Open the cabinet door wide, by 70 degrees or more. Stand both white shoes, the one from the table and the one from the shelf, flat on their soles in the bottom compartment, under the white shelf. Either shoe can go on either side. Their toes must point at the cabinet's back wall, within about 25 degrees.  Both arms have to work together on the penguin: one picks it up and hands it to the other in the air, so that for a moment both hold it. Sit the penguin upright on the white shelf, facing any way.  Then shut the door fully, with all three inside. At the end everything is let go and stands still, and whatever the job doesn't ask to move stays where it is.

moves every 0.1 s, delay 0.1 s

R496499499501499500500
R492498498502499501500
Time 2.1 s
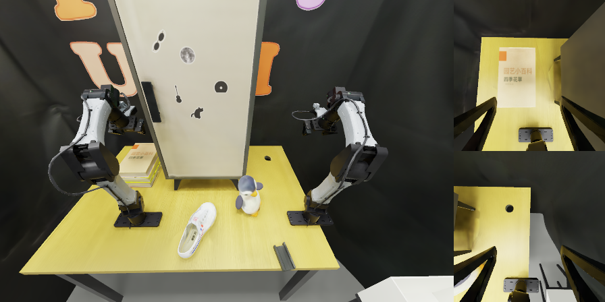C538 R605605424496587549600502505098 L384605419498588548600499505098

R481495495504496502500
R471491492507494504500
R463487488510493505500
R459486486511492507500
R462488486510493508500
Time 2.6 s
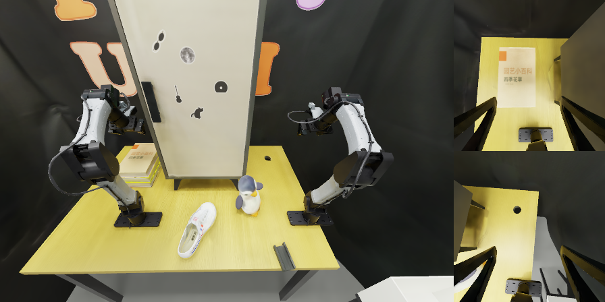C538 R596603421490583554599503513098 L384605419498588548600499505098

R463489486509493509500
R461490485508492509500
R463490485508493509500
R464489484508493509500
R465488483508493509500
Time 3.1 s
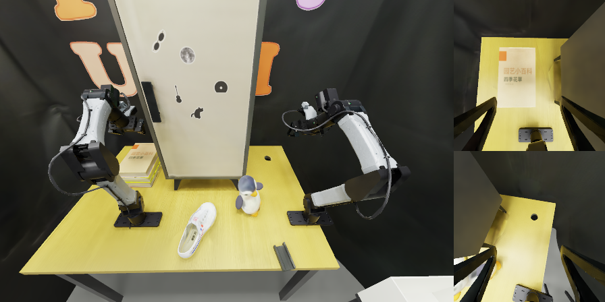C538 R579598415474574563595509529098 L384605419498588548600499505098

R470490485507494508500
R471489484507494508491
R470488483507493508491
R475489486506495507495
R476488486506495508474
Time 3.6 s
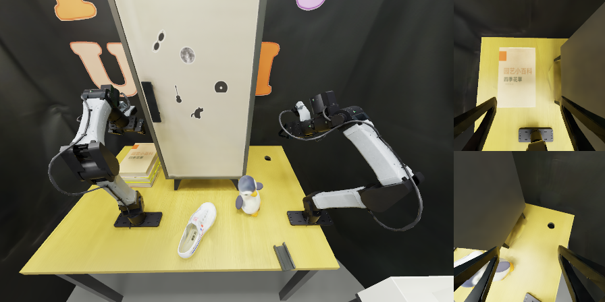C538 R564593407456562565588515545090 L384605419498588548600499505098

R474487485507494508475
R478489487506495507489
R478489486506494507476
R475487484507493508476
R480488486506494507489
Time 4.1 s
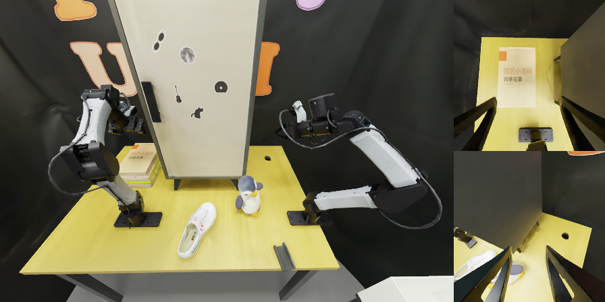C538 R552587399440550563578519559047 L384605419498588548600499505098

R480488485506495507493
R477486484507493508494
R481487486506494507500
R482487485505494507500
R478485481506493508500
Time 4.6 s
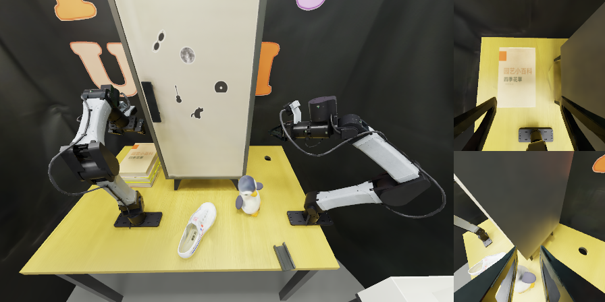C538 R541582391427538557566520572035 L384605419498588548600499505098

R481488483505494507500
R481489482505494506500
R478486481506493507500
R479487482506493507500
R476490485506494505500
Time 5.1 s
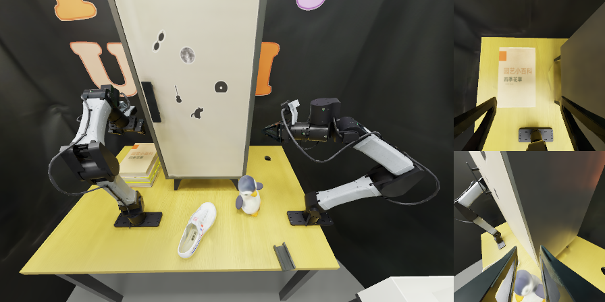C538 R531574382415523547552522583035 L384605419498588548600499505098

R471491485506493504500
R469491485506493503500
R466493487507494503500
R464490489508495504500
R462489490508495504500
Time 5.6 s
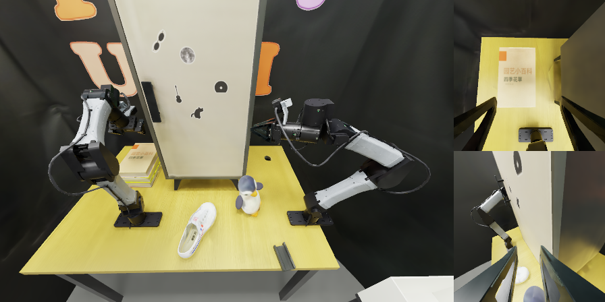C538 R518569375408512538540521589035 L384605419498588548600499505098

R475495494506497501500
R474492496506497503500
R470483496507497506500
R464480495508496508500
R470485495507496505500
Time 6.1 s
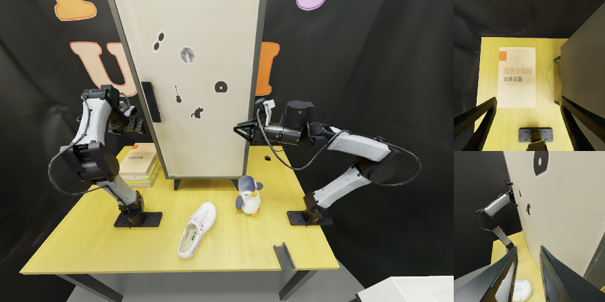C538 R503568373407506536536516592035 L384605419498588548600499505098

R471483495507497506500
R469476494507496509500
R463475494508496510500
R470483495507497506500
R469485495507497506500
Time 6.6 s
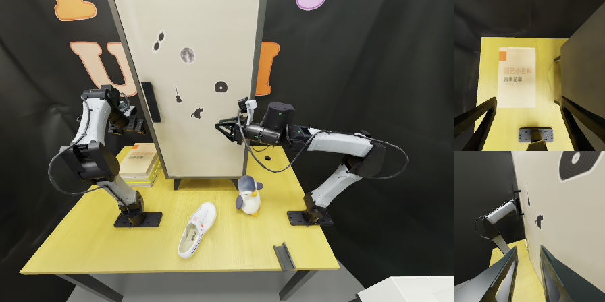C538 R490565373406496534533513593035 L384605419498588548600499505098

R466479495508497509500
R461477495508497511500
R469485494507498507500
R468488496507499507500
R466483497508499510500
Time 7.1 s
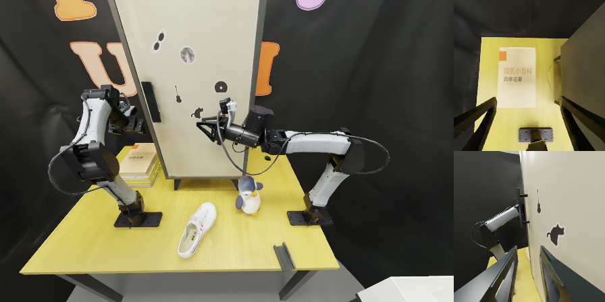C538 R473563373406485532531508595035 L384605419498588548600499505098

R461481499509500511500
R470489498507500507500
R470492500507501507500
R471487502507502509500
R471486503507503510500
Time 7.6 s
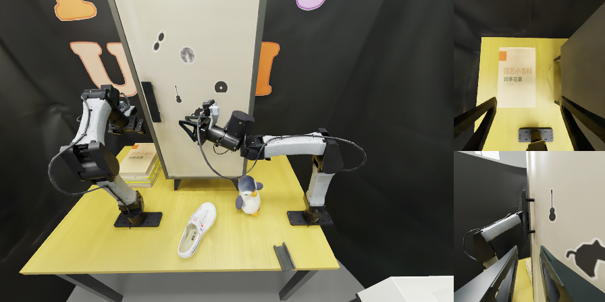C538 R460562374409474531531505595035 L384605419498588548600499505098

R474493504506503507500
R479494505505503506500
R485492505504503506500
R489490504504503506500
R491491504503503506500
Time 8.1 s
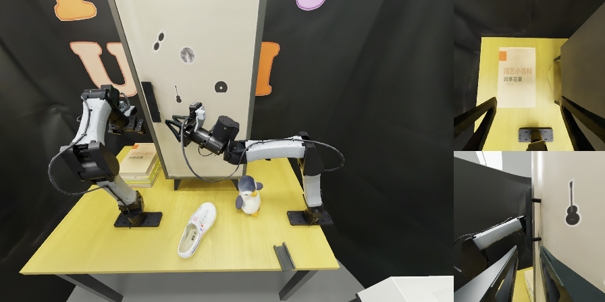C538 R449562374412464531533502594035 L384605419498588548600499505098

R492492504503503505500
R492494504502503504500
R493494505502503504500
R493493506502504505500
R495493505502503504500
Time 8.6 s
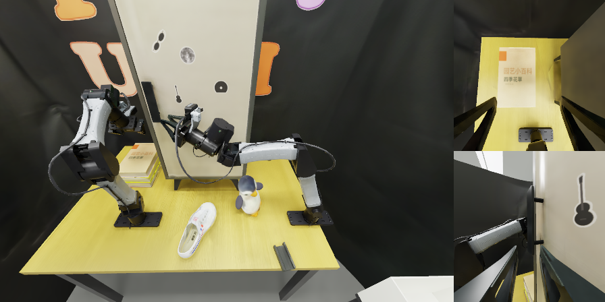C538 R445562375414459532534501594035 L384605419498588548600499505098

R498494505501503503500
R500493504501502503500
R501491504501502503500
R501492504501502503500
R501493504501502502500
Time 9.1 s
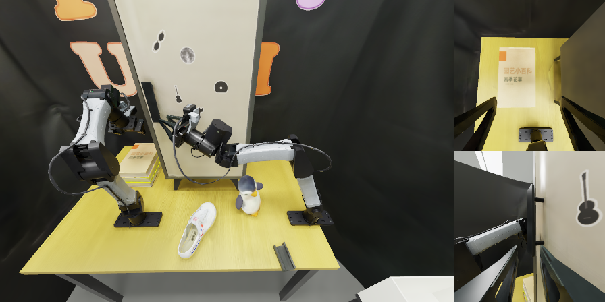C538 R444562375415458532535501594035 L384605419498588548600499505098

R500495504
R500497503
R500499502
hold
hold
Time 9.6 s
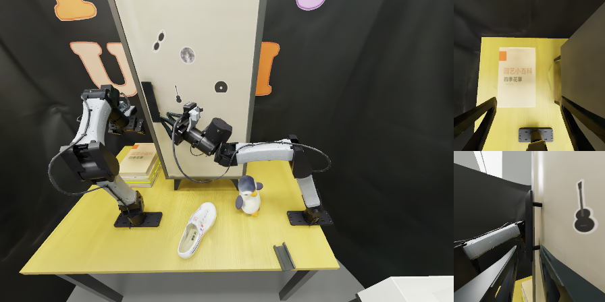C538 R444560376416456533537500593035 L384605419498588548600499505098

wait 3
R499500501
R497499502
R493497503
R490496504
R486494505
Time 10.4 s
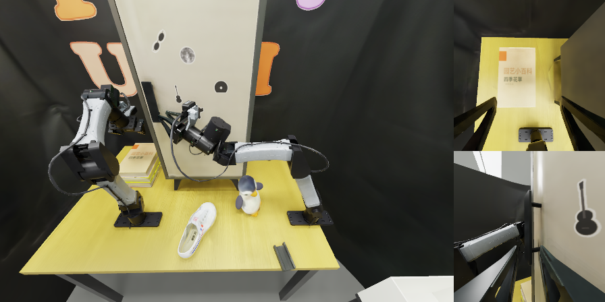C538 R443559377417456534537500593035 L384605419498588548600499505098

R484493506
R485493506
R487494504
R491496502
R494497499
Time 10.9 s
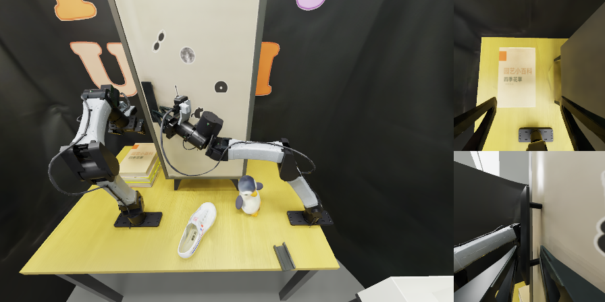C538 R437556381417456535539500592035 L384605419498588548600499505098

R496499498
R497501497
R497502496500497500495
R497502496500497500495
R497502496500497500492
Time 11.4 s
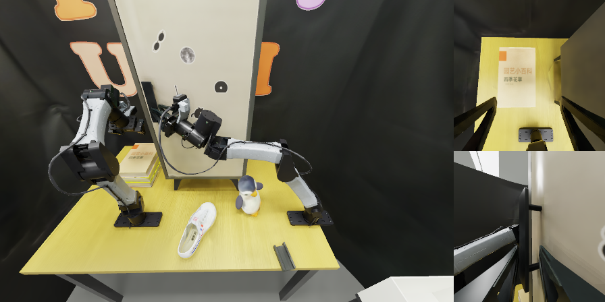C538 R436555381418456535539500592032 L384605419498588548600499505098

R498502497499498500492
R499501498499498500492
R500500498499499500492
R500500499500499500492
R500500499500500500492
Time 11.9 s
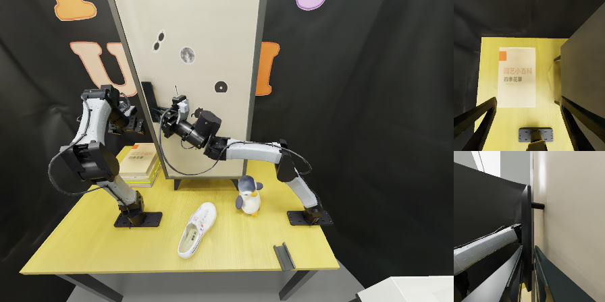C538 R436556380417456534537501593017 L384605419498588548600499505098

R500500499500500500493
R501500501500501500495
R501500501500501500495
R500500501500501500495
R501500499500500500506
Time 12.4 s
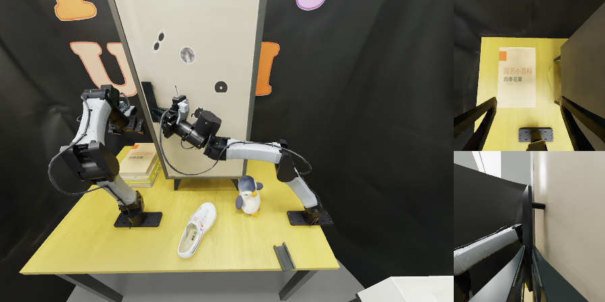C538 R436556380417456533536501593012 L384605419498588548600499505098

R501500497
R502500489501497500500
R503501482501495500500
R507501471501490499500
R510500460501487498500
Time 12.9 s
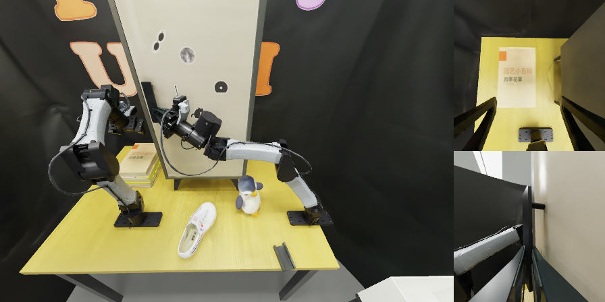C538 R436556380417455532535502594012 L384605419498588548600499505098

R514500452500485498500
R517500451501484499500
R516500458501487499500
R518500460501487499500
R521500460501487499500
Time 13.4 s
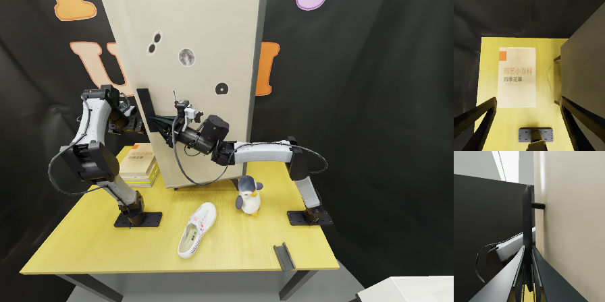C538 R440556362411455511512502599012 L384605419498588548600499505098

R522500459501486499500
R525500460501486499500
R528500460501486499500
R528500462501486499500
R531500464501487499500
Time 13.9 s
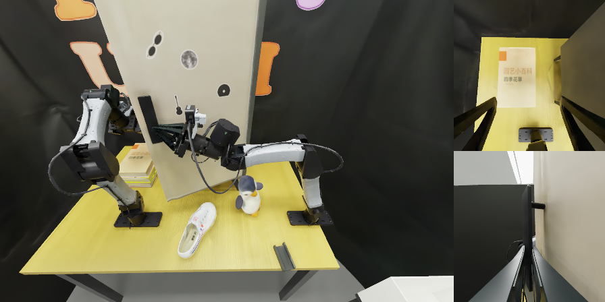C538 R448556347411455492490502599012 L384605419498588548600499505098

R533500464501486499500
R532499467501487500500
R533499470501488500500
R532500472501488500500
R529500477501490500500
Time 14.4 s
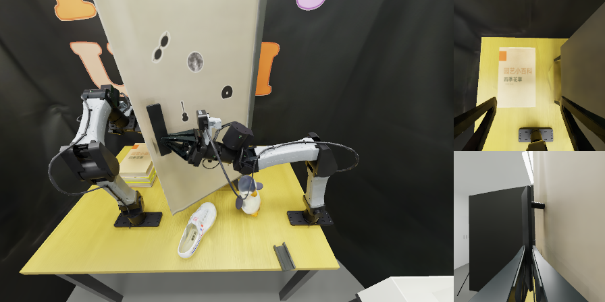C538 R458556334414456475470503595012 L384605419498588548600499505098

R526499481501492500500
R524499484501493501500
R523499485501494501500
R520499488501495501500
R518499490501496501500
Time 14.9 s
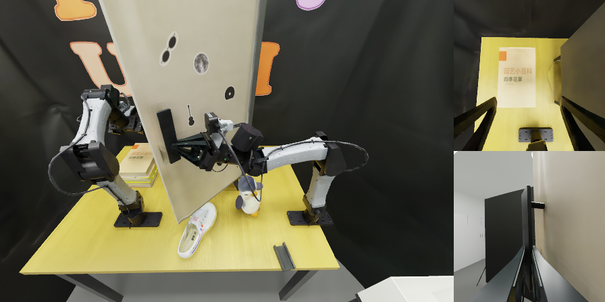C538 R464556328417456465460503591012 L384605419498588548600499505098

R517499491501497501500
R518499491501497501500
R517499491501497501500
R516499492
R515499493501498501500
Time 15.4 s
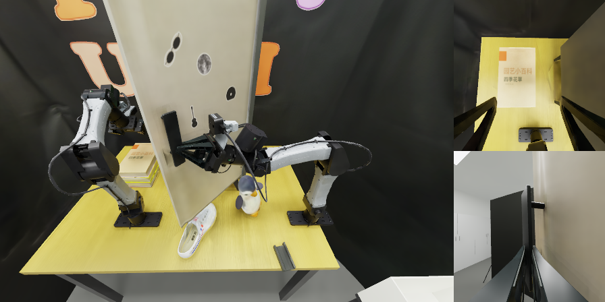C538 R468556326419456460454503589012 L384605419498588548600499505098

R514499493
R513499495
R511499496
R510499496
R510499497
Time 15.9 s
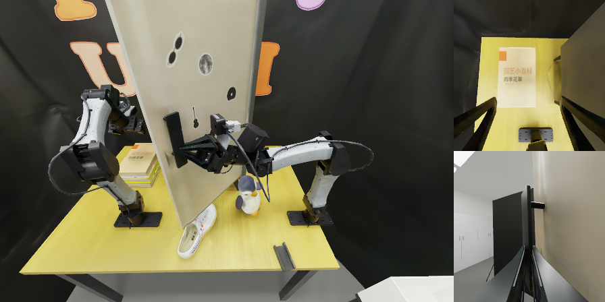C538 R470556325420456459452503588012 L384605419498588548600499505098

R510499497
R507499498
R503499500
R501499502
R501499502
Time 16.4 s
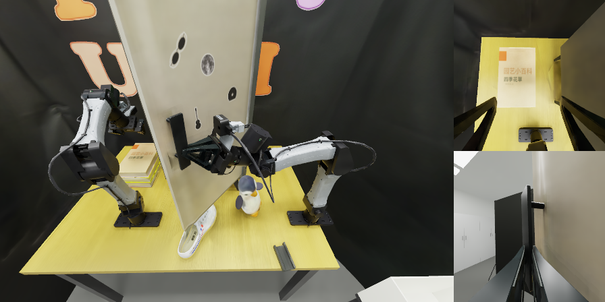C538 R472556323421456457451503587012 L384605419498588548600499505098

R500499502
R499499503
R499499503
R499499503
R500499502
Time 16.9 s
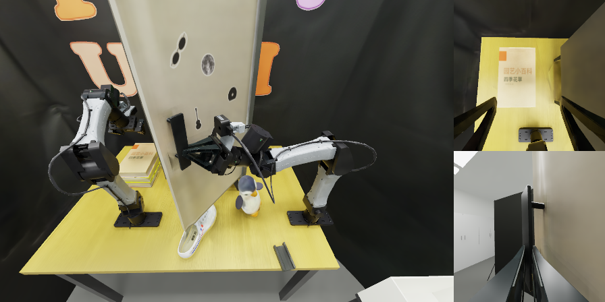C538 R472555323421456458452503588012 L384605419498588548600499505098

R500499502
R500499502
R500499502
hold
R500499501500500500524 L502502497
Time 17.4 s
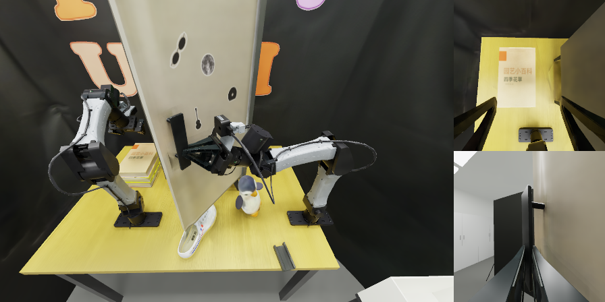C538 R472555323421456458452502588013 L384605419498588548600499505098

R500499501500500500524 L503505494499501500500
R503501499499498499513 L508512484498502501490
R506502498498496499500 L513517476498504502490
R510504500498496499500 L516519470499505503460
R513505503498496499500 L515521468499505503461
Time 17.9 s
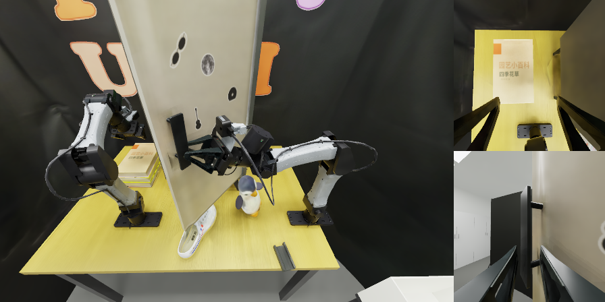C538 R473556324420456460456500590036 L387611414500590544600499502080

R514506504498496498500 L514523468498505503481
R518507507498496497500 L513525469498505503461
R521509507497496496500 L512526470498505503462
R523509507497497495500 L511527470498505503482
R517507503497496496500 L507520478498504503500
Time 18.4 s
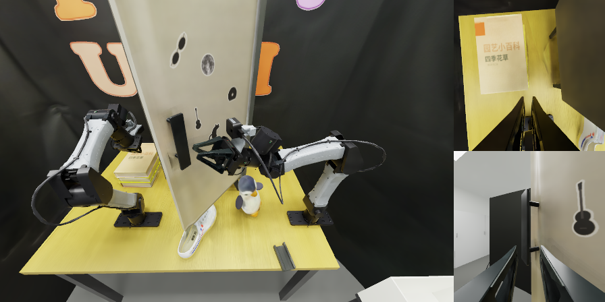C538 R479559327418457462457500590036 L393620401501591541600501495014

R517509504496497493500 L507521479498503503493
R518515507496499489500 L507525476498504503493
R522517509495501487500 L508529471498504502500
R518508508495500492500 L505520478499502502500
R517509508494502492500 L505521478498502502500
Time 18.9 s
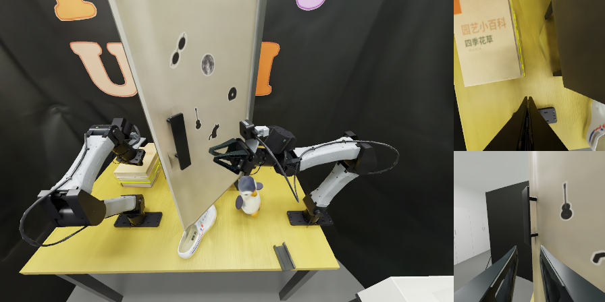C538 R489563331413465464461504592036 L398631389502592538599503487003

R515518508494503488500 L505526475497503502500
R517523509493504485500 L506532469496504501500
R514513506493502490500 L503524476497502501500
R515513506493503490525 L504525478497503501500
R514521505493505486525 L505529477496505501500
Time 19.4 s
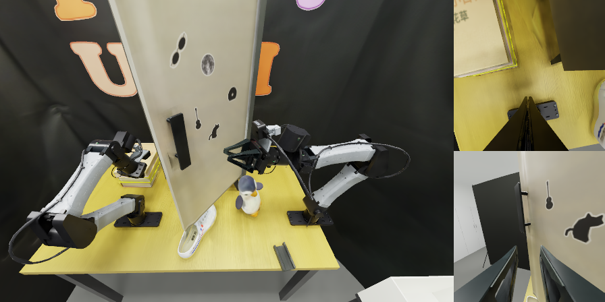C538 R498568336407476474470511595042 L401641379504593536598504480003

R514524504493505485511 L505530475496506500500
R517523506492508485528 L508527476497508499500
R519528509491510483528 L512525478497512498500
R521532511491512482523 L515518481496514497500
R521532513492514483511 L516510484496513496500
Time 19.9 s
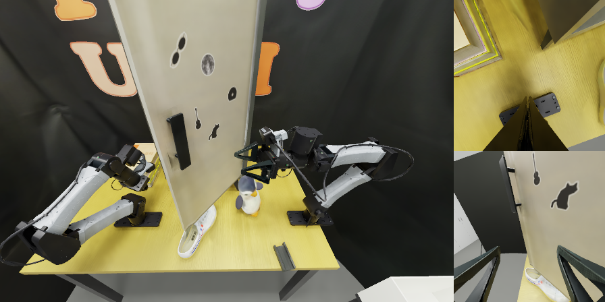C538 R507579339401497486485517597090 L406651370511594531593501463003

R513522509492511489505 L512505489497509497500
R514523509493511489500 L512503489497508496500
R517530509494512486500 L512502487496510496500
R516527507494510488500 L511501488496509496500
R517524508494511490500 L512500487496510495500
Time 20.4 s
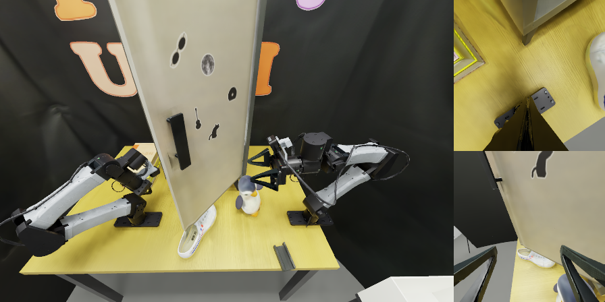C538 R516590343401516501504519598098 L411652366520594526584497447003

R519529509494512489500 L514498485496512495500
R518530508494512489500 L514497485496512495500
R519529509495513490500 L514494488497510494500
R521530510496514490500 L515491490498509492500
R521532509497514490500 L517489491499509491500
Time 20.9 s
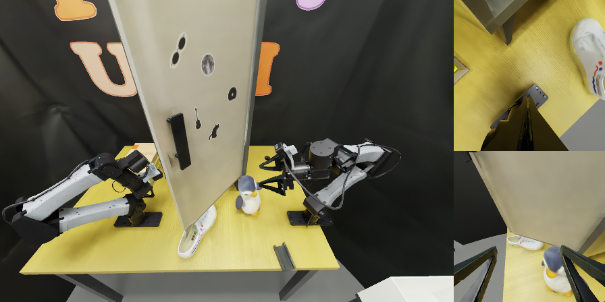C538 R526600347406531515520515597098 L416652361528594518574491433003

R520532511497515492500 L521484494501510489500
R520532512498516493500 L522480496502510488500
R520531512498516494500 L522478497503509488500
R519529512498516495500 L525474496504511486500
R518527512498516497500 L528471496504513484500
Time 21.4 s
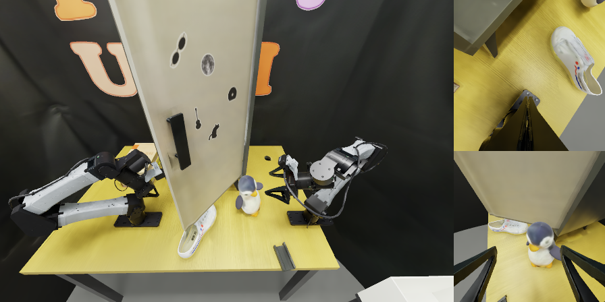C538 R537615352416544531535502593098 L423648360541590516562485423003

R511520509497514499500 L530468496504513483500
R505513505496511501500 L531468494505516483500
R501508501496508502500 L531468492505517484500
R500506499496505501500 L531468491505518484500
R499505498496504500500 L531467489506518484500
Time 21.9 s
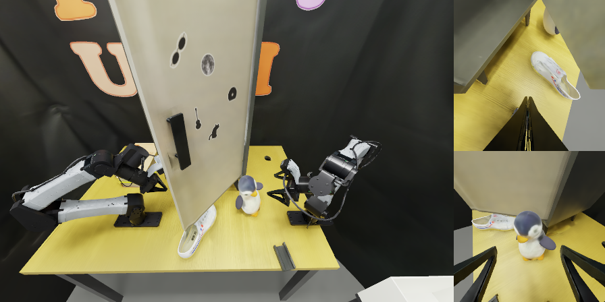C538 R541621355421546541546499589098 L435638360562577514545480413003

R498505498497503500500 L530466488506518484500
R498505497497502500500 L530466487506518484500
R498505497497502499500 L529466488506517485500
R498504497497502499500 L529466486507518485500
R499502497 L528465486507518484500
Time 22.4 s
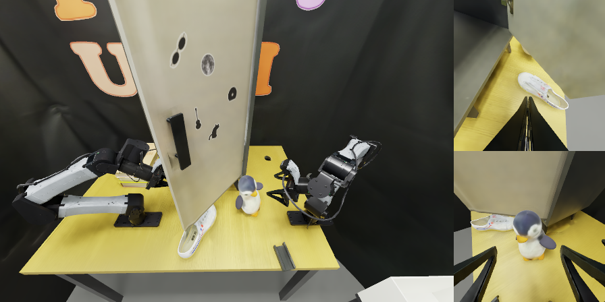C538 R541622355422546543548500588098 L447626357579561507523481405003

L528465485507518484500
R500498498 L527466484507518484500
R500498499 L526467483507518484500
R500498499 L523470483507517485500
R500498499 L516479485505513490500
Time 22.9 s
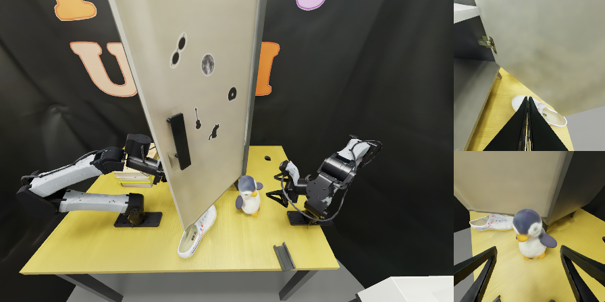C538 R541623355423547543549501587098 L459614355591542496501488401003

R500498499 L513484486504512492500
R500497499 L512484489504511492500
R500497499 L512485489504510492500
R499497499 L510488490503509494500
L508490490503508495500
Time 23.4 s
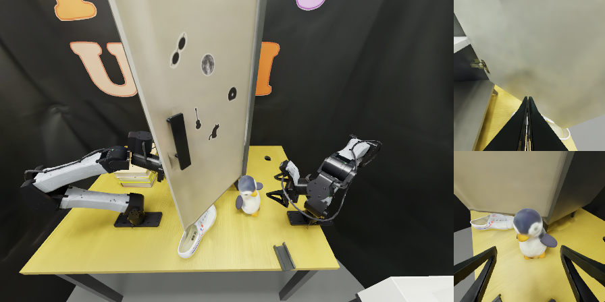C538 R541622355423547543549501587098 L465607352594531488489494401003

L507492491503508495500
L506491491503508495500
L506492491502508495500
L504495493502506497500
L503496494502505498500
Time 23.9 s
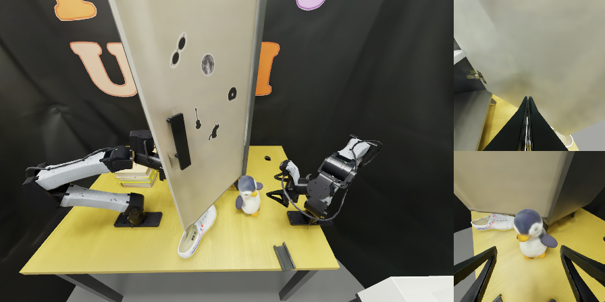C538 R541622355423547542549502587098 L468604351595526483483498401003

L503497494502505498500
L502496495501504498500
L501497495501504498500
L501497495501503498500
L501497496501503498500
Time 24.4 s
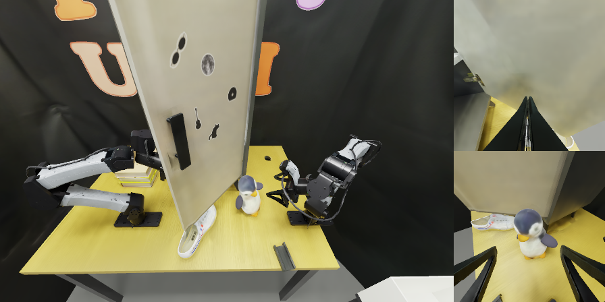C538 R541622355423547542549502587098 L469604350595525481481498402003

L500499496
L500500497
L500501498
L500501498
hold
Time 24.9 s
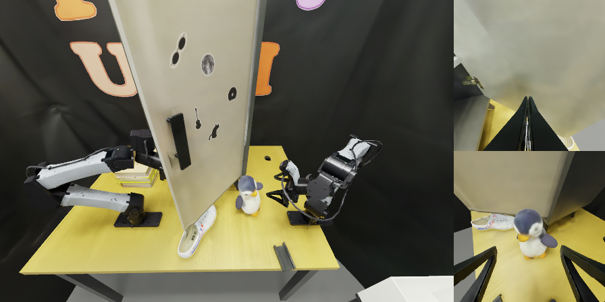C538 R541622355423547542549502587098 L469603349595523479478500402003

hold
hold
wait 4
R499502501
R497503502
R491509505
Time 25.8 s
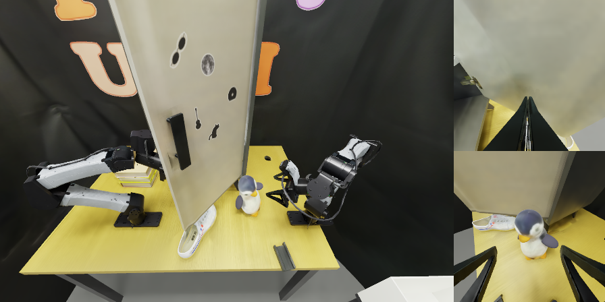C538 R540622354422547542549503587098 L469603349595523478478500403003

R487515509
R483525514503499495500
R479531516505497493500
R477533516505495491500
R477535514506493490500
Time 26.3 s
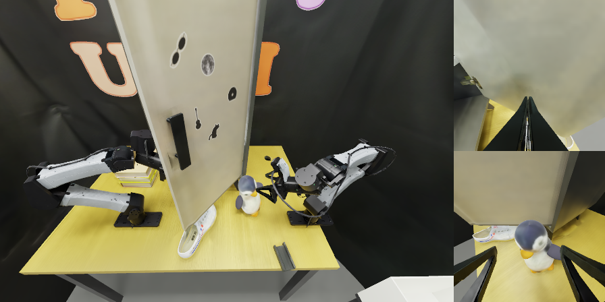C538 R532622359421542544553511584098 L469603349595523478478500403003

R479536510505493490500
R482535508504493490500
R485532507503494491500
R486530507502495492500
R490528506501496493500
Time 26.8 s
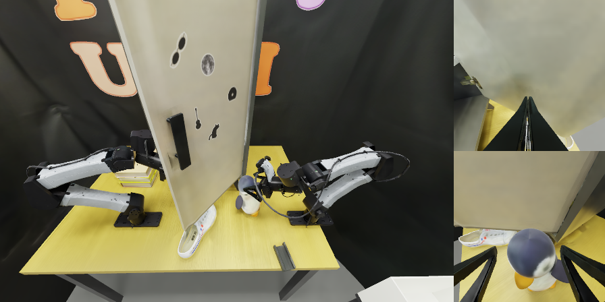C538 R520629365422543544551505586098 L469603349595523478478500403003

R493527505501496494500
R497522503500497495500
R500520501500497495500
R503518500500498495500
R504516500500498496500
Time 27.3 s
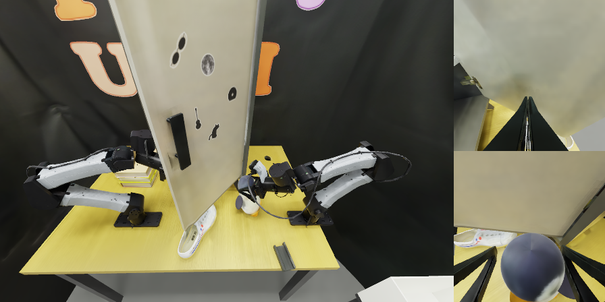C538 R516633367422545543549503587098 L469603349595523478478500403003

R504516500500499496494
R505516500500499496494
R505516500499499496488
R504513500499499497488
R503508499499499498488
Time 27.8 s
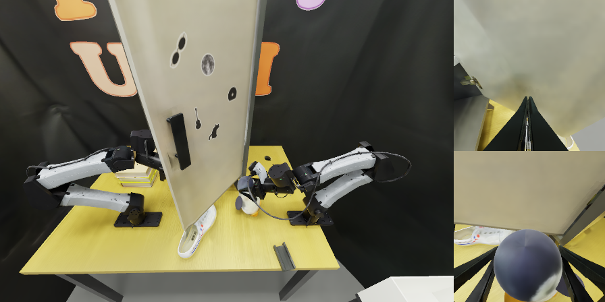C538 R516635367422546543549501587086 L469603349595523478478500403003

R503508499500499498488
R502507499500500498488
R502507499500500497488
R502506499500500498494
R501506499500500498494
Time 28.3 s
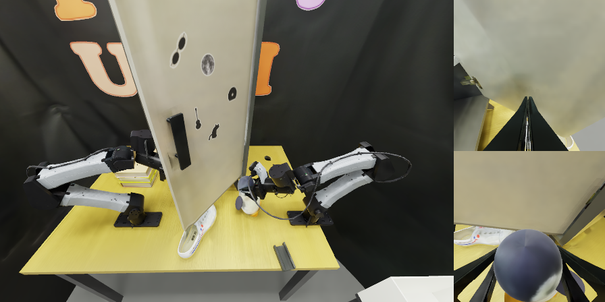C538 R517635367422546543549502587080 L469603349595523478478500403003

R502503499500500498494
R503500499500500498504
R506491498
R508484497
R508476496
R505468496
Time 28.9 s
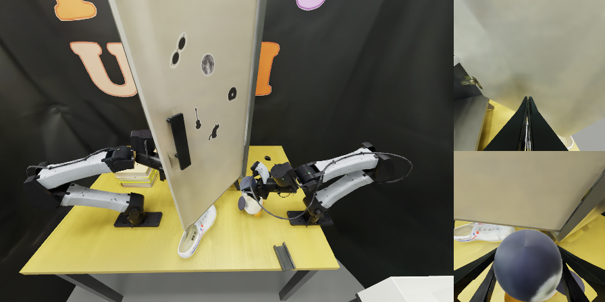C538 R520635367424549542549500587080 L469603349595523478478500403003

R502467498500501505500
R499466499500501507500
R496466500500502509500
R494466500499502511500
R494466501499502511500
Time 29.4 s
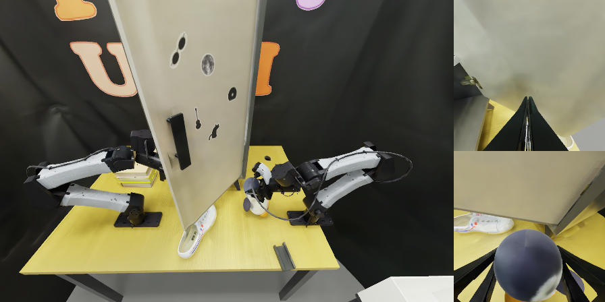C538 R523636366427555541547496588080 L469603349595523478478500403003

R494466501499502511500
R493465501499502511500
R493465501499502511500
R494469501500502510500
R497478502500502508500
R498488502501502504500
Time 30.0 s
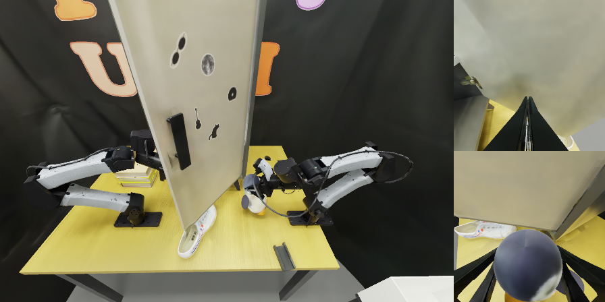C538 R522629365424550541547500588080 L469603349595523478478500403003

R499494502
R499496501
hold
hold
hold
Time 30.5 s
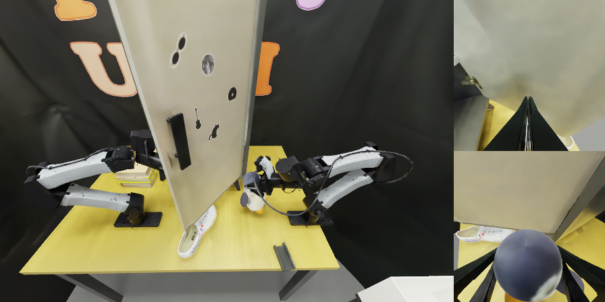C538 R521627366423548543549500587080 L469603349595523478478500403003

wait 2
R502500498
R505500496500499500500
R514497491499497500500 L502500500
R523496487499496500500 L503500499
R530494481499494501500 L506500496
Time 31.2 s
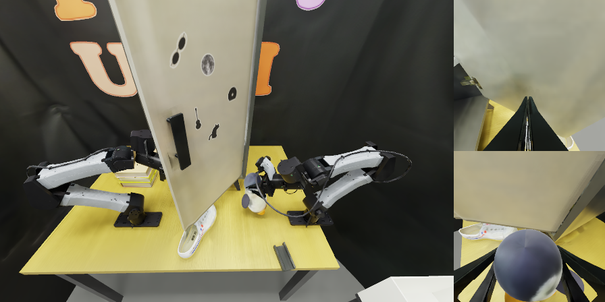C538 R524627363422548540546500589080 L469603348595523478477500403003

R533494478499494501500 L509501495
R525496485500497501500 L508503497
R522494486499498502500 L512503496499497502500
R524494483499498501500 L516502493499497502500
R523496482499497502500 L523503490498496502500
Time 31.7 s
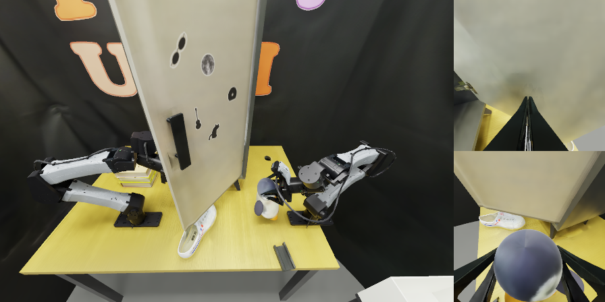C538 R534624355418548531536501593080 L471602345595522476475502403003

R517493486498499505500 L527502490498493502500
R510493494499503505500 L531500487498491502500
R506495500499504504500 L533499487498490502500
R503497504500505502500 L536493489499488500500
R502501505501504500500 L538489491499487499500
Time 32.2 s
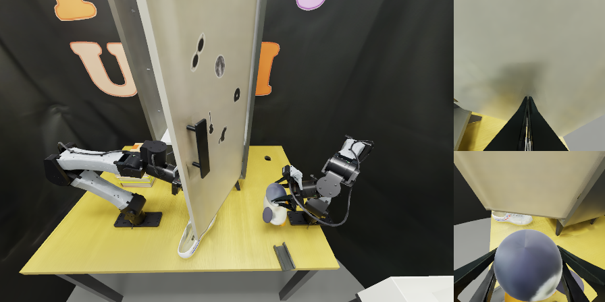C538 R541622346415547524528503596080 L483607335594526477476501403003

R501502504502503500500 L539486493498487498500
R501503504 L540486494498487497500
R501503504 L539486495498488497500
R501503504503501499500 L538486496498489498500
R501504503 L534486498498491498500
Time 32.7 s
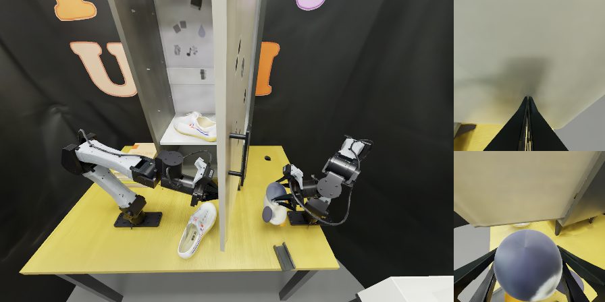C538 R541622347415547525530504595080 L499607329596527488487502401003

R501503502 L532486499498492497500
R501503502 L529486500498493497500
R501503501 L527487500498493497500
R500503500 L523487501498494497500
R500503500 L520487501498495497500
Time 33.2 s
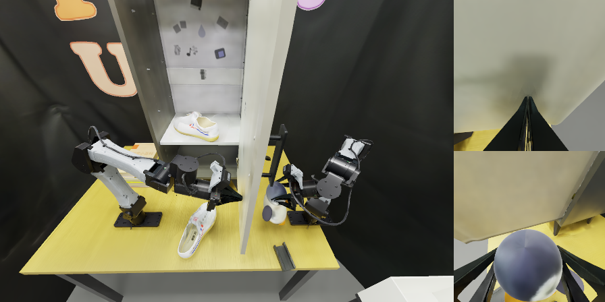C538 R541622347416546527531502595080 L510608327596527495494502400003

R500503500 L515487501498496497500
R500503500 L512487501498497497500
R500503500 L505486502498497497500
R500503500 L500486504498498498500
R500502500 L488484509498496498500
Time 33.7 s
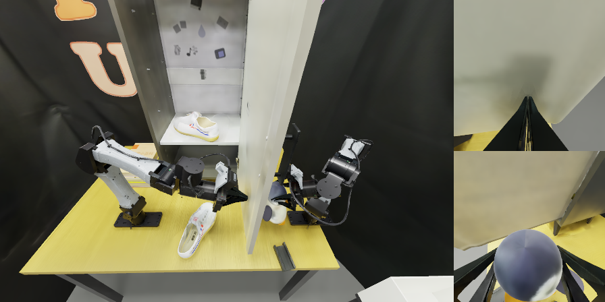C538 R541622348416547527531502595080 L513608327596527498497502400003

L476482514497495499500
L465479520497492498509
L461482524497491499509
L464489525498490500505
L466493527498489502516
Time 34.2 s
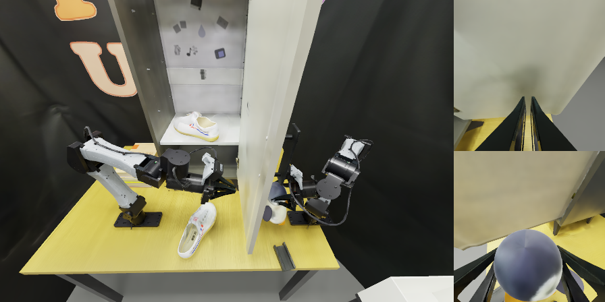C538 R541622348416547527531502595080 L503602332596527504503501400011

L467494528498487502516
L469493528498487501507
L476493524498489500500
L480496521499490501511
L483498518499491501511
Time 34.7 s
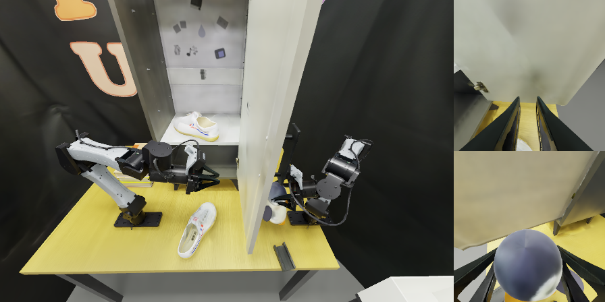C538 R541622348416547527531502595080 L490599341595529515515501401029

L485498517499492501505
L486498515499493500500
L488499513499494500500
L490500513499494501500
L492501511499495501500
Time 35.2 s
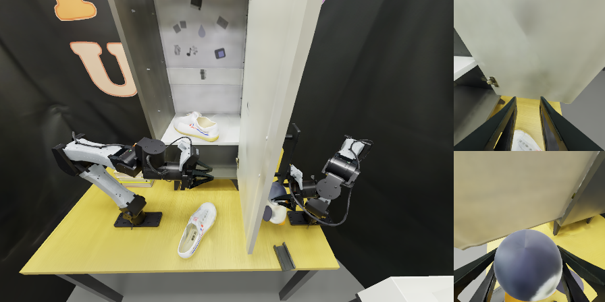C538 R541622348416547527531502595080 L485598345593529521521501402037

L493500510499495501500
L492499511498495501500
L491498511498495500500
L493496509498496499500
L495496508499496499500
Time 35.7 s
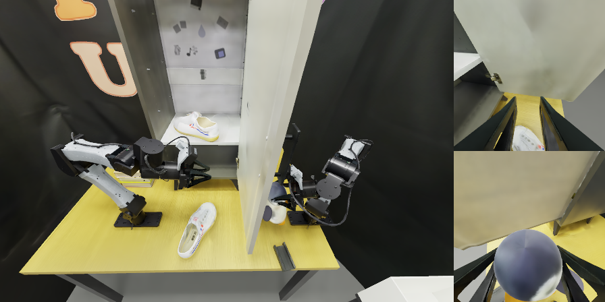C538 R541622348416547527531502595080 L483599346592531523523501403037

L497499507499497500500
L498500506499497501500
L498500506
L498499506
L499497505
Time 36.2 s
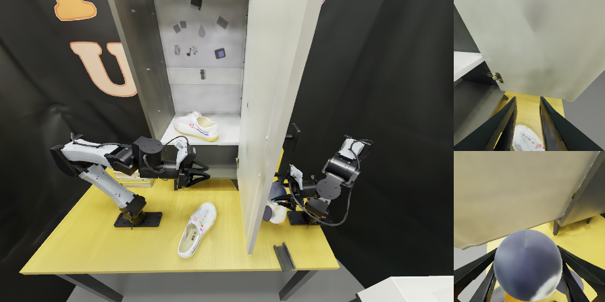C538 R541623347416547527531502595080 L482599347592531524524501403037

L499496504
L499496502
L500496501
L500495501
L500495501
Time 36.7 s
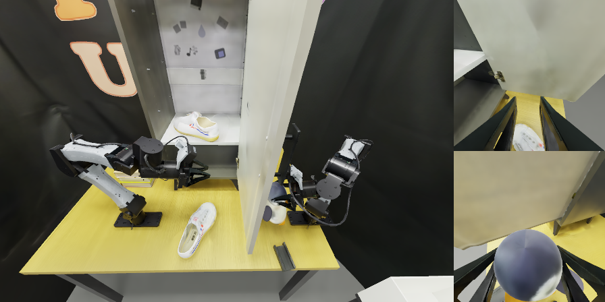C538 R541623347416547527531502595080 L482599348591532525526501404037

L500496500
L500497499
hold
hold
hold
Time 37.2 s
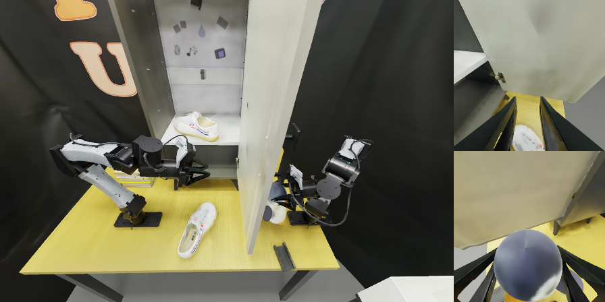C538 R541623347416547527531502595080 L482598348592531525527500404037

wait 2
L500499501500499499507
L499498502499497499507
L498495507496493498509
L497492510493489497506
L496490513490485495506
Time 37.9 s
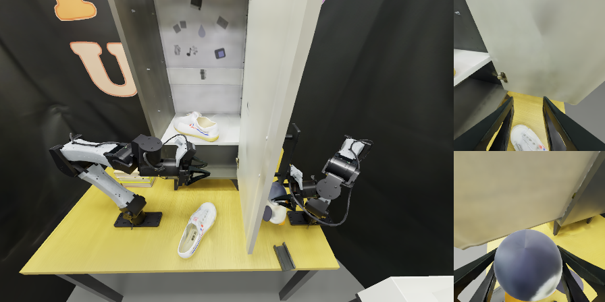C538 R541623347416547527531502595080 L481597349591531528529499404046

L495490515488481495500
L495491517487479494500
L495489518486478493500
L494489519486477492500
L493489519486476491500
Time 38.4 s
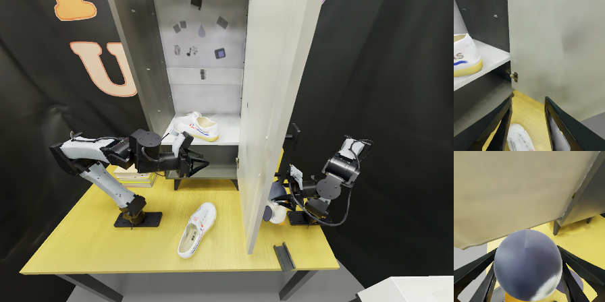C538 R541623347416547527531502595080 L479591356584531545552483416051

L493491519487476490500
L493491519487476489500
L493492518488476488500
L493491518488476487500
L493492519488476487500
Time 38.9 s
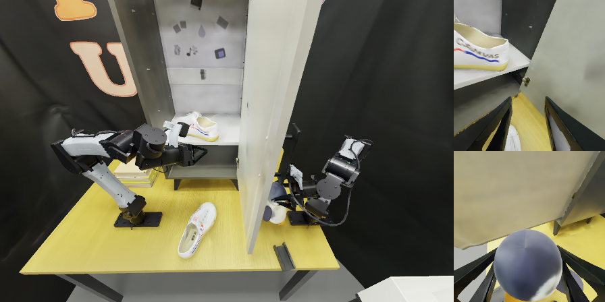C538 R541623347416547527531502595080 L476587363572531562569467436051

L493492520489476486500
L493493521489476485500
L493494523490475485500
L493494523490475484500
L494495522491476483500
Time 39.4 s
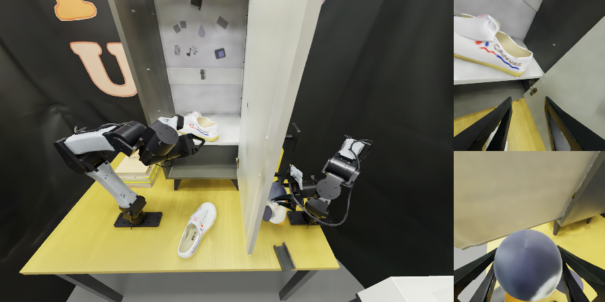C538 R541623347416547527531502595080 L472583371554533577580450466051

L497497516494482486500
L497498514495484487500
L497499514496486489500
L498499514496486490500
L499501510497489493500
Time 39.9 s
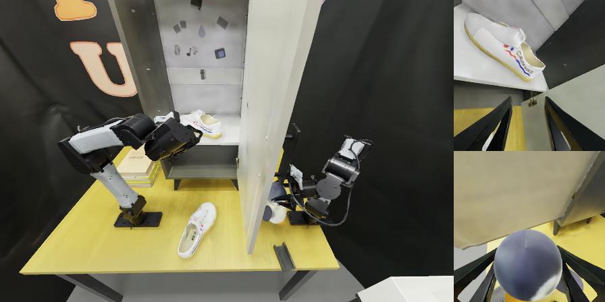C538 R541623347416547527531502595080 L470581377541533585576436488051

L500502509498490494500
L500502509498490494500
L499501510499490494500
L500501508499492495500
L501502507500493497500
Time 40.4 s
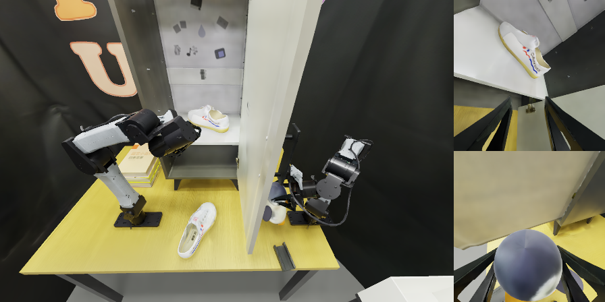C538 R541623347416547527531502595080 L468580380534534587572430499051

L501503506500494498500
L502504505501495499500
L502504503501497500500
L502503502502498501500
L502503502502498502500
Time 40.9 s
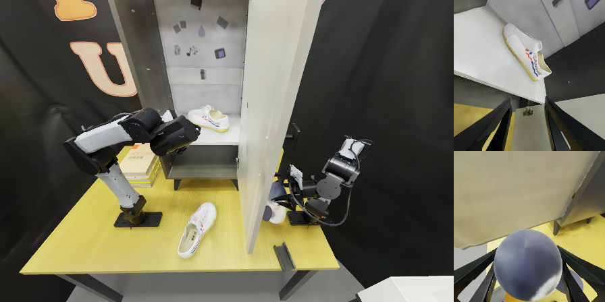C538 R541623347416547527531502595080 L468580382531535588568426505051

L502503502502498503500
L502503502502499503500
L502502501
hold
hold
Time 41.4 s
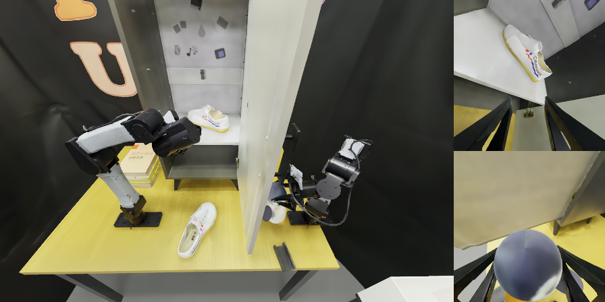C538 R541623347416547527531502595080 L468580382529534589568427505051

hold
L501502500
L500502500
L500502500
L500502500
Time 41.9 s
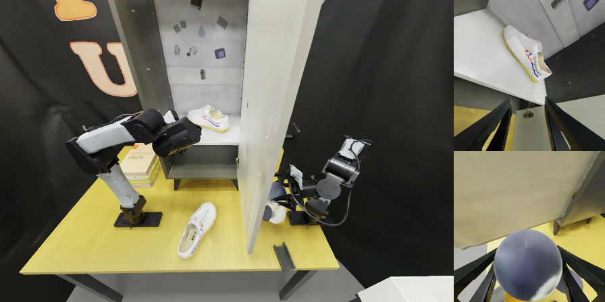C538 R541623347416547527531502595080 L468580382529533590569428504051

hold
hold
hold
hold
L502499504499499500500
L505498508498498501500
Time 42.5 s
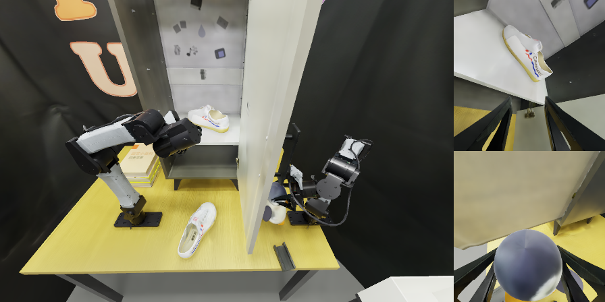C538 R541623347416547527531502595080 L468581383529533590569428504051

L513495519497496504500
L521493526495496506500
L518495519495498506500
L517498521494499507500
L515498525494499506500
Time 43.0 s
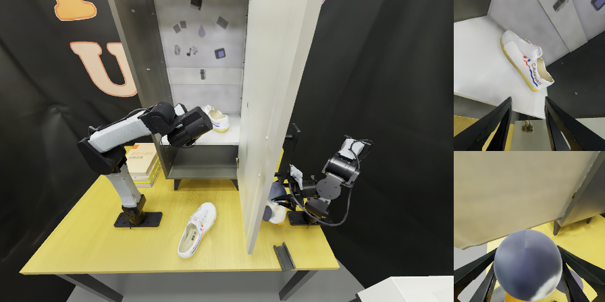C538 R541623347416547527531502595080 L473579392519536591572432512051

L515498530494499506500
L514500521494501506500
L513501517495502505500
L511502514495502504500
L509502514496501503500
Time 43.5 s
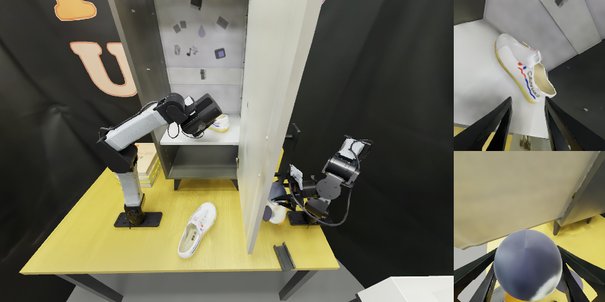C538 R541623347416547527531502595080 L476578403512542590576438519051

L508502511496501502500
L507503508496502502500
L507503507496502502500
L506502504497502501500
L507503504497502501500
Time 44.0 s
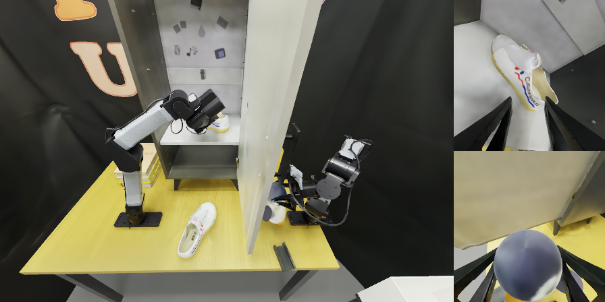C538 R541623347416547527531502595080 L478578408509544589578441521051

L507503505497502501500
L507503506497501501500
L506503503497501501500
L506503500498502500500
L505502499
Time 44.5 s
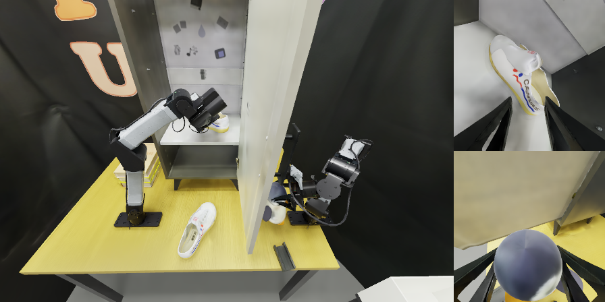C538 R541623347416547527531502595080 L478579411508545589579443522051

L504501499
L502502498
L502502498
L502502498
hold
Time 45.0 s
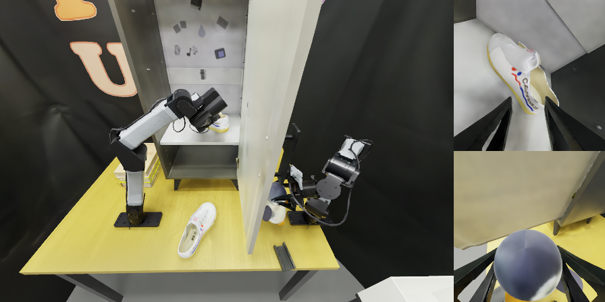C538 R541623347416547527531502595080 L479579411509546588579443522051

hold
hold
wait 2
L499501502499499500500
L499503504498499500500
L498510510496497499500
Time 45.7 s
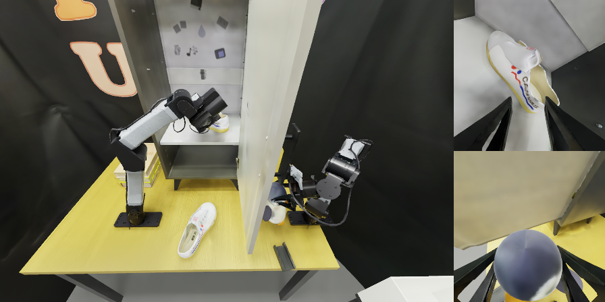C538 R541623347416547527531502595080 L479580411509547588579443522051

L499515515494496499500
L500521518492496500500
L503526520491496500500
L505524518492497500500
L505520515494498500500
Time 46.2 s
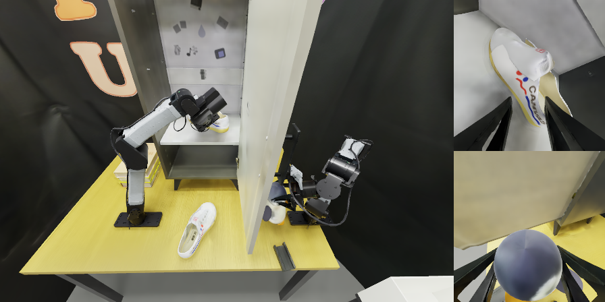C538 R541623347416547527531502595080 L477585417505553584578445530051

L505514510496499499500
L505512508497499500500
L505510505
L505508504
L505508503499499501460
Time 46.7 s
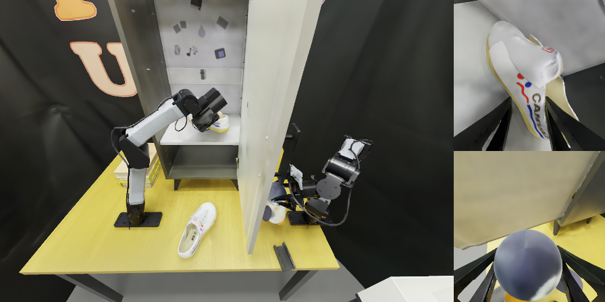C538 R541623347416547527531502595080 L477588420505556582577445533051

L505508503499499501460
L502511502498500504468
L501513503497499505474
L501514503497499505474
L502513503497499504474
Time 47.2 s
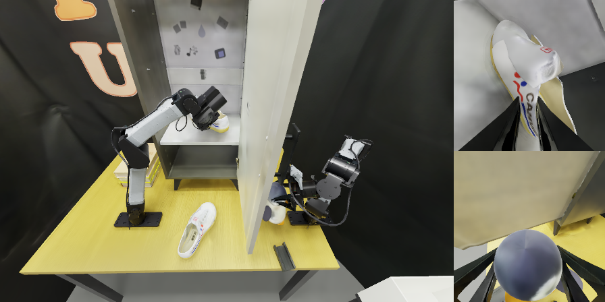C538 R541623347416547527531502595080 L478586420507555583575442532027

L502512503498500504490
L502510502498500504490
L503506500498502505490
L504500498499504505490
L505495497500505504490
L506491497502506503477
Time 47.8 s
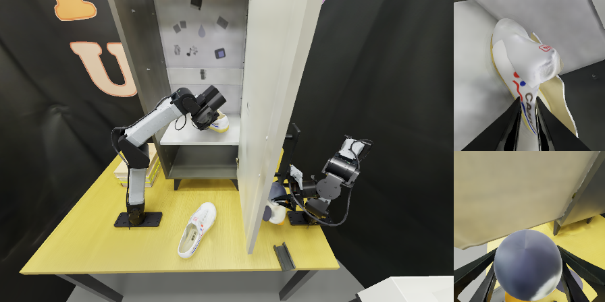C538 R541623347416547527531502595080 L478585420508556583576443531024

L505490497502505502477
L504489498502504502477
L504489498502503500490
L502489499504501500490
L500489500504500500490
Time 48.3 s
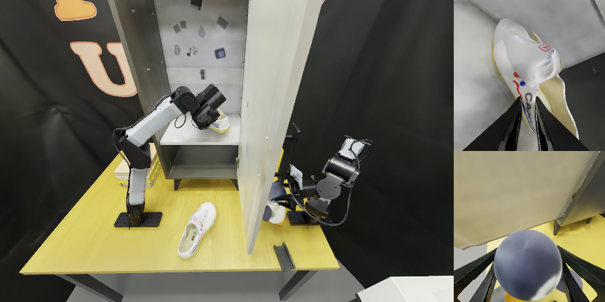C538 R541623347416547527531502595080 L479585419510558581580446528023

L500489500504500499490
L500489500504500499490
L500489500504500499490
L500490500504499499490
L499490500504499499490
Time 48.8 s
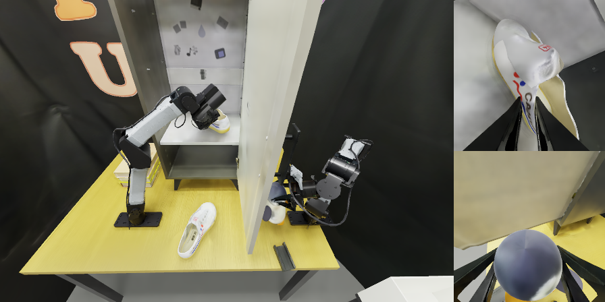C538 R541623347416547527531502595080 L480585419511557581580447527023

L499493501503498499490
L498497502
L499499502
hold
hold
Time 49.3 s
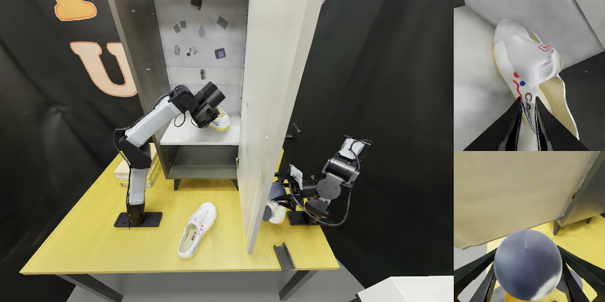C538 R541623347416547527531502595080 L479582419511555583579445526023

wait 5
L500499495500502500490
L500497490500503500490
L500493476500508500490
L498490463500512500490
L494487467500511499490
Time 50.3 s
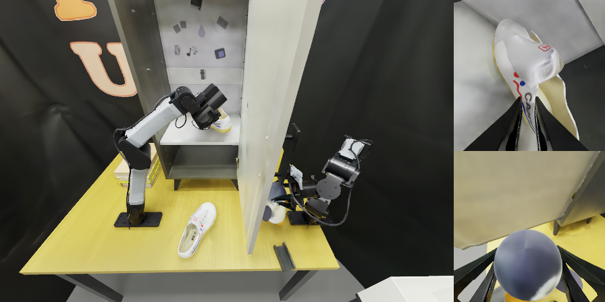C538 R541623347416547527531502595080 L481583417512555583580446524022

L490481465500512497490
L489482462500514497490
L492486455500517498490
L493490466499513499490
L493493467499514500490
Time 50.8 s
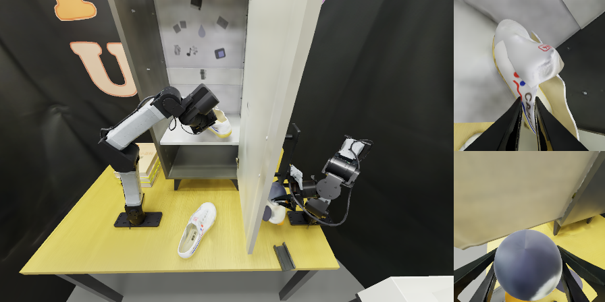C538 R541623347416547527531502595080 L481578400528554579582444509022

L494496464499515500490
L494496456499518500490
L492494453498520499490
L490495454499520499490
L490497458499519499490
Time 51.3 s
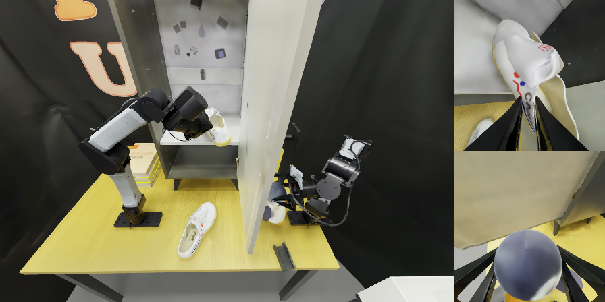C538 R541623347416547527531502595080 L481577384544554572582443492022

L489500458499520499490
L488502457499521500490
L488503461499519500490
L487503461499520500490
L485505460500521500490
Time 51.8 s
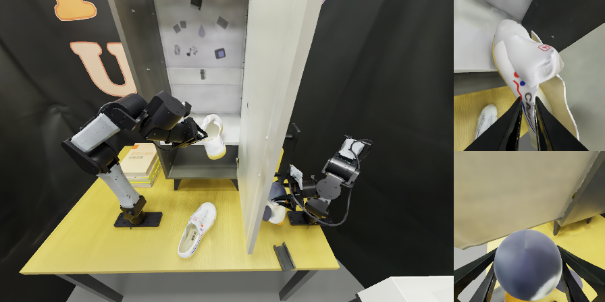C538 R541623347416547527531502595080 L478576367561552559576441473022

L486506463500519500490
L485508463500519500490
L485511462500519499490
L486513465501518500490
L487518467501517500490
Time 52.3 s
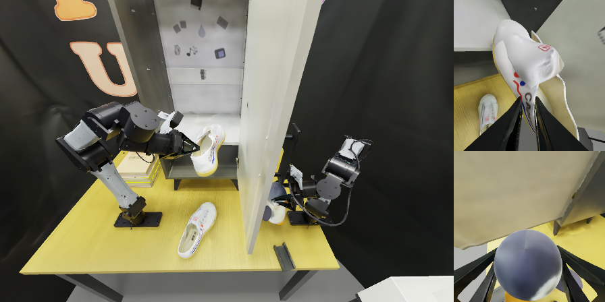C538 R541623347416547527531502595080 L473578350575551542566440455022

L489523468501516501490
L489525470501515502490
L492531477501511502490
L494537483500509502490
L495540487500507503490
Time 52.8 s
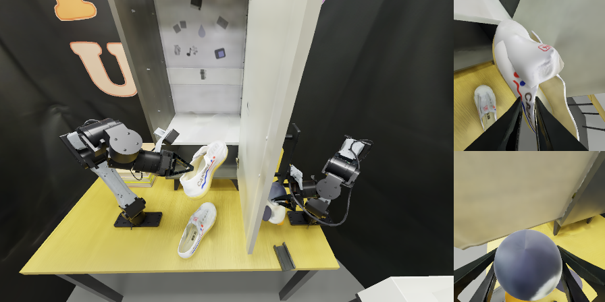C538 R541623347416547527531502595080 L471586338582550528557440444022

L495541497499504504490
L497542506498501504490
L497544512498499504490
L496541520499495503490
L495539526500493503490
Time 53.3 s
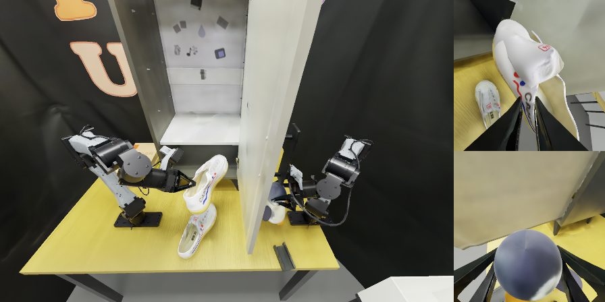C538 R541623347416547527531502595080 L471604338580553528558442443022

L495535530500492502490
L495525523499494501490
L492523524500494502490
L490524527500492502490
L488528534501489502490
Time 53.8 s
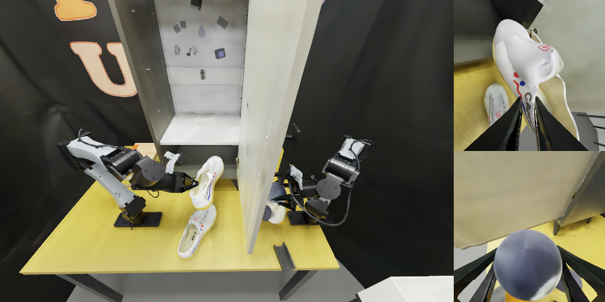C538 R541623347416547527531502595080 L470615349575554539566443451022

L490523526501492501490
L487520527501491502490
L483519531502489502490
L479521537502487503490
L483517527502490502490
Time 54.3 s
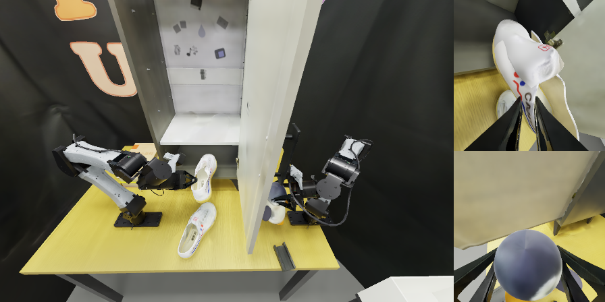C538 R541623347416547527531502595080 L465624361566555551574445462022

L483515527501489503490
L481516529500488504490
L479517531500487505490
L481518528499489505490
L484517523498491505490
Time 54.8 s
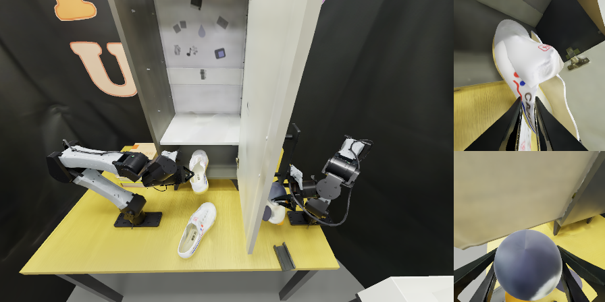C538 R541623347416547527531502595080 L459628373554556563582449475022

L486516519497494505490
L491513510497498504490
L495515507497501504490
L497515506497502503490
L497516506497502503490
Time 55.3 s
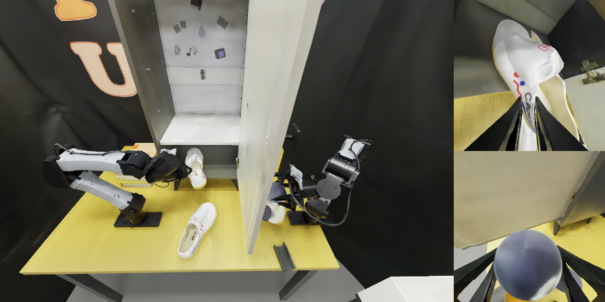C538 R541623347416547527531502595080 L456631381546558567586450485022

L498514504497503503490
L498513503497503503490
L499513504497503502490
L499513503498503502490
L499513501498504502490
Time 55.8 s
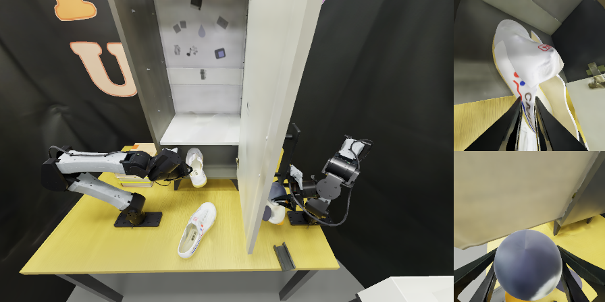C538 R541623347416547527531502595080 L456633384544560567586451487022

L499512500498504502490
L499510499498504502490
L498509498498503502490
L498508498498503501490
L498508498498503501490
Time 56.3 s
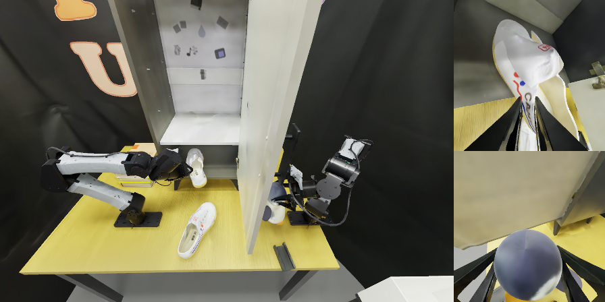C538 R541623347416547527531502595080 L456634385544560566586452486022

L498508498498503501490
L499505498498503501490
L500502498
hold
hold
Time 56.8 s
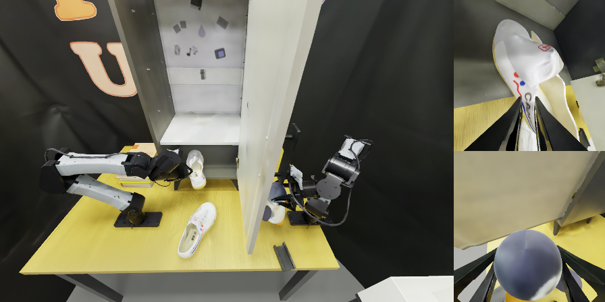C538 R541623347416547527531502595080 L455636385545562564587453485022

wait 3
L500501501
L500502501
L500503501
L500504501
L500503501
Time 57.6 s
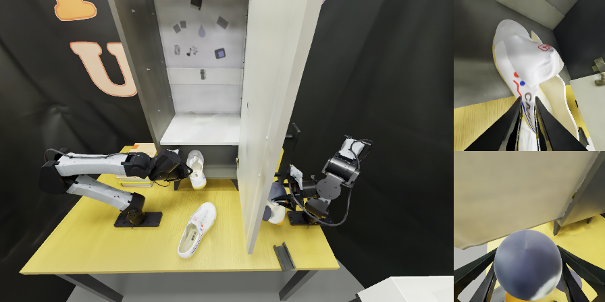C538 R541623347416547527531502595080 L455636385546562564586452484022

L500503500
L499504500
L499503500
L499503500
L500503500500499501514
L500503500
L499503500500499501496
L499504500499500501486
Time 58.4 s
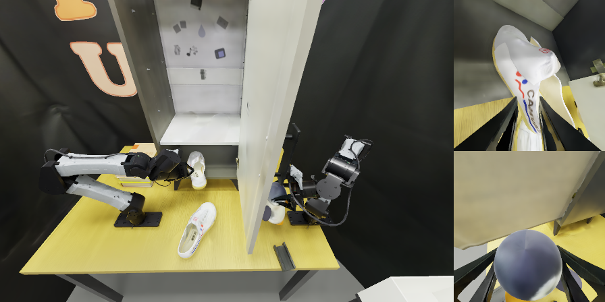C538 R541623347416547527531502595080 L456635385546561564586451484034

L499505499499500502494
L497506500
L497506500
L497505500
L497504500499500502512
L497504500500500501512
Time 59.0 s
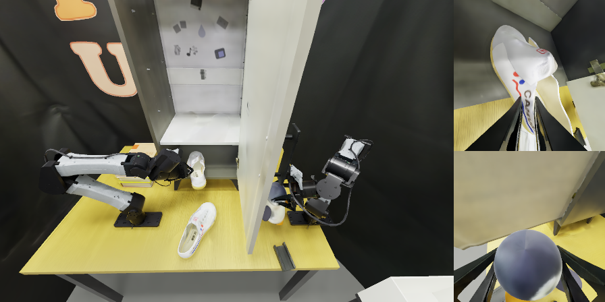C538 R541623347416547527531502595080 L456635385547560564585450484024

L499502500500500500506
L501502499
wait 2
L501501499500500500507
L501501499500500500507
hold
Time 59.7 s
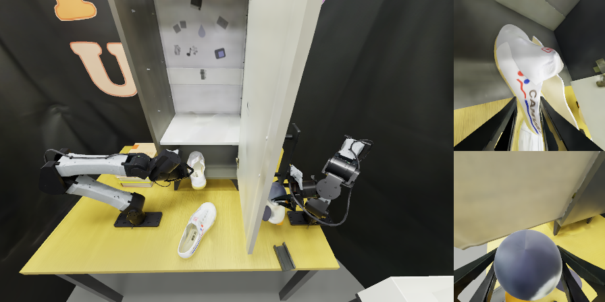C538 R541623347416547527531502595080 L455637385545561565586452485038

L501498499
L501498499
L501498500
L501497498
L500496497
L497492493
L495488490500499500500
L495482484499498500500
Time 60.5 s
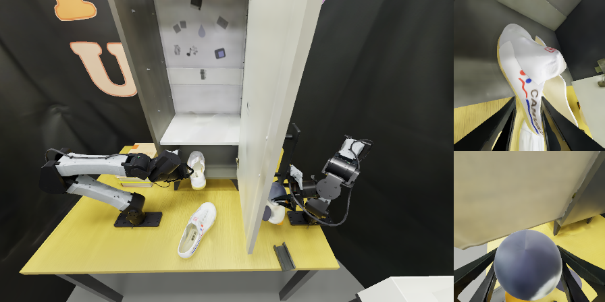C538 R541623347416547527531502595080 L454637384544562565587453486040

L496476483498496498500
L502471480497494496500
L508469477496492495500
L517472472494491497500
L524475471492489497500
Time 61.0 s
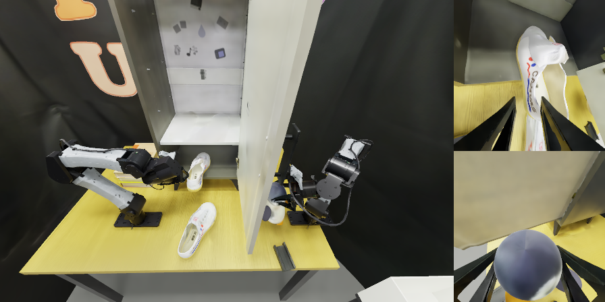C538 R541623347416547527531502595080 L451633375535570563593465488040

L522479480494490493500
L523485483493489493500
L521487484493490495500
L524489482492491497500
L519491485493493497500
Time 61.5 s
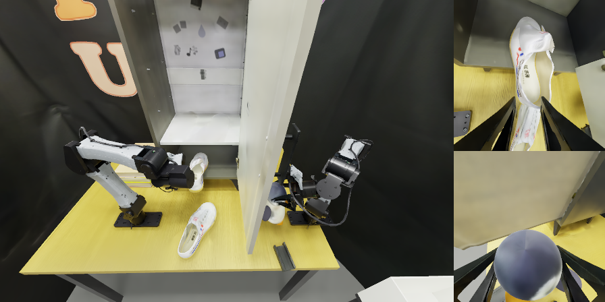C538 R541623347416547527531502595080 L458631367523575563596470501040

L517493486493495496500
L516495488493496497500
L515495489493497498500
L514496489493497498500
L513495491494497498500
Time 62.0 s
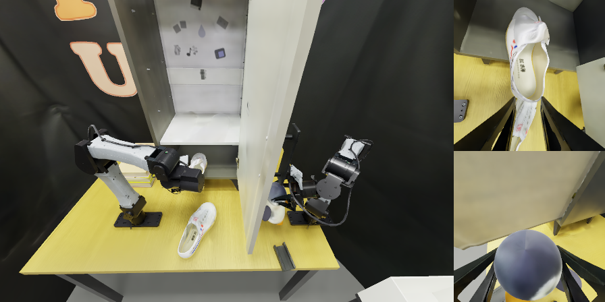C538 R541623347416547527531502595080 L463631364516578560596473509040

L511494493495497498500
L511494494496497498500
L512494494496497498500
L511493495496498497500
L508493496497499496500
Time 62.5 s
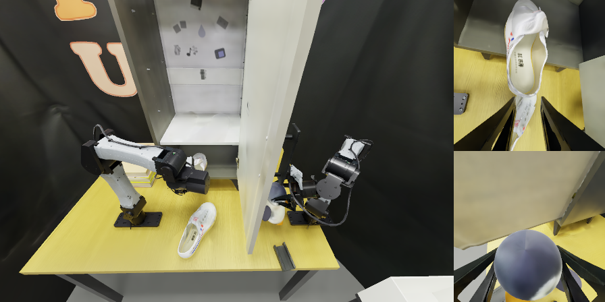C538 R541623347416547527531502595080 L466632363512581558596476513040

L506492497497499496500
L506491498498499496500
L506491498498499496500
L506491498498500496500
L504494499498500497500
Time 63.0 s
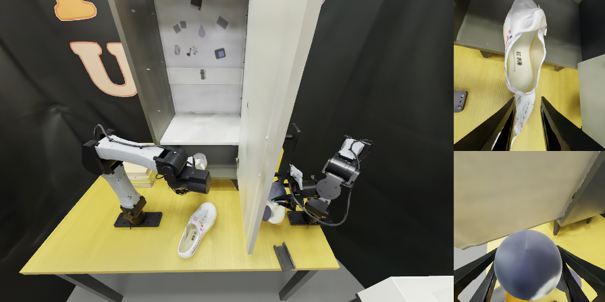C538 R541623347416547527531502595080 L467632362513581557596475513040

L502497499
L501497499
L501498500
hold
hold
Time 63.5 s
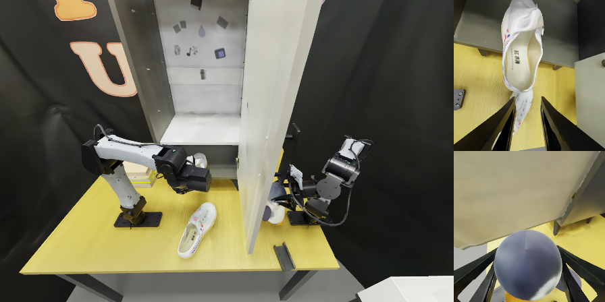C538 R541623347416547527531502595080 L468630361515582556595474514040

hold
L499502499
L499506498500501500500
L497516495500503501500
L495526492501504503500
L490533495501505505500
L489533496501506505500
L488525507501504505500
L488517515501503505500
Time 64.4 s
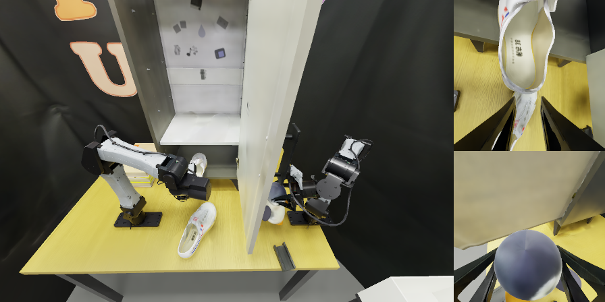C538 R541623347416547527531502595080 L467640360514582555596475511040

L489509524501501505500
L488506530502500505500
L487504534503499506500
L486504537504499507500
L486504538505499507500
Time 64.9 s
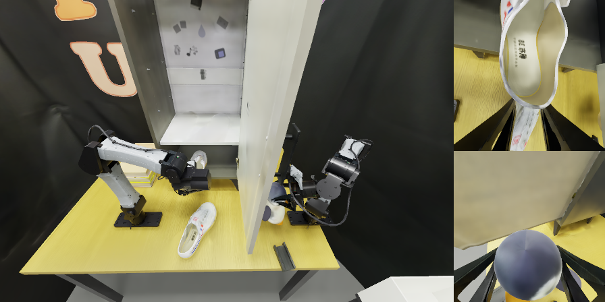C538 R541623347416547527531502595080 L465643370512583554596478514040

L486504537505499507500
L485503537505499508500
L485503538505499508500
L485503538505499508500
L486504537505499508500
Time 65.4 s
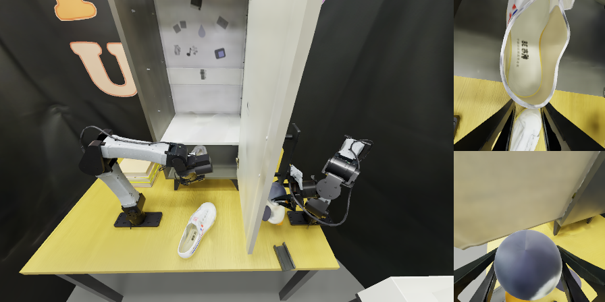C538 R541623347416547527531502595080 L463643384506583556596481518040

L486504532505499508500
L487505529505499508500
L489505521504500508500
L490506517504500507500
L492507511504500507500
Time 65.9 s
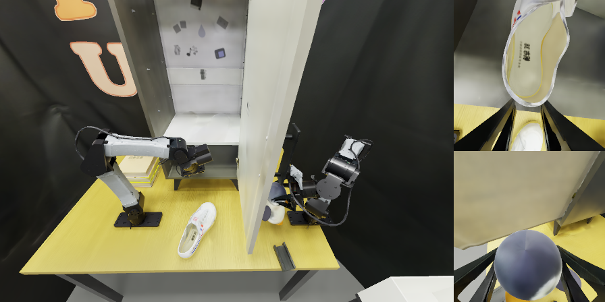C538 R541623347416547527531502595080 L461642394502582557596483520040

L493507509503500506500
L494506503503499505500
L495506498503499505500
L498503486503499505500
L500500478503499505500
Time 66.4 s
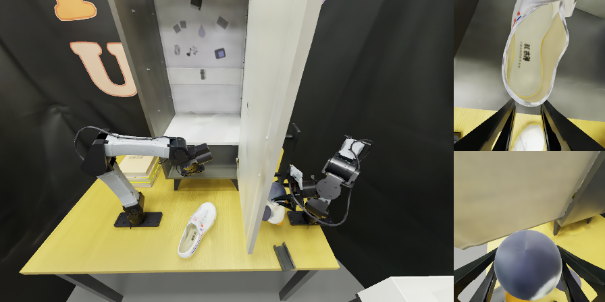C538 R541623347416547527531502595080 L460642394501582558597485520040

L504497478503498502500
L506493482504497498500
L504493485504497498500
L504494487503497499500
L504495490503498499500
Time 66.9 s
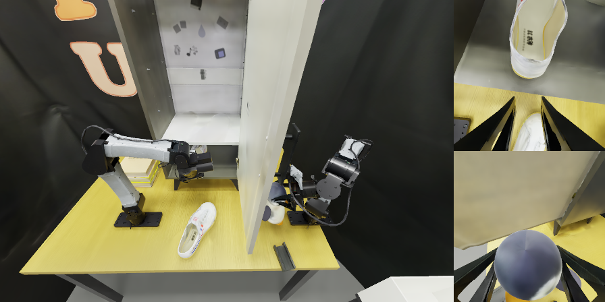C538 R541623347416547527531502595080 L460641385498582558597489519040

L504496491503498499500
L503497492503499500500
L503498495503499500500
L502498495503499500500
L502497494504499500500
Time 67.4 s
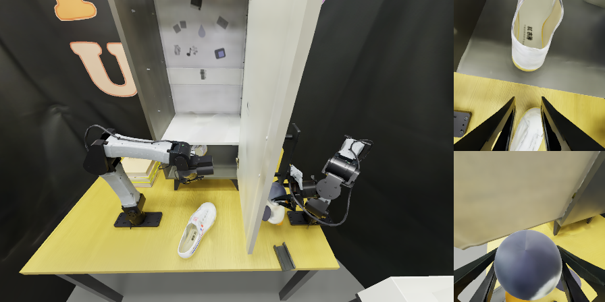C538 R541623347416547527531502595080 L461640381498582558597487520040

L502497494504500500500
L502498497503500500500
L501499499503499501500
L501499500503500501500
L502499500503500501500
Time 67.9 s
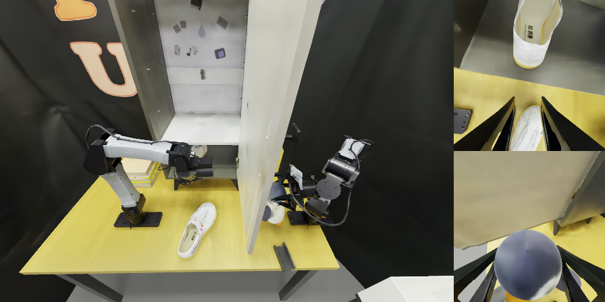C538 R541623347416547527531502595080 L461639379499581558597487521040

L501500500503500501500
L502500500503500501500
hold
hold
hold
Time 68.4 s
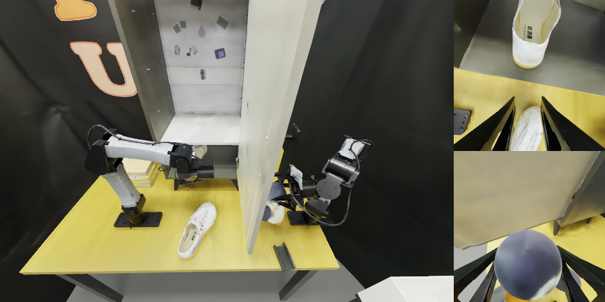C538 R541623347416547527531502595080 L462639379498580559597487521040

hold
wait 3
L500500499500502501500
L500500498500503502500
L500501496501507505500
L500501495502510508500
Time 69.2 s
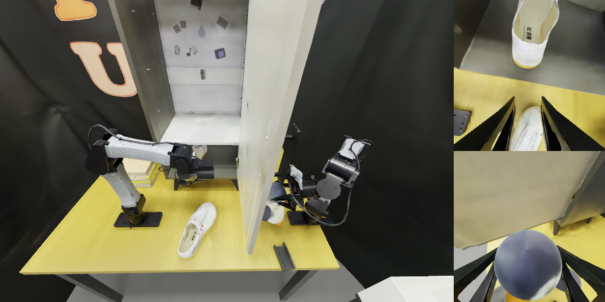C538 R541623347416547527531502595080 L462639379498580560597487520040

L500502493503515512500
L499504492503518515500
L499505492504520517500
L498506492504521519500
L496507491505521520500
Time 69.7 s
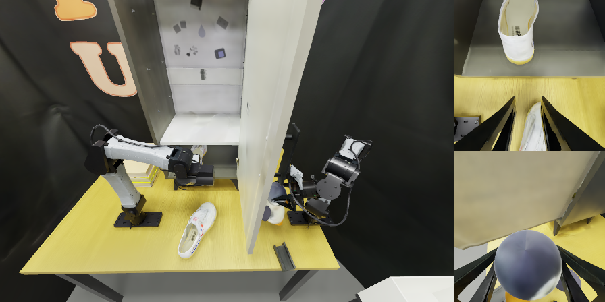C538 R541623347416547527531502595080 L463638375500577563600499501040

L495508491505521521500
L495508492505521521500
L495509492505521521500
L494509492506522522500
L494509492506522522500
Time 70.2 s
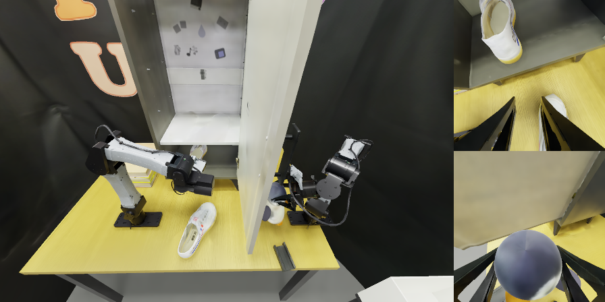C538 R541623347416547527531502595080 L464639370502574567595520475040

L494509492506522522507
L495509492506521522507
L494509491506521522522
L494509491506521522519
L494509491506521521533
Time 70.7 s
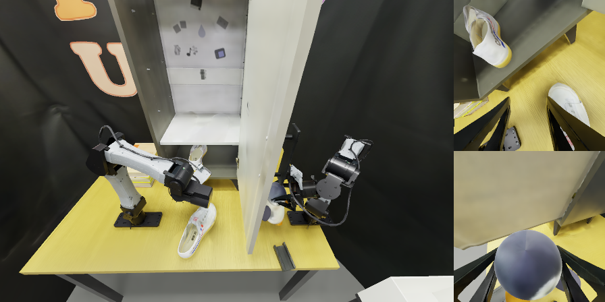C538 R541623347416547527531502595080 L464640365505570571578542453060

L494508491506521521524
L494509491507521521521
L494509491507521521510
L494509491507521522505
L494508491507521522500
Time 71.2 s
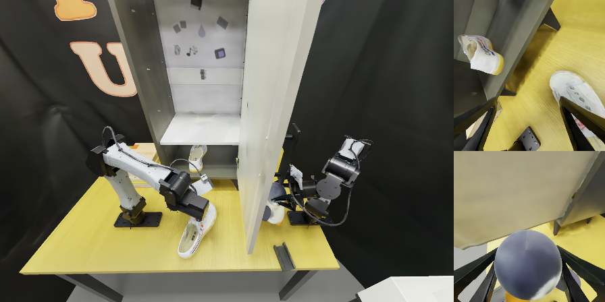C538 R541623347416547527531502595080 L464641360510567573553559439098

L494509490507521522500
L493509490507521521500
L493509490507521521500
L493509490507521521500
L493509490508521521500
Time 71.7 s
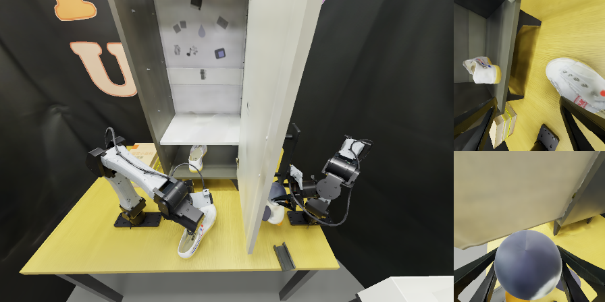C538 R541623347416547527531502595080 L464642354516565574521571433098

L493509490508521521500
L493509490508521521500
L493509490508521521500
L492510490508521522500
L492510489508521522500
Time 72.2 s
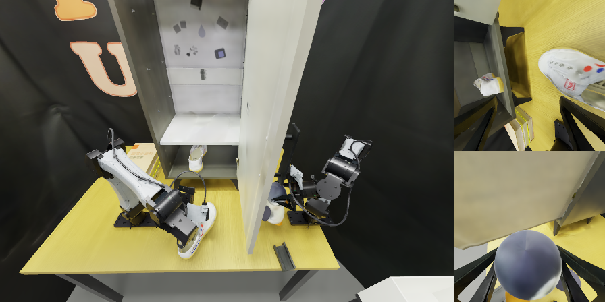C538 R541623347416547527531502595080 L463643347523563574488577438098

L492510489508521521500
L491510489508521521500
L491511489508521521500
L491511489508520521500
L491512488508520522500
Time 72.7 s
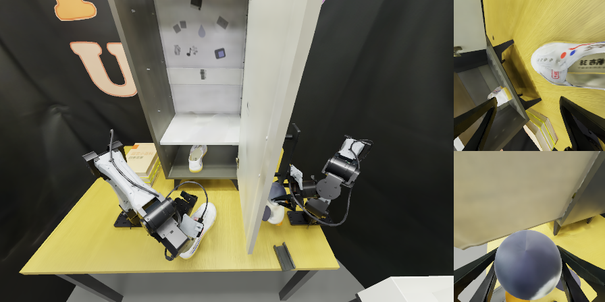C538 R541623347416547527531502595080 L462643341530562572456576452098

L491513488508520522500
L492514487508520522500
L492514486507520522500
L492515484507520522500
L492515483506520521500
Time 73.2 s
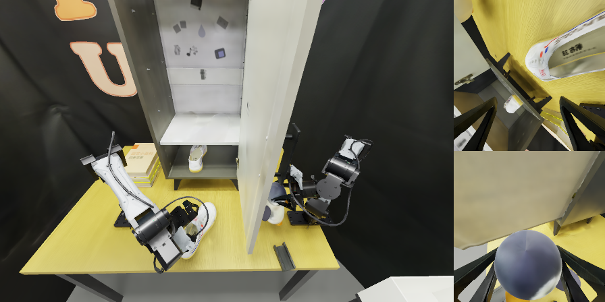C538 R541623347416547527531502595080 L462645336534562571433569473098

L493515482505519521500
L494514482505519521500
L495514480505519521500
L496512478504520520500
L495512478504520519500
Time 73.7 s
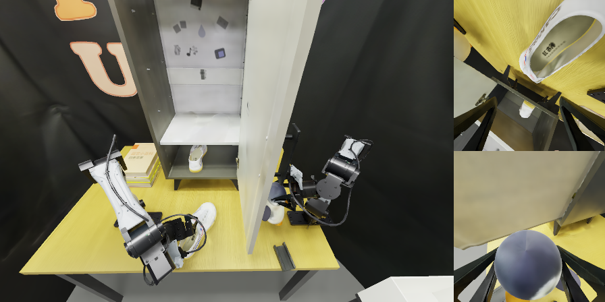C538 R541623347416547527531502595080 L460648329537563568414551499098

L495512479504519519500
L496510485502513515500
L497510486501512514500
L496509487501511513500
L496510486501511512500
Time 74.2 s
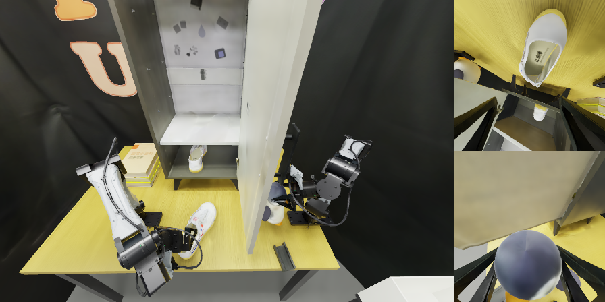C538 R541623347416547527531502595080 L459651323539565565408534521098

L496509488500509510500
L496509489500508510500
L497508489500508510500
L497509488500508510500
L496508490499507509500
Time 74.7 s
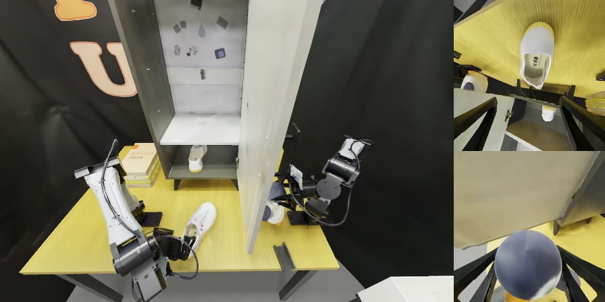C538 R541623347416547527531502595080 L459652319540567562409522535098

L496507491499505508500
L497506493498503506500
L498506494498502504500
L497506496498501503500
L497506496498500503500
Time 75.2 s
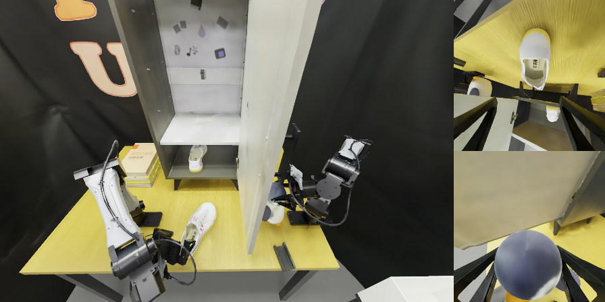C538 R541623347416547527531502595080 L459653317541568561410518540098

L497506497497500503500
L498506497497500503500
L497505498498500503500
L497503500
L499502500
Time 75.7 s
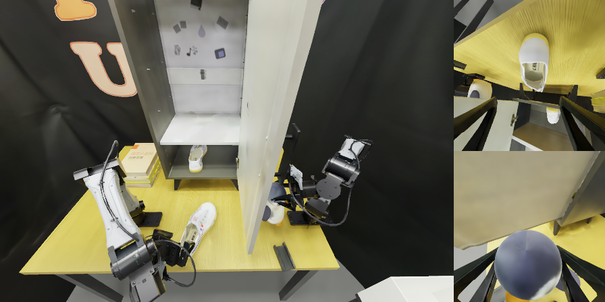C538 R541623347416547527531502595080 L458654317540570560410517540098

hold
hold
hold
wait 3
L500503502
L500505501
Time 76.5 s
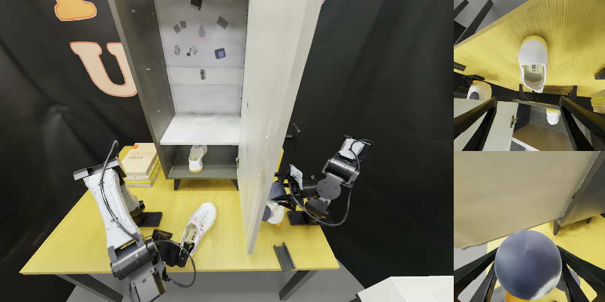C538 R541623347416547527531502595080 L458654316539570559410516540098

L500512503
L500519504
L499528507503501502500
L500532508503501502500
L499531510504501502500
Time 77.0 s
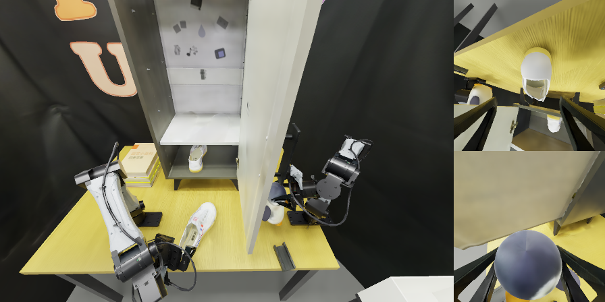C538 R541623347416547527531502595080 L459661315541571557411519540098

L499529511504501502500
L499525511504501502500
L499523511504500502500
L499518510504500501500
L498515510504500501500
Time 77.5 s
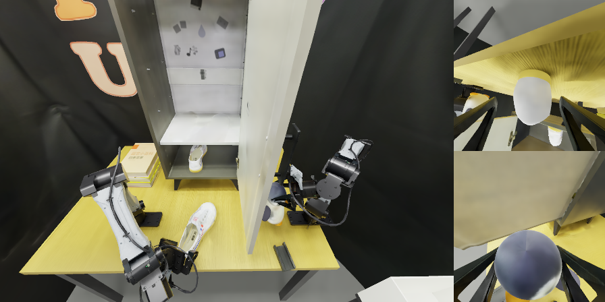C538 R541623347416547527531502595080 L460672316541572557411518541098

L499510509503500501500
L499507509503500501500
L499504508503500500500
L498503508504500500500
L498502507503500500460
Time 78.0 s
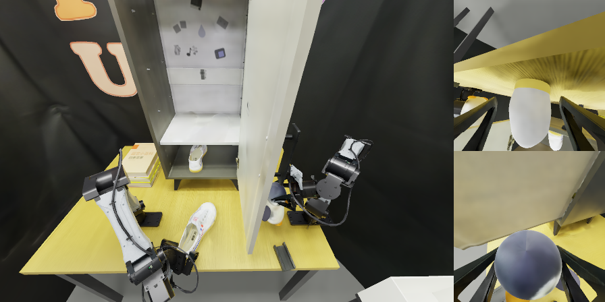C538 R541623347416547527531502595080 L460675316540572557411518541098

L499502507503500500460
L499501507503500500460
L500501506503500500460
L500500506503500500460
L500501506503500500460
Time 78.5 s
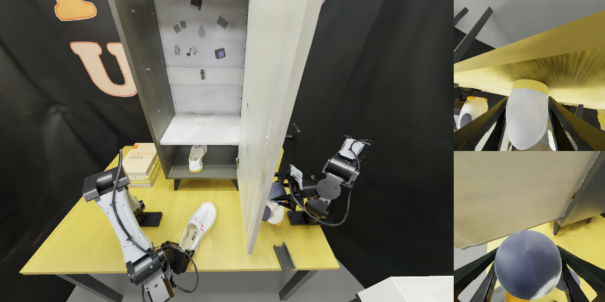C538 R541623347416547527531502595080 L459675317540572557411517542060

L500498506
L500496506
L501487508
L501479511
L501471513
L504463511500500497490
L506465506498501495490
L507470503498502494490
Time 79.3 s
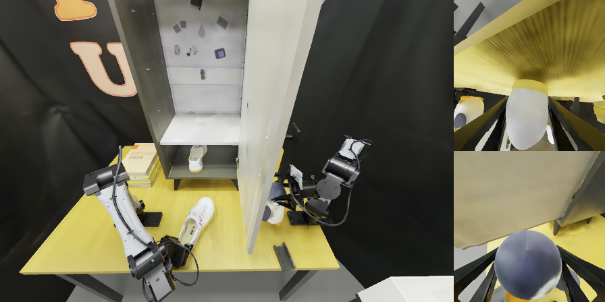C538 R541623347416547527531502595080 L458671321536571560409512540060

L507477500499502495490
L506480500500502495490
L507482499499501495490
L508482499499501494490
L508482499499501494490
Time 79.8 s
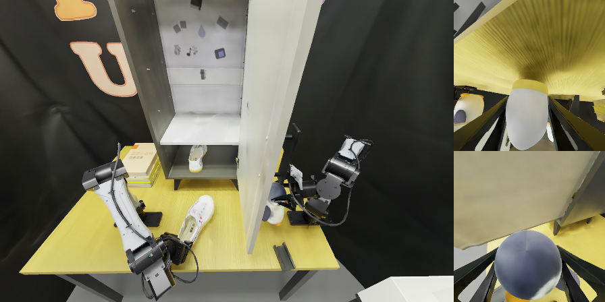C538 R541623347416547527531502595080 L458669322536572560409512541060

L508482499499501494490
L508484498499501495490
L508488498500501495490
L505493499500501497490
L502496500
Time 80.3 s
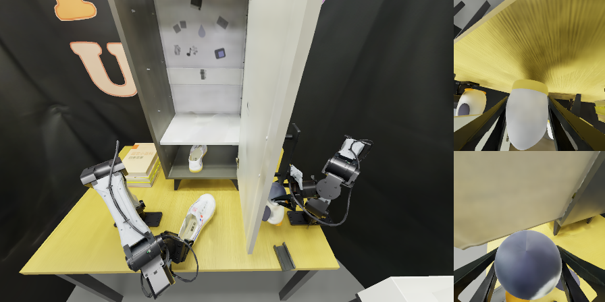C538 R541623347416547527531502595080 L459665322539571558410516541060

L501498500
hold
hold
hold
L503496498
L506493497500498499490
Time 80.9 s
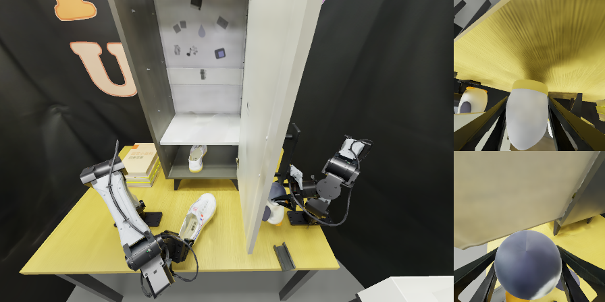C538 R541623347416547527531502595080 L459664322540571559410516541060

L515484495500495499490
L522478493500492498490
L533472494500490496490
L538471497502488496490
L540470510503489496490
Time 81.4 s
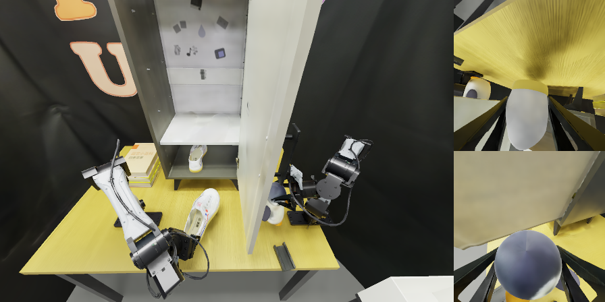C538 R541623347416547527531502595080 L466653320538571560409519536060

L540471519503490495490
L530480529504492497490
L523488533505495500490
L516494534505497504490
L512495536503498505490
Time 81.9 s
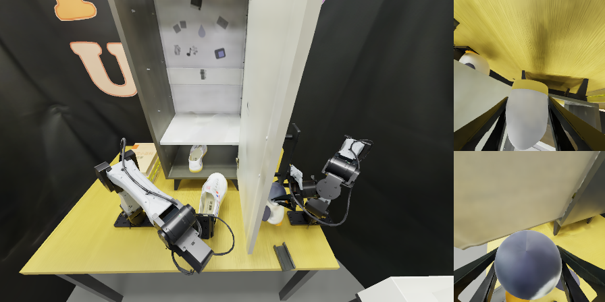C538 R541623347416547527531502595080 L481639329533567566406526521060

L510494538502499504490
L507494539501499504490
L502495527501501503490
L499500528502501504490
L499505533502501505490
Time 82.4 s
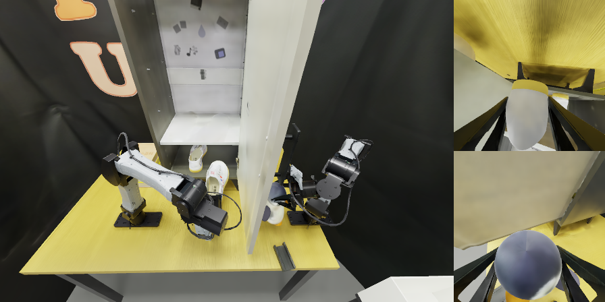C538 R541623347416547527531502595080 L485635345526567569404522515060

L498505540502500506490
L497504530502500505490
L497504528501501505490
L499505531501501504490
L499506539500500504490
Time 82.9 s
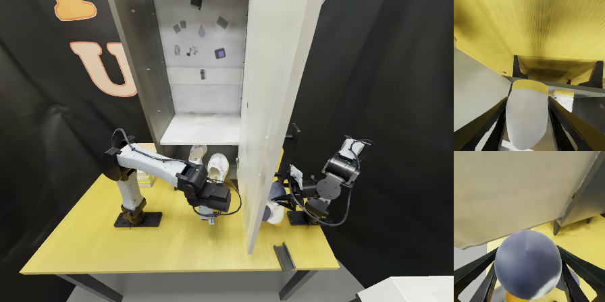C538 R541623347416547527531502595080 L486634360523567570403520513060

L497506529500501504490
L498508527500501504490
L499510529499501504490
L500512536499500504490
L497511526499501505490
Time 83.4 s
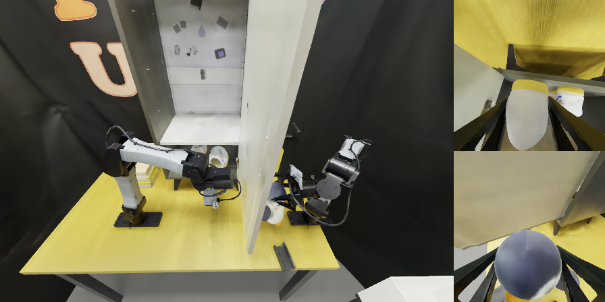C538 R541623347416547527531502595080 L486634375520566572402520509060

L498512524498501504490
L500513527497501503490
L500514528497500503490
L497517530497500504490
L500519529497500503490
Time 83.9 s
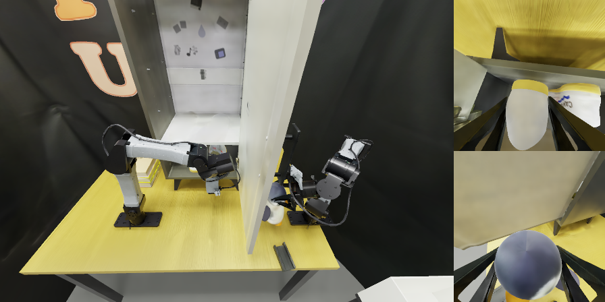C538 R541623347416547527531502595080 L486636390516566573402518505060

L501521527496501504490
L501521524495502504490
L503522518495503504490
L504524513495503504490
L505524506495503504490
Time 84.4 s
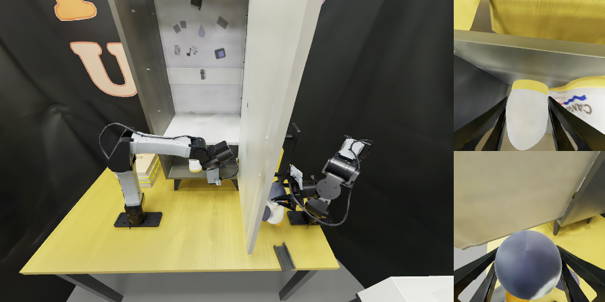C538 R541623347416547527531502595080 L485636402514567573402519501060

L505524502495503504490
L506523499495503503490
L507521498496503502490
L506521497496502502521
L505521497496502502521
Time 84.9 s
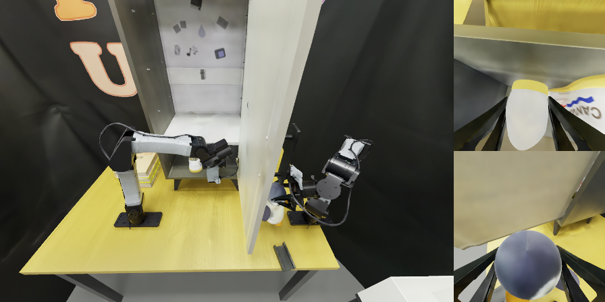C538 R541623347416547527531502595080 L485637405514568572402517503061

L505521496496502502518
L506523495494502502500
L503524494494502503500
L503521494494502503500
L502513492495502501500
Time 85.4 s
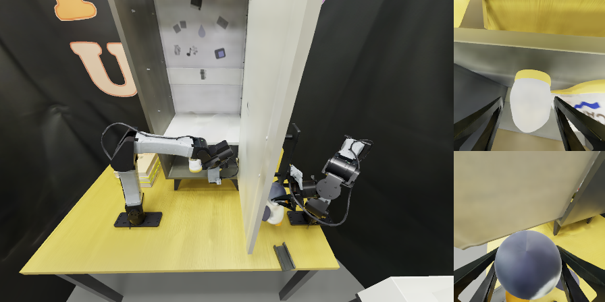C538 R541623347416547527531502595080 L486639405513568572401516503080

L501504491497501500500
L499498483
L497494476
L498490469
L499485469501499496500
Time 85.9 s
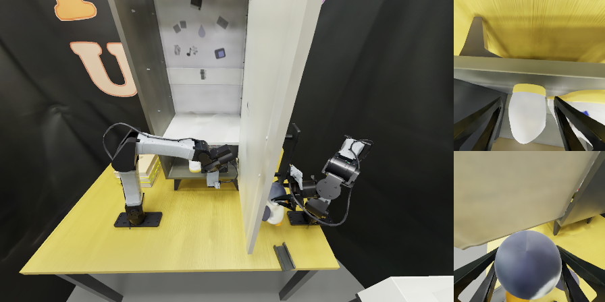C538 R541623347416547527531502595080 L485642402511571569401512504080

L498481475502498495500
L499479483503497493500
L499476487503497492500
L499475488503497492500
L500474488503498493500
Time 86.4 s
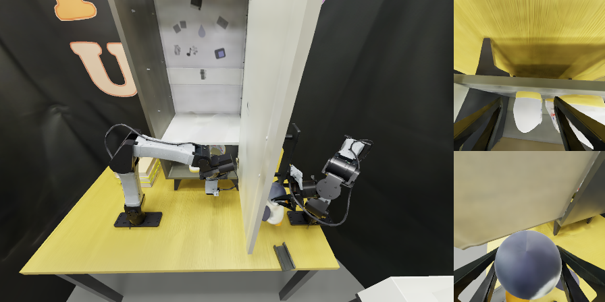C538 R541623347416547527531502595080 L484643391510573568401509504080

L501474489504498492500
L503473491504499492500
L503473493503499492500
L502473493503499492500
L503473492503499491500
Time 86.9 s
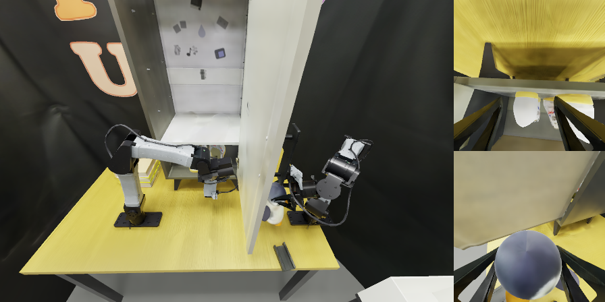C538 R541623347416547527531502595080 L483643388509573568400508504080

L503473493503499491500
L503474496503499492500
L503475498503499492500
L504475499503499492500
L503476499503499492500
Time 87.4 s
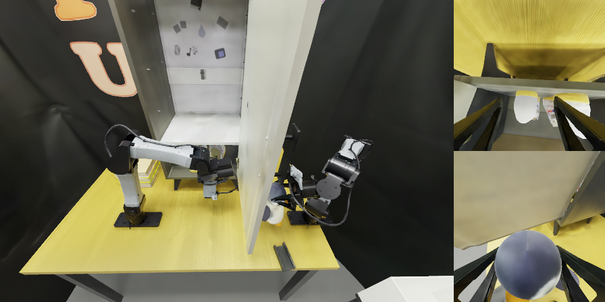C538 R541623347416547527531502595080 L483642386509573568401509504080

L503476498503499492500
L503480499503499494500
L502488499502499496500
L500497500
hold
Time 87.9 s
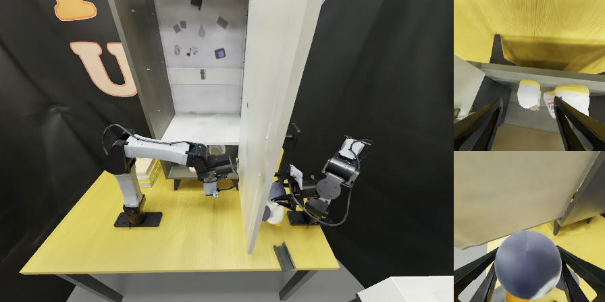C538 R541623347416547527531502595080 L484636386514570570401516503080

hold
hold
R501498498500499499500 L499501497498500500500
R501496496499497498500 L499501495497500499500
R501487488499492497500 L500500487493500496500
R500478479498488496500 L500499479489499492500
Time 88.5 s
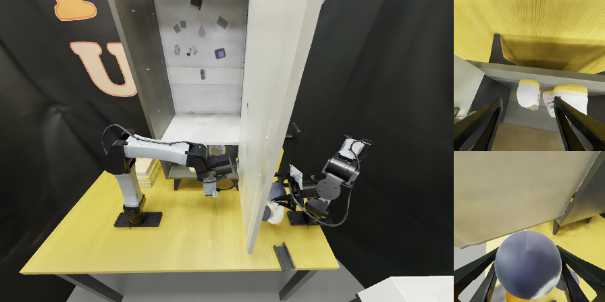C538 R542623347416548526530501595080 L483636385514570570401517502080

R498473469498484496500 L500499471485499490500
R497474462498482496500 L500500467483498488500
R498480465499483496500 L501502470483498490500
R498482463500484496500 L500503470483497491500
R498482460500484497500 L500504469482497491500
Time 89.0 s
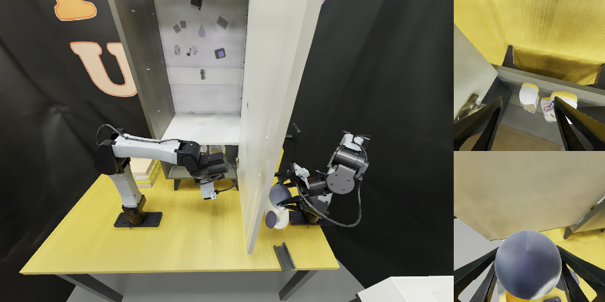C538 R540613336415551510513502599080 L483633376522577560405530498080

R497481457500484498500 L500503468482498490500
R498481457499484498500 L500501467482498490500
R499480457498485499500 L499503466481497491500
R500479456498485499500 L499506466481497493500
R501479456498485499500 L498507466481497493507
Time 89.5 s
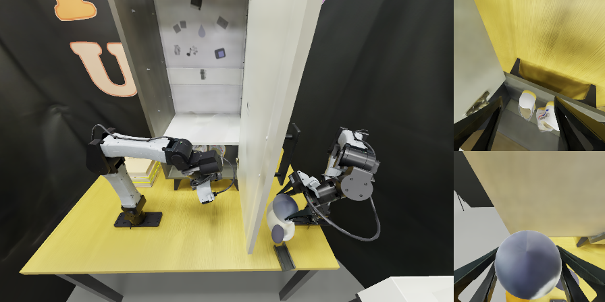C538 R539607320416554495494500600080 L482630365533582547410542489080

R501478455498485499500 L498506466481498493507
R502478457498486499500 L498505466481498493500
R502477456498487500500 L499505466481498493509
R501479455498487499500 L499505465481498494509
R501481455498488499500 L499505466481498494505
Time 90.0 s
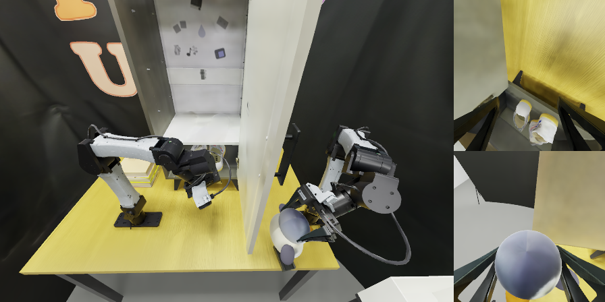C538 R538601304419556483479500598080 L482628355541585534416550479091

R498483455498490499500 L499504466481498494500
R496484455498491500500 L499504466480498494500
R495485456498492500500 L499503466481498495500
R492487456498493500500 L498503466481498495500
R490488456497495501500 L498503466481498495500
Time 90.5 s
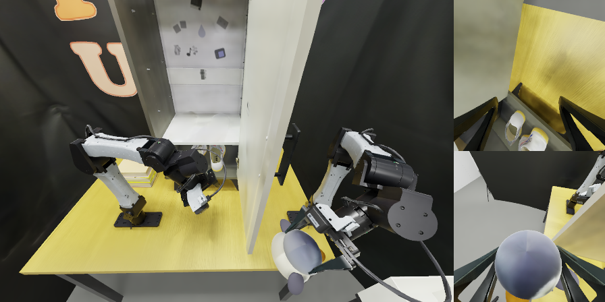C538 R535596285422556474469500595080 L482624343553583517424555465095

R489490457498496501500 L498503467481498496500
R485493459498496500500 L498502467481498496500
R480493461498497501500 L498501466480499496500
R479493464498498501500 L498502468481499496500
R473494471498500501500 L497501468481499496500
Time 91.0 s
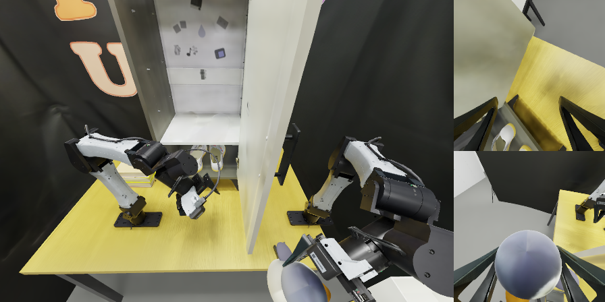C538 R529595268422556472466501594080 L482621331563578501432555452095

R466494477498502500500 L497501467481499497500
R465494483 L497502469482499498500
R463493491499503500500 L498501469482499498500
R462493499500504500500 L498500468481499497500
R464492502500504501500 L497501471483500498500
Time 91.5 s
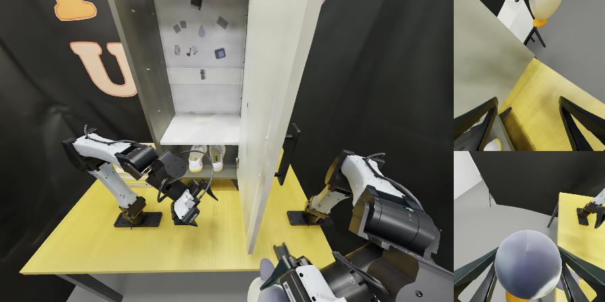C538 R514594260420555476472501596080 L482616320571569487440551439095

R466492509500505501500 L496499468481500497500
R469491513500505500500 L497497464479500496500
R477491513500504500500 L496495461477500496500
R484492510 L496495463476499496500
R493495504 L496495464476498496500
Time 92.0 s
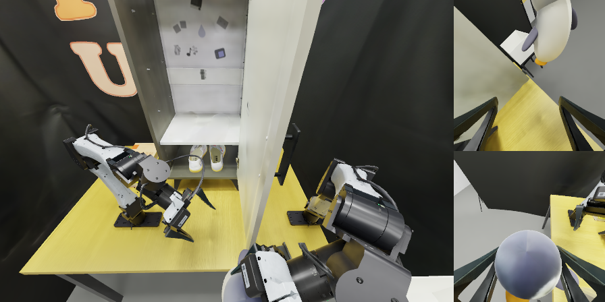C538 R501591265417554484481500598080 L482609306580553470446540426095

R497497500 L496496466477498497500
R499498499 L497496468478497497500
R499500498 L498497471479497497500
R499500498 L499503482486497500500
R499500498 L500506485488497501500
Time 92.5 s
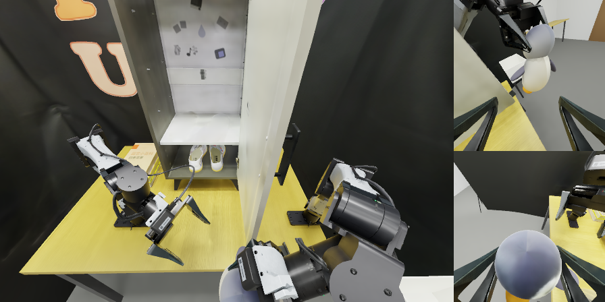C538 R500590266417554484482500598080 L480600291585530456449521416095

L501504485489498500500
L500505483489499499500
L501511486493499501500
L502515488495499502500
L503515489496499502500
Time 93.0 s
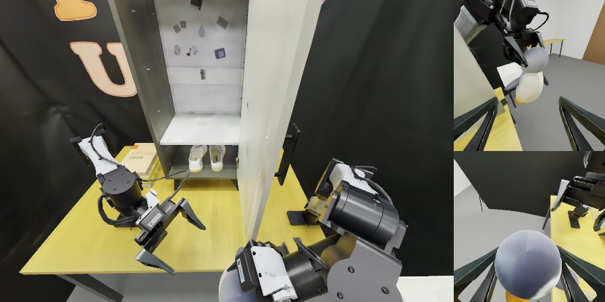C538 R500590265418554483480501598080 L478595285587518453452508413095

L504516488497499502500
L504518488498500502500
L504518488499500502500
L503518489499500502500
L503518489499500502500
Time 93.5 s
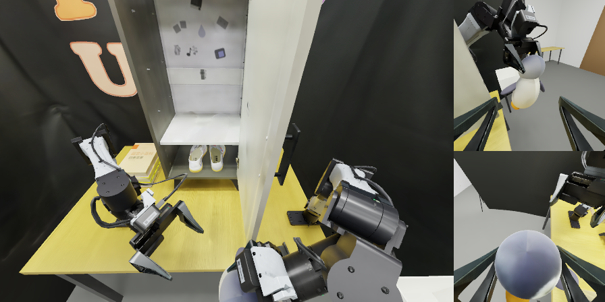C538 R500590265418554483480501598080 L478592282588511453453501412095

L504520491
L505522492502500503500
L505522493503501503500
L505522493504501503500
L504521493504501503500
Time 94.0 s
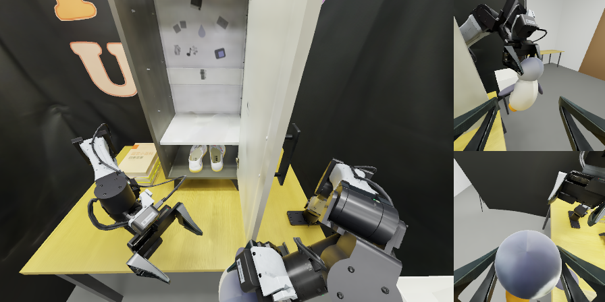C538 R500590265418554483480501598080 L478592281588509453453498412095

L505521493504501503500
L504517495503501502500
L502509497
L500502499
hold
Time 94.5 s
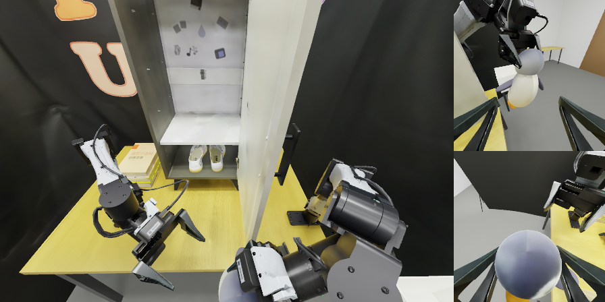C538 R500590265418554483480501598080 L479597280588512454453500412095

hold
L503500498501500501500
L505500496502500502500
L514499492504501506500
L521492489504501507500
L530483485503501508500
L535482484502500510500
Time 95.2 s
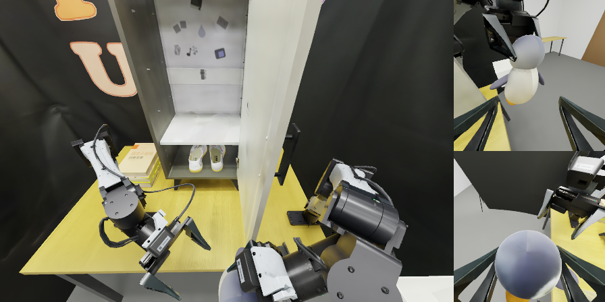C538 R500590265418554483480501598080 L483602277586524455452503412095

L535485483501500509500
L532487484500500508500
L528490486499500505500
L525490488498500503500
L517491493497500501500
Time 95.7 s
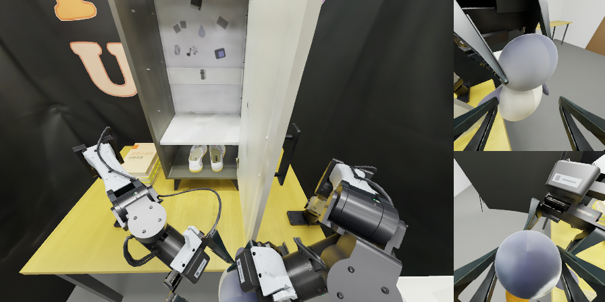C538 R500590265418554483480501598080 L496602270582539457452503412095

L515491495497500501500
L514491495
L515491494498500501500
L512493495
L510493495
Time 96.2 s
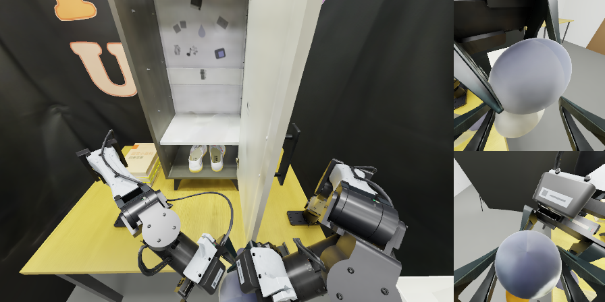C538 R500591265418555483480501598080 L502603267581541458453503412095

L509494495
L509494495
L509494495498500501500
L508495495
L508495496
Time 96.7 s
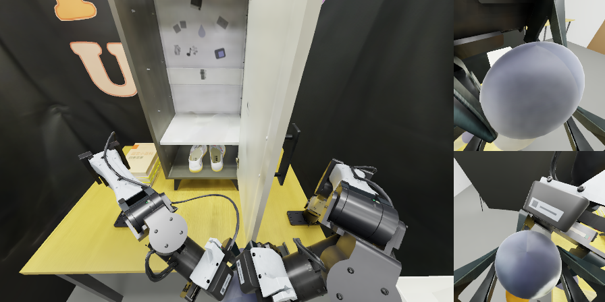C538 R500591265418555483480501598080 L504603266581541458453503412095

L506495497
L504495498
L503495498498501501493
L503495498498501501493
L503495498498501501486
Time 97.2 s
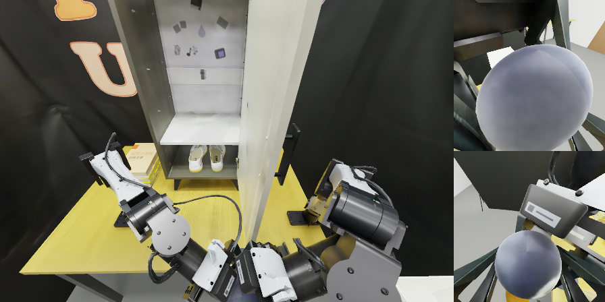C538 R500591265418555483480501598080 L506603266581541458453502412091

L502495497498501501486
L501495497498501501486
L501496497498501500486
L500496498498501500486
R499500502 L500497498498500500486
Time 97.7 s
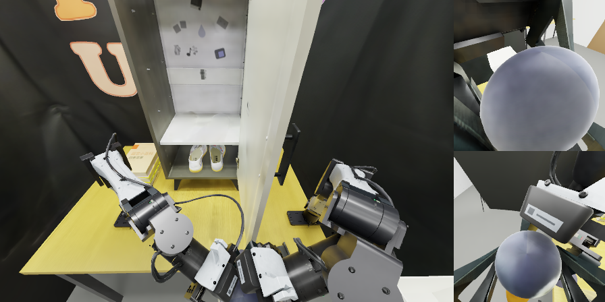C538 R501590265418555482479502598080 L506603266580542458453502412071

R498500504 L500496499498499500486
R498500504 L501496500498499500486
R497500505 L501496501498499500486
R497500505 L501496501498499500493
R497500505 L501496500498499500493
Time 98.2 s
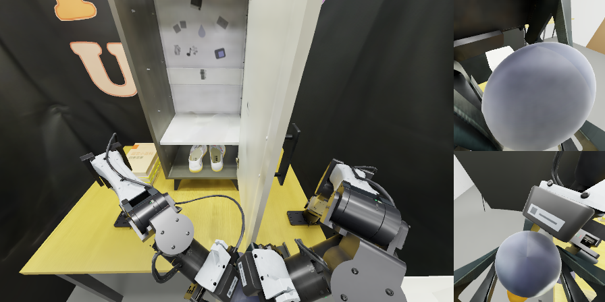C538 R501590264419555481479503598080 L506603265580542457452502412066

R498500504 L500496500499499499493
R498500504 L501496500
R498500504 L501496501
R498500504 L501496502
R498500504 L501496502
R498500504 L501496501
R498500504 L501496501
R498500504 L501497502
R498500504502502501519 L502496502
R498500504502502501519 L501496502
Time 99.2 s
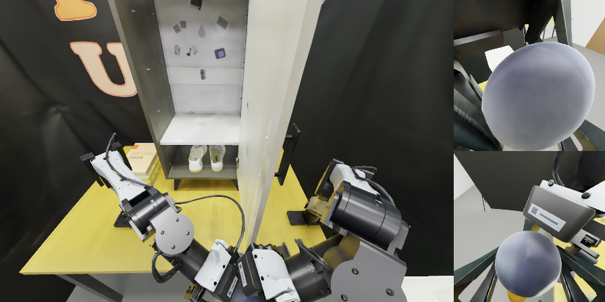C538 R501590264418554481479502598083 L506603265580542457452500412066

R498501503500502500511 L501496502
R499502500 L500497500502502497490
R500503499 L499497499503502497490
R500503499 L499497499503503497490
R503501499498500499500 L499497499503503497490
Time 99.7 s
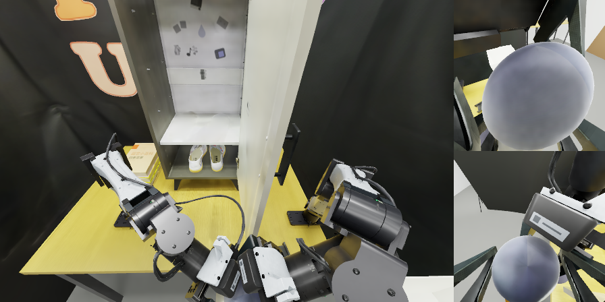C538 R500590265417553484481499598097 L507603266581542458455497411066

R507499499 L498497498503503497490
R517494501498500501500 L498498499503503497490
R528488503497499503500 L498498498503503498490
R539482505496498504500 L497499497504503498490
R548477505495497505500 L494500494503504499490
R543478502494496504500 L492501492503505500490
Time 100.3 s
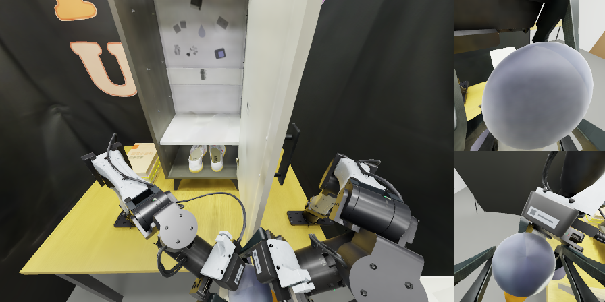C538 R504588268414550488483496599098 L509602268582541460457498410066

R542478508493493503500 L489500491503505500490
R541482512492490501500 L490497498502502500490
R533493503493489499500 L498496509501497500490
R532501503493485497494 L499489522502492498490
R533511504494481494494 L496481530502489497490
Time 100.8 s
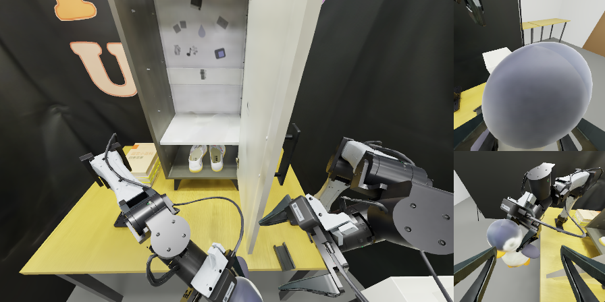C538 R516577280409540487485497599097 L505602263579541455450501414066

R533515504496479493488 L494477533502488496490
R533513506493478493488 L489467542501484495490
R532517509493479494488 L486462549501482494490
R533522510494478493488 L484462553501480494490
R527518498494480493488 L490471545500482495490
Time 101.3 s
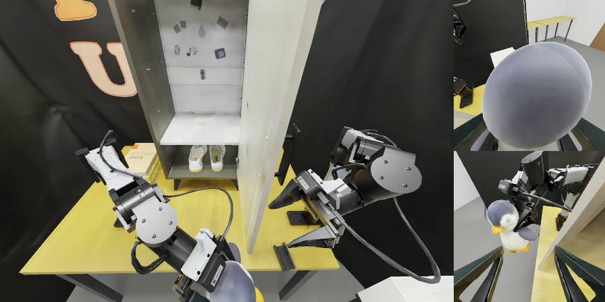C538 R523579292411540478476499597078 L501598268582542460454505411066

R523520497494482494488 L490476547501482496490
R521525500495484495488 L488481550501480498490
R522531508496484494488 L484479556500479498490
R520521501495485495488 L487478550498481497490
R517522500494486497488 L485479552498480497490
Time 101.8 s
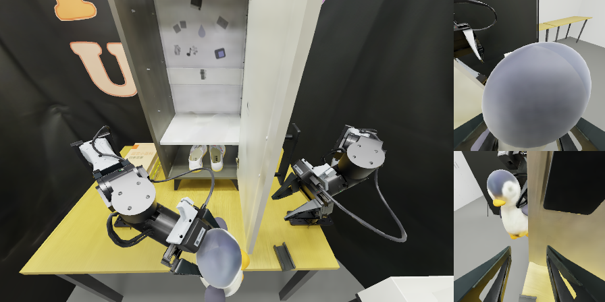C538 R528585307412540473471501596052 L495588281588539473467509406066

R513528500494487498488 L484486555499479498490
R513536506496488497488 L482487558499477499490
R513528498496487497488 L486489551499480498490
R510528496496487499488 L486490552499479498490
R506532496496488500488 L485493555499478499490
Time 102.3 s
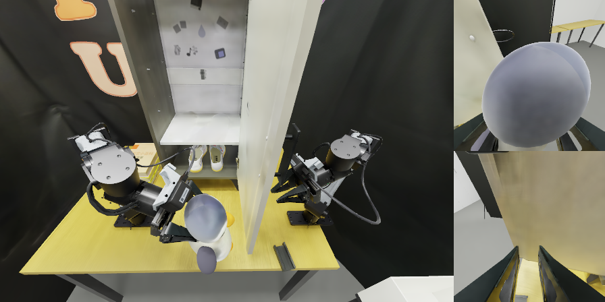C538 R530591319410536475474502597031 L489581293591537484479509403066

R505540501498489500488 L483494561500476499490
R506532493497488499488 L487492552499479498490
R505528488497487500491 L489491555499478497490
R503527486497487501494 L490492559499477498490
R502532489498488500500 L489490565499476497490
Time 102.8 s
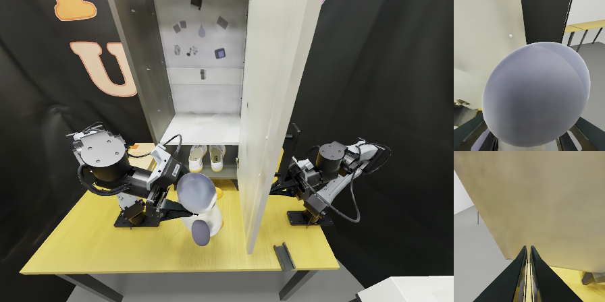C538 R529600330406527481480500598006 L482578306593538498493510401066

R503526484497487499500 L492488557499478496490
R504519479496486498500 L493485557499479496490
R504515477496486498500 L494485560499478497490
R503514477496486499500 L495481565499477497490
R504513477496486498500 L493481555498480496490
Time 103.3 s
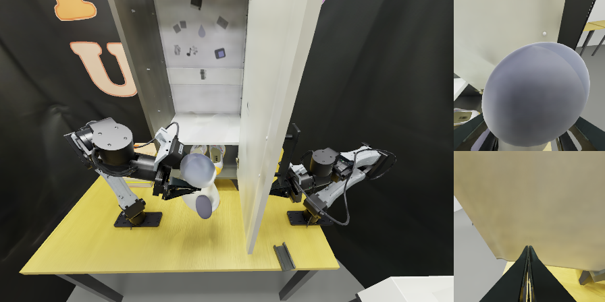C538 R528606334404525484483498599002 L481575321591538513509512401065

R505512475496486497500 L493479554498480495490
R505510474495486497500 L493480557499480496490
R506510474495486497500 L494479562500479496490
R506510474495486497500 L494484551500482497490
R506509474495486497500 L493486548501484499490
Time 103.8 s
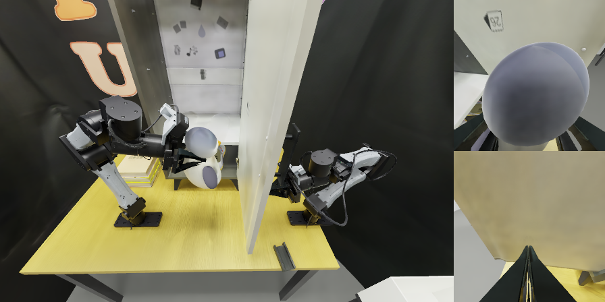C538 R527607334404525484483497599002 L481568337589535528526509404065

R505507476495487498500 L493487549501484500490
R504504479495489498500 L495485554502482499490
R504503484496491498500 L496491543502485500490
R503501489497494499500 L494493542502485501490
R502501493498496499500 L491493545502485501490
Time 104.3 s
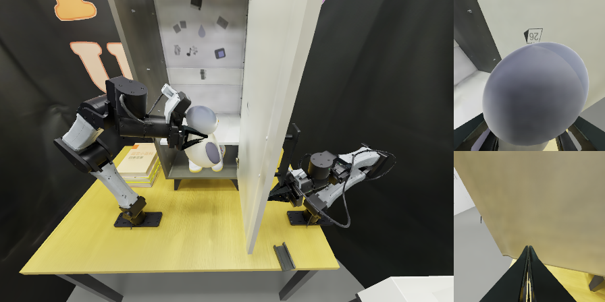C538 R528609330407526475474500597002 L480561352586533540540508409065

R501501497 L489489552502483500490
L489491542502486500490
L489493542502486501490
L488496545502486502490
R499500502 L487496552502484501490
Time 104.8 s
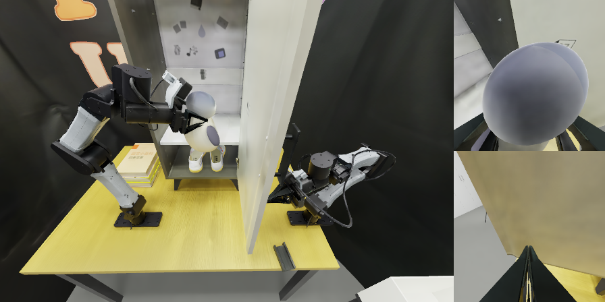C538 R529609328408526471471502596002 L478555367580531551552508415065

R499500502 L488498539501487501490
L490499538501487501490
L491500543500486501490
L490501552500484502490
L491501540500487501490
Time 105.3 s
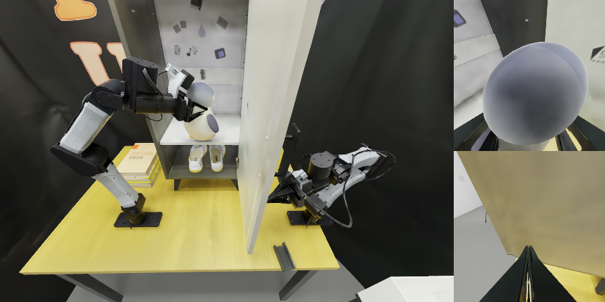C538 R529609328408526471471502596002 L476554382572531562563509423065

L493503539500488501490
L494503543499487501490
L494505552499485501490
L495506540498488501490
L496508539498489501490
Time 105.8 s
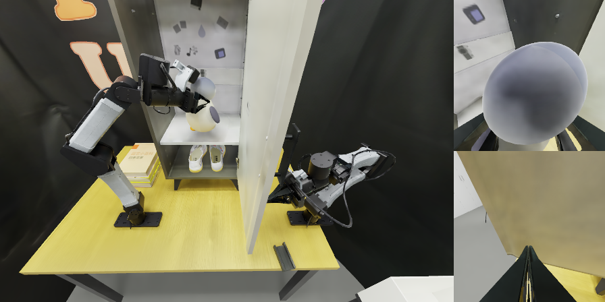C538 R529609328408526471471502596002 L476554398563532571572510431065

L495507542498489500490
L494508546498488501490
L497512544498489501490
L498513538498490501490
L496511531499491501490
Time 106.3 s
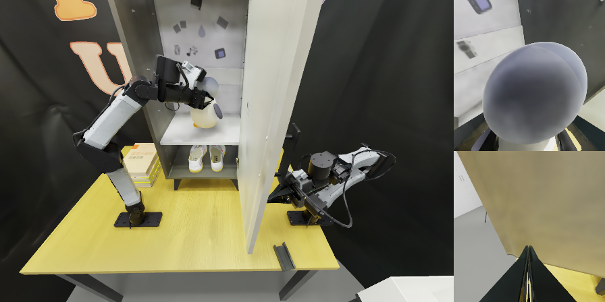C538 R529609328408526471471502596002 L478557412557534575577509437065

L496513527499492501490
L496513524499493500490
L494516521498493502490
L494521519497493503490
L495520519497493503490
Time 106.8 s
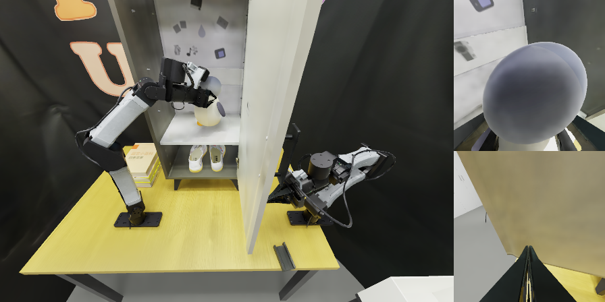C538 R529609328408526471471502596002 L480558417557532576578508438065

L495521519497493503490
L493518518498493503490
L494519518498493503490
L493520518498493503490
L492518517498493503490
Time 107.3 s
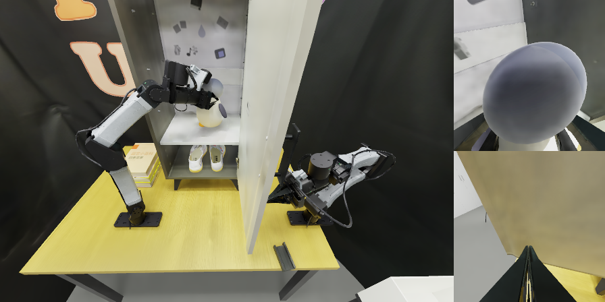C538 R529609328408526471471502596002 L482560420557532576578508438065

L491517515498493503490
L490513514498493502490
L489513514498493502490
L489512514498492502490
L489512513498492502490
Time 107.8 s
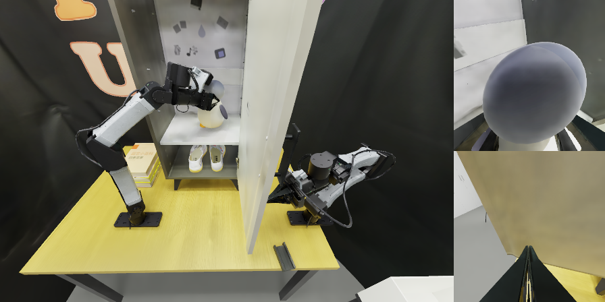C538 R529609328408526471471502596002 L483562420557533575578509438065

L488512513498492502490
L489513513498493502490
L489512511498493503490
L490512508497494503490
L492511507497495503490
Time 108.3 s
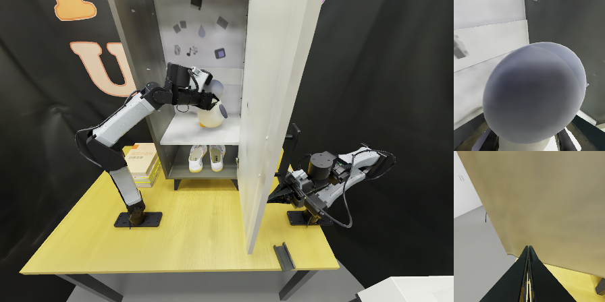C538 R529609328408526471471502596002 L482562422556532577579508439065

L493511505497496503490
L496509504498497502490
L498509503498498502490
L500509502498499502490
L501509502498499502490
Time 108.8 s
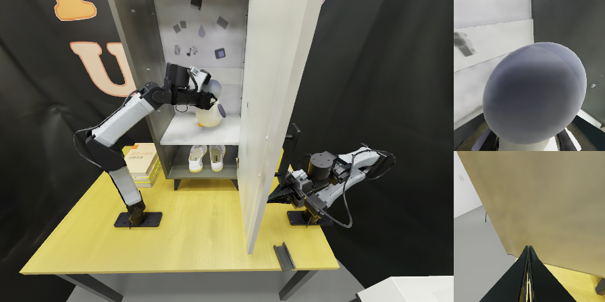C538 R529609328408526471471502596002 L480562423553532578581508442064

L501509502498499502490
L501508502
L502509502
L502508502
L502507502
L502505502
L502504502
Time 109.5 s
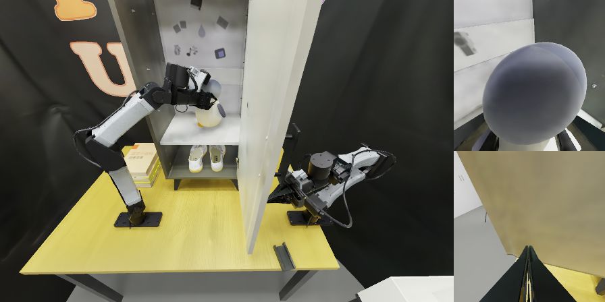C538 R529609328408526471471502596002 L480562423553532579581508442064

L503502502
L505502502
L507502502
L507502502
L507502502
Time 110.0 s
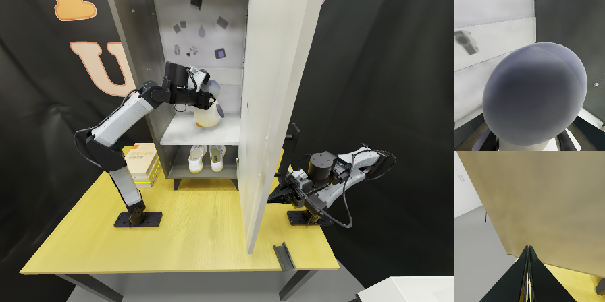C538 R529609328408526471471502596002 L478562423551533579582509443064

L507502502
L506502502
L506503501
L505503500
L505503500
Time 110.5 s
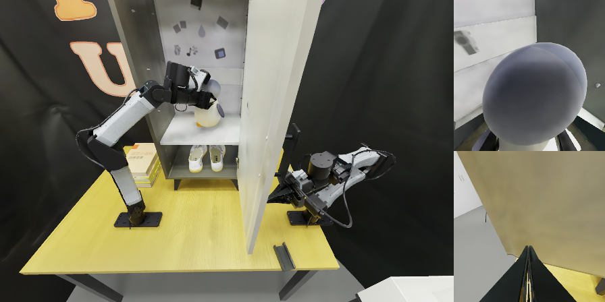C538 R529609328408526471471502596002 L479562424551534579582509444064

L505503499
L505503499499502500515
L505503499499502500515
L504503499499502500509
L502497498
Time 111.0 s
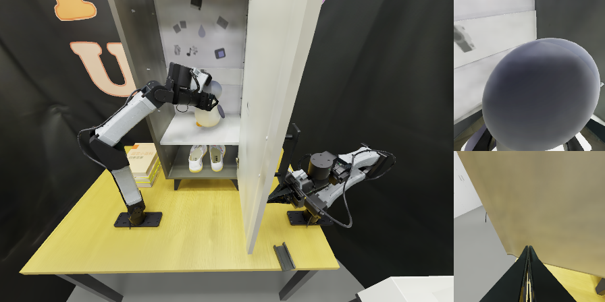C538 R529609328408526471471502596002 L479564424550536579582510444078

L502497498
L501497498
L501497498501502499521
L501497498501502499521
L500498498501501500510
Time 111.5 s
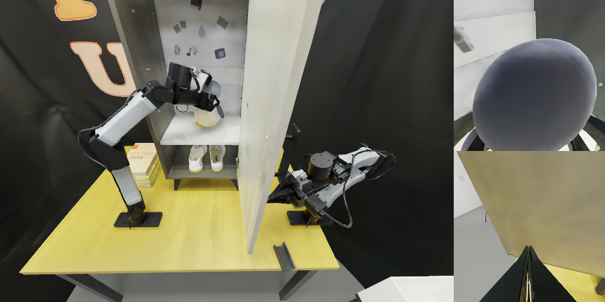C538 R529609328408526471471502596002 L480564424550536579582509443093

L500495498
L499496498
L500496498
L498495496
L496495493
L491493487
L486490481
L479487470
L474484464
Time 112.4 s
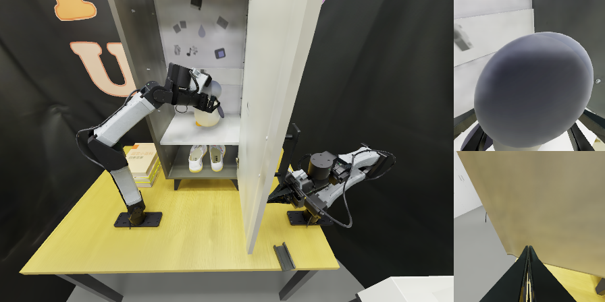C538 R529609328408526471471502596002 L479565422551537578581510442098

L476484472501498497500
L476483477502497496500
L478488480501496498500
L479490479501497499500
L480488483501496498500
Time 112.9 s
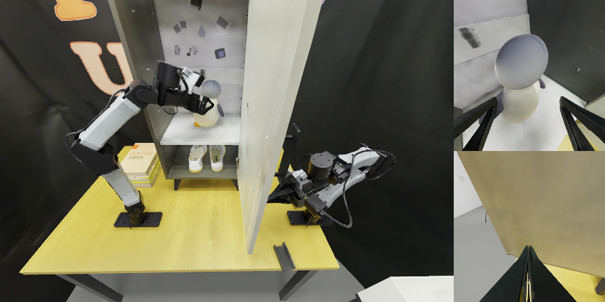C538 R529609328408526471471502596002 L474562412553537577580510440098

L480487486501496497500
L481487488502496497500
L482486488502497496500
L482486488502497497500
L482489488501497497500
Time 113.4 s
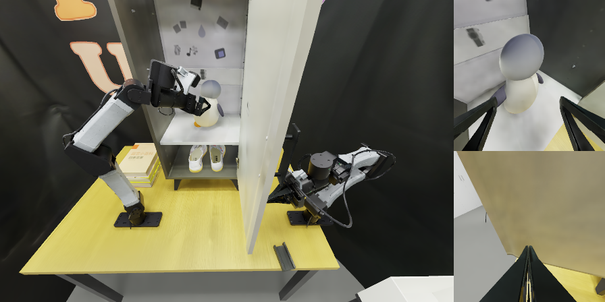C538 R529609328408526471471502596002 L471561408552537577580510441098

L484489490501497497500
L484488490501497497500
L485489492502497497500
L486487494502497496500
L486487495502497496500
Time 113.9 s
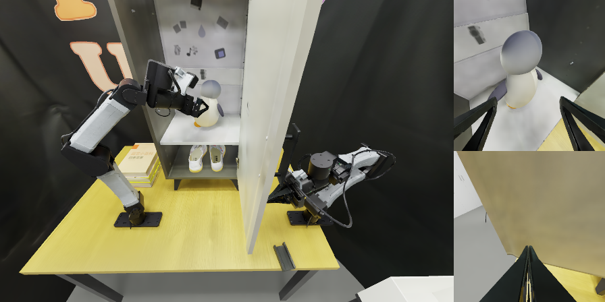C538 R529609328408526471471502596002 L469561405552538577580511441098

L488488496502497497500
L489489496502497497500
L489489496502498497500
L490489497502498497500
L492491498501499497500
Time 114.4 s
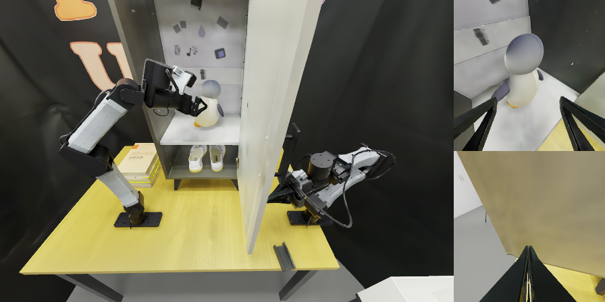C538 R529609328408526471471502596002 L467559404551536578581510442098

L496495499
L499498499
hold
hold
L500500496500501500500
L500501493500503501500
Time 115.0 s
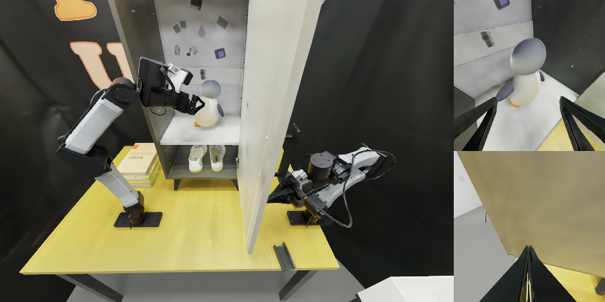C538 R529609328408526471471502596002 L466558404551535578581509443098

L499504482499508501500
L498508473498512501500
L499514463498517502500
L502520458497520504500
L506521465497518505500
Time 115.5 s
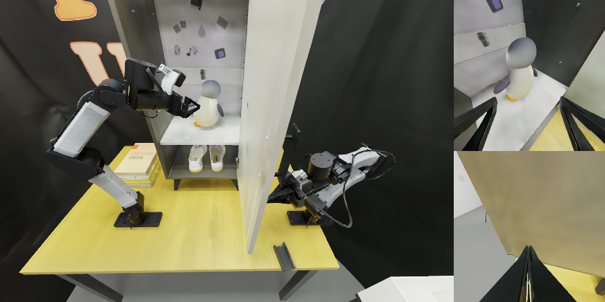C538 R529609328408526471471502596002 L463557394560534572575507434098

L507523465497519506500
L507526462497521507500
L507525466498519506500
L505523464498520505500
L504524460498521505500
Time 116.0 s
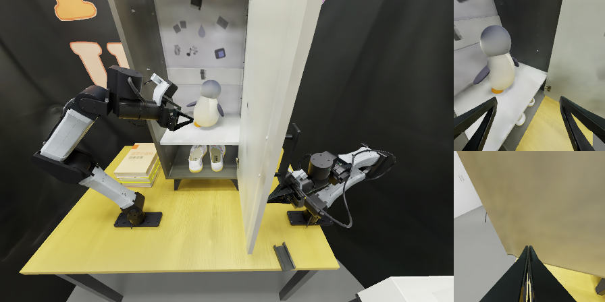C538 R529609328408526471471502596002 L461562380574537557559506419098

L505522465498519505500
L504524464498520505500
L503527461498522506500
L504525466499519506500
L503524464499520505500
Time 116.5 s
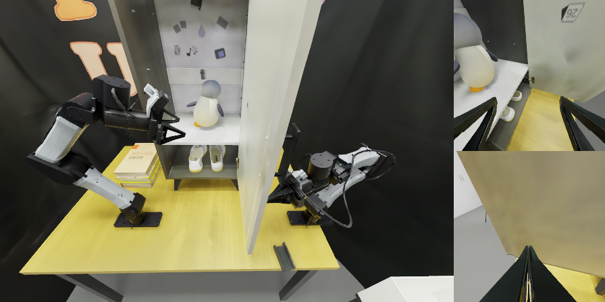C538 R529609328408526471471502596002 L459567366584539537538505408098

L502526460499522506500
L503523466499519505500
L502523465499520505500
L501526461499521505500
L502523466499519505500
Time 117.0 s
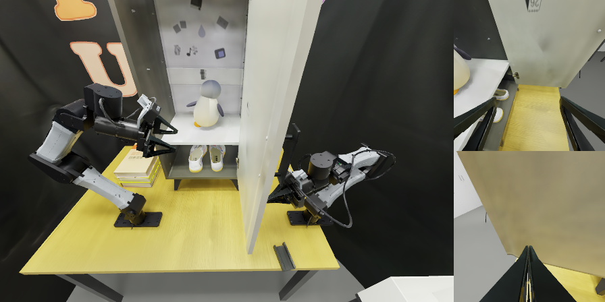C538 R529609328408526471471502596002 L457573354590541516516503401098

R498500500 L500522464499519504500
R497500500 L500524460499521504500
R497500500 L501521466499518504500
R492499500 L499521466498519503500
R488498500 L498523461498521503500
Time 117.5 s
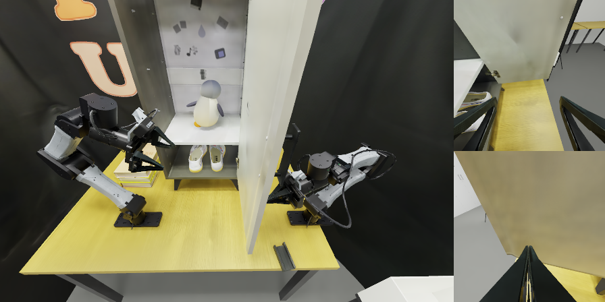C538 R528610328408527472471502596002 L454578341590543494493501400098

R489499499 L498521466499519504500
R486498499 L497522464499520504500
R482495499500500502500 L496523460499522503500
R485495499 L496522465500519503500
R485498499501501501500 L494522463500519504500
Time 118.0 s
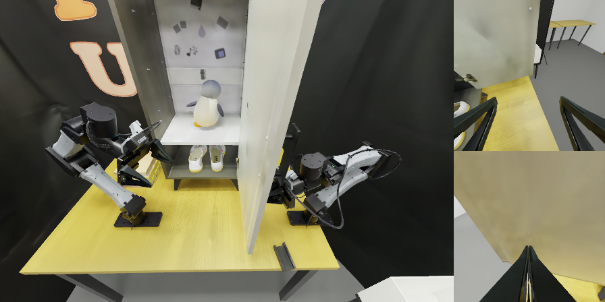C538 R521610328407527474473503596002 L451584329586544472470497405098

R482495500501502501500 L493523460499521503500
R484494500501503501500 L494521466500518503500
R480496502501505501500 L492522465500519504500
R476495504500508502500 L491522460499521503500
R479494505500508502500 L492522464500519503500
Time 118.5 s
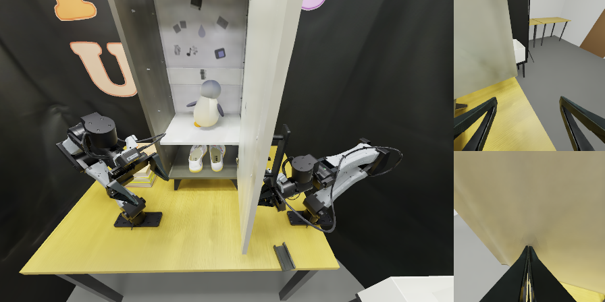C538 R514611327407528476476502597002 L448588317577544453450495413098

R473495508500511501500 L489524463500520504500
R467494510500513502500 L487524460500521503500
R470494510499512502500 L489523465500519503500
R468495514499514501500 L488524466501519503500
R465494518499516501500 L487524464501519503500
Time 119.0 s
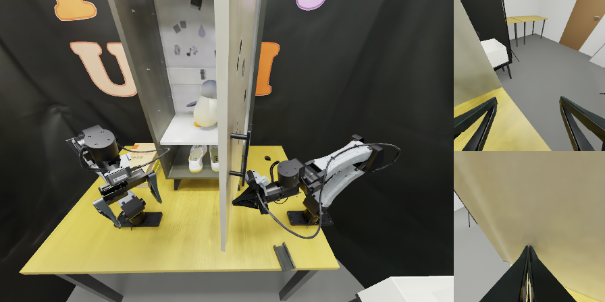C538 R501611327405529487487500599002 L444593304564544437433492427098

R464493519499516502500 L486525463501519503500
R464495523499517502500 L488526466502518504500
R464495526499517502500 L489525470502516504500
R466495526499516502500 L489523473502515503500
R466495530499517502500 L490521479502512503500
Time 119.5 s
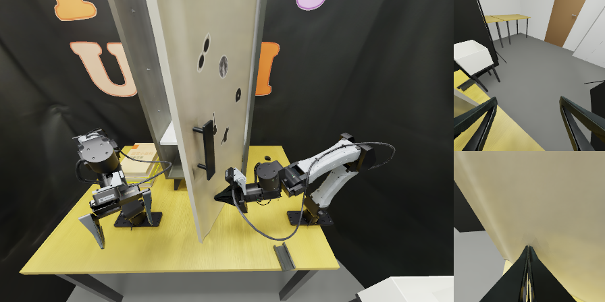C538 R486611332404529504504500600002 L440598293550543425420490441098

R467495532499518502500 L492519483502510503500
R469495531499517502500 L494517486502508502500
R471495534499517502500 L496515489502507502500
R471495537499517502500 L498515491503506502500
R474496536499516502500 L499514492502505502500
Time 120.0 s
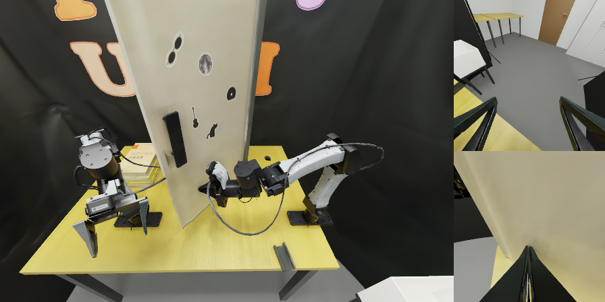C538 R472611342406528521522500598002 L438599289545543421416489446098

R475497540499517501500 L499514493502504502500
R477498542499518501500 L499513494502504501500
R479498540500517501500 L499511496502503501500
R481499543500517501500 L500507497
R483500545500517501500 L500503499
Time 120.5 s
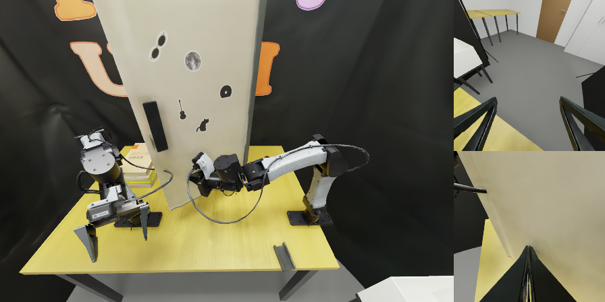C538 R461610355411528538539500592002 L437602288541545421415489449098

R487500539500515501500
R489501539500515500500
R490501539500515500500
R491500538500514500500
R494501538500513500500
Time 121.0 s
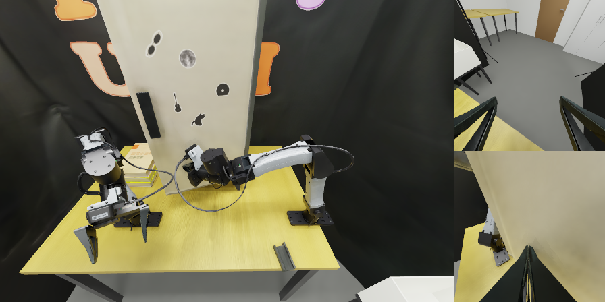C538 R454610368419527551553500585002 L437603287540545420414489450098

R497502536500512500500
R498502535500512500500
R499503535500511500500
R499503535500510500500
R500503532499509500500
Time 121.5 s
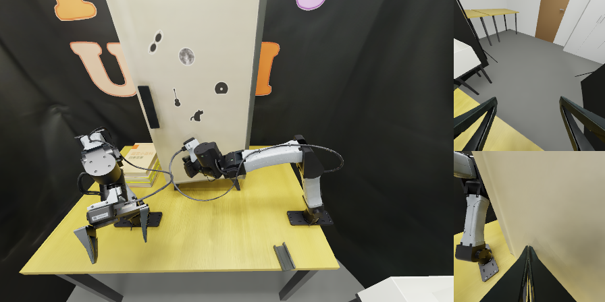C538 R452610380425527560563500578002 L437603287540545420414489450098

R501503529500509500500
R501503522500507500500
R501504515500506500500
R500504510500504500500
R501504507500504499500
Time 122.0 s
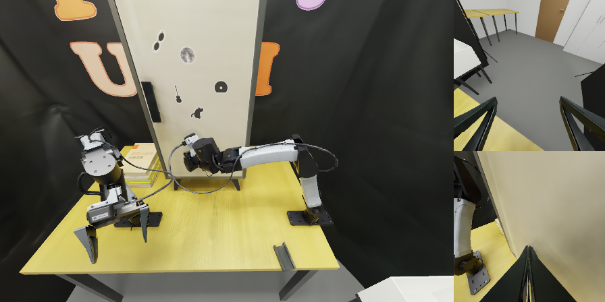C538 R452610387429526565567500574002 L437603287540545420414489450098

R502504504500503499500
R503503501500503499500
R505504490500503500505
R508504480500504500505
R512504470500504499515
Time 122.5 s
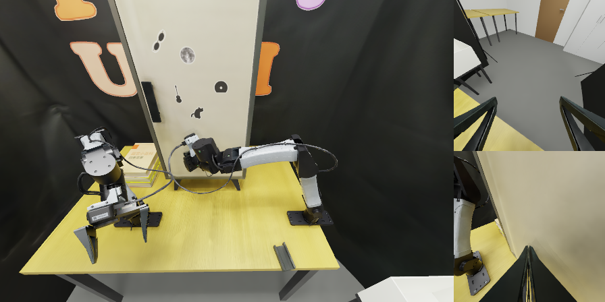C538 R452610386429526566568501573003 L437603287540545420414489450098

R514505465499503499514
R515504475499503499507
R516499482500503500530
R517495486500504501529
R517493486500504501513
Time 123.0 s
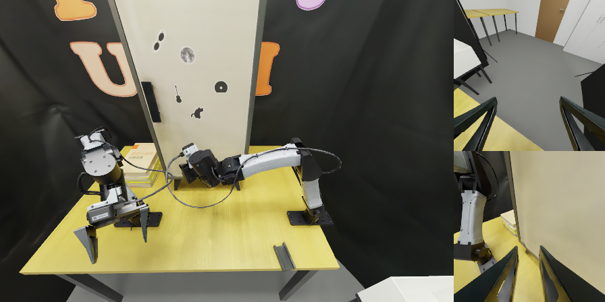C538 R453613374430528566568499573040 L437603287540545420414489450098

R516493486500503502500
R514494490500503502523
R514495493500503501523
R513494494500502501510
R513494493
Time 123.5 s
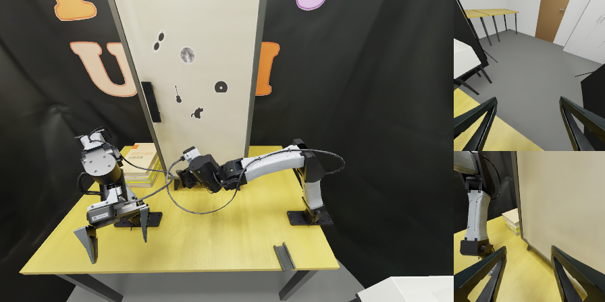C538 R455612368430528566569499573069 L437603287540545420414489450098

R513494494
R513495495500502501506
R512496496500502501506
R512497498
R511496499
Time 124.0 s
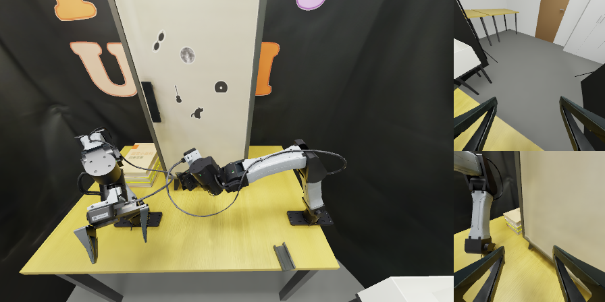C538 R456612366430527566569500573074 L437603287540545420414489450098

R511495500
R510495500
R510494500
R510495500
R508495501
R505497501
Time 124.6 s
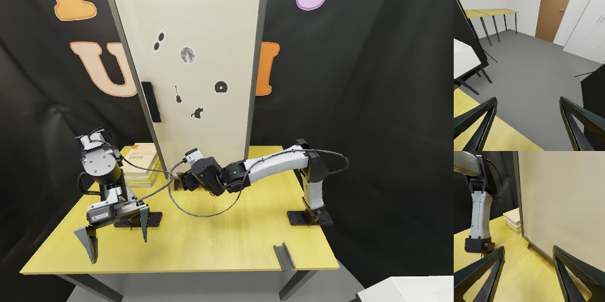C538 R457611366430527567569500572074 L437603287540545420414489450098

R502501501
R501503500
R500503499
hold
hold
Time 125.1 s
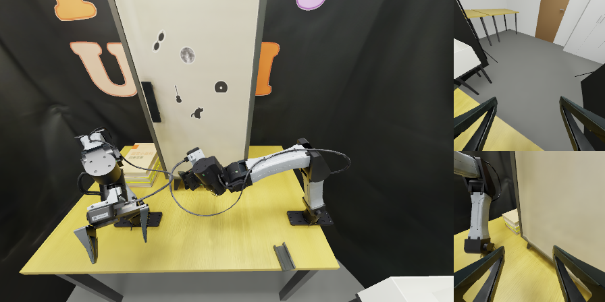C538 R459610366431527567570500571074 L437603287540545420414489450098

hold
hold
hold
hold
hold
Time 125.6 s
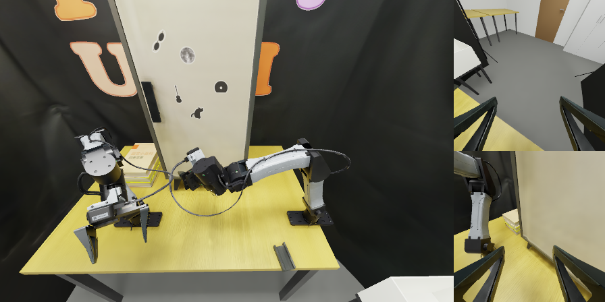C538 R459610366431527567570500572074 L437603287540545420414489450098

hold
hold
hold
hold
hold
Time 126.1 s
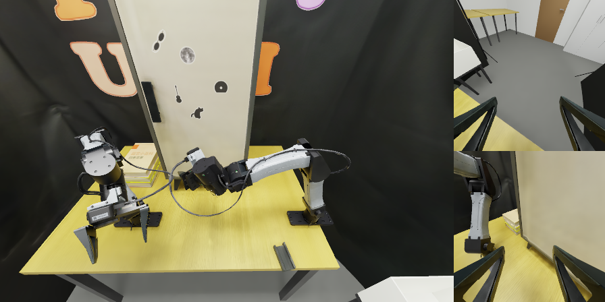C538 R459610366431527567570500572074 L437603287540545420414489450098

done
